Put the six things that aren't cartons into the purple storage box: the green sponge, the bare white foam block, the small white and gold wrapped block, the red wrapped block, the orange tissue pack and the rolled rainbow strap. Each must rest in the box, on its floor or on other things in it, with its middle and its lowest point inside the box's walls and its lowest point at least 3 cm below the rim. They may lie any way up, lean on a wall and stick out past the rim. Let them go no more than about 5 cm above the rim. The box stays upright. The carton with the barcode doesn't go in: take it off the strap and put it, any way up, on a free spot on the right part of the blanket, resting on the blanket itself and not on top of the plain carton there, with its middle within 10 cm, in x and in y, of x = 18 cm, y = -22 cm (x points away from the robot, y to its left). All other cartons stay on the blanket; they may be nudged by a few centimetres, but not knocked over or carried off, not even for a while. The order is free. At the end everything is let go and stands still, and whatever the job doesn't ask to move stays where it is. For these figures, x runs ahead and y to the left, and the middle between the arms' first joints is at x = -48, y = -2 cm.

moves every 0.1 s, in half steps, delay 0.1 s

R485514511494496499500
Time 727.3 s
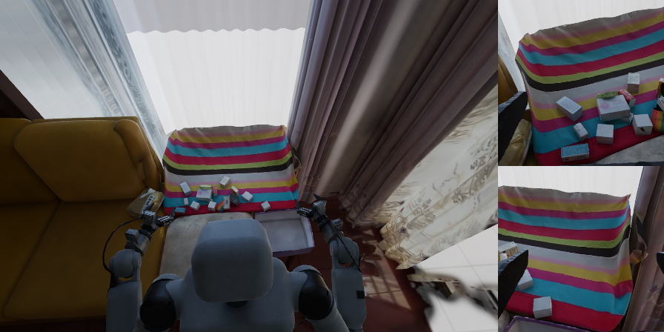C551 R566732389469523592595498532101e587745234 L403734380519528594598504479100e402745223

R468526519489492495500
R456536528483490494500e577470546
R451542533481488493500e590460560
R447546530481486493500
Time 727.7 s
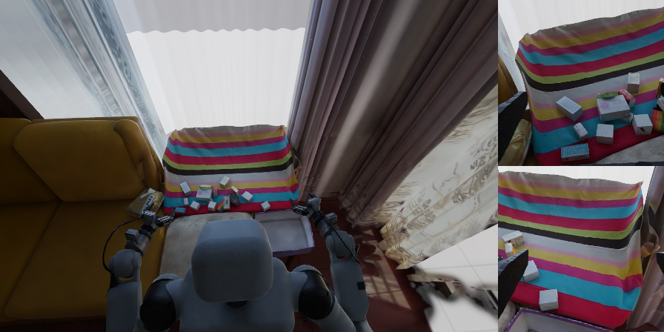C551 R559737393465532588593498537101e596743241 L403734380519528594598504479100e402745223

R449544533481488493469
R448542534482488491469e573458586
R449540533482488491476e578444592
R451546531482486489493
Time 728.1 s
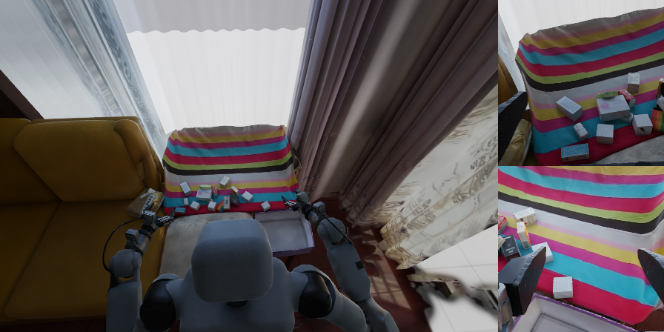C551 R549746399460545580589499545074e610736257 L403734380519528594598504479100e402745223

R449546533482486489500
R452544534482488489500e557422611
R453544532483488487500e546420614
R454544534483488487500
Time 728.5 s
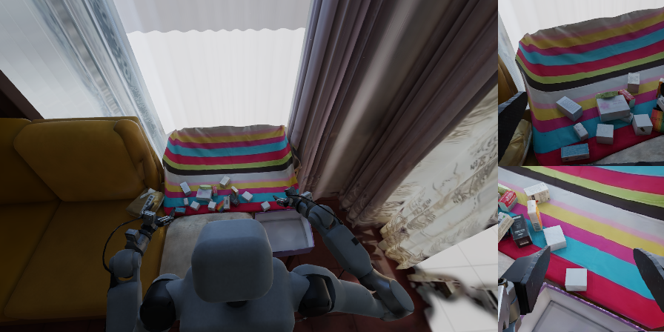C551 R538754405457558569585500553071e621723278 L403734380519528594598504479100e402745223

R454542534484488488500
R456542536484488488500
R456542536483488485500e495430620
R459540539485490484500e485428618
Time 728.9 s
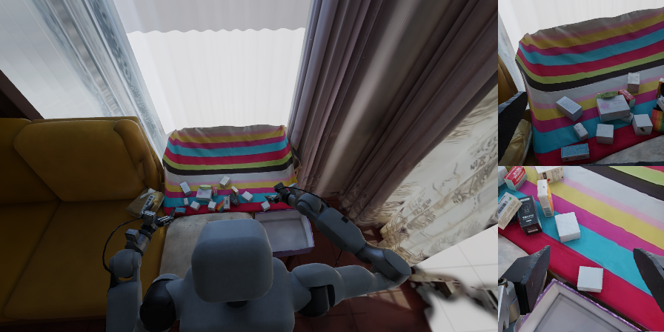C551 R528763411455569558580501561071e623712300 L403734380519528594598504479100e402745223

R457540541485488484500e472428619
R454542542485488484500
R463540542485488484500
R464544538485488484500e444434601
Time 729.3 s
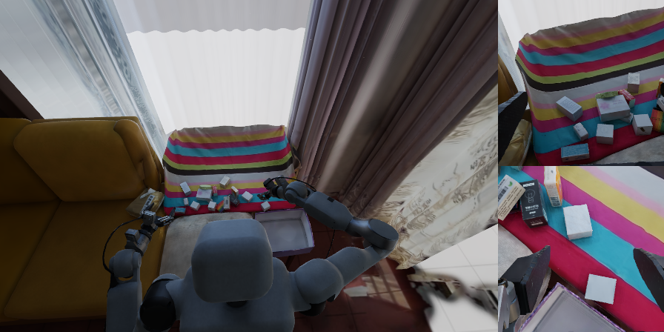C551 R517772417458579545574501567071e617700323 L403734380519528594598504479100e402745223

R468544539488490483500
R468542537487490484500
R474542531489492487500e433454572
R486536530493494488500
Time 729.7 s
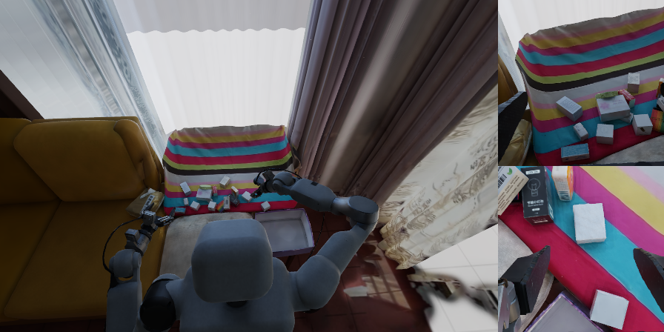C551 R508780423462586533568501573071e605690341 L403734380519528594598504479100e402745223

R493524519494496490500
R496522516496498493500e462474530
R493520513495496495500e462470530
R495520511496496493500
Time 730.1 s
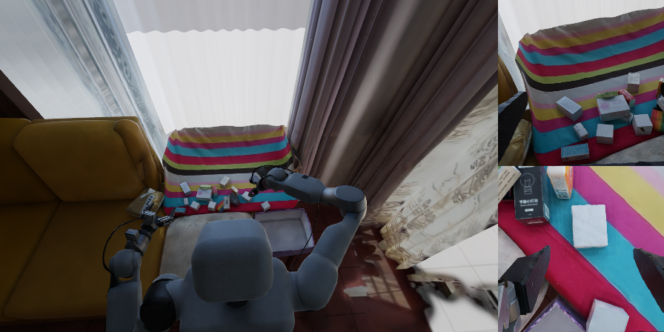C551 R505786426466590528565501576071e596685349 L403734380519528594598504479100e402745223

R499512512
R499512506499498498500
R499514504497498497500e469466517
R499516504497498495500e462458521
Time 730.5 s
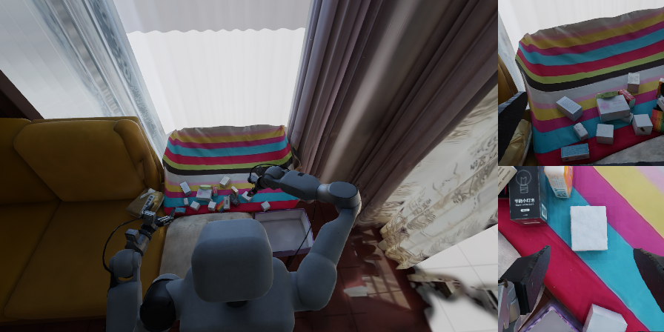C551 R504788427467591526564501577071e591682352 L403734380519528594598504479100e402745223

R504510509500498494500
R504510507
R501510504499498498500e472474514
R500508502e475474510
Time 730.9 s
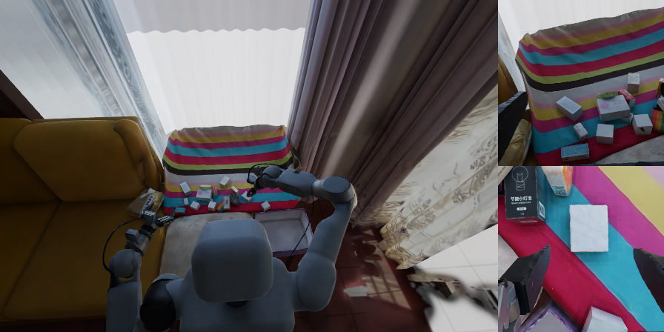C551 R503791428469592524563501578071e586678355 L403734380519528594598504479100e402745223

R507500506
R505498505
hold
hold
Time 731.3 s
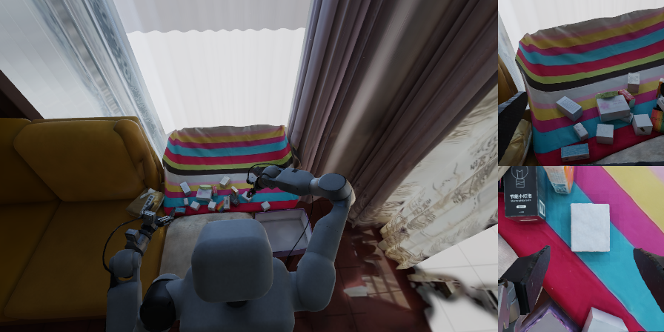C551 R503791428470592524562500578070e583675357 L403734380519528594598504479100e402745223

R497520505
R493538511
R487560511
R486566513498502500500e449522524
R486562513e447518522
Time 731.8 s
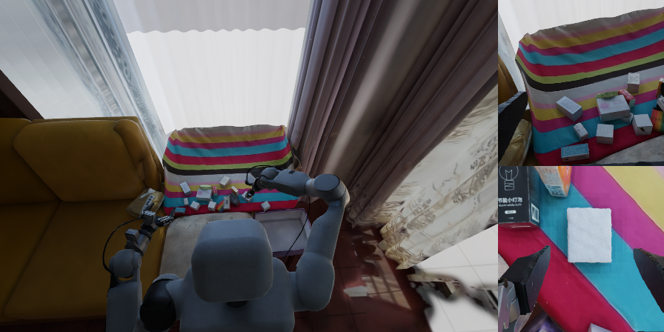C551 R501799431469592524562501578070e579679359 L403734380519528594598504479100e402745223

R495554513
R497542512
R494534507
R499518506500500500460
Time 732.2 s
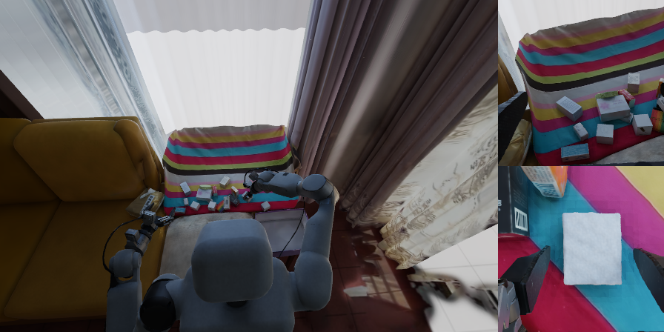C551 R499808433470592523563501578070e571683362 L403734380519528594598504479100e402745223

R502508500500500500460e482488506
R502502500500500498460e482482506
R504500501500498498460
R500500500500500500460
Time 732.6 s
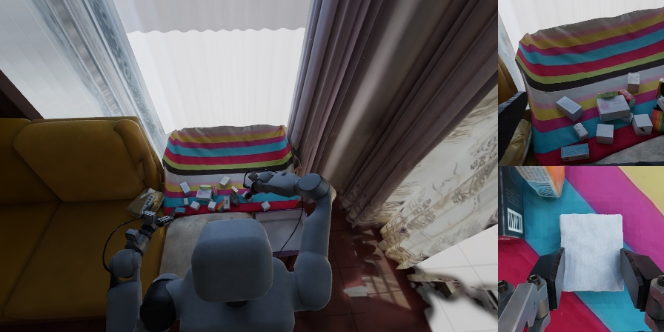C551 R498810433470592523563501578044e568682363 L403734380519528594598504479100e402745223

R502500500500500500460
R502482500e494476500
R502462500e499462498
R502440499
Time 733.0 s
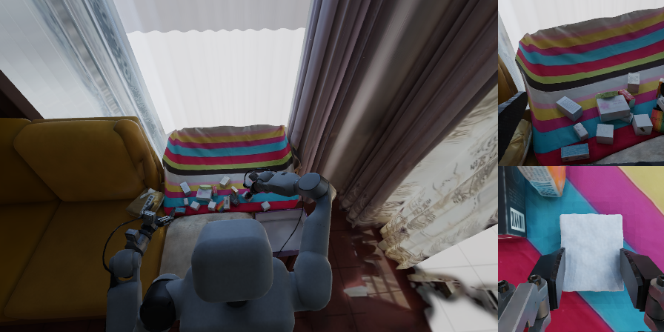C551 R498807433470592523563501578043e568680363 L403734380519528594598504479100e402745223

R506434491
R511436488
R510440486
R505466489
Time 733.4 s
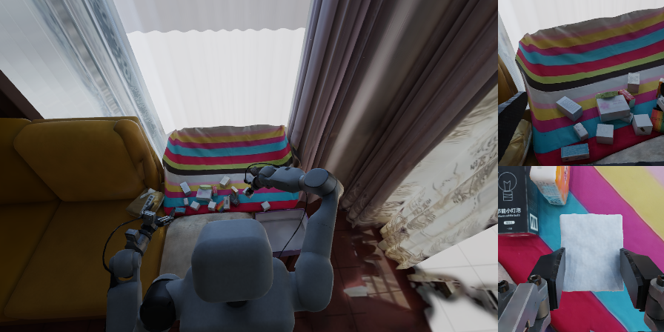C551 R500795432470592523563501578043e571671361 L403734380519528594598504479100e402745223

R499488496e494482499
R499500496e489490501
hold
hold
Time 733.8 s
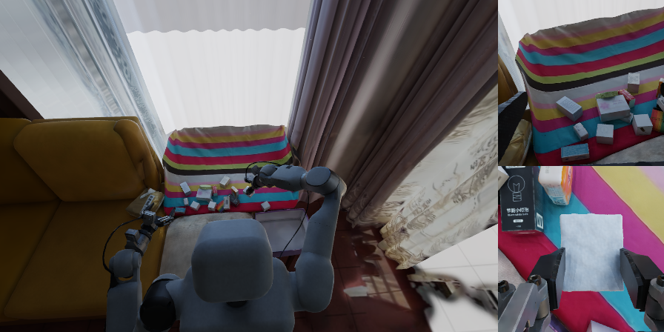C551 R501792431470592524563501578043e573667360 L403734380519528594598504479100e402745223

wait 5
R517500488
R539498477500502500490
R560500467
R561500462500502498490
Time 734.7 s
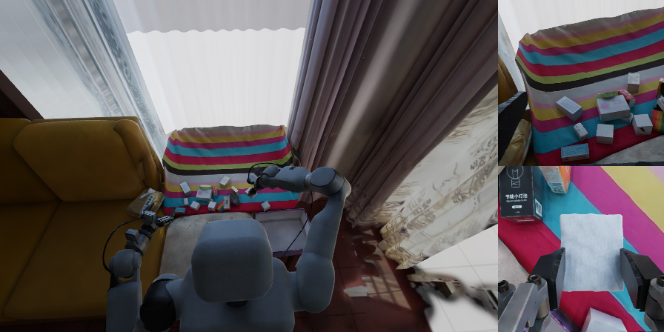C551 R506792428470592524563501577043e577665358 L403734380519528594598504479100e402745223

R562502460500504498490e542476473
R562502458e540476471
R564504458
R565504461498502500490
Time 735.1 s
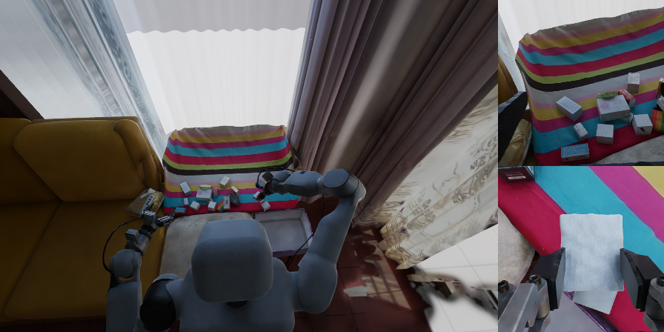C551 R518792421471592525565500576043e586661352 L403734380519528594598504479100e402745223

R562506460
R562506460500504500490
R562508460
R562508460
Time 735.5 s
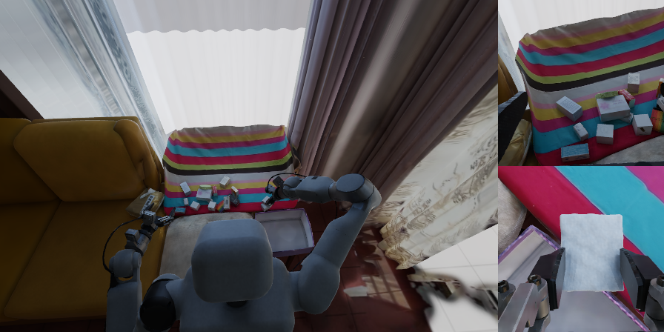C551 R531793413471592525566500575043e595660345 L403734380519528594598504479100e402745223

R562508460500502500490
R562510460
R562512460500504500490
R561514462e549516450
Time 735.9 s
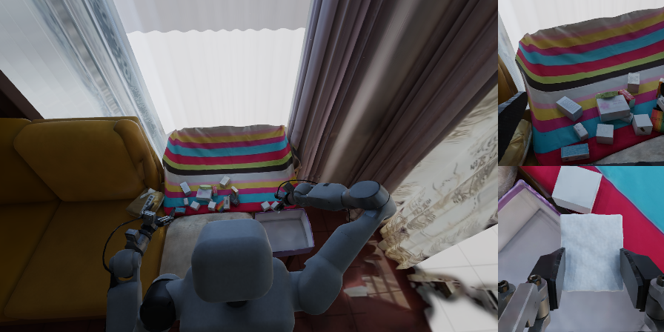C551 R543795405471592525567500574043e604660337 L403734380519528594598504479100e402745223

R561516462e548518448
R556526465498504500490
R551534467
R544548472500504500490
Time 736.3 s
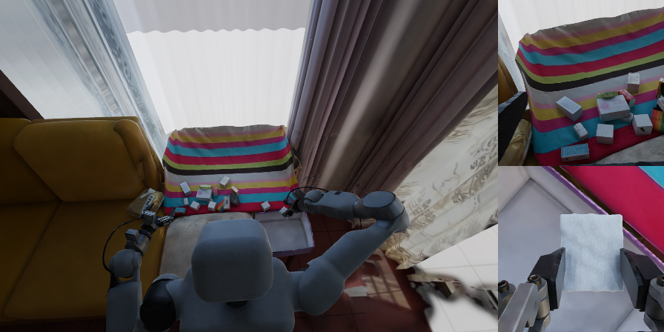C551 R555799398472592526569500573043e612663329 L403734380519528594598504479100e402745223

R540562471
R534566480e510542500
R528562488e505542505
R515538498
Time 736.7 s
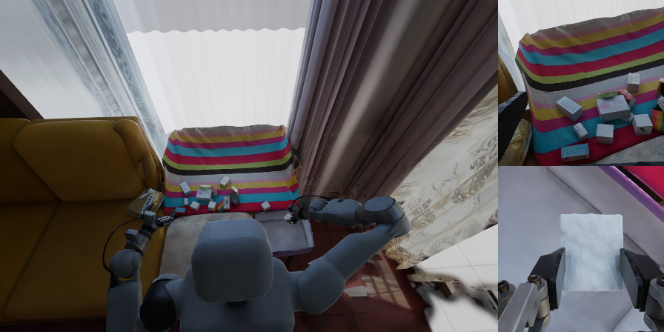C551 R561810393472592526569501572043e614669327 L403734380519528594598504479100e402745223

R510532500
R505532503
R506532500
R508526502
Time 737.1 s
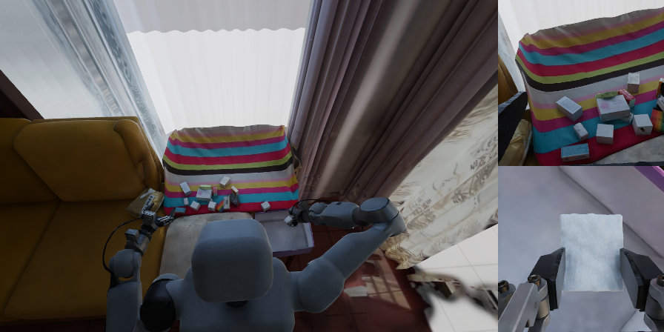C551 R563817392472592526569501572043e614673330 L403734380519528594598504479100e402745223

R505522503
R505520503
R506518501
R505516503500502498523
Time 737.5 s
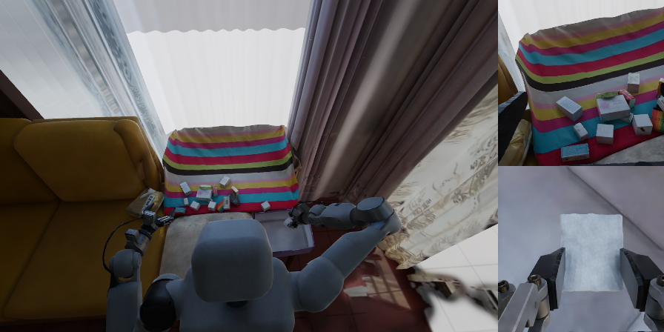C551 R563821392472592526570501572043e613675332 L403734380519528594598504479100e402745223

R503516503500502498523
R501514502500500500521e502516499
R503508503500500500507e505512495
R505504503
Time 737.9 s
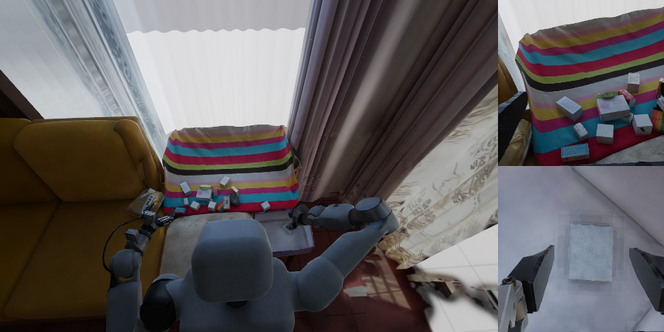C551 R563824392472593526570501572065e612677332 L403734380519528594598504479100e402745223

R503502503
R504502501
hold
R504502501
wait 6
R498478501
R494454500
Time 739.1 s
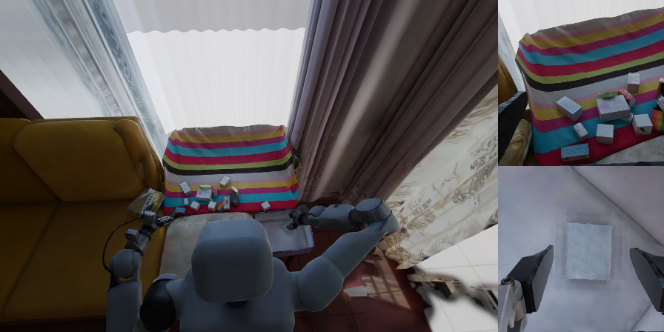C551 R564824392473593526570500571065e613677331 L403734380519528594598504479100e402745223

R484418504501502502500
R479398501503504503500
R470404503505508503500e537480433
R464422503505510503500e531496444
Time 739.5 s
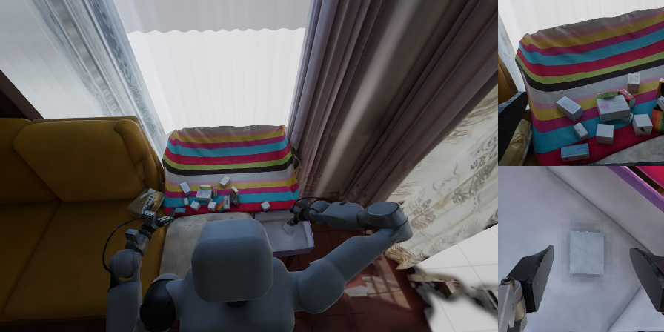C551 R563809393474592528572499569065e618671323 L403734380519528594598504479100e402745223

R449436506505512503500
R438440507505512503500
R427456504505510503491
R422468507505512503491
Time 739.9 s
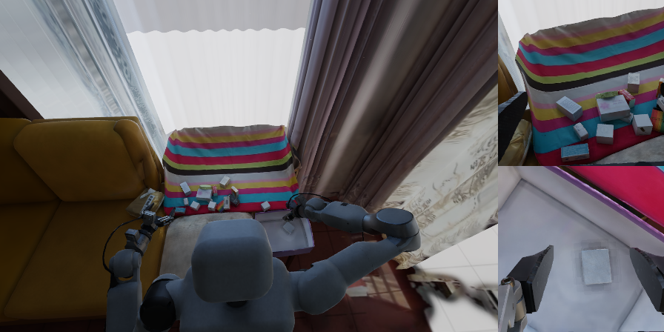C551 R555797395477591534579498561064e620670318 L403734380519528594598504479100e402745223

R421478503505510503493
R419484502505510503500
R419488502503510503500
R417488502503510503500
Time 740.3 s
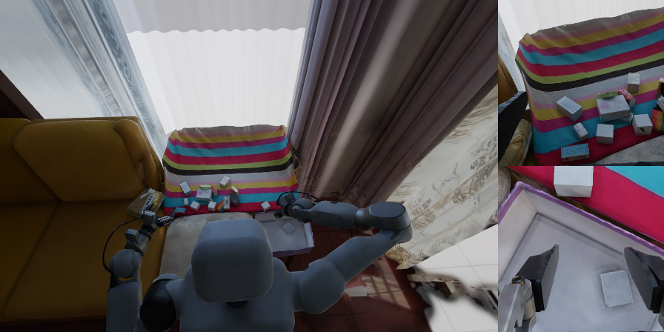C551 R541792397479589540585496553057e616670325 L403734380519528594598504479100e402745223

R421488503506510501500
R419490502506510501500
R419490501504510501500e460524552
R421490503504510501500e459530550
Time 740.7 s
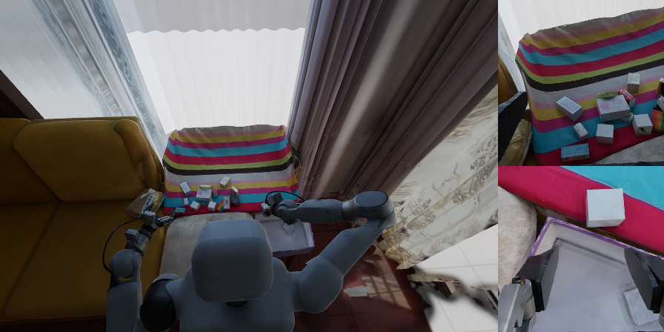C551 R526790399483588545589494545057e608671336 L403734380519528594598504479100e402745223

R417490504503512503500
R419490502503512503500
R422490505506512501500
R426490508506512501500
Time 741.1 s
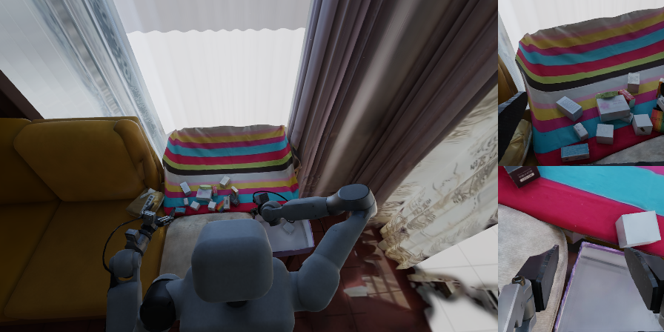C551 R511788400487586549593494536057e598676347 L403734380519528594598504479100e402745223

R424490508504512501500e439534545
R425490510504512499500e436538542
R422492507504512501500
R424492508506512501500
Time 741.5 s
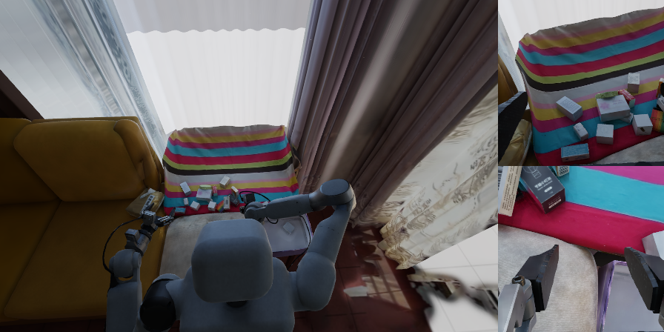C551 R497786402492584553596492527057e584681356 L403734380519528594598504479100e402745223

R425494510506514501500
R424498508504514501500
R430498509504512499500
R440500510504510499500
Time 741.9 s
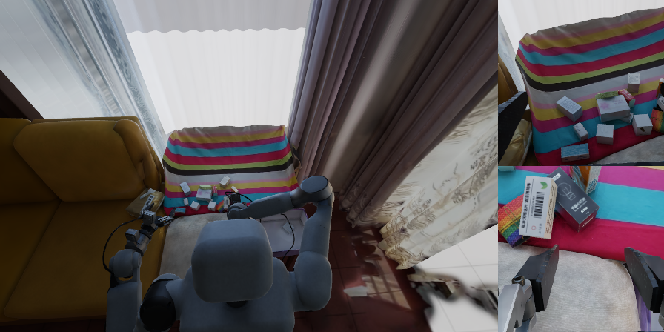C551 R482785404498582557598491517057e568685363 L403734380519528594598504479100e402745223

R449502508504510501500e439522512
R466502506502506500500
R472502503500504500500
R476502504502506499500
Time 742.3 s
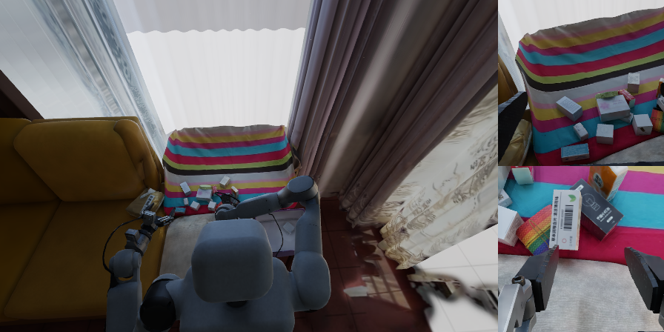C551 R474785405501581559599490512057e557689365 L403734380519528594598504479100e402745223

R473502501
R481502501
R487500503500504500500
R487502501
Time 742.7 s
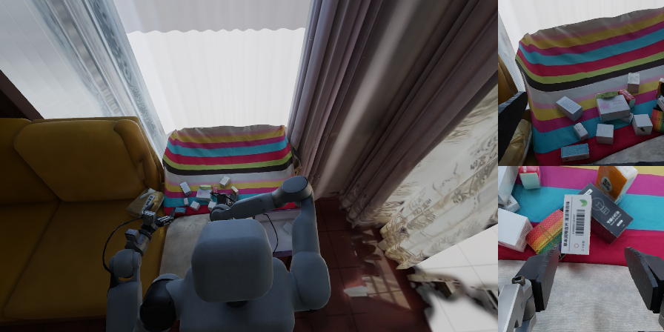C551 R470785406503580559599489509057e551690366 L403734380519528594598504479100e402745223

R482502500502504500500e475492502
R485502500e475490502
R489500503
R493500504
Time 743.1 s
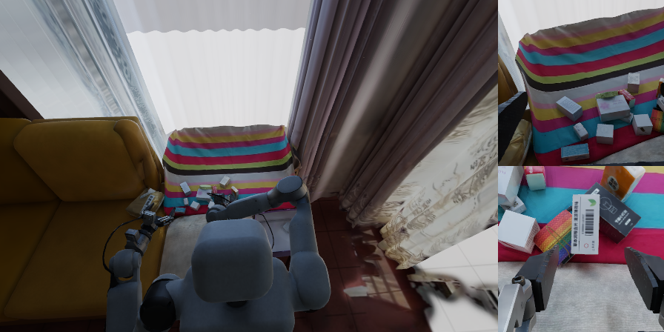C551 R467786406504580560599490507057e547690366 L403734380519528594598504479100e402745223

R495500503
hold
hold
hold
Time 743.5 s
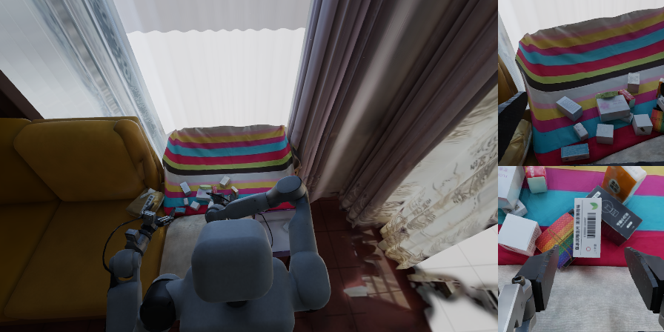C551 R466786406504580560599490507057e546690366 L403734380519528594598504479100e402745223

hold
R500518510500502500500
R499536520
R503554530
R506560534
R508554535
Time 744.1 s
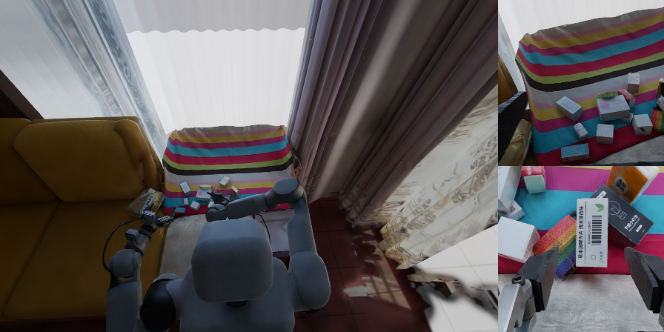C551 R465793411504580560599490506057e545694366 L403734380519528594598504479100e402745223

R507546531e506548493
R504534524e508546492
R505530514
R500514508500502502460
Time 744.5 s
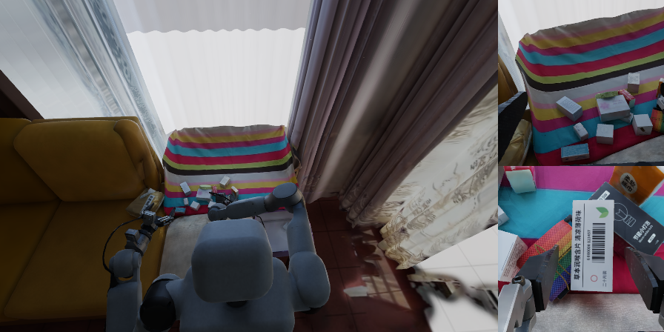C551 R466801416505580560599489506057e545701365 L403734380519528594598504479100e402745223

R499504504500500502460
R498500500500500502460
R500500500500500500467e509518496
R498500500500500500467e507520496
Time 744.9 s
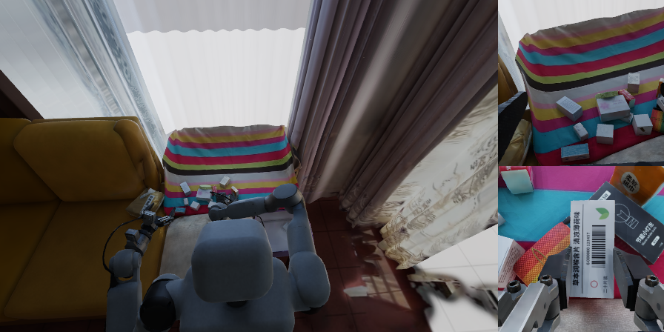C551 R467802418505580560599490506034e545702365 L403734380519528594598504479100e402745223

R499502496498502501467
R500482498
R502466500
R502446499
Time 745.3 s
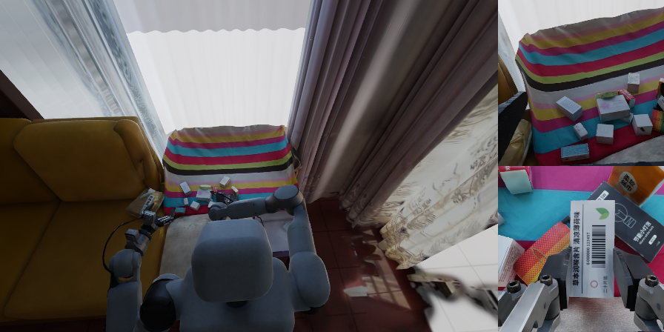C551 R467801417505580559599490505034e547704364 L403734380519528594598504479100e402745223

R510436494e530478503
R510450492e529484501
R506468493
R501486494
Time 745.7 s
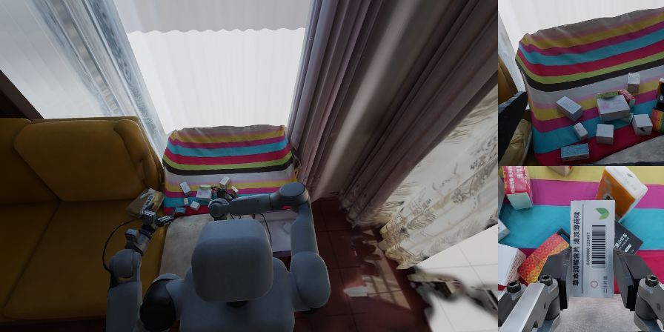C551 R469791416505580559599490505034e551700365 L403734380519528594598504479100e402745223

R500494498
hold
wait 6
R521498507498500501490
R541498516
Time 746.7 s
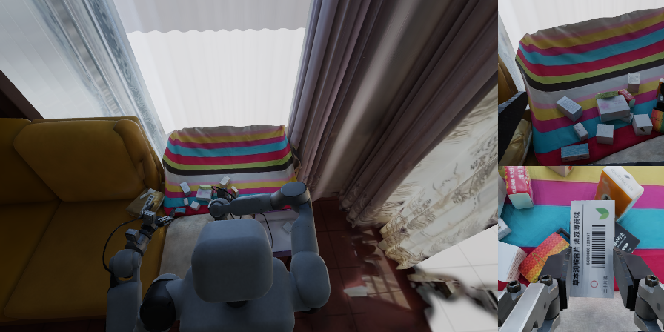C551 R470790416504581559599490506034e553699365 L403734380519528594598504479100e402745223

R560496525495500503490
R562498524491500504490
R566496525491502504490
R564496526493500504490
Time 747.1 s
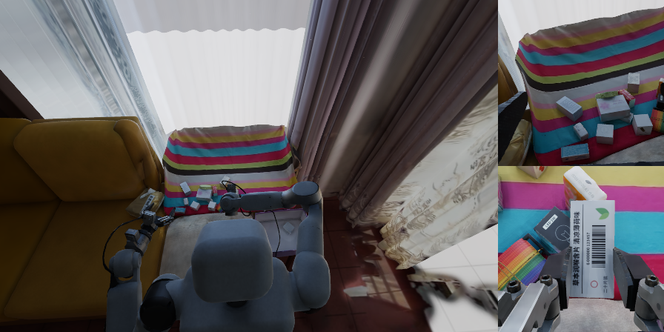C551 R482790420503583555600492506034e564696363 L403734380519528594598504479100e402745223

R564500524493500504490
R566500525493502502490
R564500524493502504490e557504477
R567500529493500504490e558508473
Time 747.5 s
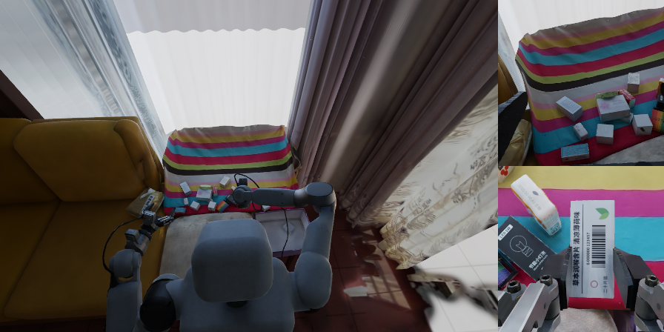C551 R495790425501586550600495506034e576694360 L403734380519528594598504479100e402745223

R569504528493502504490
R566510527493502504490
R566512527493502504490
R564522526495502503490
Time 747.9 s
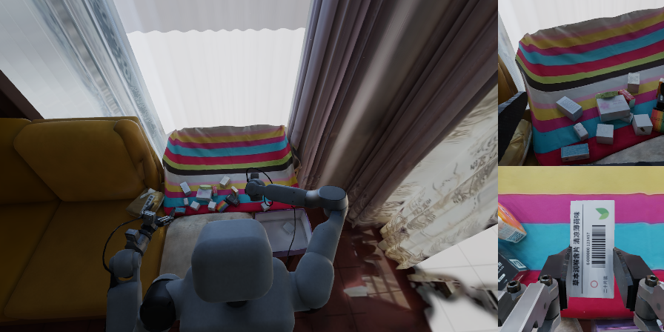C551 R507791430498589546600499507034e585695355 L403734380519528594598504479100e402745223

R556534522496502501490
R534528511e511518490
R525534506e506524493
R517536506
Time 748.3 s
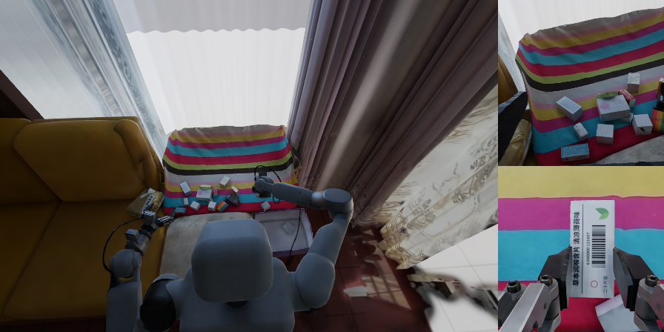C551 R516795434498590544600500506034e590696352 L403734380519528594598504479100e402745223

R518534502
R514530501
R508530502
R508530502
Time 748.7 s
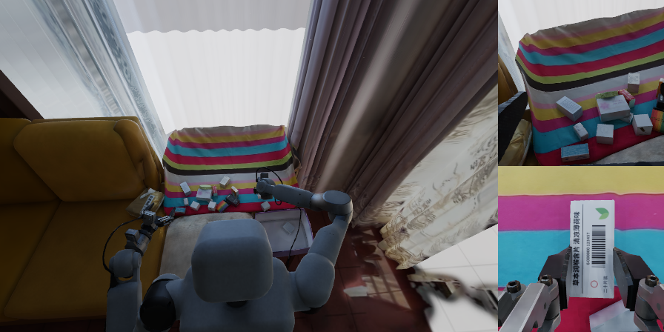C551 R518801435497590544600500506034e590699352 L403734380519528594598504479100e402745223

R504522499
R504518501
R502518500
R504520499
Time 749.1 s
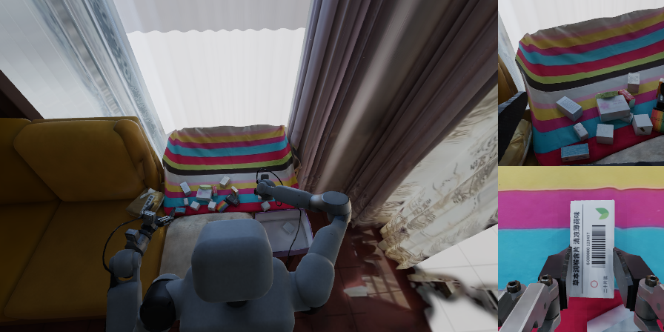C551 R519804435497590544600500506034e589700352 L403734380519528594598504479100e402745223

R504518499
R502518499
R502514500
R502510500498500501520
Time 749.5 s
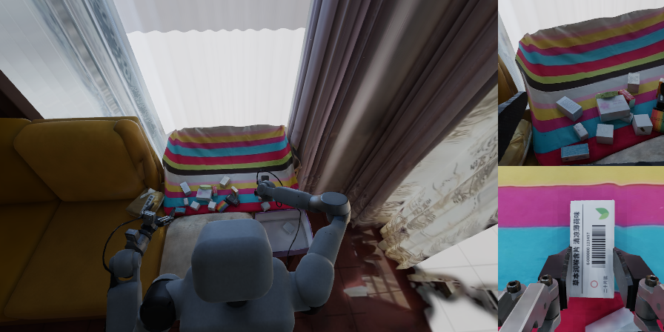C551 R519807435497590543600500506034e589701352 L403734380519528594598504479100e402745223

R502506500500500502520
R502504500500500500518
R502504499500500500506
R500504498
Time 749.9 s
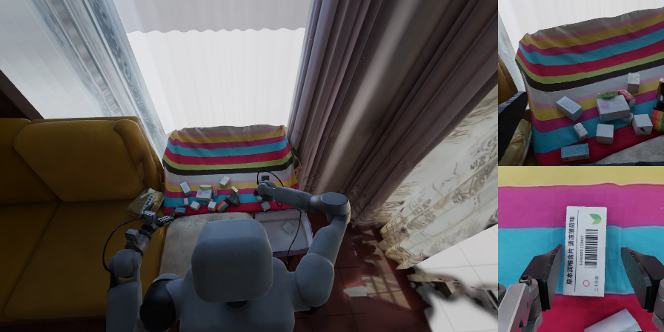C551 R520807435497590543600501506052e589702352 L403734380519528594598504479100e402745223

R500504498
R500504498
R500504498
R500504498
R500504498
R500504498
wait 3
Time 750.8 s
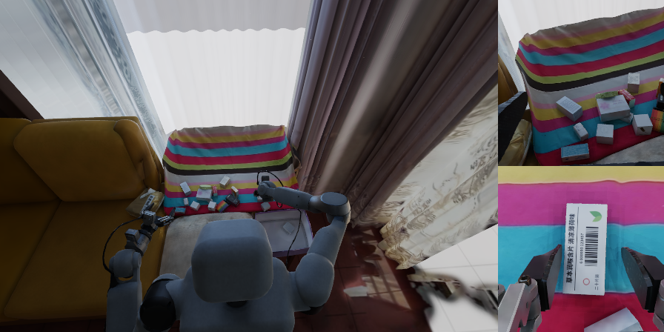C551 R520808435497590543600501506052e589701352 L403734380519528594598504479100e402745223

hold
R494480499
R490460500
R471424501500494500500
R456404501500488500500
R446410503501476502500
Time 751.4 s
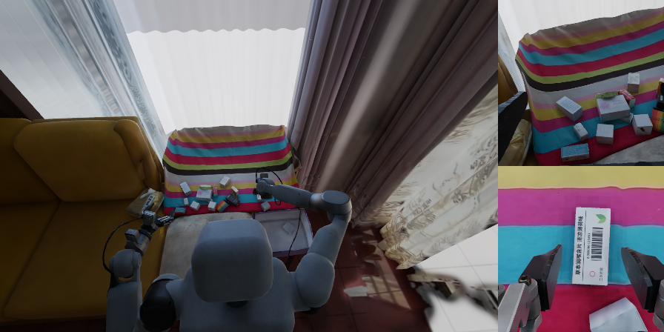C551 R517799434497591542600500508052e589698352 L403734380519528594598504479100e402745223

R446430501501468502500
R447450497500464500500
R441458498500464500500
R436470499500464500486
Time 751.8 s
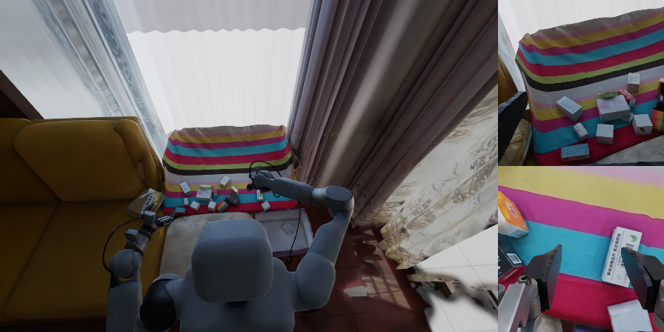C551 R506787433486591540595501531052e588691354 L403734380519528594598504479100e402745223

R442478500500466498486e468458519
R469488501500482498490e473454516
R476490504500484498500
R468494502500480498500
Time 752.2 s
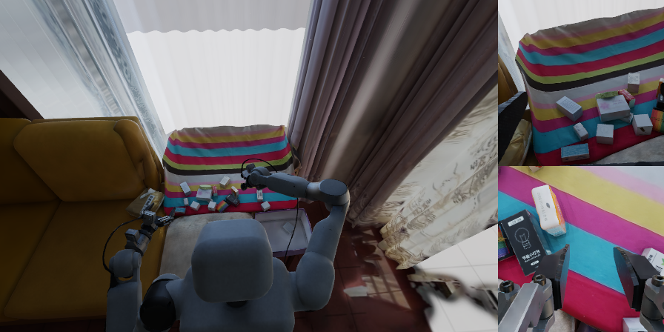C551 R495784433479591536587501549039e583685357 L403734380519528594598504479100e402745223

R473494501500484498500
R477494501500488500500e472458512
R481498501500488500500e470450511
R486494507503488497500
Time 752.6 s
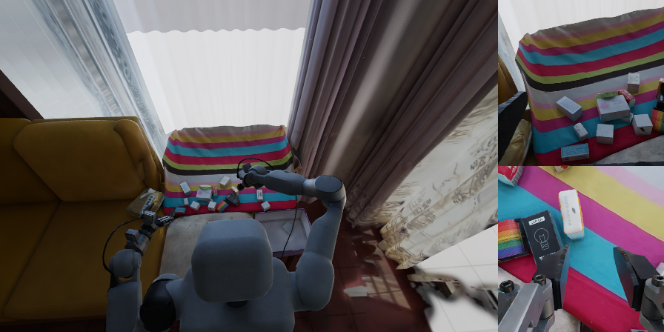C551 R489783432474591533581502559039e579681359 L403734380519528594598504479100e402745223

R494496507502494499500
R491498502500494500500
R487498501500492500500e469460507
R485500500500492498500e461450509
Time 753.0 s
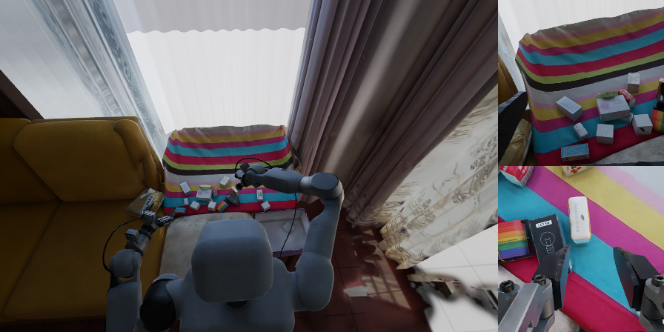C551 R486783432472591531577501564039e575677360 L403734380519528594598504479100e402745223

R496496507501494496500
R499498506500496498500
R497498503500496500500e477470502
R496496501e479470501
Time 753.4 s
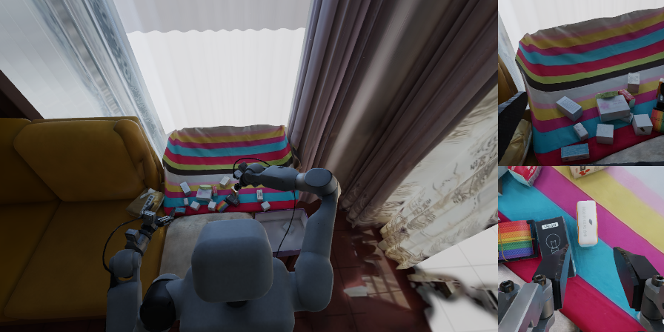C551 R484784432472591530574501567039e570672361 L403734380519528594598504479100e402745223

R504494507
R503496505
hold
hold
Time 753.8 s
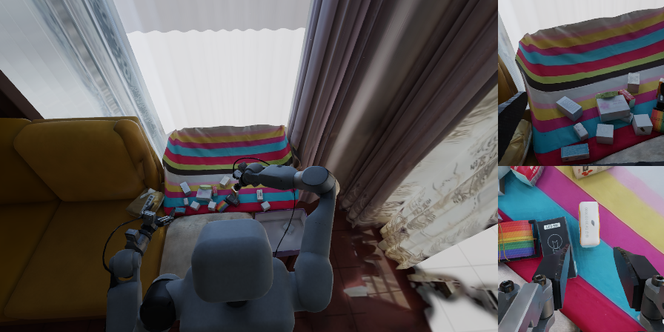C551 R484784432472591530573501568039e568669362 L403734380519528594598504479100e402745223

R494516507
R488536514502498500500
R484558515
R485566517e455534516
R485560517e455532514
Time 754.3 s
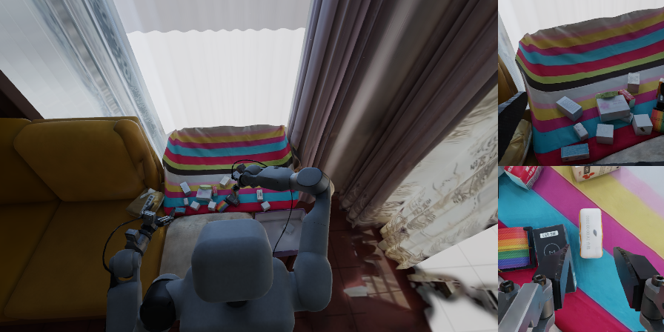C551 R481791435471591530573500569039e564673363 L403734380519528594598504479100e402745223

R491552518
R494540515
R495532511
R499516506500500498461
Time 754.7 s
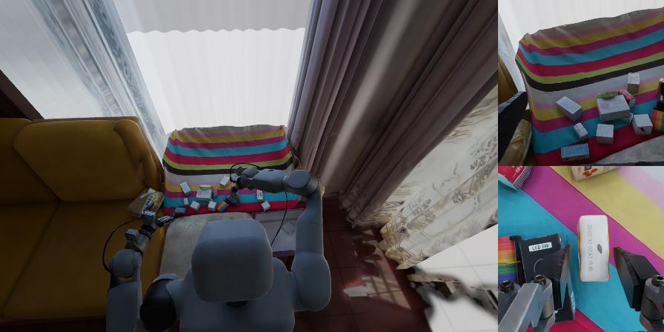C551 R478800438471591530573500569039e557679365 L403734380519528594598504479100e402745223

R501508502500500498461
R500502500500500500472
R502502499500500500484
R502502499500500500485
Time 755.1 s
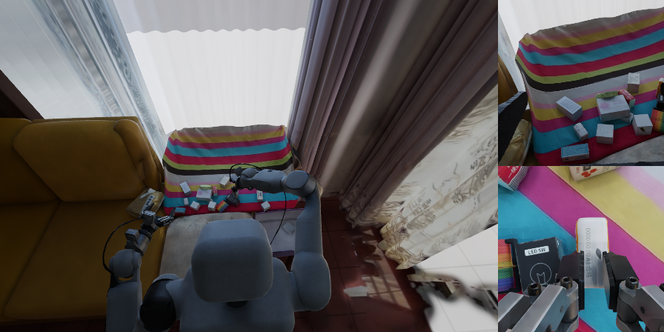C551 R478801439471591530573500569016e556680365 L403734380519528594598504479100e402745223

R502502499500500500485
R500484498
R500464498
R502440499
R503428495
R507430489
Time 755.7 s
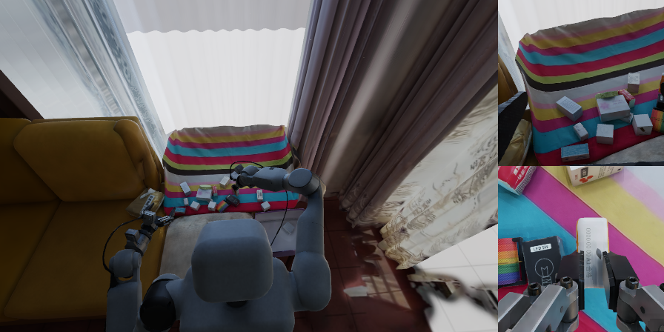C551 R479793438472591530573500568016e558675365 L403734380519528594598504479100e402745223

R507436487
R504464491
R499486496e497482497
R497500495e492490500
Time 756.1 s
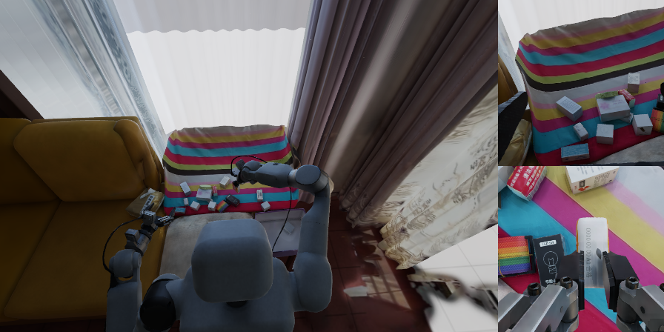C551 R481784437471591531573500568016e562668363 L403734380519528594598504479100e402745223

hold
hold
hold
R516498485
R536498472
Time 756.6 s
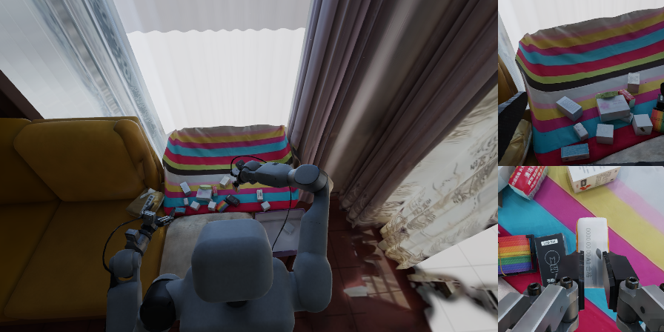C551 R481784436471591530573500569016e563667363 L403734380519528594598504479100e401745223

R557500463 Le476472488
R559500455 Le467464484
R559500453e545466476 L500506498
R559502453e541464475 L500504498
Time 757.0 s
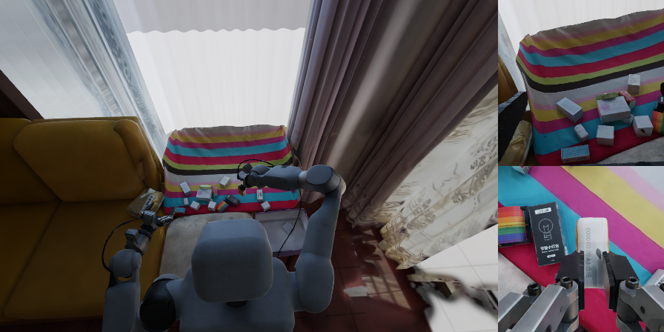C551 R491783429471591531573500568016e572663359 L403734380519528594598504480100e398741221

R563502454 Le478472490
R564504452 Le472466487
R559504453 L500506498
R559504453
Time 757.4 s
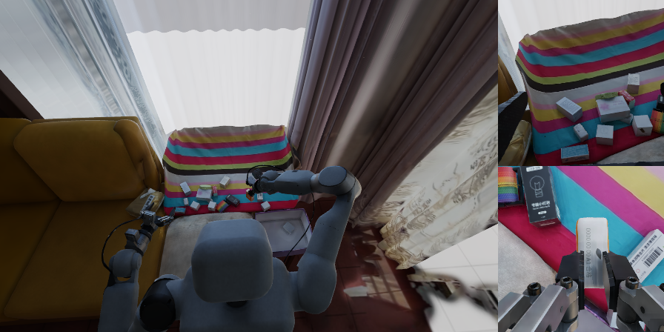C551 R503784420471591531573500569016e582658353 L403734380519528594598504479100e394737220

R559504453 Le481474493
R559506453 Le475468492
R559506455 L500504498
R561506455
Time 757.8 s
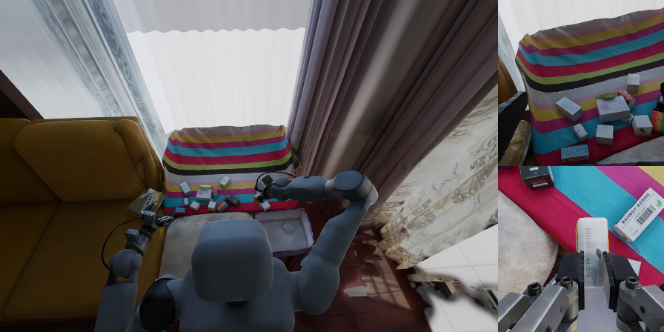C551 R515784412471591531573500569016e592657346 L403734380519528594598504479100e391733219

R559506455 L500518515491494502500
R559506453 L501536529483490502500e441478537
R557506452 L513542538479490503500e421474561
R557506454 L513556540472488503500
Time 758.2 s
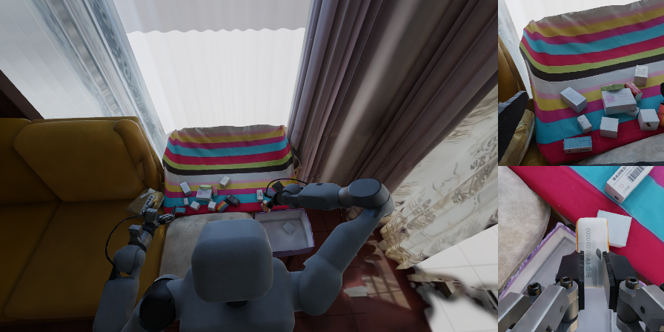C551 R528786403472591531573500569016e602656337 L402739383512536592599503486100e385731224

R557504454 L514554545473486501500
R559504455 L513550548475486502500e425482611
R559504455 L510550550475488500460e408448619
R559506455 L507556547472488503460
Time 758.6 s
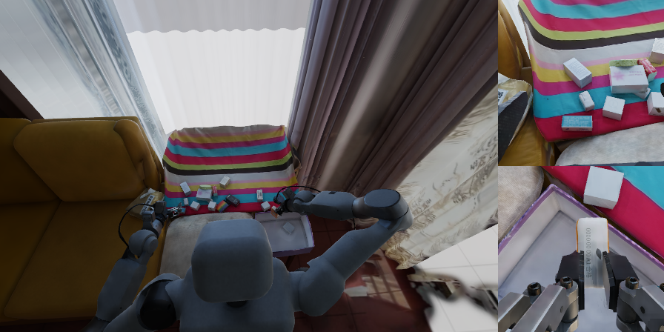C551 R539787394471591531573500569016e612657326 L403751392502554584600501496096e371730244

R559506455 L502556548471486501460
R559506455 L508552549473486500477e463472633
R559510455 L501552552473486500489e479478627
R558512457 L502554550473486500500
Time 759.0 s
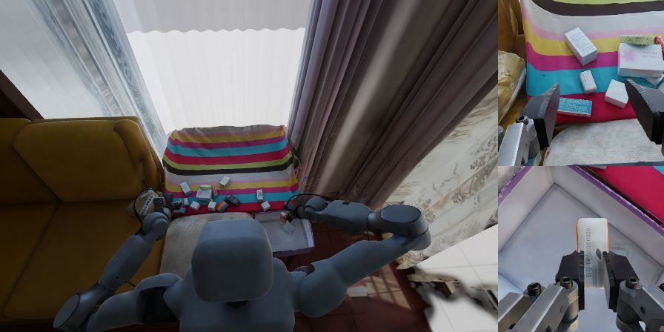C551 R551788386471591531572500569016e620660313 L404763400494570571600501507052e362723269

R556524458 L498552551474484498500
R553532462 L504554550474486496500e514496611
R545546468 L498554549474486496500e516490601
R541554475 L497554547474484496500
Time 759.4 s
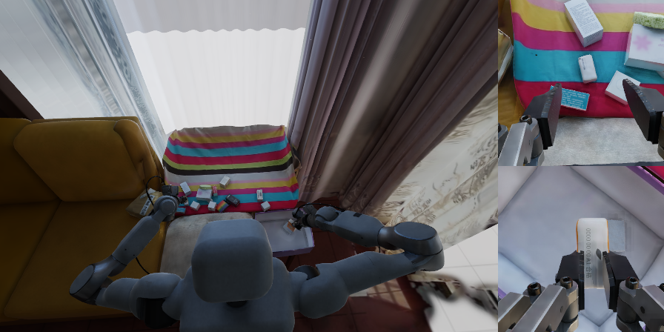C551 R562793378471591531572500569016e625664301 L405775409490583555599500517050e363724290

R532562481 L494550540476484496500
R523564483e508544502 L496544534481488495500e520490567
R514540493e507536496 L493526521488492497500e504478540
R511532497 L494522515490494498500
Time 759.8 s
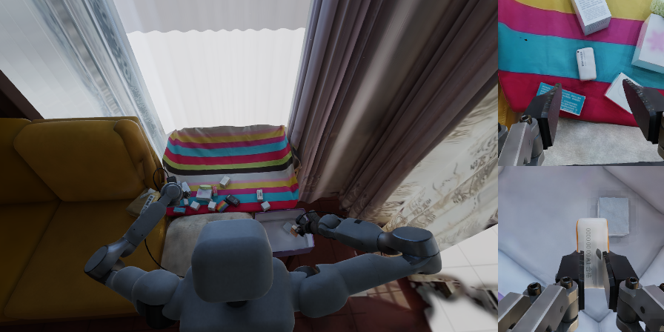C551 R566804374471591530572500569016e627670301 L405784415489591540597500526050e368723305

R508532500 L499524514490494498500
R509534498 L497524512490494498500
R509528498 L498520510492494498500e500472527
R508522500 L496516507494496499500e492462523
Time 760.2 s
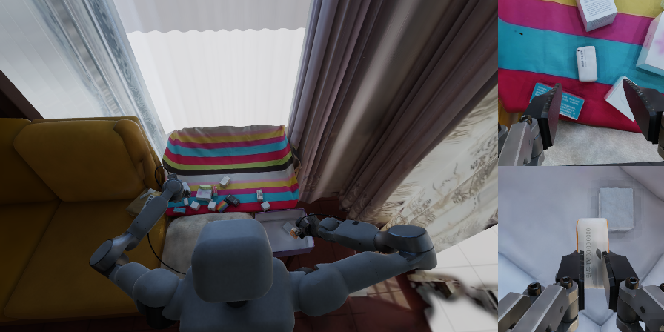C551 R567810373471591530573500569016e626672304 L405789417490594534595499530050e370722310

R506520500 L490512506496498501500
R506518501 L490510506496496499500
R506510501 L497506503e495474513
R506510501498500500525 L500504502e492464515
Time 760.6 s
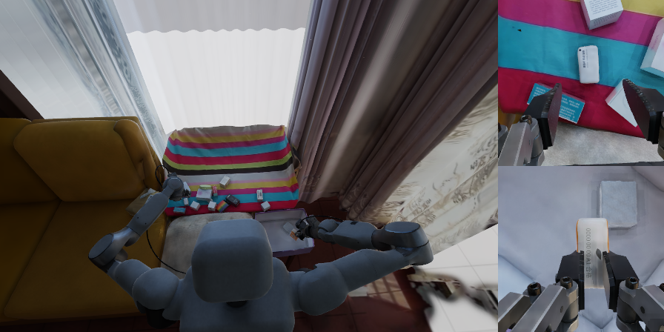C551 R568813373471591530573500569016e625673307 L405791418490595531595499532050e369718314

R503512503500500500525 L493504502498500501500
R506516501500500500521e499510506 L495506503
R506512500500500500507 L498504501
R506504501 Le498484508
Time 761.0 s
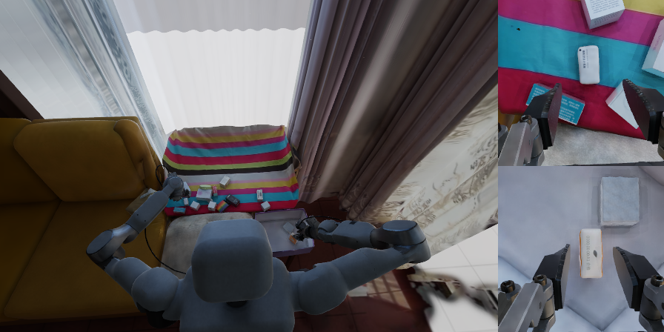C551 R568815373471591530572501569039e625673309 L404792419490595530595500532050e368714315

Le498484508
L498498501
hold
hold
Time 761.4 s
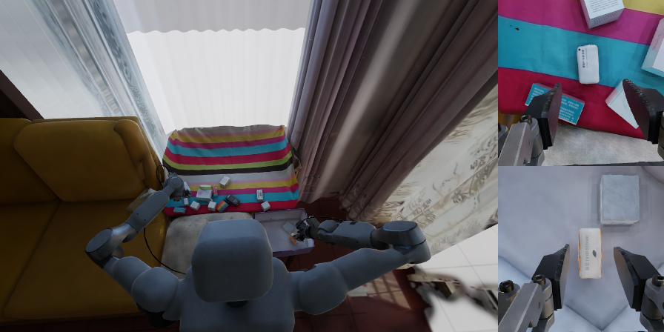C551 R568816373471591530572501569040e625674308 L404792419490595530595500532050e368712316

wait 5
R501480502 L497520505
R505458505 L495540513
R502438509500502500500 L491560512
R501430511500506500500 L491568512e515502522
R502428517500510500500e523548401 L491566512e515496524
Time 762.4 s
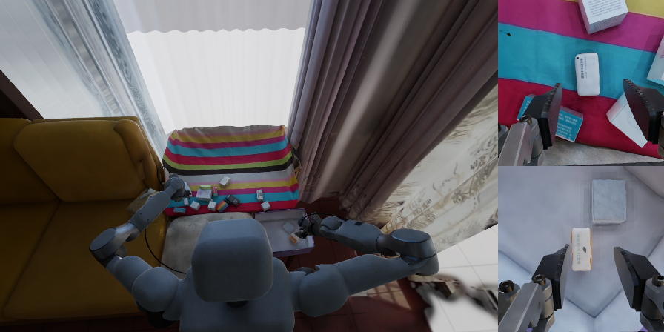C551 R571807374472592529573500568040e628674299 L404800422491595530595499532050e370714318

R505430522500514500500e511516439 L486554513
R506430532501516502500 L489538512
R523434532500516498500 L492532506
R533448535499516496500e482420533 L496520501498500500460e505488514
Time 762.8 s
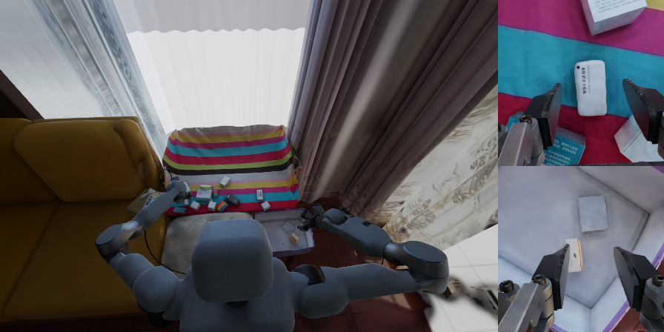C551 R573794378475592531580501560040e629673290 L402809425490595530595499532050e372714321

R534454535497516495500e479426536 L499510498498500500460e501478513
R543462542497516495500 L496498501500500502460
R545468544497518497500 L494498500500500502477
R546470547497518497500e480456532 L496500499500500500479
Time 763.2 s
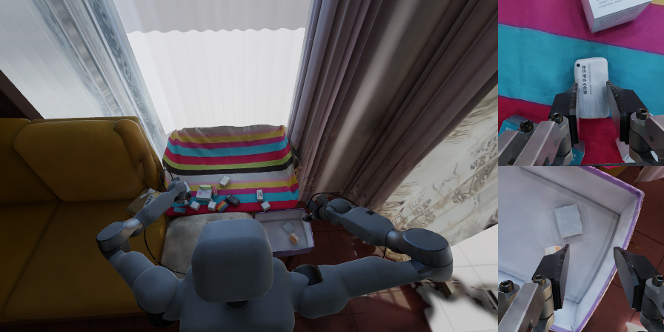C551 R580785386481593531587501549040e626661295 L402811425491595529595499532022e373712323

R544468546497518497500e473444541 L498500500500500500479e498480508
R533480531499510496500 L499480498500500500479e494470507
R521492516499506498500 L494460499
R507498504e485476517 L500448502
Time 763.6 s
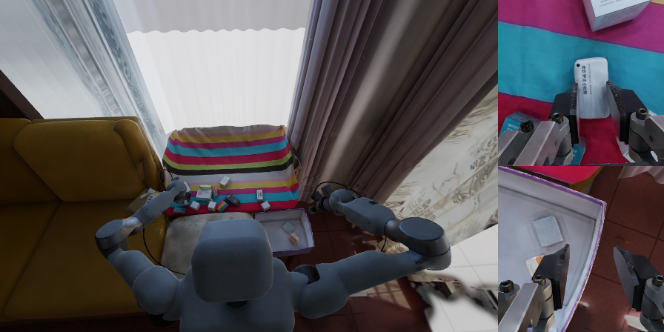C551 R587780393485594532591501541040e623654300 L402809424491595529595499533021e372709324

R503498503e483472518 L508452500
R503504497 L508456500
R503506495 L506468500e495472505
R500504498 L504474499e497470505
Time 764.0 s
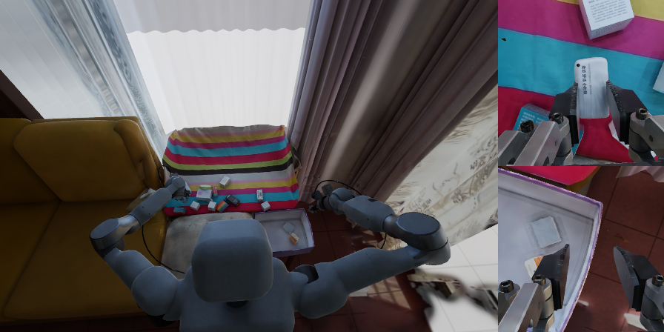C551 R587779394486594532592500540040e621651302 L403801424491595529595499533021e370705323

L502478499
Re489484510 L505482497
Re489482510 L505484497
R503502495 L504484499
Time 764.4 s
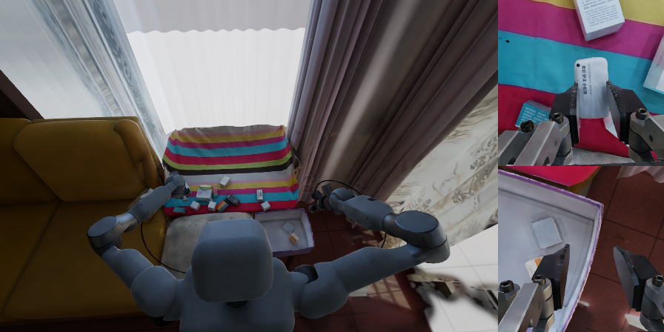C551 R587779394486594532592501540040e620650303 L404797424491595529595500532021e370701324

R503504495 L504484499e499476506
L504482499e499474506
L500488498
L499496498
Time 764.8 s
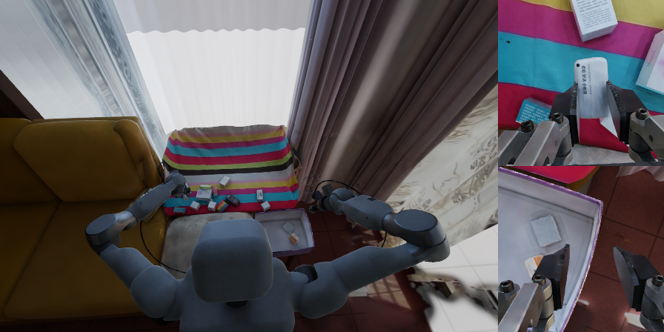C551 R587779394486594531592501540040e620649304 L405794424491595529595499532021e369698324

hold
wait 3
L522500493500504500490
L544498488502508500490
L566498483504514501490
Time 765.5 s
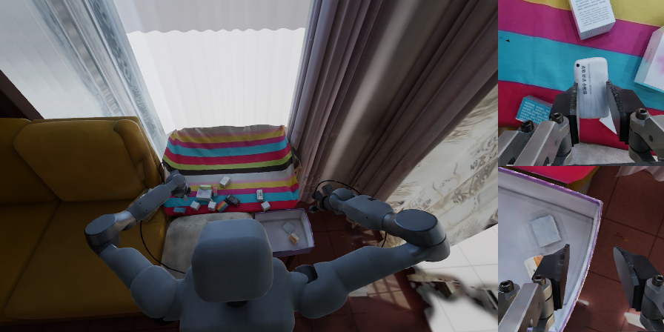C551 R588779394486594531592501540040e620649304 L407794423491595530595499531021e369698324

L575500480504516501490
L576502476504516501490
L576502478504516501490
L578502476502516500490
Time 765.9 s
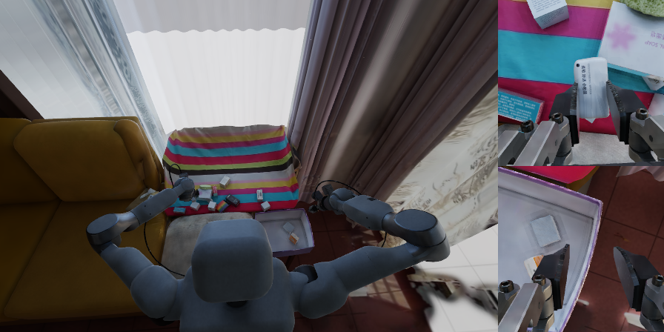C551 R588779394486594531592501540040e620649304 L420793420493594534598500522021e370698325

L576500478502516500490
L576500478504516501490
L576500478504514501490
L576502476504516501490
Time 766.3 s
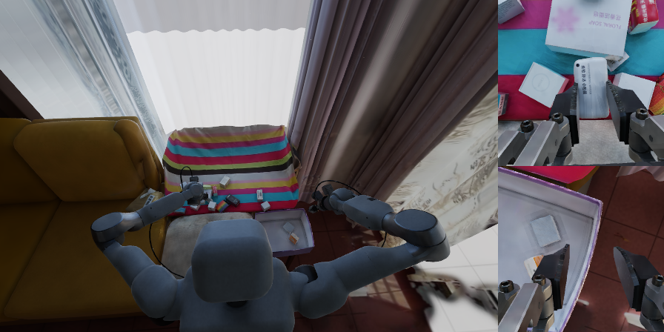C551 R588779394486594531592501540040e620649304 L434792416496593537599500512021e372699328

L576500478504516499490
L576502476504516499490
L576500478504514501490
L576500476502514500490
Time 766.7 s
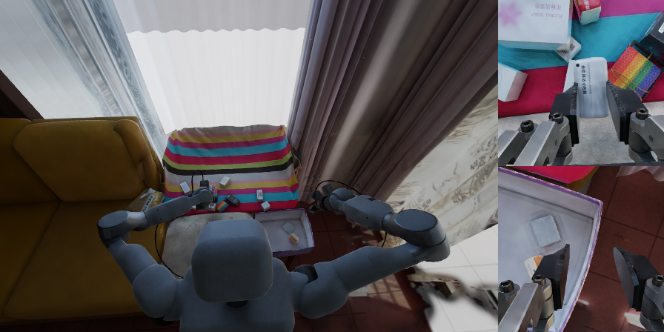C551 R588779394486594531592501540040e620649304 L449791412499592540600500502021e376701331

L576500476504516499490
L572500477504516499490
L574502475502516499490
L576498478504516499490
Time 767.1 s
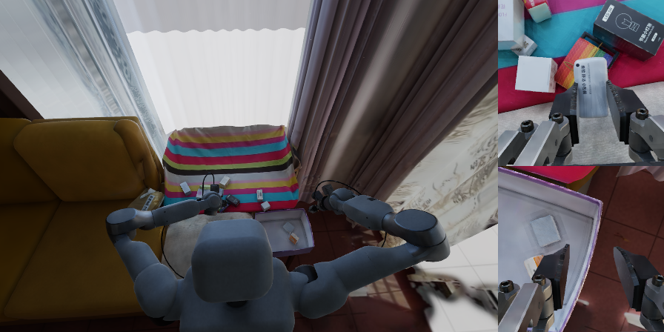C551 R588779394486594531592501540040e620649304 L463791408504590543600500492021e380703335

L574500477504514501490
L574502475504514499490e533528518
L576500478504516499490e533530516
L574500475502516499490
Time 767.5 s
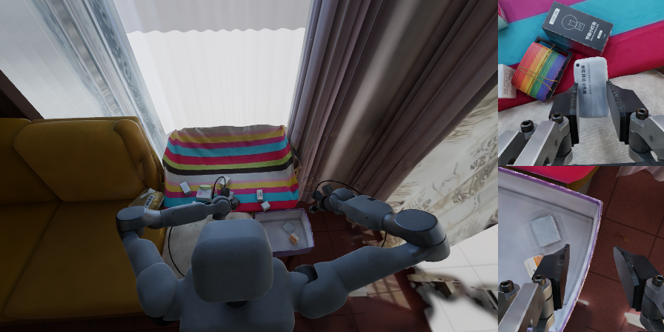C551 R588779394486594531592501540040e620649304 L477790404508589545598501482021e386706340

L578496478503514497490
L576496478502514499490
L574498477504516499490
L573500479504516499490
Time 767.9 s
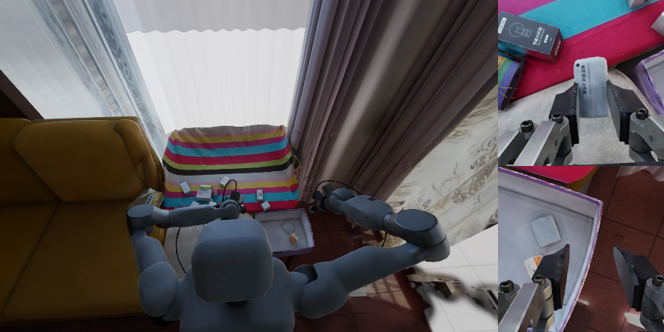C551 R588779394486594531592501540040e620649304 L491789400513588546596500472021e393709344

L574502475502514499490
L574500477502514499490e542522515
L569500480504514499490e540522512
L571498481505514497490
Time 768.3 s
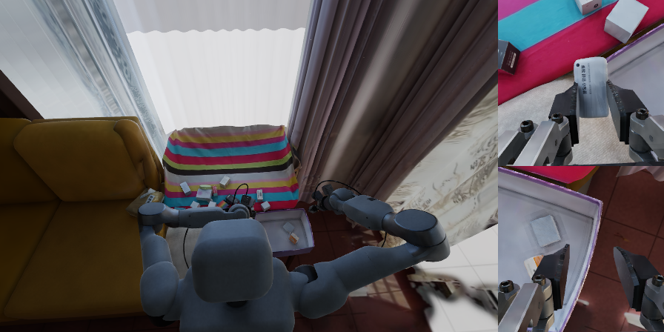C551 R588779394486594531592501540040e620649304 L506789396519586547592501462022e402711347

L571498481503514497490
L571502479502514499490
L573500479504514499490
L571500479503514497490
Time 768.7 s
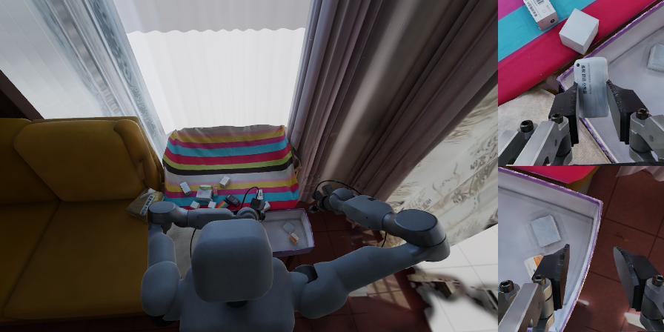C551 R588779394486594531592501540040e620649304 L520788392525584548588500453022e410714350

L571506479503514497490
L571510481504514499490
L569512478502516499490
L563526481502514499490e540526498
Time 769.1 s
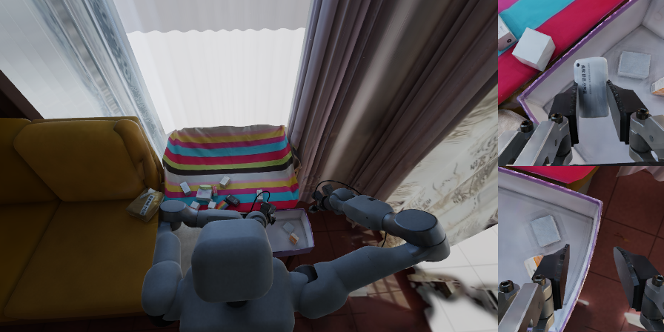C551 R588779394486594531592501540040e620649304 L534788388532582547583500444022e419716352

L557538485502512499490e539532493
L548558481500514498490
L536566488502514499490
L518576492502512499490
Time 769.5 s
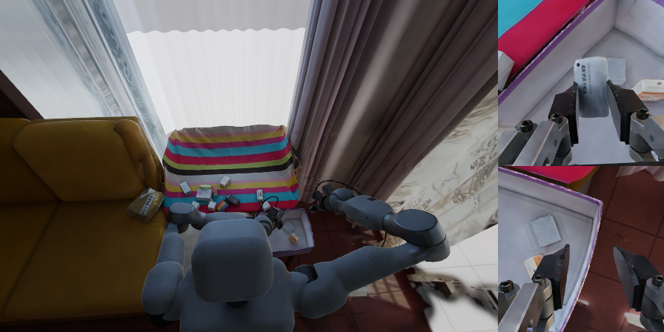C551 R588779394486594531592501540040e620649304 L545796385538580546577500436022e426720352

L512576493502512499490
L505574497500508500490e501542478
L505566497500506500490e502544476
L503544497
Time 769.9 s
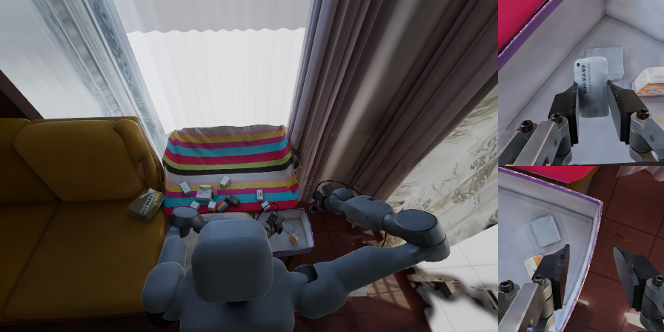C551 R588779394486594531592501540040e620649304 L548809384543579544571501430022e427726349

L500536498
L504534499
L505534495
L505528497e504528483
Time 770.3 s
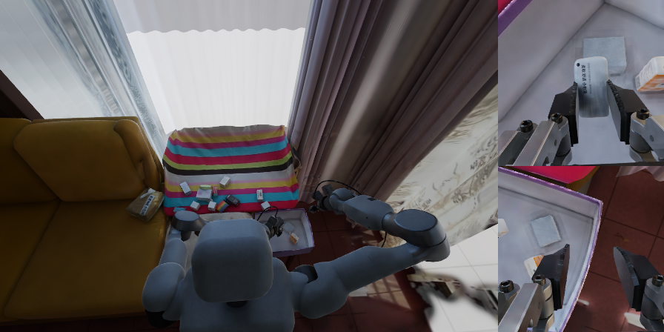C551 R588779394486594531592501540040e620649304 L548816384543579544571500429022e428730347

L505522497e502528482
L503522497
L502518500
L504516499500500498524
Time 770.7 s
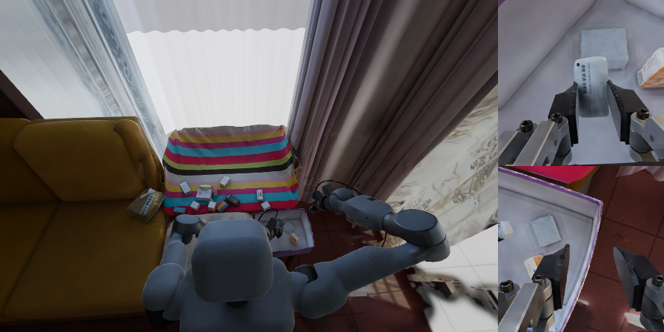C551 R588779394486594531592501540040e620649304 L549821384543579544571501429022e429734345

L505516497500500500524
L503518497500500500521
L503510497500500500507e501516488
L501506496e499514489
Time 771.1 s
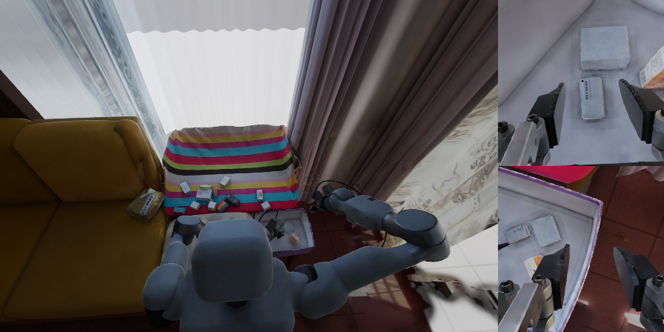C551 R588779394486594531592501540040e620649304 L549823384543579544571501429044e429735344

hold
hold
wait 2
L495480503
L493456504
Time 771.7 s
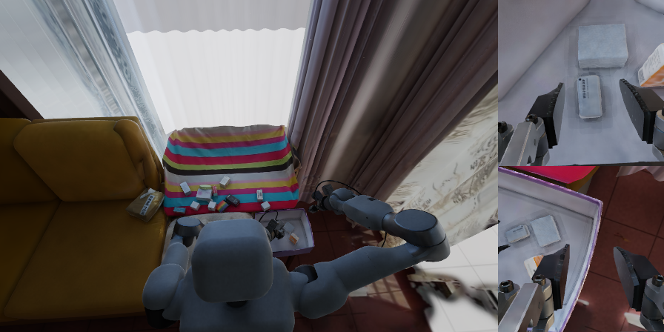C551 R588779394486594531592501540040e620649304 L549823383543579544571501430045e429736343

L495418505498500500500
L493392504
L487396511498502501500
L479416511495500505500
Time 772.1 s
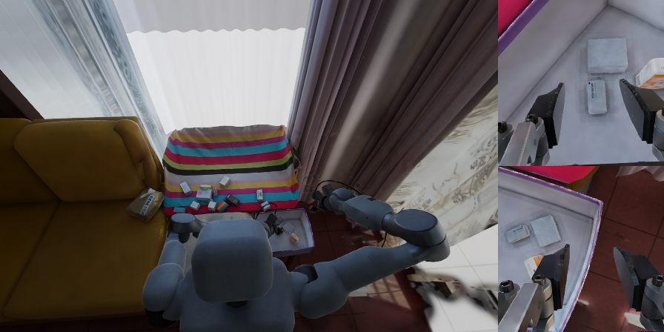C551 R588779394486594531592501540040e620649304 L546809384541581542571500430045e424731346

L465434518495498505500
L456444520495500505500e467432527
L442462525495500505534e460424527
L437472530496500507534
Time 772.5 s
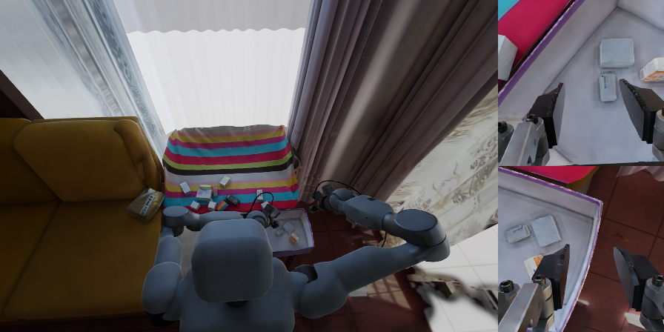C551 R588779394486594531592501540040e620649304 L538798387537585538572499431049e418722349

L432486524494498509525
L436486523494498507508
L436486525493498504500e461430509
L434488525493500504500e464422512
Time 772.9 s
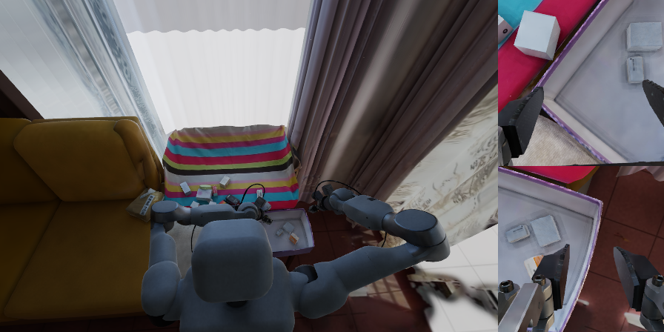C551 R588779394486594531592501540040e620649304 L524795392533588534573499432078e410712351

L428488534496500509500
L427492527494498509500
L432492526494498507500
L429492528494498507500e473436500
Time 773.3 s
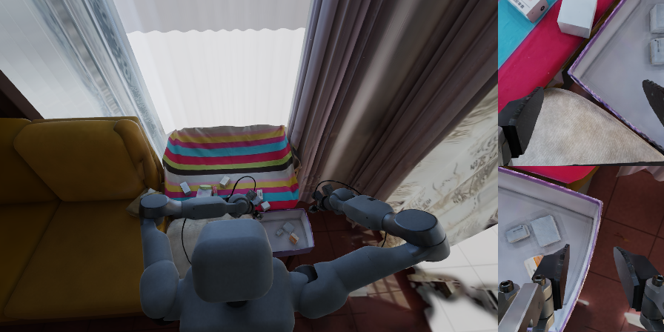C551 R588779394486594531592501540040e620649304 L510793397528591530573500432078e403701351

L432492526492498506500e479426501
L426490533494498509500
L424492531494496509500
L427492529494496507500
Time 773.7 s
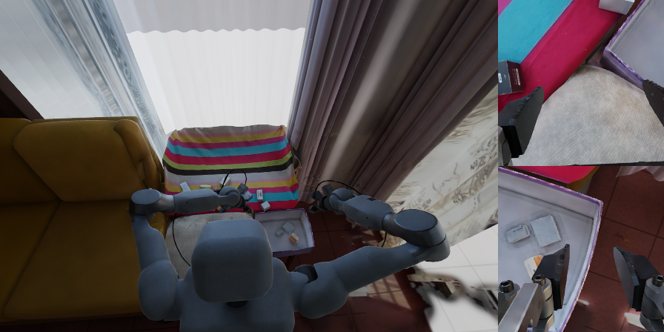C551 R588779394486594531592501540040e620649304 L497792401524594524574499433078e398690350

L429492530494498509500e502412500
L424494531494498509500e510412502
L423494535496498509500
L424496533494498509500
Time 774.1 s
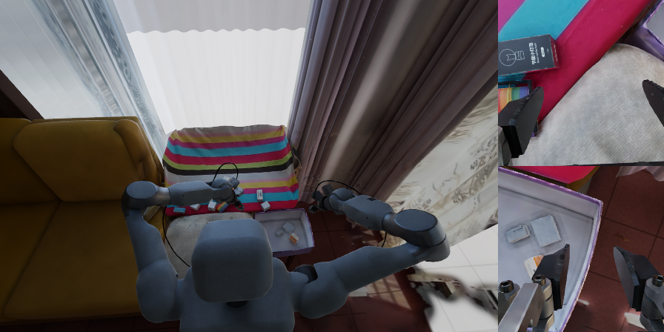C551 R588779394486594531592501540040e620649304 L483791406519596519575498434078e398676350

L431498528494498509500e520436501
L435498529496498509500e524444502
L458498518
L465500518499498504500
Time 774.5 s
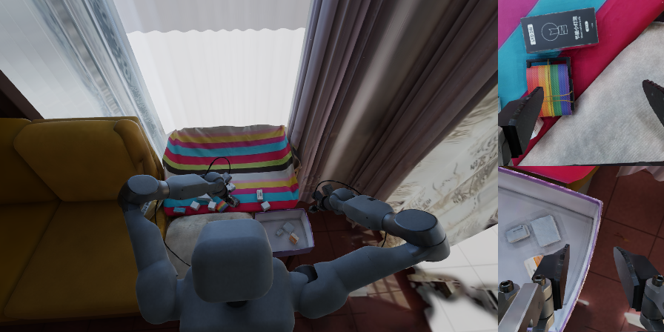C551 R588779394486594531592501540040e620649304 L471791411514598515576499435078e401666350

L470502513497500503500e522470503
L468500515e528462503
L470498513499498504500
L475500510
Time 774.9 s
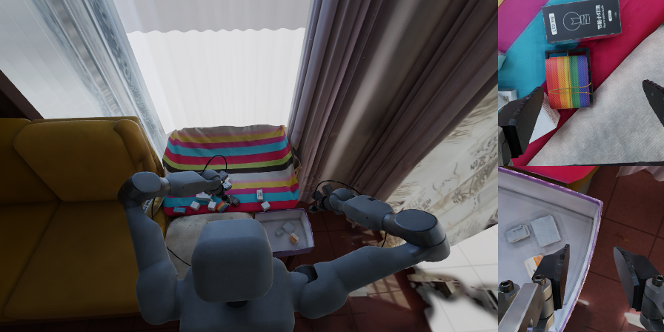C551 R588779394486594531592501540040e620649304 L465792413513598514576499435078e404661350

L484500508498500501500e528474505
L484500506e538466505
L479498509499500504500
L479500509
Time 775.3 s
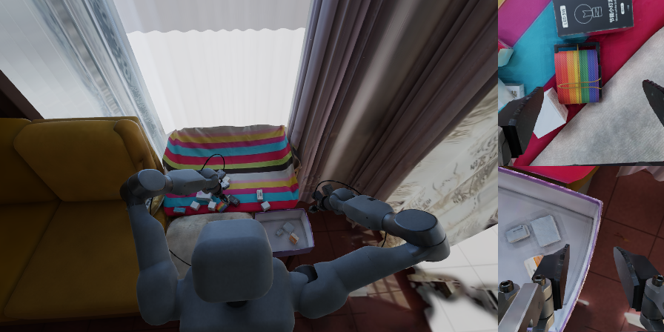C551 R588779394486594531592501540040e620649304 L462792414512599512576499435078e408658351

L486500507500500502500
L491500504e526482502
Le526482502
L495496503
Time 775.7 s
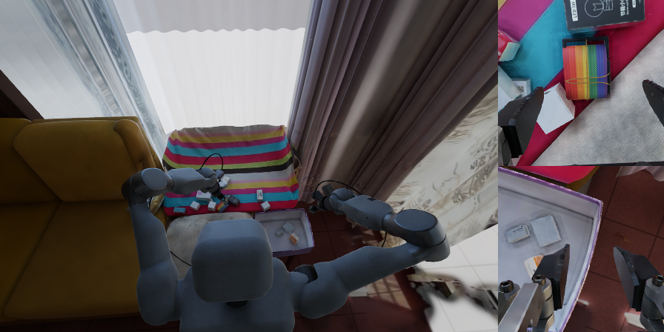C551 R588779394486594531592501540040e620649304 L460793414511599511576499436078e410656351

L499496504
L501498502
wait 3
L505518503
L509538506
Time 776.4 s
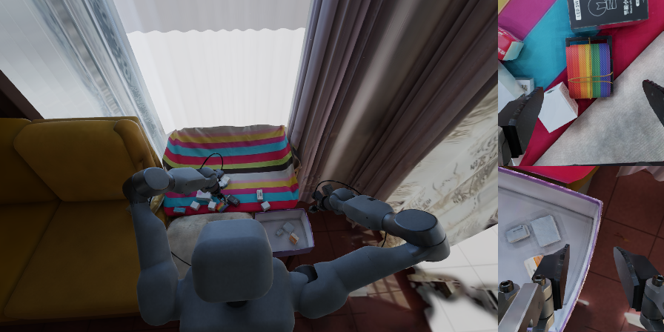C551 R588779394486594531592501540040e620649304 L459793415511599512576499435078e412656352

L510560502
L507568504e530546522
L505564505e528544519
L503558505
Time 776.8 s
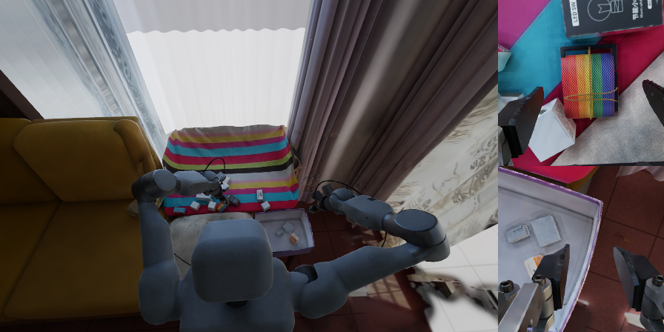C551 R588779394486594531592501540040e620649304 L462803417511599512576499435078e416663355

L501544504
L502534500
L502516500500500502460
L500508500500500502460
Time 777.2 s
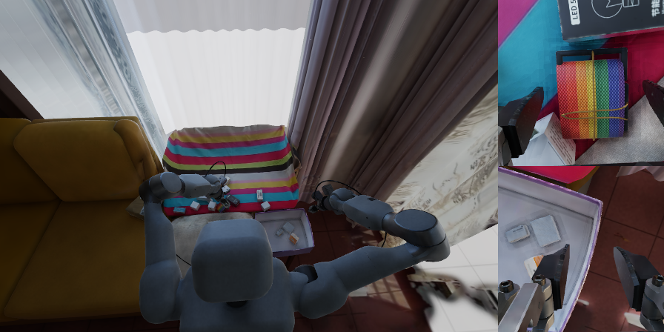C551 R588779394486594531592501540040e620649304 L462811417511599512576499436074e418668357

L500502500500500502460
L499502498500500500460
L500502498500500500460
L499502498500500500460
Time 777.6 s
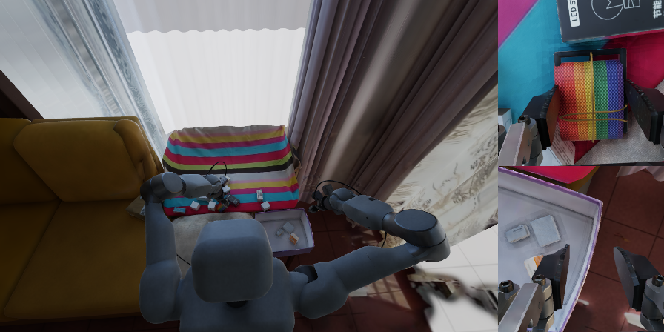C551 R588779394486594531592501540040e620649304 L462811418510599512576500436051e419669357

L499502498500500500460
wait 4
L499482498
L499464498
L504440499
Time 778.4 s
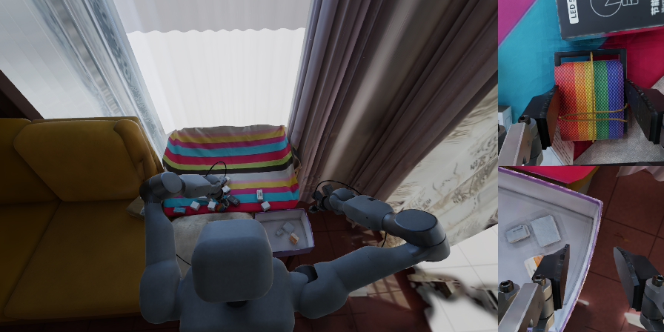C551 R588779394486594531592501540040e620649304 L462810417510599512576500436051e418667357

L513428499
L519428499
L521436497
L513462497
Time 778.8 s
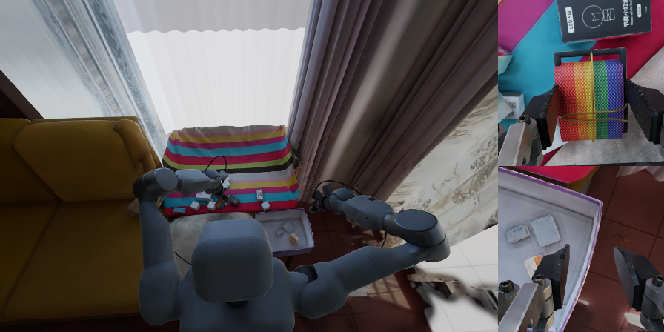C551 R588779394486594531592501540040e620649304 L463797416510599512577500436051e417659354

L506484500
hold
hold
L501496502
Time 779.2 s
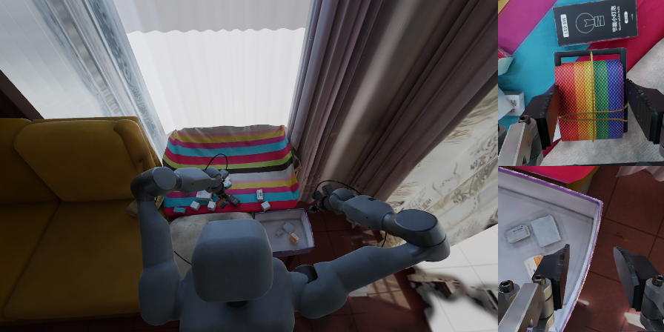C551 R588779394486594531592501540040e620649304 L465794416510599512576500435051e417656353

L501496502
L501496502
L501496502
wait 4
L520496493502502499490
L541490485505502497490
L563490472506504493490
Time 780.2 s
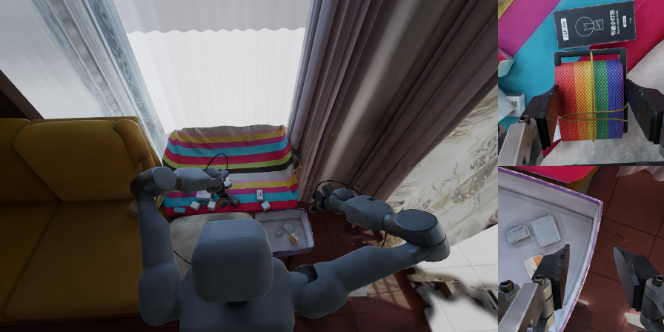C551 R588779394486594531592501540040e620649304 L467793416511599513577500436051e417655353

L572490468506504491490
L570492466506504493490
L570494468508504494490
L572496466508504494490e495514503
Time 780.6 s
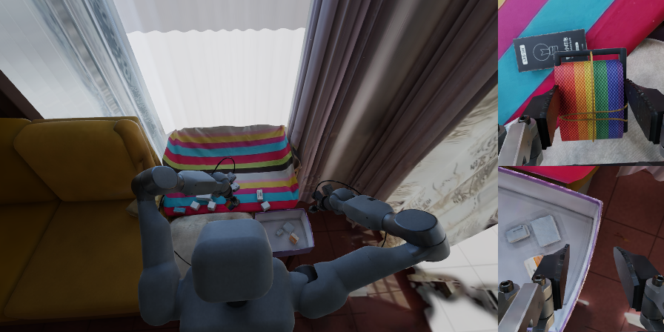C551 R588779394486594531592501540040e620649304 L480791411516597518576500435051e418654353

L568500466506504493490e490522506
L573506463504504491490
L571508464506504491490
L571510462506504493490e497538512
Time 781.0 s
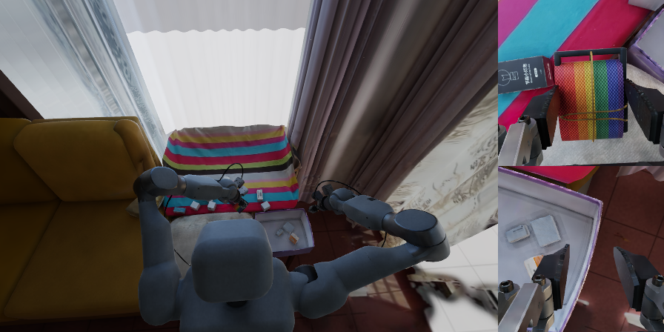C551 R588779394486594531592501540040e620649304 L493790407521595524575501433051e418657354

L569512462506504493490e493550513
L574514461504504491490
L571512462506504491490
L571516464506504491490e503560513
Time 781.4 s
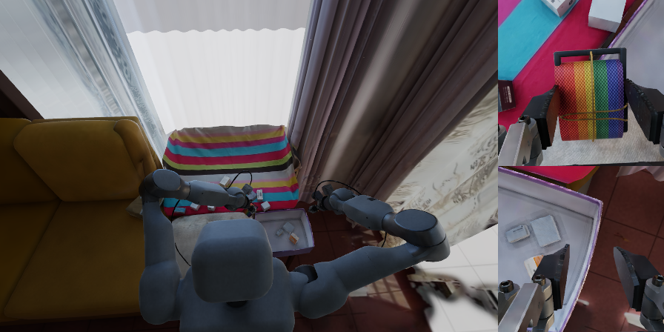C551 R588779394486594531592501540040e620649304 L507792401526592529573501432051e419664356

L571518462506504493490e497576514
L569520462504502491490
L569526464504504491490
L562536466504504493490e513580507
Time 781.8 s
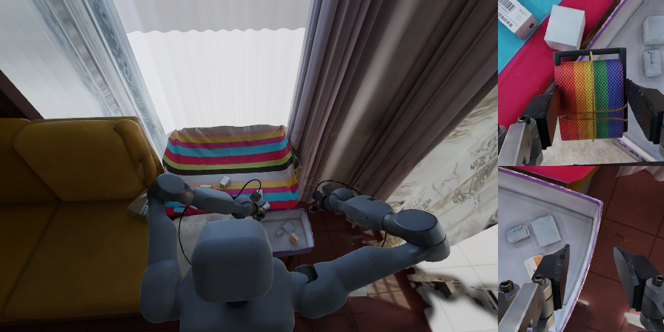C551 R588779394486594531592501540040e620649304 L520794396531589533572501431051e421676358

L552550472506504493490e503598503
L548558475504502491490
L532562479501500494490
L522560485501500496490e502582490
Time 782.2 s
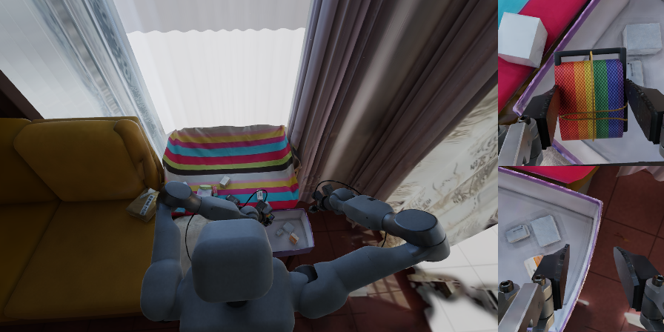C551 R588779394486594531592501540040e620649304 L530803391536586536570500429051e424690359

L508542492e487574486
L504538491
L509532498
L507532498e497550487
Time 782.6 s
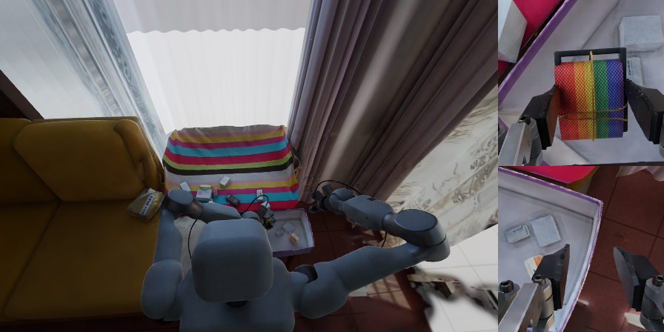C551 R588779394486594531592501540040e620649304 L532811390537585537571500429051e424701358

L504528493e489554485
L501524494
L503520497
L502518499
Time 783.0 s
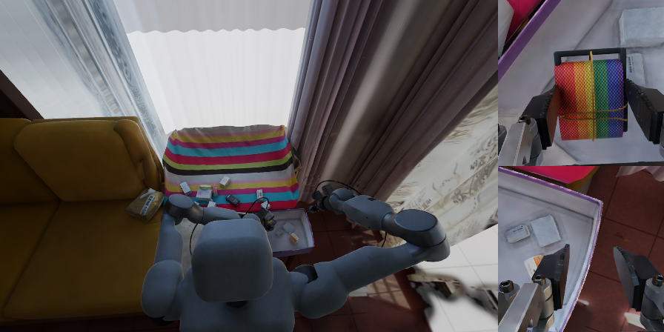C551 R588779394486594531592501540040e620649304 L533816390537585537571500429051e423709356

L505518495500500500525e493540486
L503520495500500500525e490546481
L503518495499498498522
L500512498500500500507
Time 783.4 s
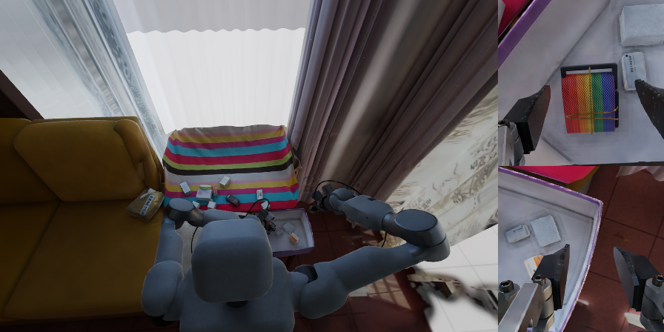C551 R588779394486594531592501540040e620649304 L534819390537585537570500429071e423714354

L499506498
L501504496
L501504496
L501504496
L501504496
L501504494
L501504494
L499504496
L499504496
L501504496
L501502496
L501502496
L497482497
L494460499
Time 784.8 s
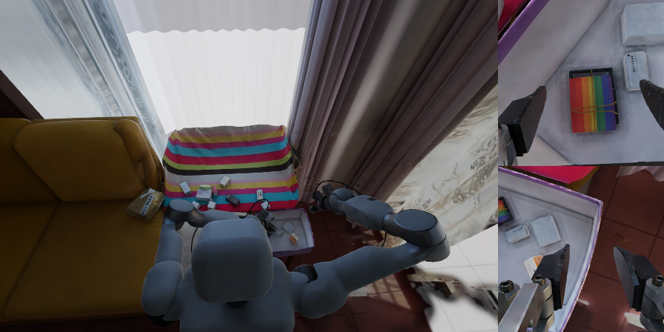C551 R588779394486594531592501540040e620649304 L533819390537585537570500429075e422714354

L487422509
L480400514500504500500e454460503
L470410521500508502500e452452501
L466430522498508501500
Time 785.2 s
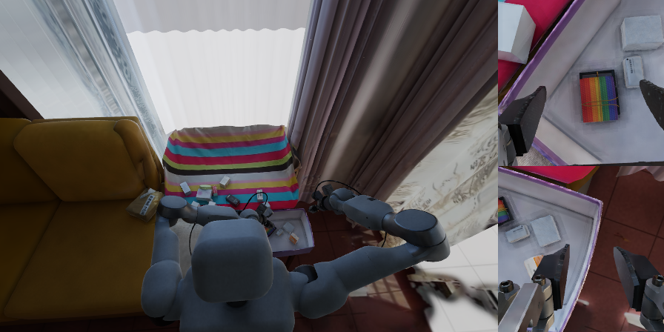C551 R588779394486594531592501540040e620649304 L530805391537586536569501428075e416708354

L454452528499510504500
L447462532499510506500
L437478536499508506507e471430501
L435486539500508506507e475426500
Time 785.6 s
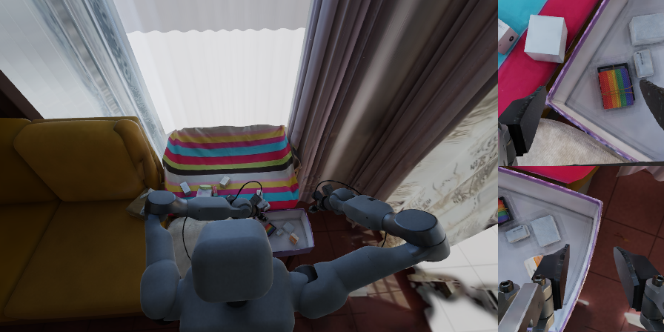C551 R588779394486594531592501540040e620649304 L521796396537588531563500423075e408698354

L427492544502508509505
L430494542500508508500
L430494540499508506500e483442494
L432494541499508506500e491436496
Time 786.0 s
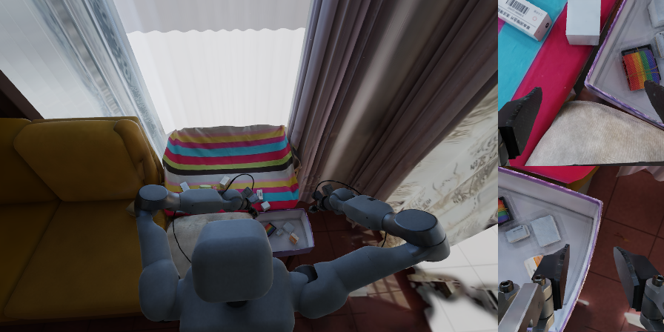C551 R588779394486594531592501540040e620649304 L509794403536589527558502418081e404687353

L425492545502508509500
L425494545500508508500
L430496540500508508500
L430494542500508506500e505450497
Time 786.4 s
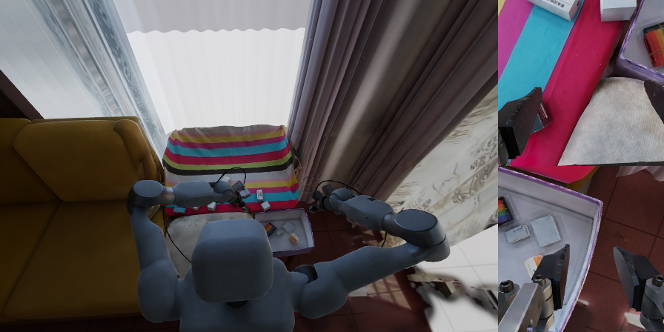C551 R588779394486594531592501540040e620649304 L496793410534591524551504414081e402677352

L430494540500508506500e509446498
L425492545502508509500
L430494540500508508500
L430494540500508508500
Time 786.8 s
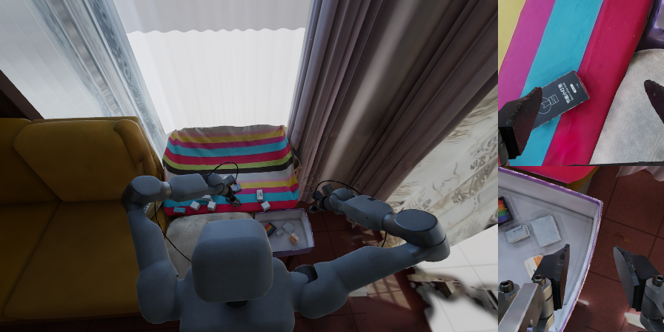C551 R588779394486594531592501540040e620649304 L483792417532592521545505411081e402669351

L432492543500506506500e509476498
L432494543500506506500e508478500
L427494544502508509500
L430496540500508506500
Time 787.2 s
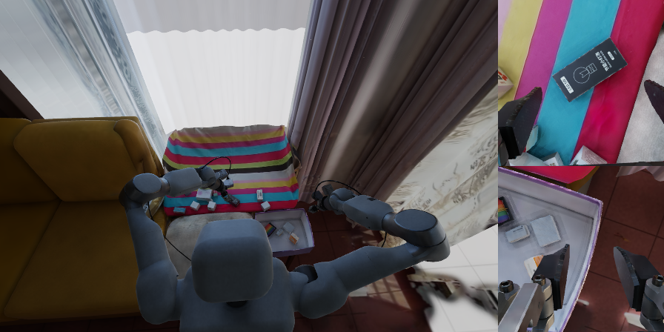C551 R588779394486594531592501540040e620649304 L470791424529594519539506408081e403666351

L435496539500508506500
L432498541502508507500
L437502536500508506500
L441506531500506506500
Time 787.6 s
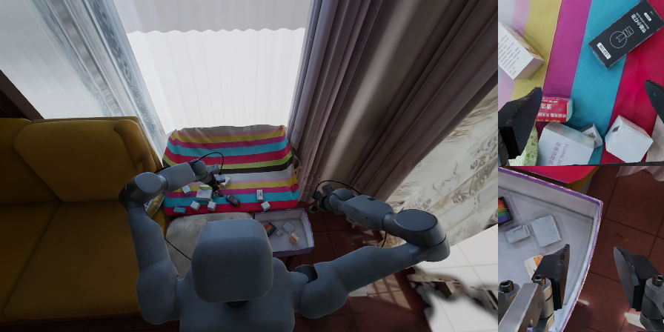C551 R588779394486594531592501540040e620649304 L458789431526595517533508406081e404666351

L464506520
L471506516499504504500
L472506514499506504500
L469506515e494518500
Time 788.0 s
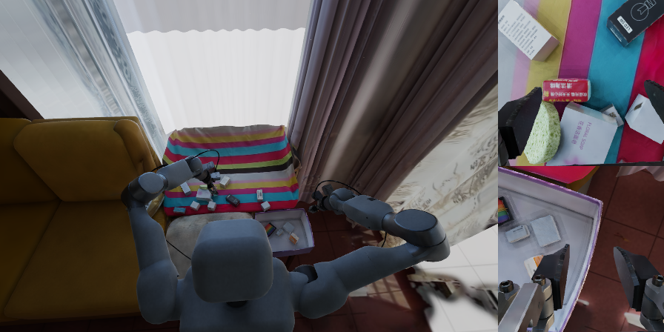C551 R588779394486594531592501540040e620649304 L450790436524596516529509405081e404667352

L475506510500502502500e492518500
L484506508
L485504511500502500500
L486506507
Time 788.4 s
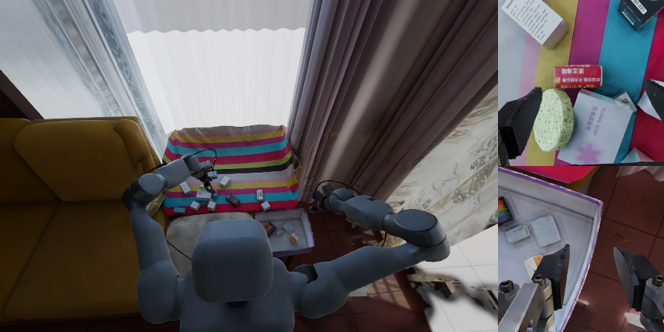C551 R588779394486594531592501540040e620649304 L446790438523596516527509404081e404670352

L486506505501502502500
L484506504499504504500
L486506505
L491504504
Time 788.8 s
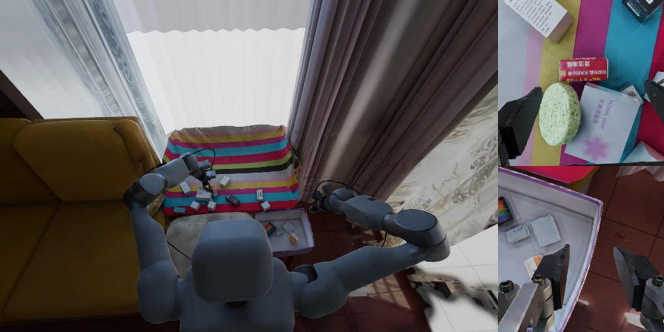C551 R588779394486594531592501540040e620649304 L443790439523596516525510404081e404670353

L496506499
L499506498
L499504498
L499504498
L499504498
L499504498
L500504498
L500504498
L500504498
L499504498
L499504498
hold
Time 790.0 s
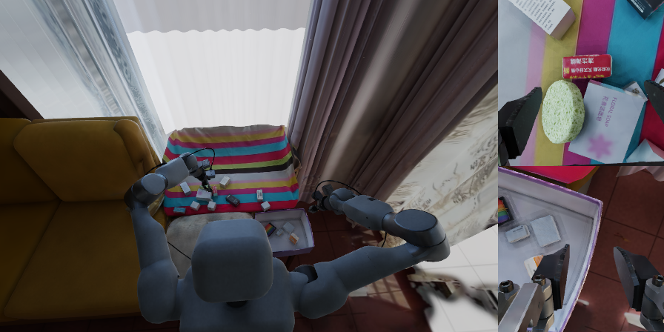C551 R588779394486594531592501540040e620649304 L443791440522596515525510404081e405671353

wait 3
L505520503502502500500
L510540509
L515558508
L516562512500502498500
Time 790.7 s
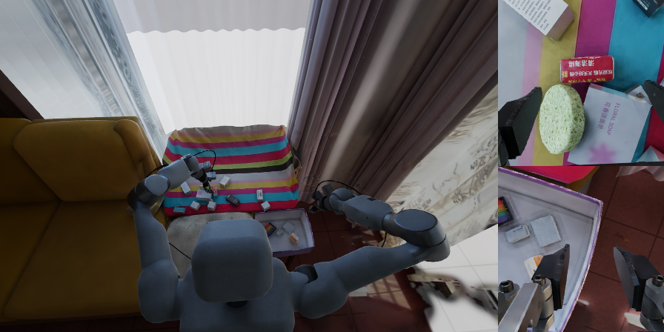C551 R588779394486594531592501540040e620649304 L444796441522596516524510403081e407675354

L515558514e515562508
L512552511e513558505
L514538510
L513528507
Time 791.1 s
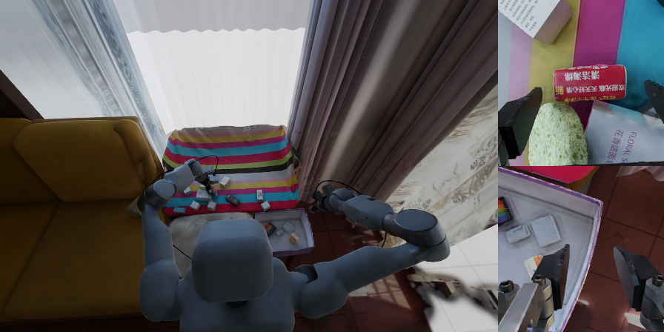C551 R588779394486594531592501540040e620649304 L446807442523596516523510403081e410686356

L507512506502498500460
L503502503500498500460
L504498501500500498460
L503496505500500498460
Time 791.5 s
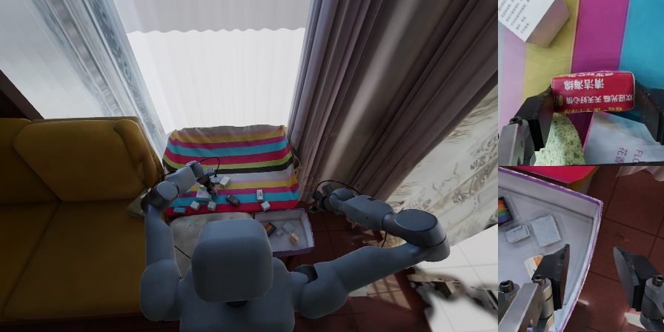C551 R588779394486594531592501540040e620649304 L447810443523596516523510403058e412689356

L501498502500500500460
L501498502500500500460
L504498501
hold
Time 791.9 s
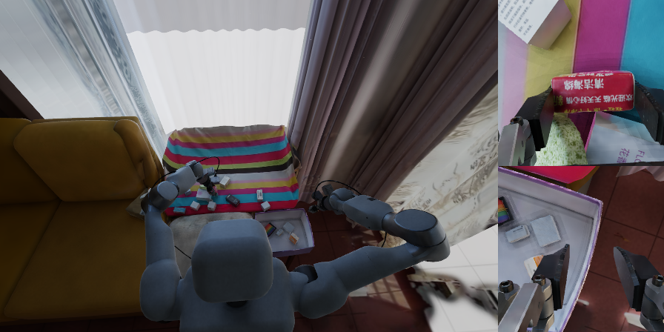C551 R588779394486594531592501540040e620649304 L447810443523596516523510403057e412688356

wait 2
L501480502
L502460500
L504438501
L507428498e466456487
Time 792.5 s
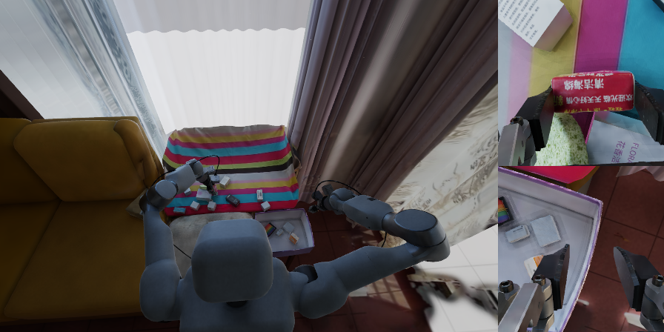C551 R588779394486594531592501540040e620649304 L447806443523596516523510403057e411685356

L514430493e467460485
L524434494
L518460494
L506482500
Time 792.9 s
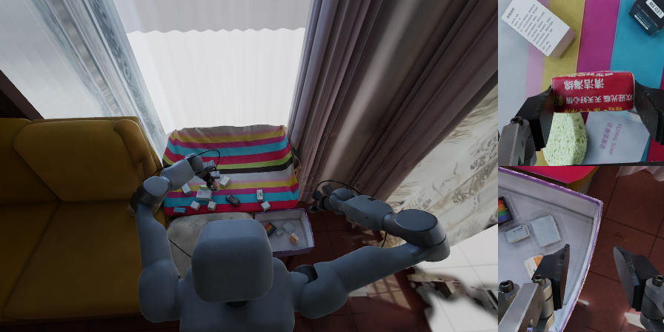C551 R588779394486594531592501540040e620649304 L449794442523596516523510403057e406678354

L500498500
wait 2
L517498488500498498490
L537496476501496496490
L559494461500498492490
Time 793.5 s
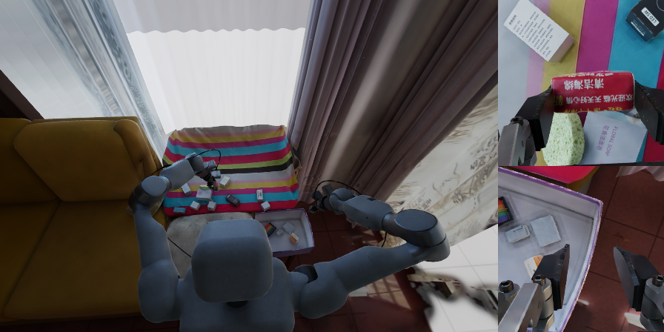C551 R588779394486594531592501540040e620649304 L451793440523596517525511404057e405676354

L566494457500500492490
L564496456500500492490
L567496455500498492490
L565496454498498491490
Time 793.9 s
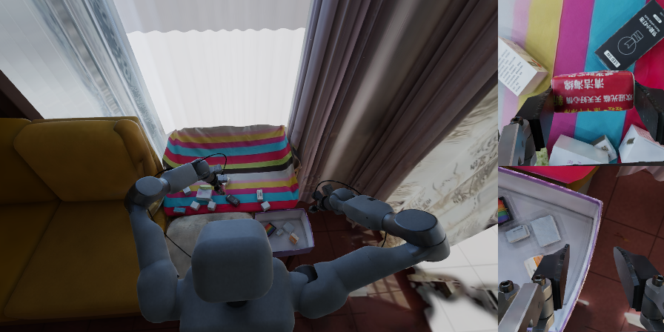C551 R588779394486594531592501540040e620649304 L463793433527595517527510404057e402675352

L567496455498500491490
L564498458500498494490
L565500454500498494490
L567502453500500492490
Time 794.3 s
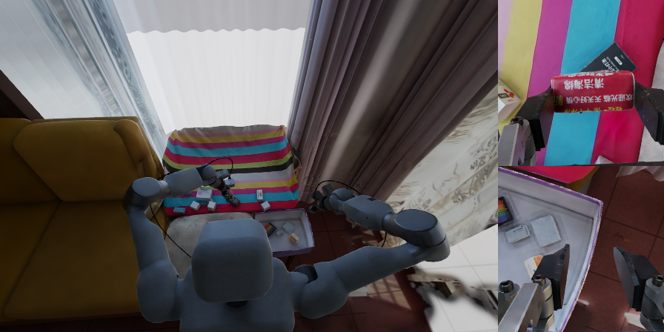C551 R588779394486594531592501540040e620649304 L475792425531593518529508405057e401675352

L565504452500498492490
L564504452500498492490
L564504452498498491490
L563504454498498493490e515496508
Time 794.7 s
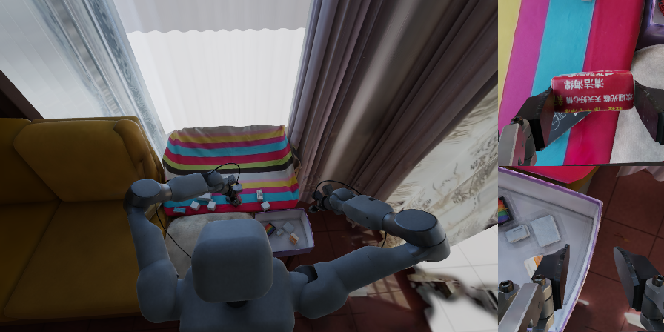C551 R588779394486594531592501540040e620649304 L488793417536591519531508405057e401677352

L565504452500498494490e520494509
L563504454501500494490
L561504453500500494490
L568504451500500492490
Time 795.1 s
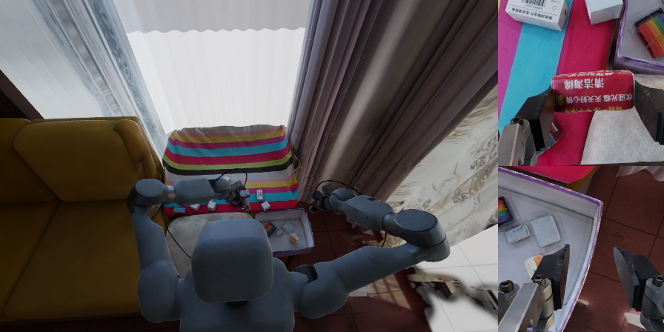C551 R588779394486594531592501540040e620649304 L500794409539590520534506406057e403677353

L568502451500500492490e522504510
L566504450498498491490e526504511
L563504454500498494490
L561504453500498494490
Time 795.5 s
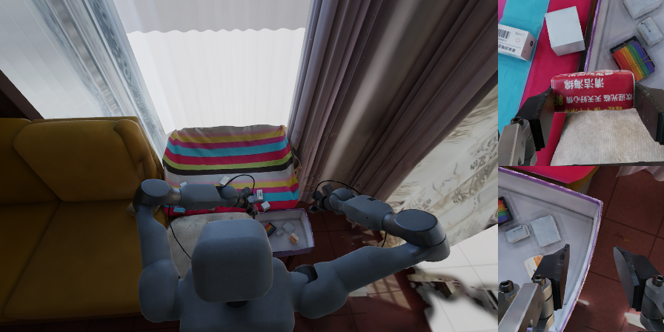C551 R588779394486594531592501540040e620649304 L512794401544587521536505407057e407680355

L566502450500500494490
L567502453500500492490
L567502453500498492490
L564504450500498492490
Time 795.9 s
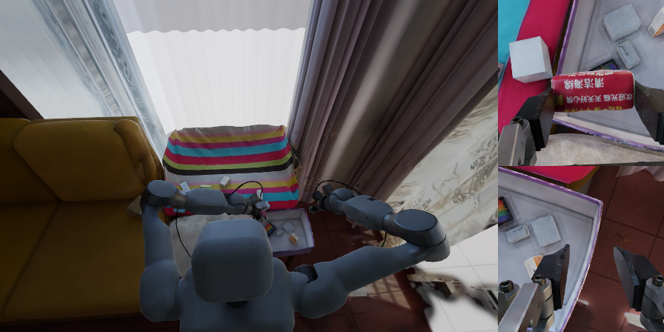C551 R588779394486594531592501540040e620649304 L524795393547585523538504408057e412684356

L568502449500498492490
L566504450500498494490
L565504452500498492490
L565506452500498492490
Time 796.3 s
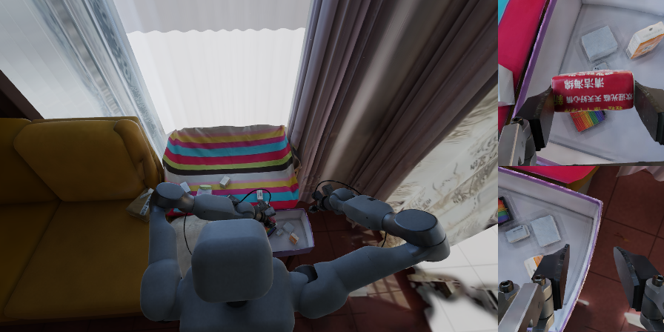C551 R588779394486594531592501540040e620649304 L537796384550583525540503409057e418690358

L564508452500498494490e527558499
L563516454500498494490e526568494
L561526455498498491490
L550536463500498494490
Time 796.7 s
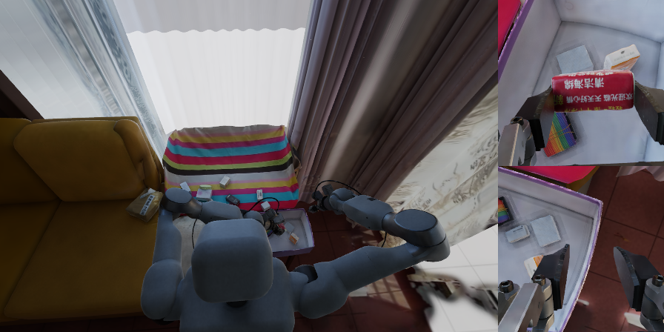C551 R588779394486594531592501540040e620649304 L549799376554580526542501409057e424701358

L537540474
L520530484e508552485
L513528491e500554484
L512528495
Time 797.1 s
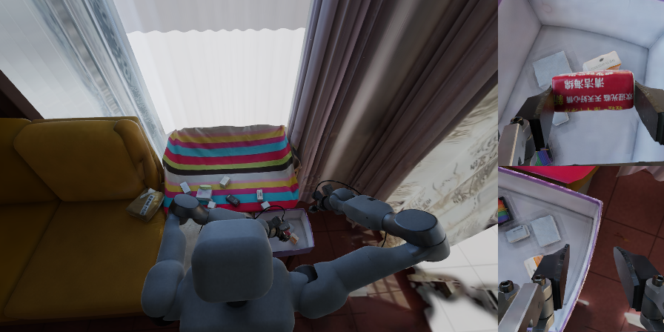C551 R588779394486594531592501540040e620649304 L556805371555579526542501409057e429710356

L510528494499498498490
L509524496
L505524495
L505518495e499532487
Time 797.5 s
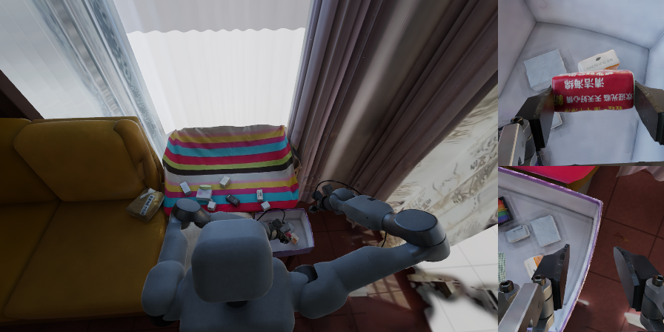C551 R588779394486594531592501540040e620649304 L558810370556579526543500410057e430716354

L505516495e498534485
L503516497498500500521
L502514500500500500521
L502514500500500500518
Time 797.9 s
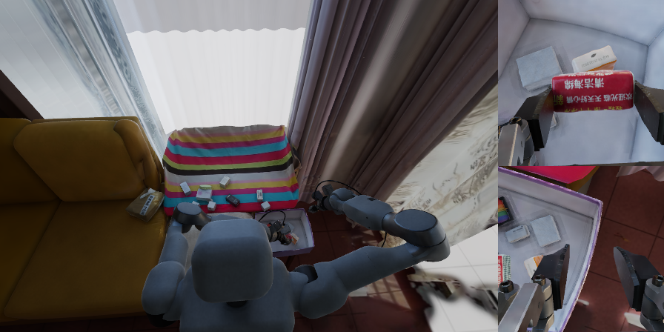C551 R588779394486594531592501540040e620649304 L558813369556579526542500409065e430720353

L503510497500500500506
L500504500e498514493
Le497512495
hold
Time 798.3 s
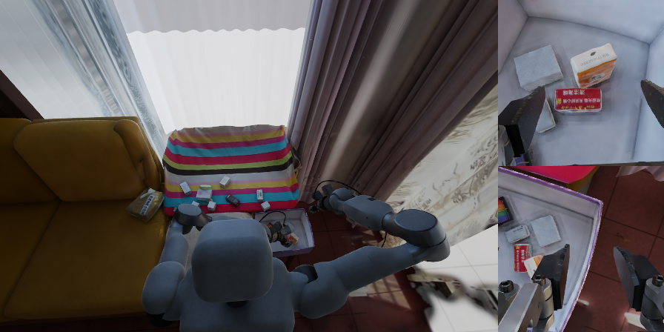C551 R588779394486594531592501540040e620649304 L559814369556579526542500409076e431722352

hold
hold
L495480503
L493458504
L492434508
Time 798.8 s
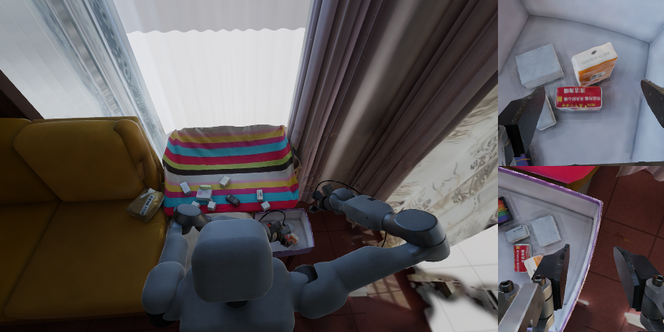C551 R588779394486594531592501540040e620649304 L558812369555579526543500410076e429721352

L489424512500498500500
L477426517500494500500
L472430520500492500500
L459446525500488502500
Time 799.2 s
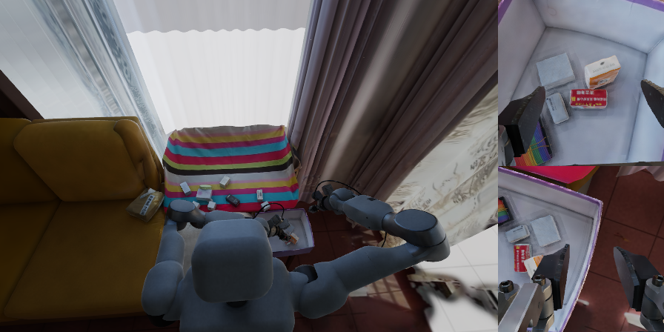C551 R588779394486594531592501540040e620649304 L554800372554580527546499411076e424715354

L453454530500486502500
L442472533500486502523e462458505
L439482536500486502523e462452505
L435490537501488504517
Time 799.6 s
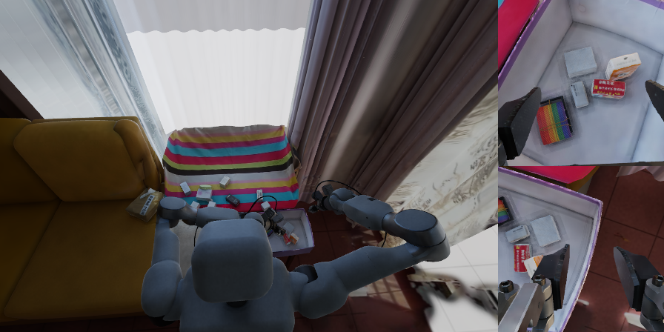C551 R588779394486594531592501540040e620649304 L544793378550581531555499416088e416710354

L437494536499488504505
L436494534497486503500
L437494536497486503500e468466496
L439492536499486504500e469460499
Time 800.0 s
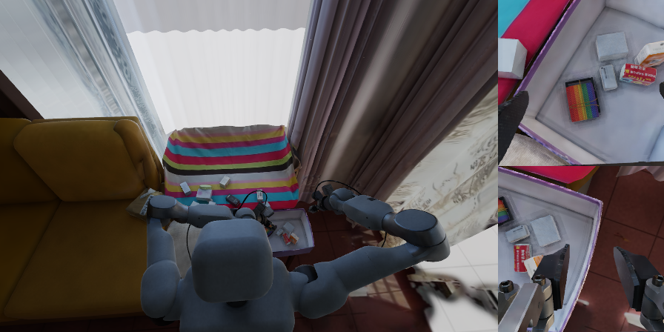C551 R588779394486594531592501540040e620649304 L531792385545583535562499422099e409705353

L436492540499486504500
L436496535499486504500
L436496535499486504500
L438494534497486503500e471466493
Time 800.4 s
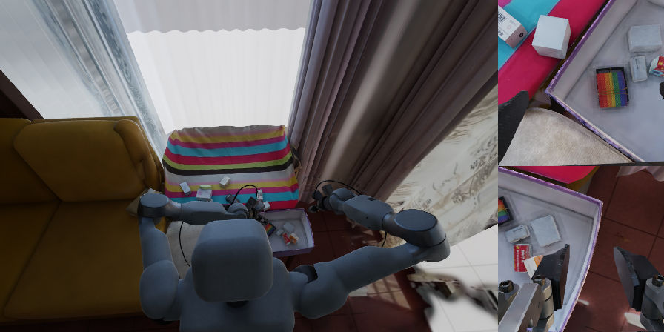C551 R588779394486594531592501540040e620649304 L518791393539584538570500429099e402700351

L439492538498486501500e473462493
L436492542500486502500
L430496540497484503500
L435496539497486503500
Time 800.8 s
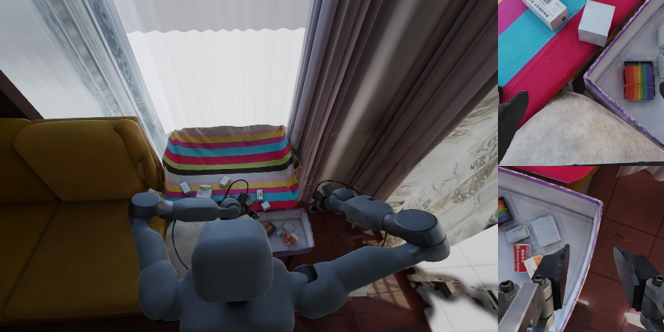C551 R588779394486594531592501540040e620649304 L506790399534585539577499436099e396695349

L434494541499486504500
L434494541498484501500e480470491
L436492540498484501500e482468491
L434492543499486504500
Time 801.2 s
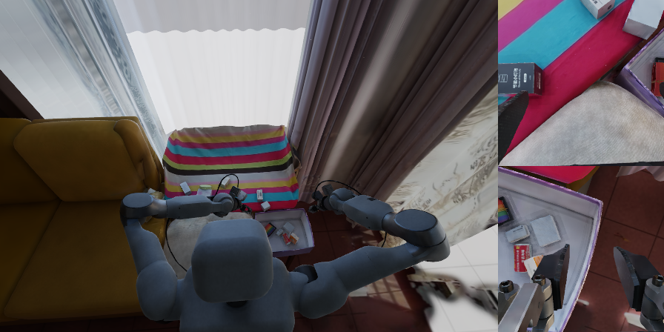C551 R588779394486594531592501540040e620649304 L493790407528587541583499444099e391691346

L432496541497486503500
L432496541497484503500
L432496541497484503500
L434494541498484501500e487474493
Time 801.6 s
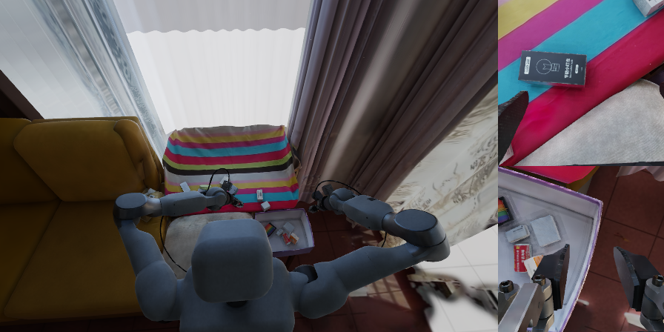C551 R588779394486594531592501540040e620649304 L480789414522588541588500453099e388688344

L434492541498484501500e489470493
L432492543499486504500
L432494541497486503500
L433496539498484501500
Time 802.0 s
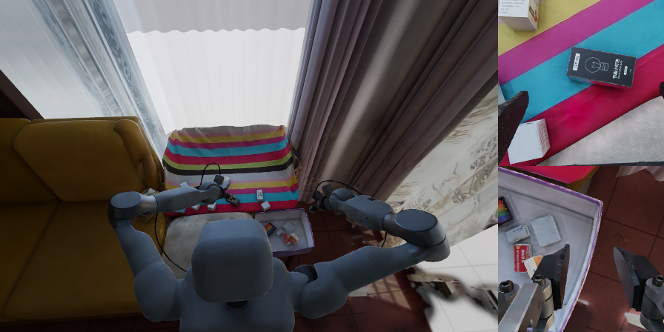C551 R588779394486594531592501540040e620649304 L468789421517590541593500462099e385684342

L432494541498484501500
L433496539496484501500e499476498
L434494541498484501500e502472500
L431496545499486504500
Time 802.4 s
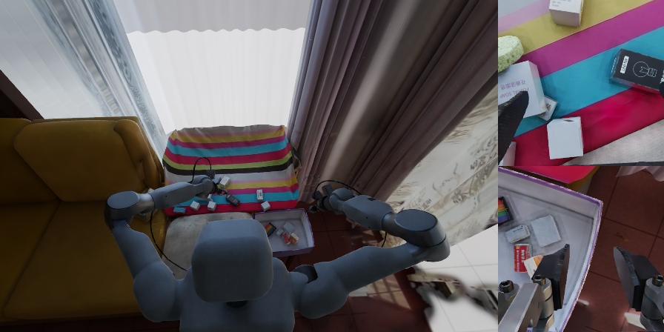C551 R588779394486594531592501540040e620649304 L455788428512591540596499473099e384682341

L434498541498486501500
L437498538498486501500
L442500533498486501500
L452502527498488500500e511478507
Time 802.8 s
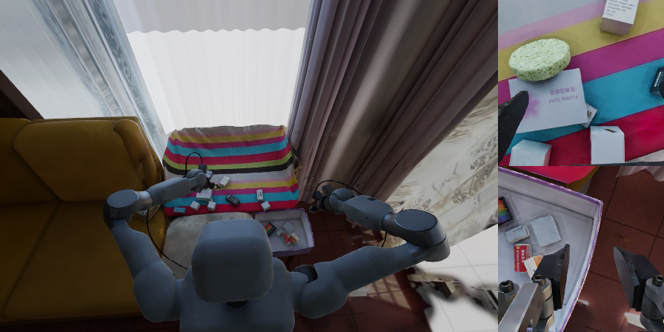C551 R588779394486594531592501540040e620649304 L443788436507592539598500482099e384680341

L468502519498492500500e514472510
L471498517
L475498517500496502500
L476500515500494502500
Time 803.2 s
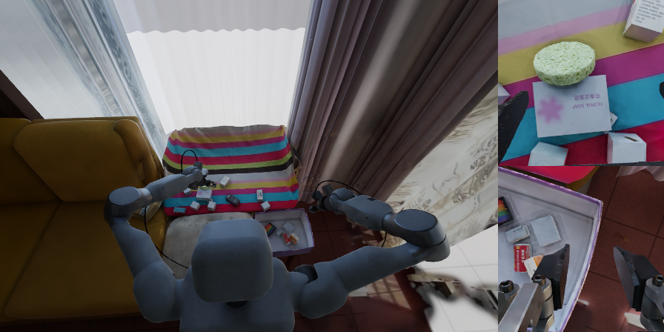C551 R588779394486594531592501540040e620649304 L436789439506592538599499487099e386677342

L487500509e514480510
L490502506e516476510
L484498508500498502500
L481498512
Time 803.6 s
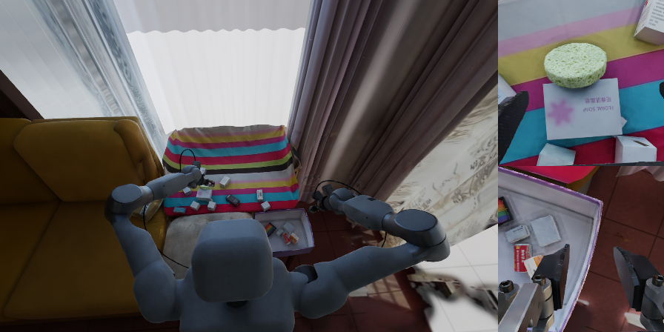C551 R588779394486594531592501540040e620649304 L433789441505593538599499489099e388675344

L487498509500496500500
L490500508e516482508
L492502506e520478511
L490496506
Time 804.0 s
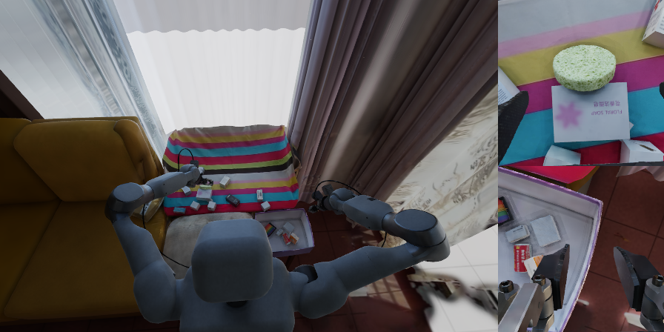C551 R588779394486594531592501540040e620649304 L431790442504593537600499491099e389674344

L495496505
L501496502
hold
hold
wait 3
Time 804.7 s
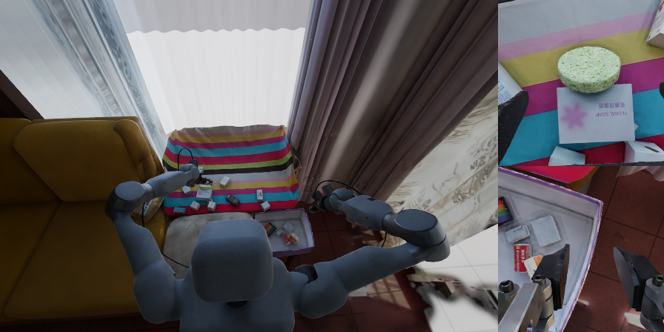C551 R588779394486594531592501540040e620649304 L430789443504593538600499491099e390672345

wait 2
L500520506
L500540515498500501500
L500562518
L499568522
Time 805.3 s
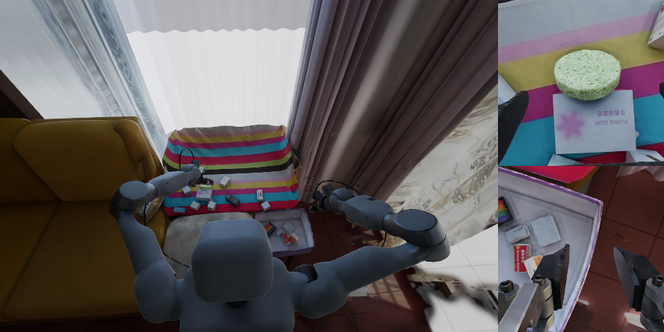C551 R588779394486594531592501540040e620649304 L431794445504593537600500491099e393675347

L495564521
L495556519
L494542515e529522515
L495532511e526514513
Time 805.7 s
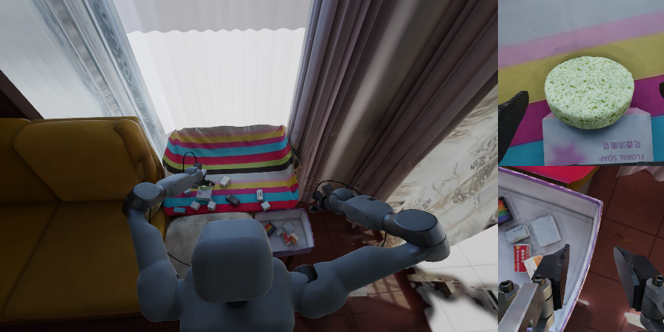C551 R588779394486594531592501540040e620649304 L432805449504593537600500491099e398682351

L492518506500500502460
L493508502500500500460
L498504500500500500460
L496504499500500500460
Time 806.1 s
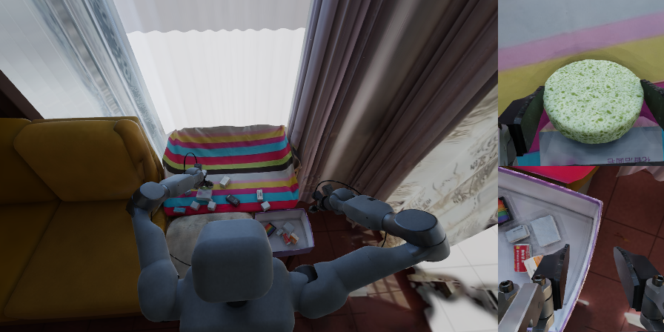C551 R588779394486594531592501540040e620649304 L432807450504593537600500491074e401684352

L497504497500500500460
L497504497500500500460
L497504497
L497504497
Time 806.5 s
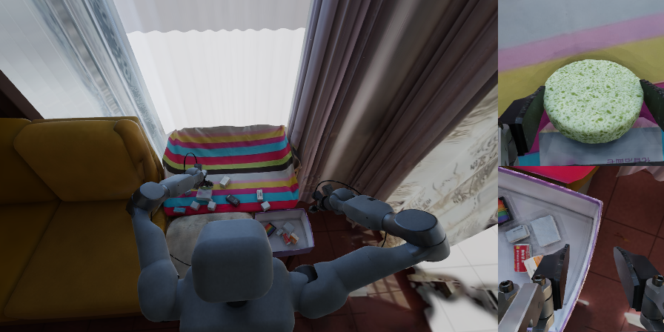C551 R588779394486594531592501540040e620649304 L432807450504593537600500491073e401683352

L497504497
L497504497
L497484497
L497466497
L504440501
L511430499
L517430496
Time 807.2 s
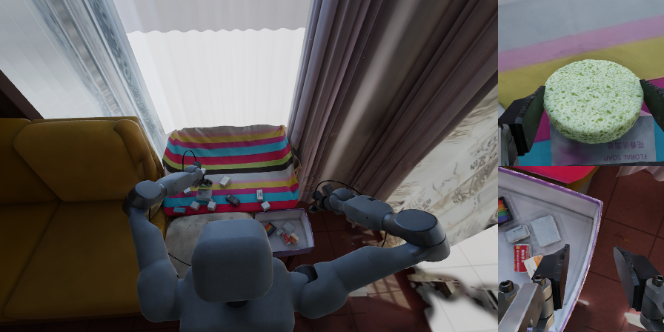C551 R588779394486594531592501540040e620649304 L431800449503593537600500491073e399679351

L520436493
L516462496e503468497
L508484500e506482501
hold
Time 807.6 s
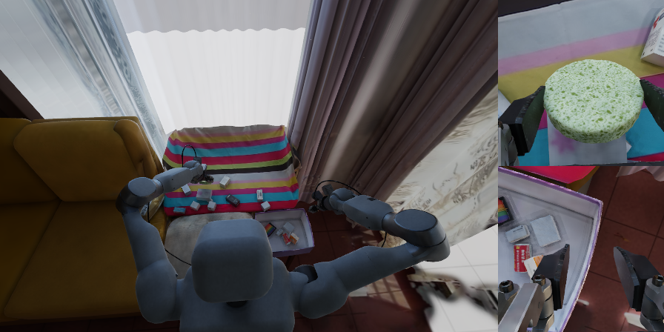C551 R588779394486594531592501540040e620649304 L434791448503593537600500491073e398672349

hold
L504496501
L504498501
hold
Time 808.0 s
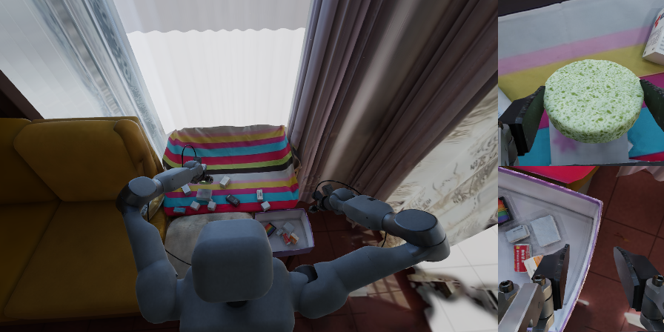C551 R588779394486594531592501540040e620649304 L434791448503593537600500491073e398671350

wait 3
L517498488500502500490
L535498474502506500490
L553498460502508500490
L559498455502508500490
L563496454502508499490
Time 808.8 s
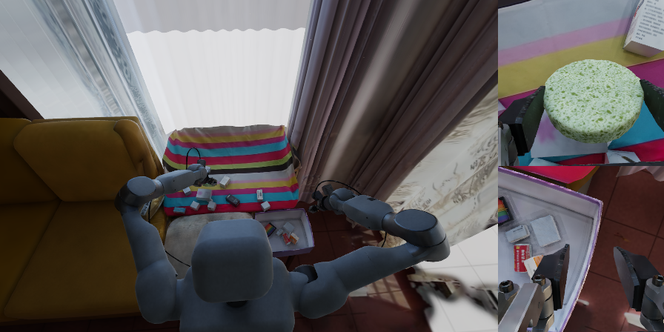C551 R588779394486594531592501540040e620649304 L441791443504592538599501488073e398670349

L563498454502510499490
L561500453500510498490
L561500455502508499490
L563498456502508499490
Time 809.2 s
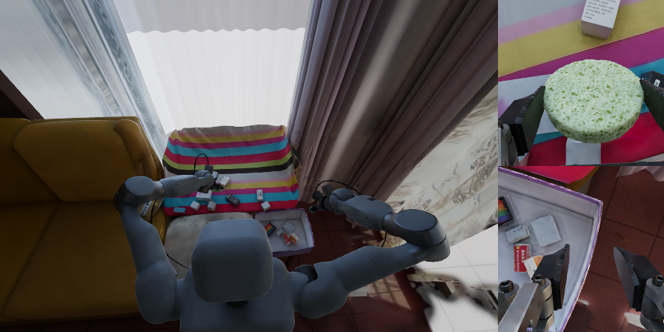C551 R588779394486594531592501540040e620649304 L453791435507592539598500482073e398668349

L566502450502510499490
L563502454502510500490
L563502454502510500490
L564500456502510499490e505514505
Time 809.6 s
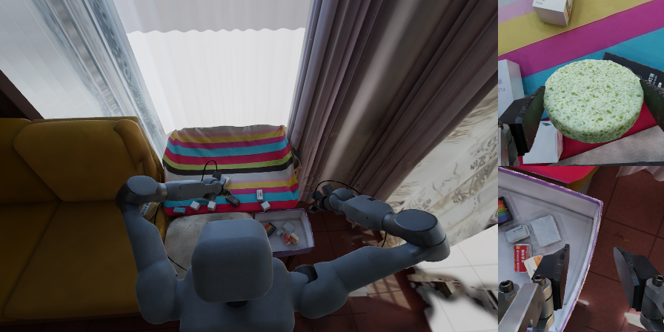C551 R588779394486594531592501540040e620649304 L465791426509591541597501476073e400667350

L563502454502510499490e503518505
L564506452500508498490
L564506450500508498490
L564506452502510499490
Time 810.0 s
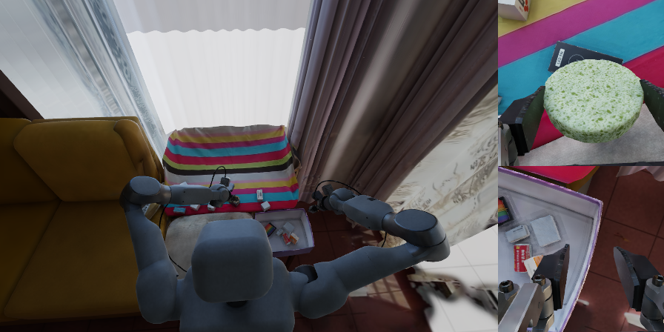C551 R588779394486594531592501540040e620649304 L477791417512590542596501471073e402669351

L562508451502510499490
L564506452500510498490e514528510
L564504452500508498490e512532509
L564506452500508498490
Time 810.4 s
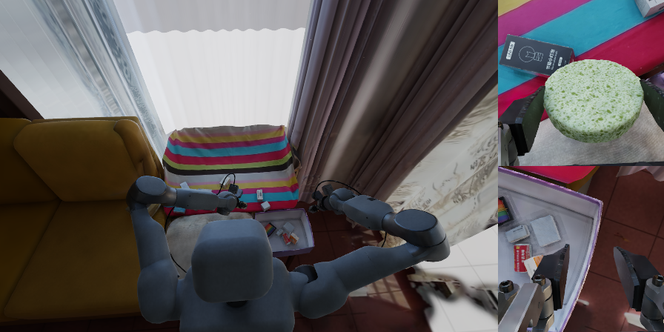C551 R588779394486594531592501540040e620649304 L488792409515589543594500465073e406672353

L566506450502510499490
L561504453502510499490
L562506451502510499490e518542511
L561504453502508499490e516550508
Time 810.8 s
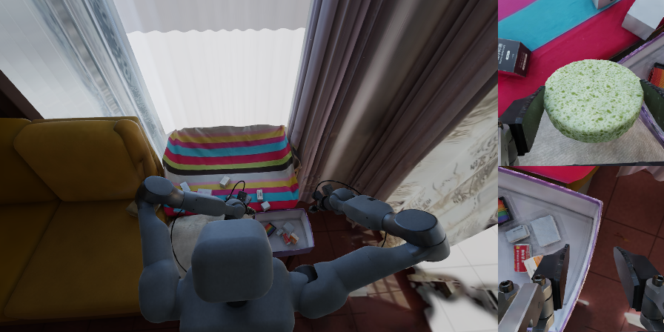C551 R588779394486594531592501540040e620649304 L500793400519588544592501460073e411676356

L564508448499508498490
L565504452500510498490
L563504454502510499490e527546507
L561504453502508499490e523558506
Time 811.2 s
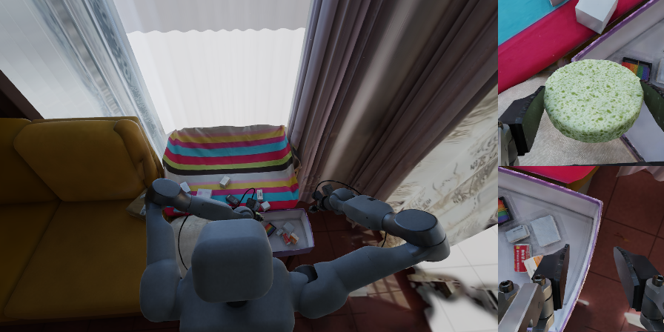C551 R588779394486594531592501540040e620649304 L512793392522587544589501454073e416683358

L564508450501508496490
L566506450501510496490
L561508453500508498490e533556502
L558514457502508499490e528572497
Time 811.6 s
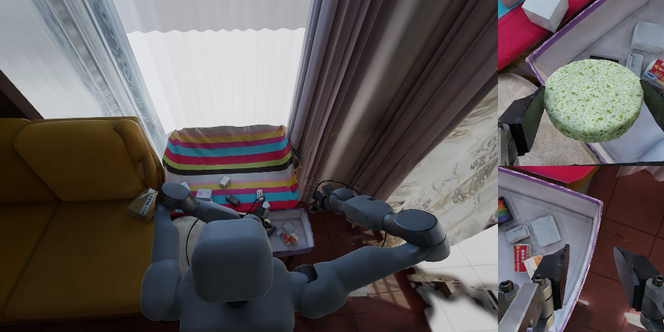C551 R588779394486594531592501540040e620649304 L524795383525586544586501449073e423691359

L559526455500508498490
L551540461500508498490
L543548469502506499490e524578485
L527560476e510590476
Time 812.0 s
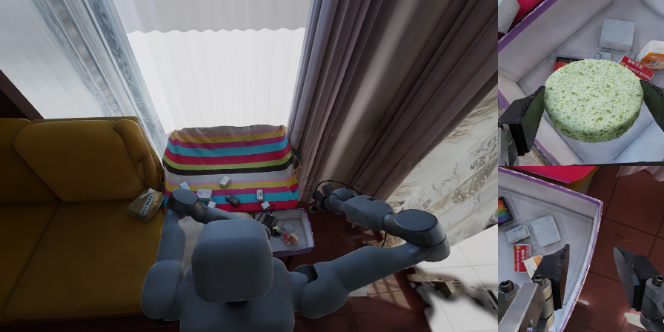C551 R588779394486594531592501540040e620649304 L536799375529585544583501444073e430702358

L522562477496502499490
L511538490
L502532499e493552478
L504534499e490564473
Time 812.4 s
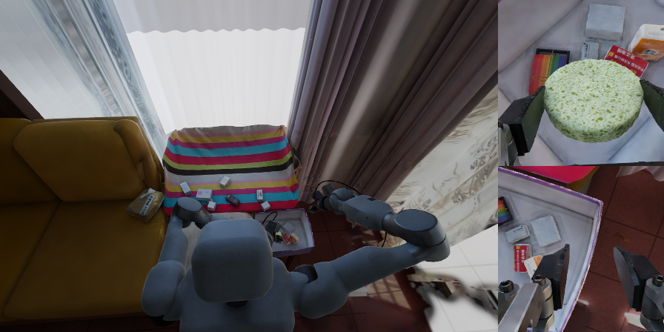C551 R588779394486594531592501540040e620649304 L540809371530585543581500442073e432714355

L501536494
L500528498
L502522500e495538480
L500520498e490544475
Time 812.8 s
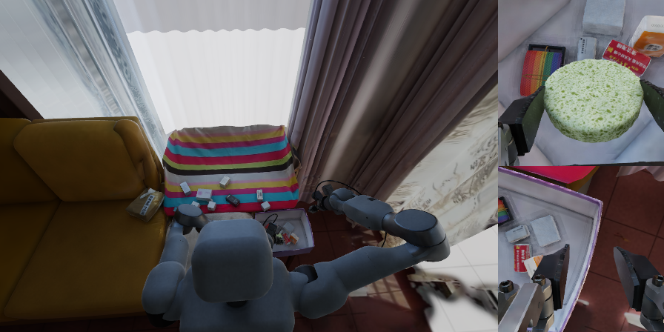C551 R588779394486594531592501540040e620649304 L541814371530585543581500442073e431723351

L499520498
L498518501500498500523
L497518503502500500523
L498518500500500500520e493536478
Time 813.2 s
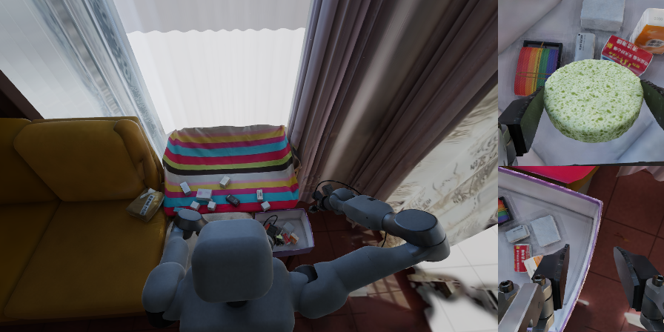C551 R588779394486594531592501540040e620649304 L541817371530585543582500442081e430728348

L500512500500500500507e493532478
L496506499
L497500503
L495502503
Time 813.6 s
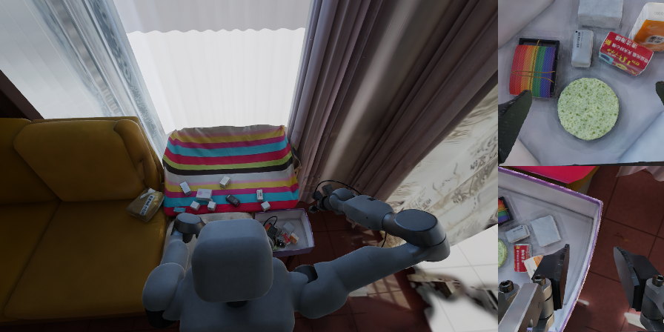C551 R588779394486594531592501540040e620649304 L541819370531585543581500442095e429732346

L497502503
L497502503
L498502501
L498502501
L498502501
L497500503
L497500503
L497500503
L497502503
L494480500500498500485
L492456498500498500485
L491420494500500500488
L489396493e472496497
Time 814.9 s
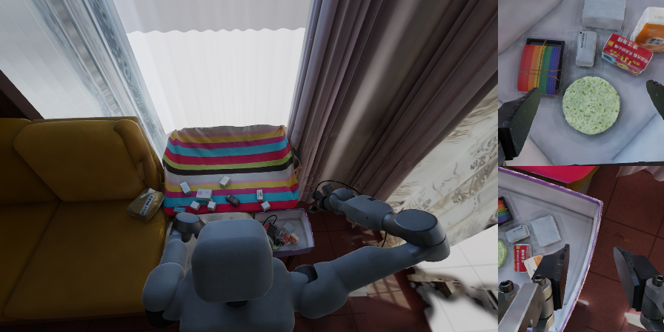C551 R588779394486594531592501540040e620649304 L539814370529585543582500443082e428731346

L482386489e464496495
L476392480
L470406478
L468414480
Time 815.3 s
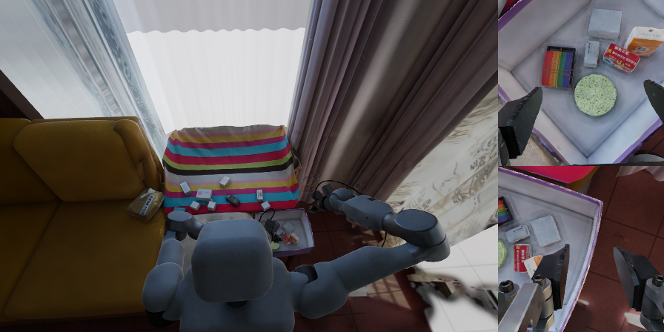C551 R588779394486594531592501540040e620649304 L534794367529586543582501443080e422728347

L481450487
L497478497e494480509
Le498486508
hold
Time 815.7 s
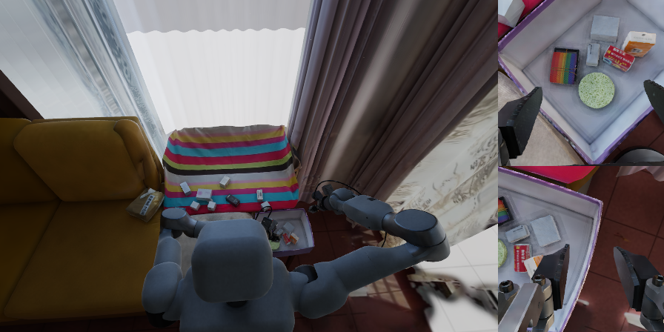C551 R588779394486594531592501540040e620649304 L531785365530585543582500443080e418724348

hold
hold
hold
hold
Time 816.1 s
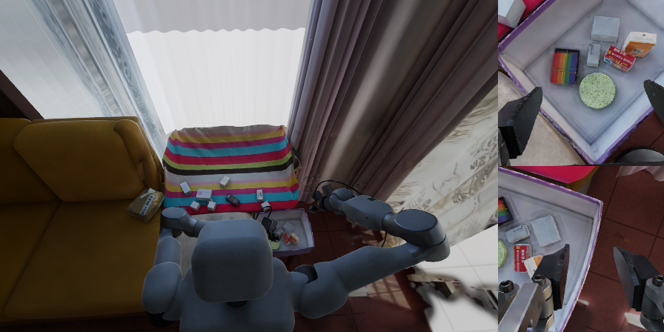C551 R588779394486594531592501540040e620649304 L531785365530585543582500443080e418724348

hold
hold
hold
hold
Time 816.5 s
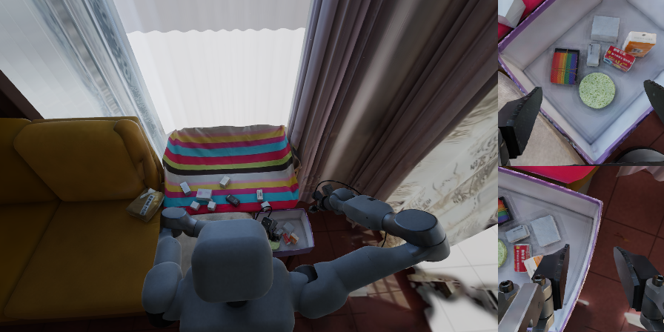C551 R588779394486594531592501540040e620649304 L531785365530585543582500443080e418724349

hold
hold
hold
hold
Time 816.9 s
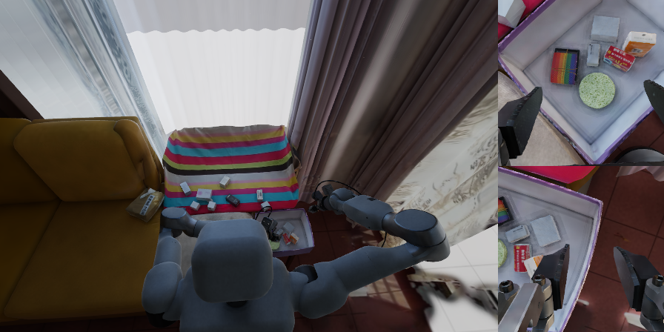C551 R588779394486594531592501540040e620649304 L531785365530585543582500443080e418724349

done
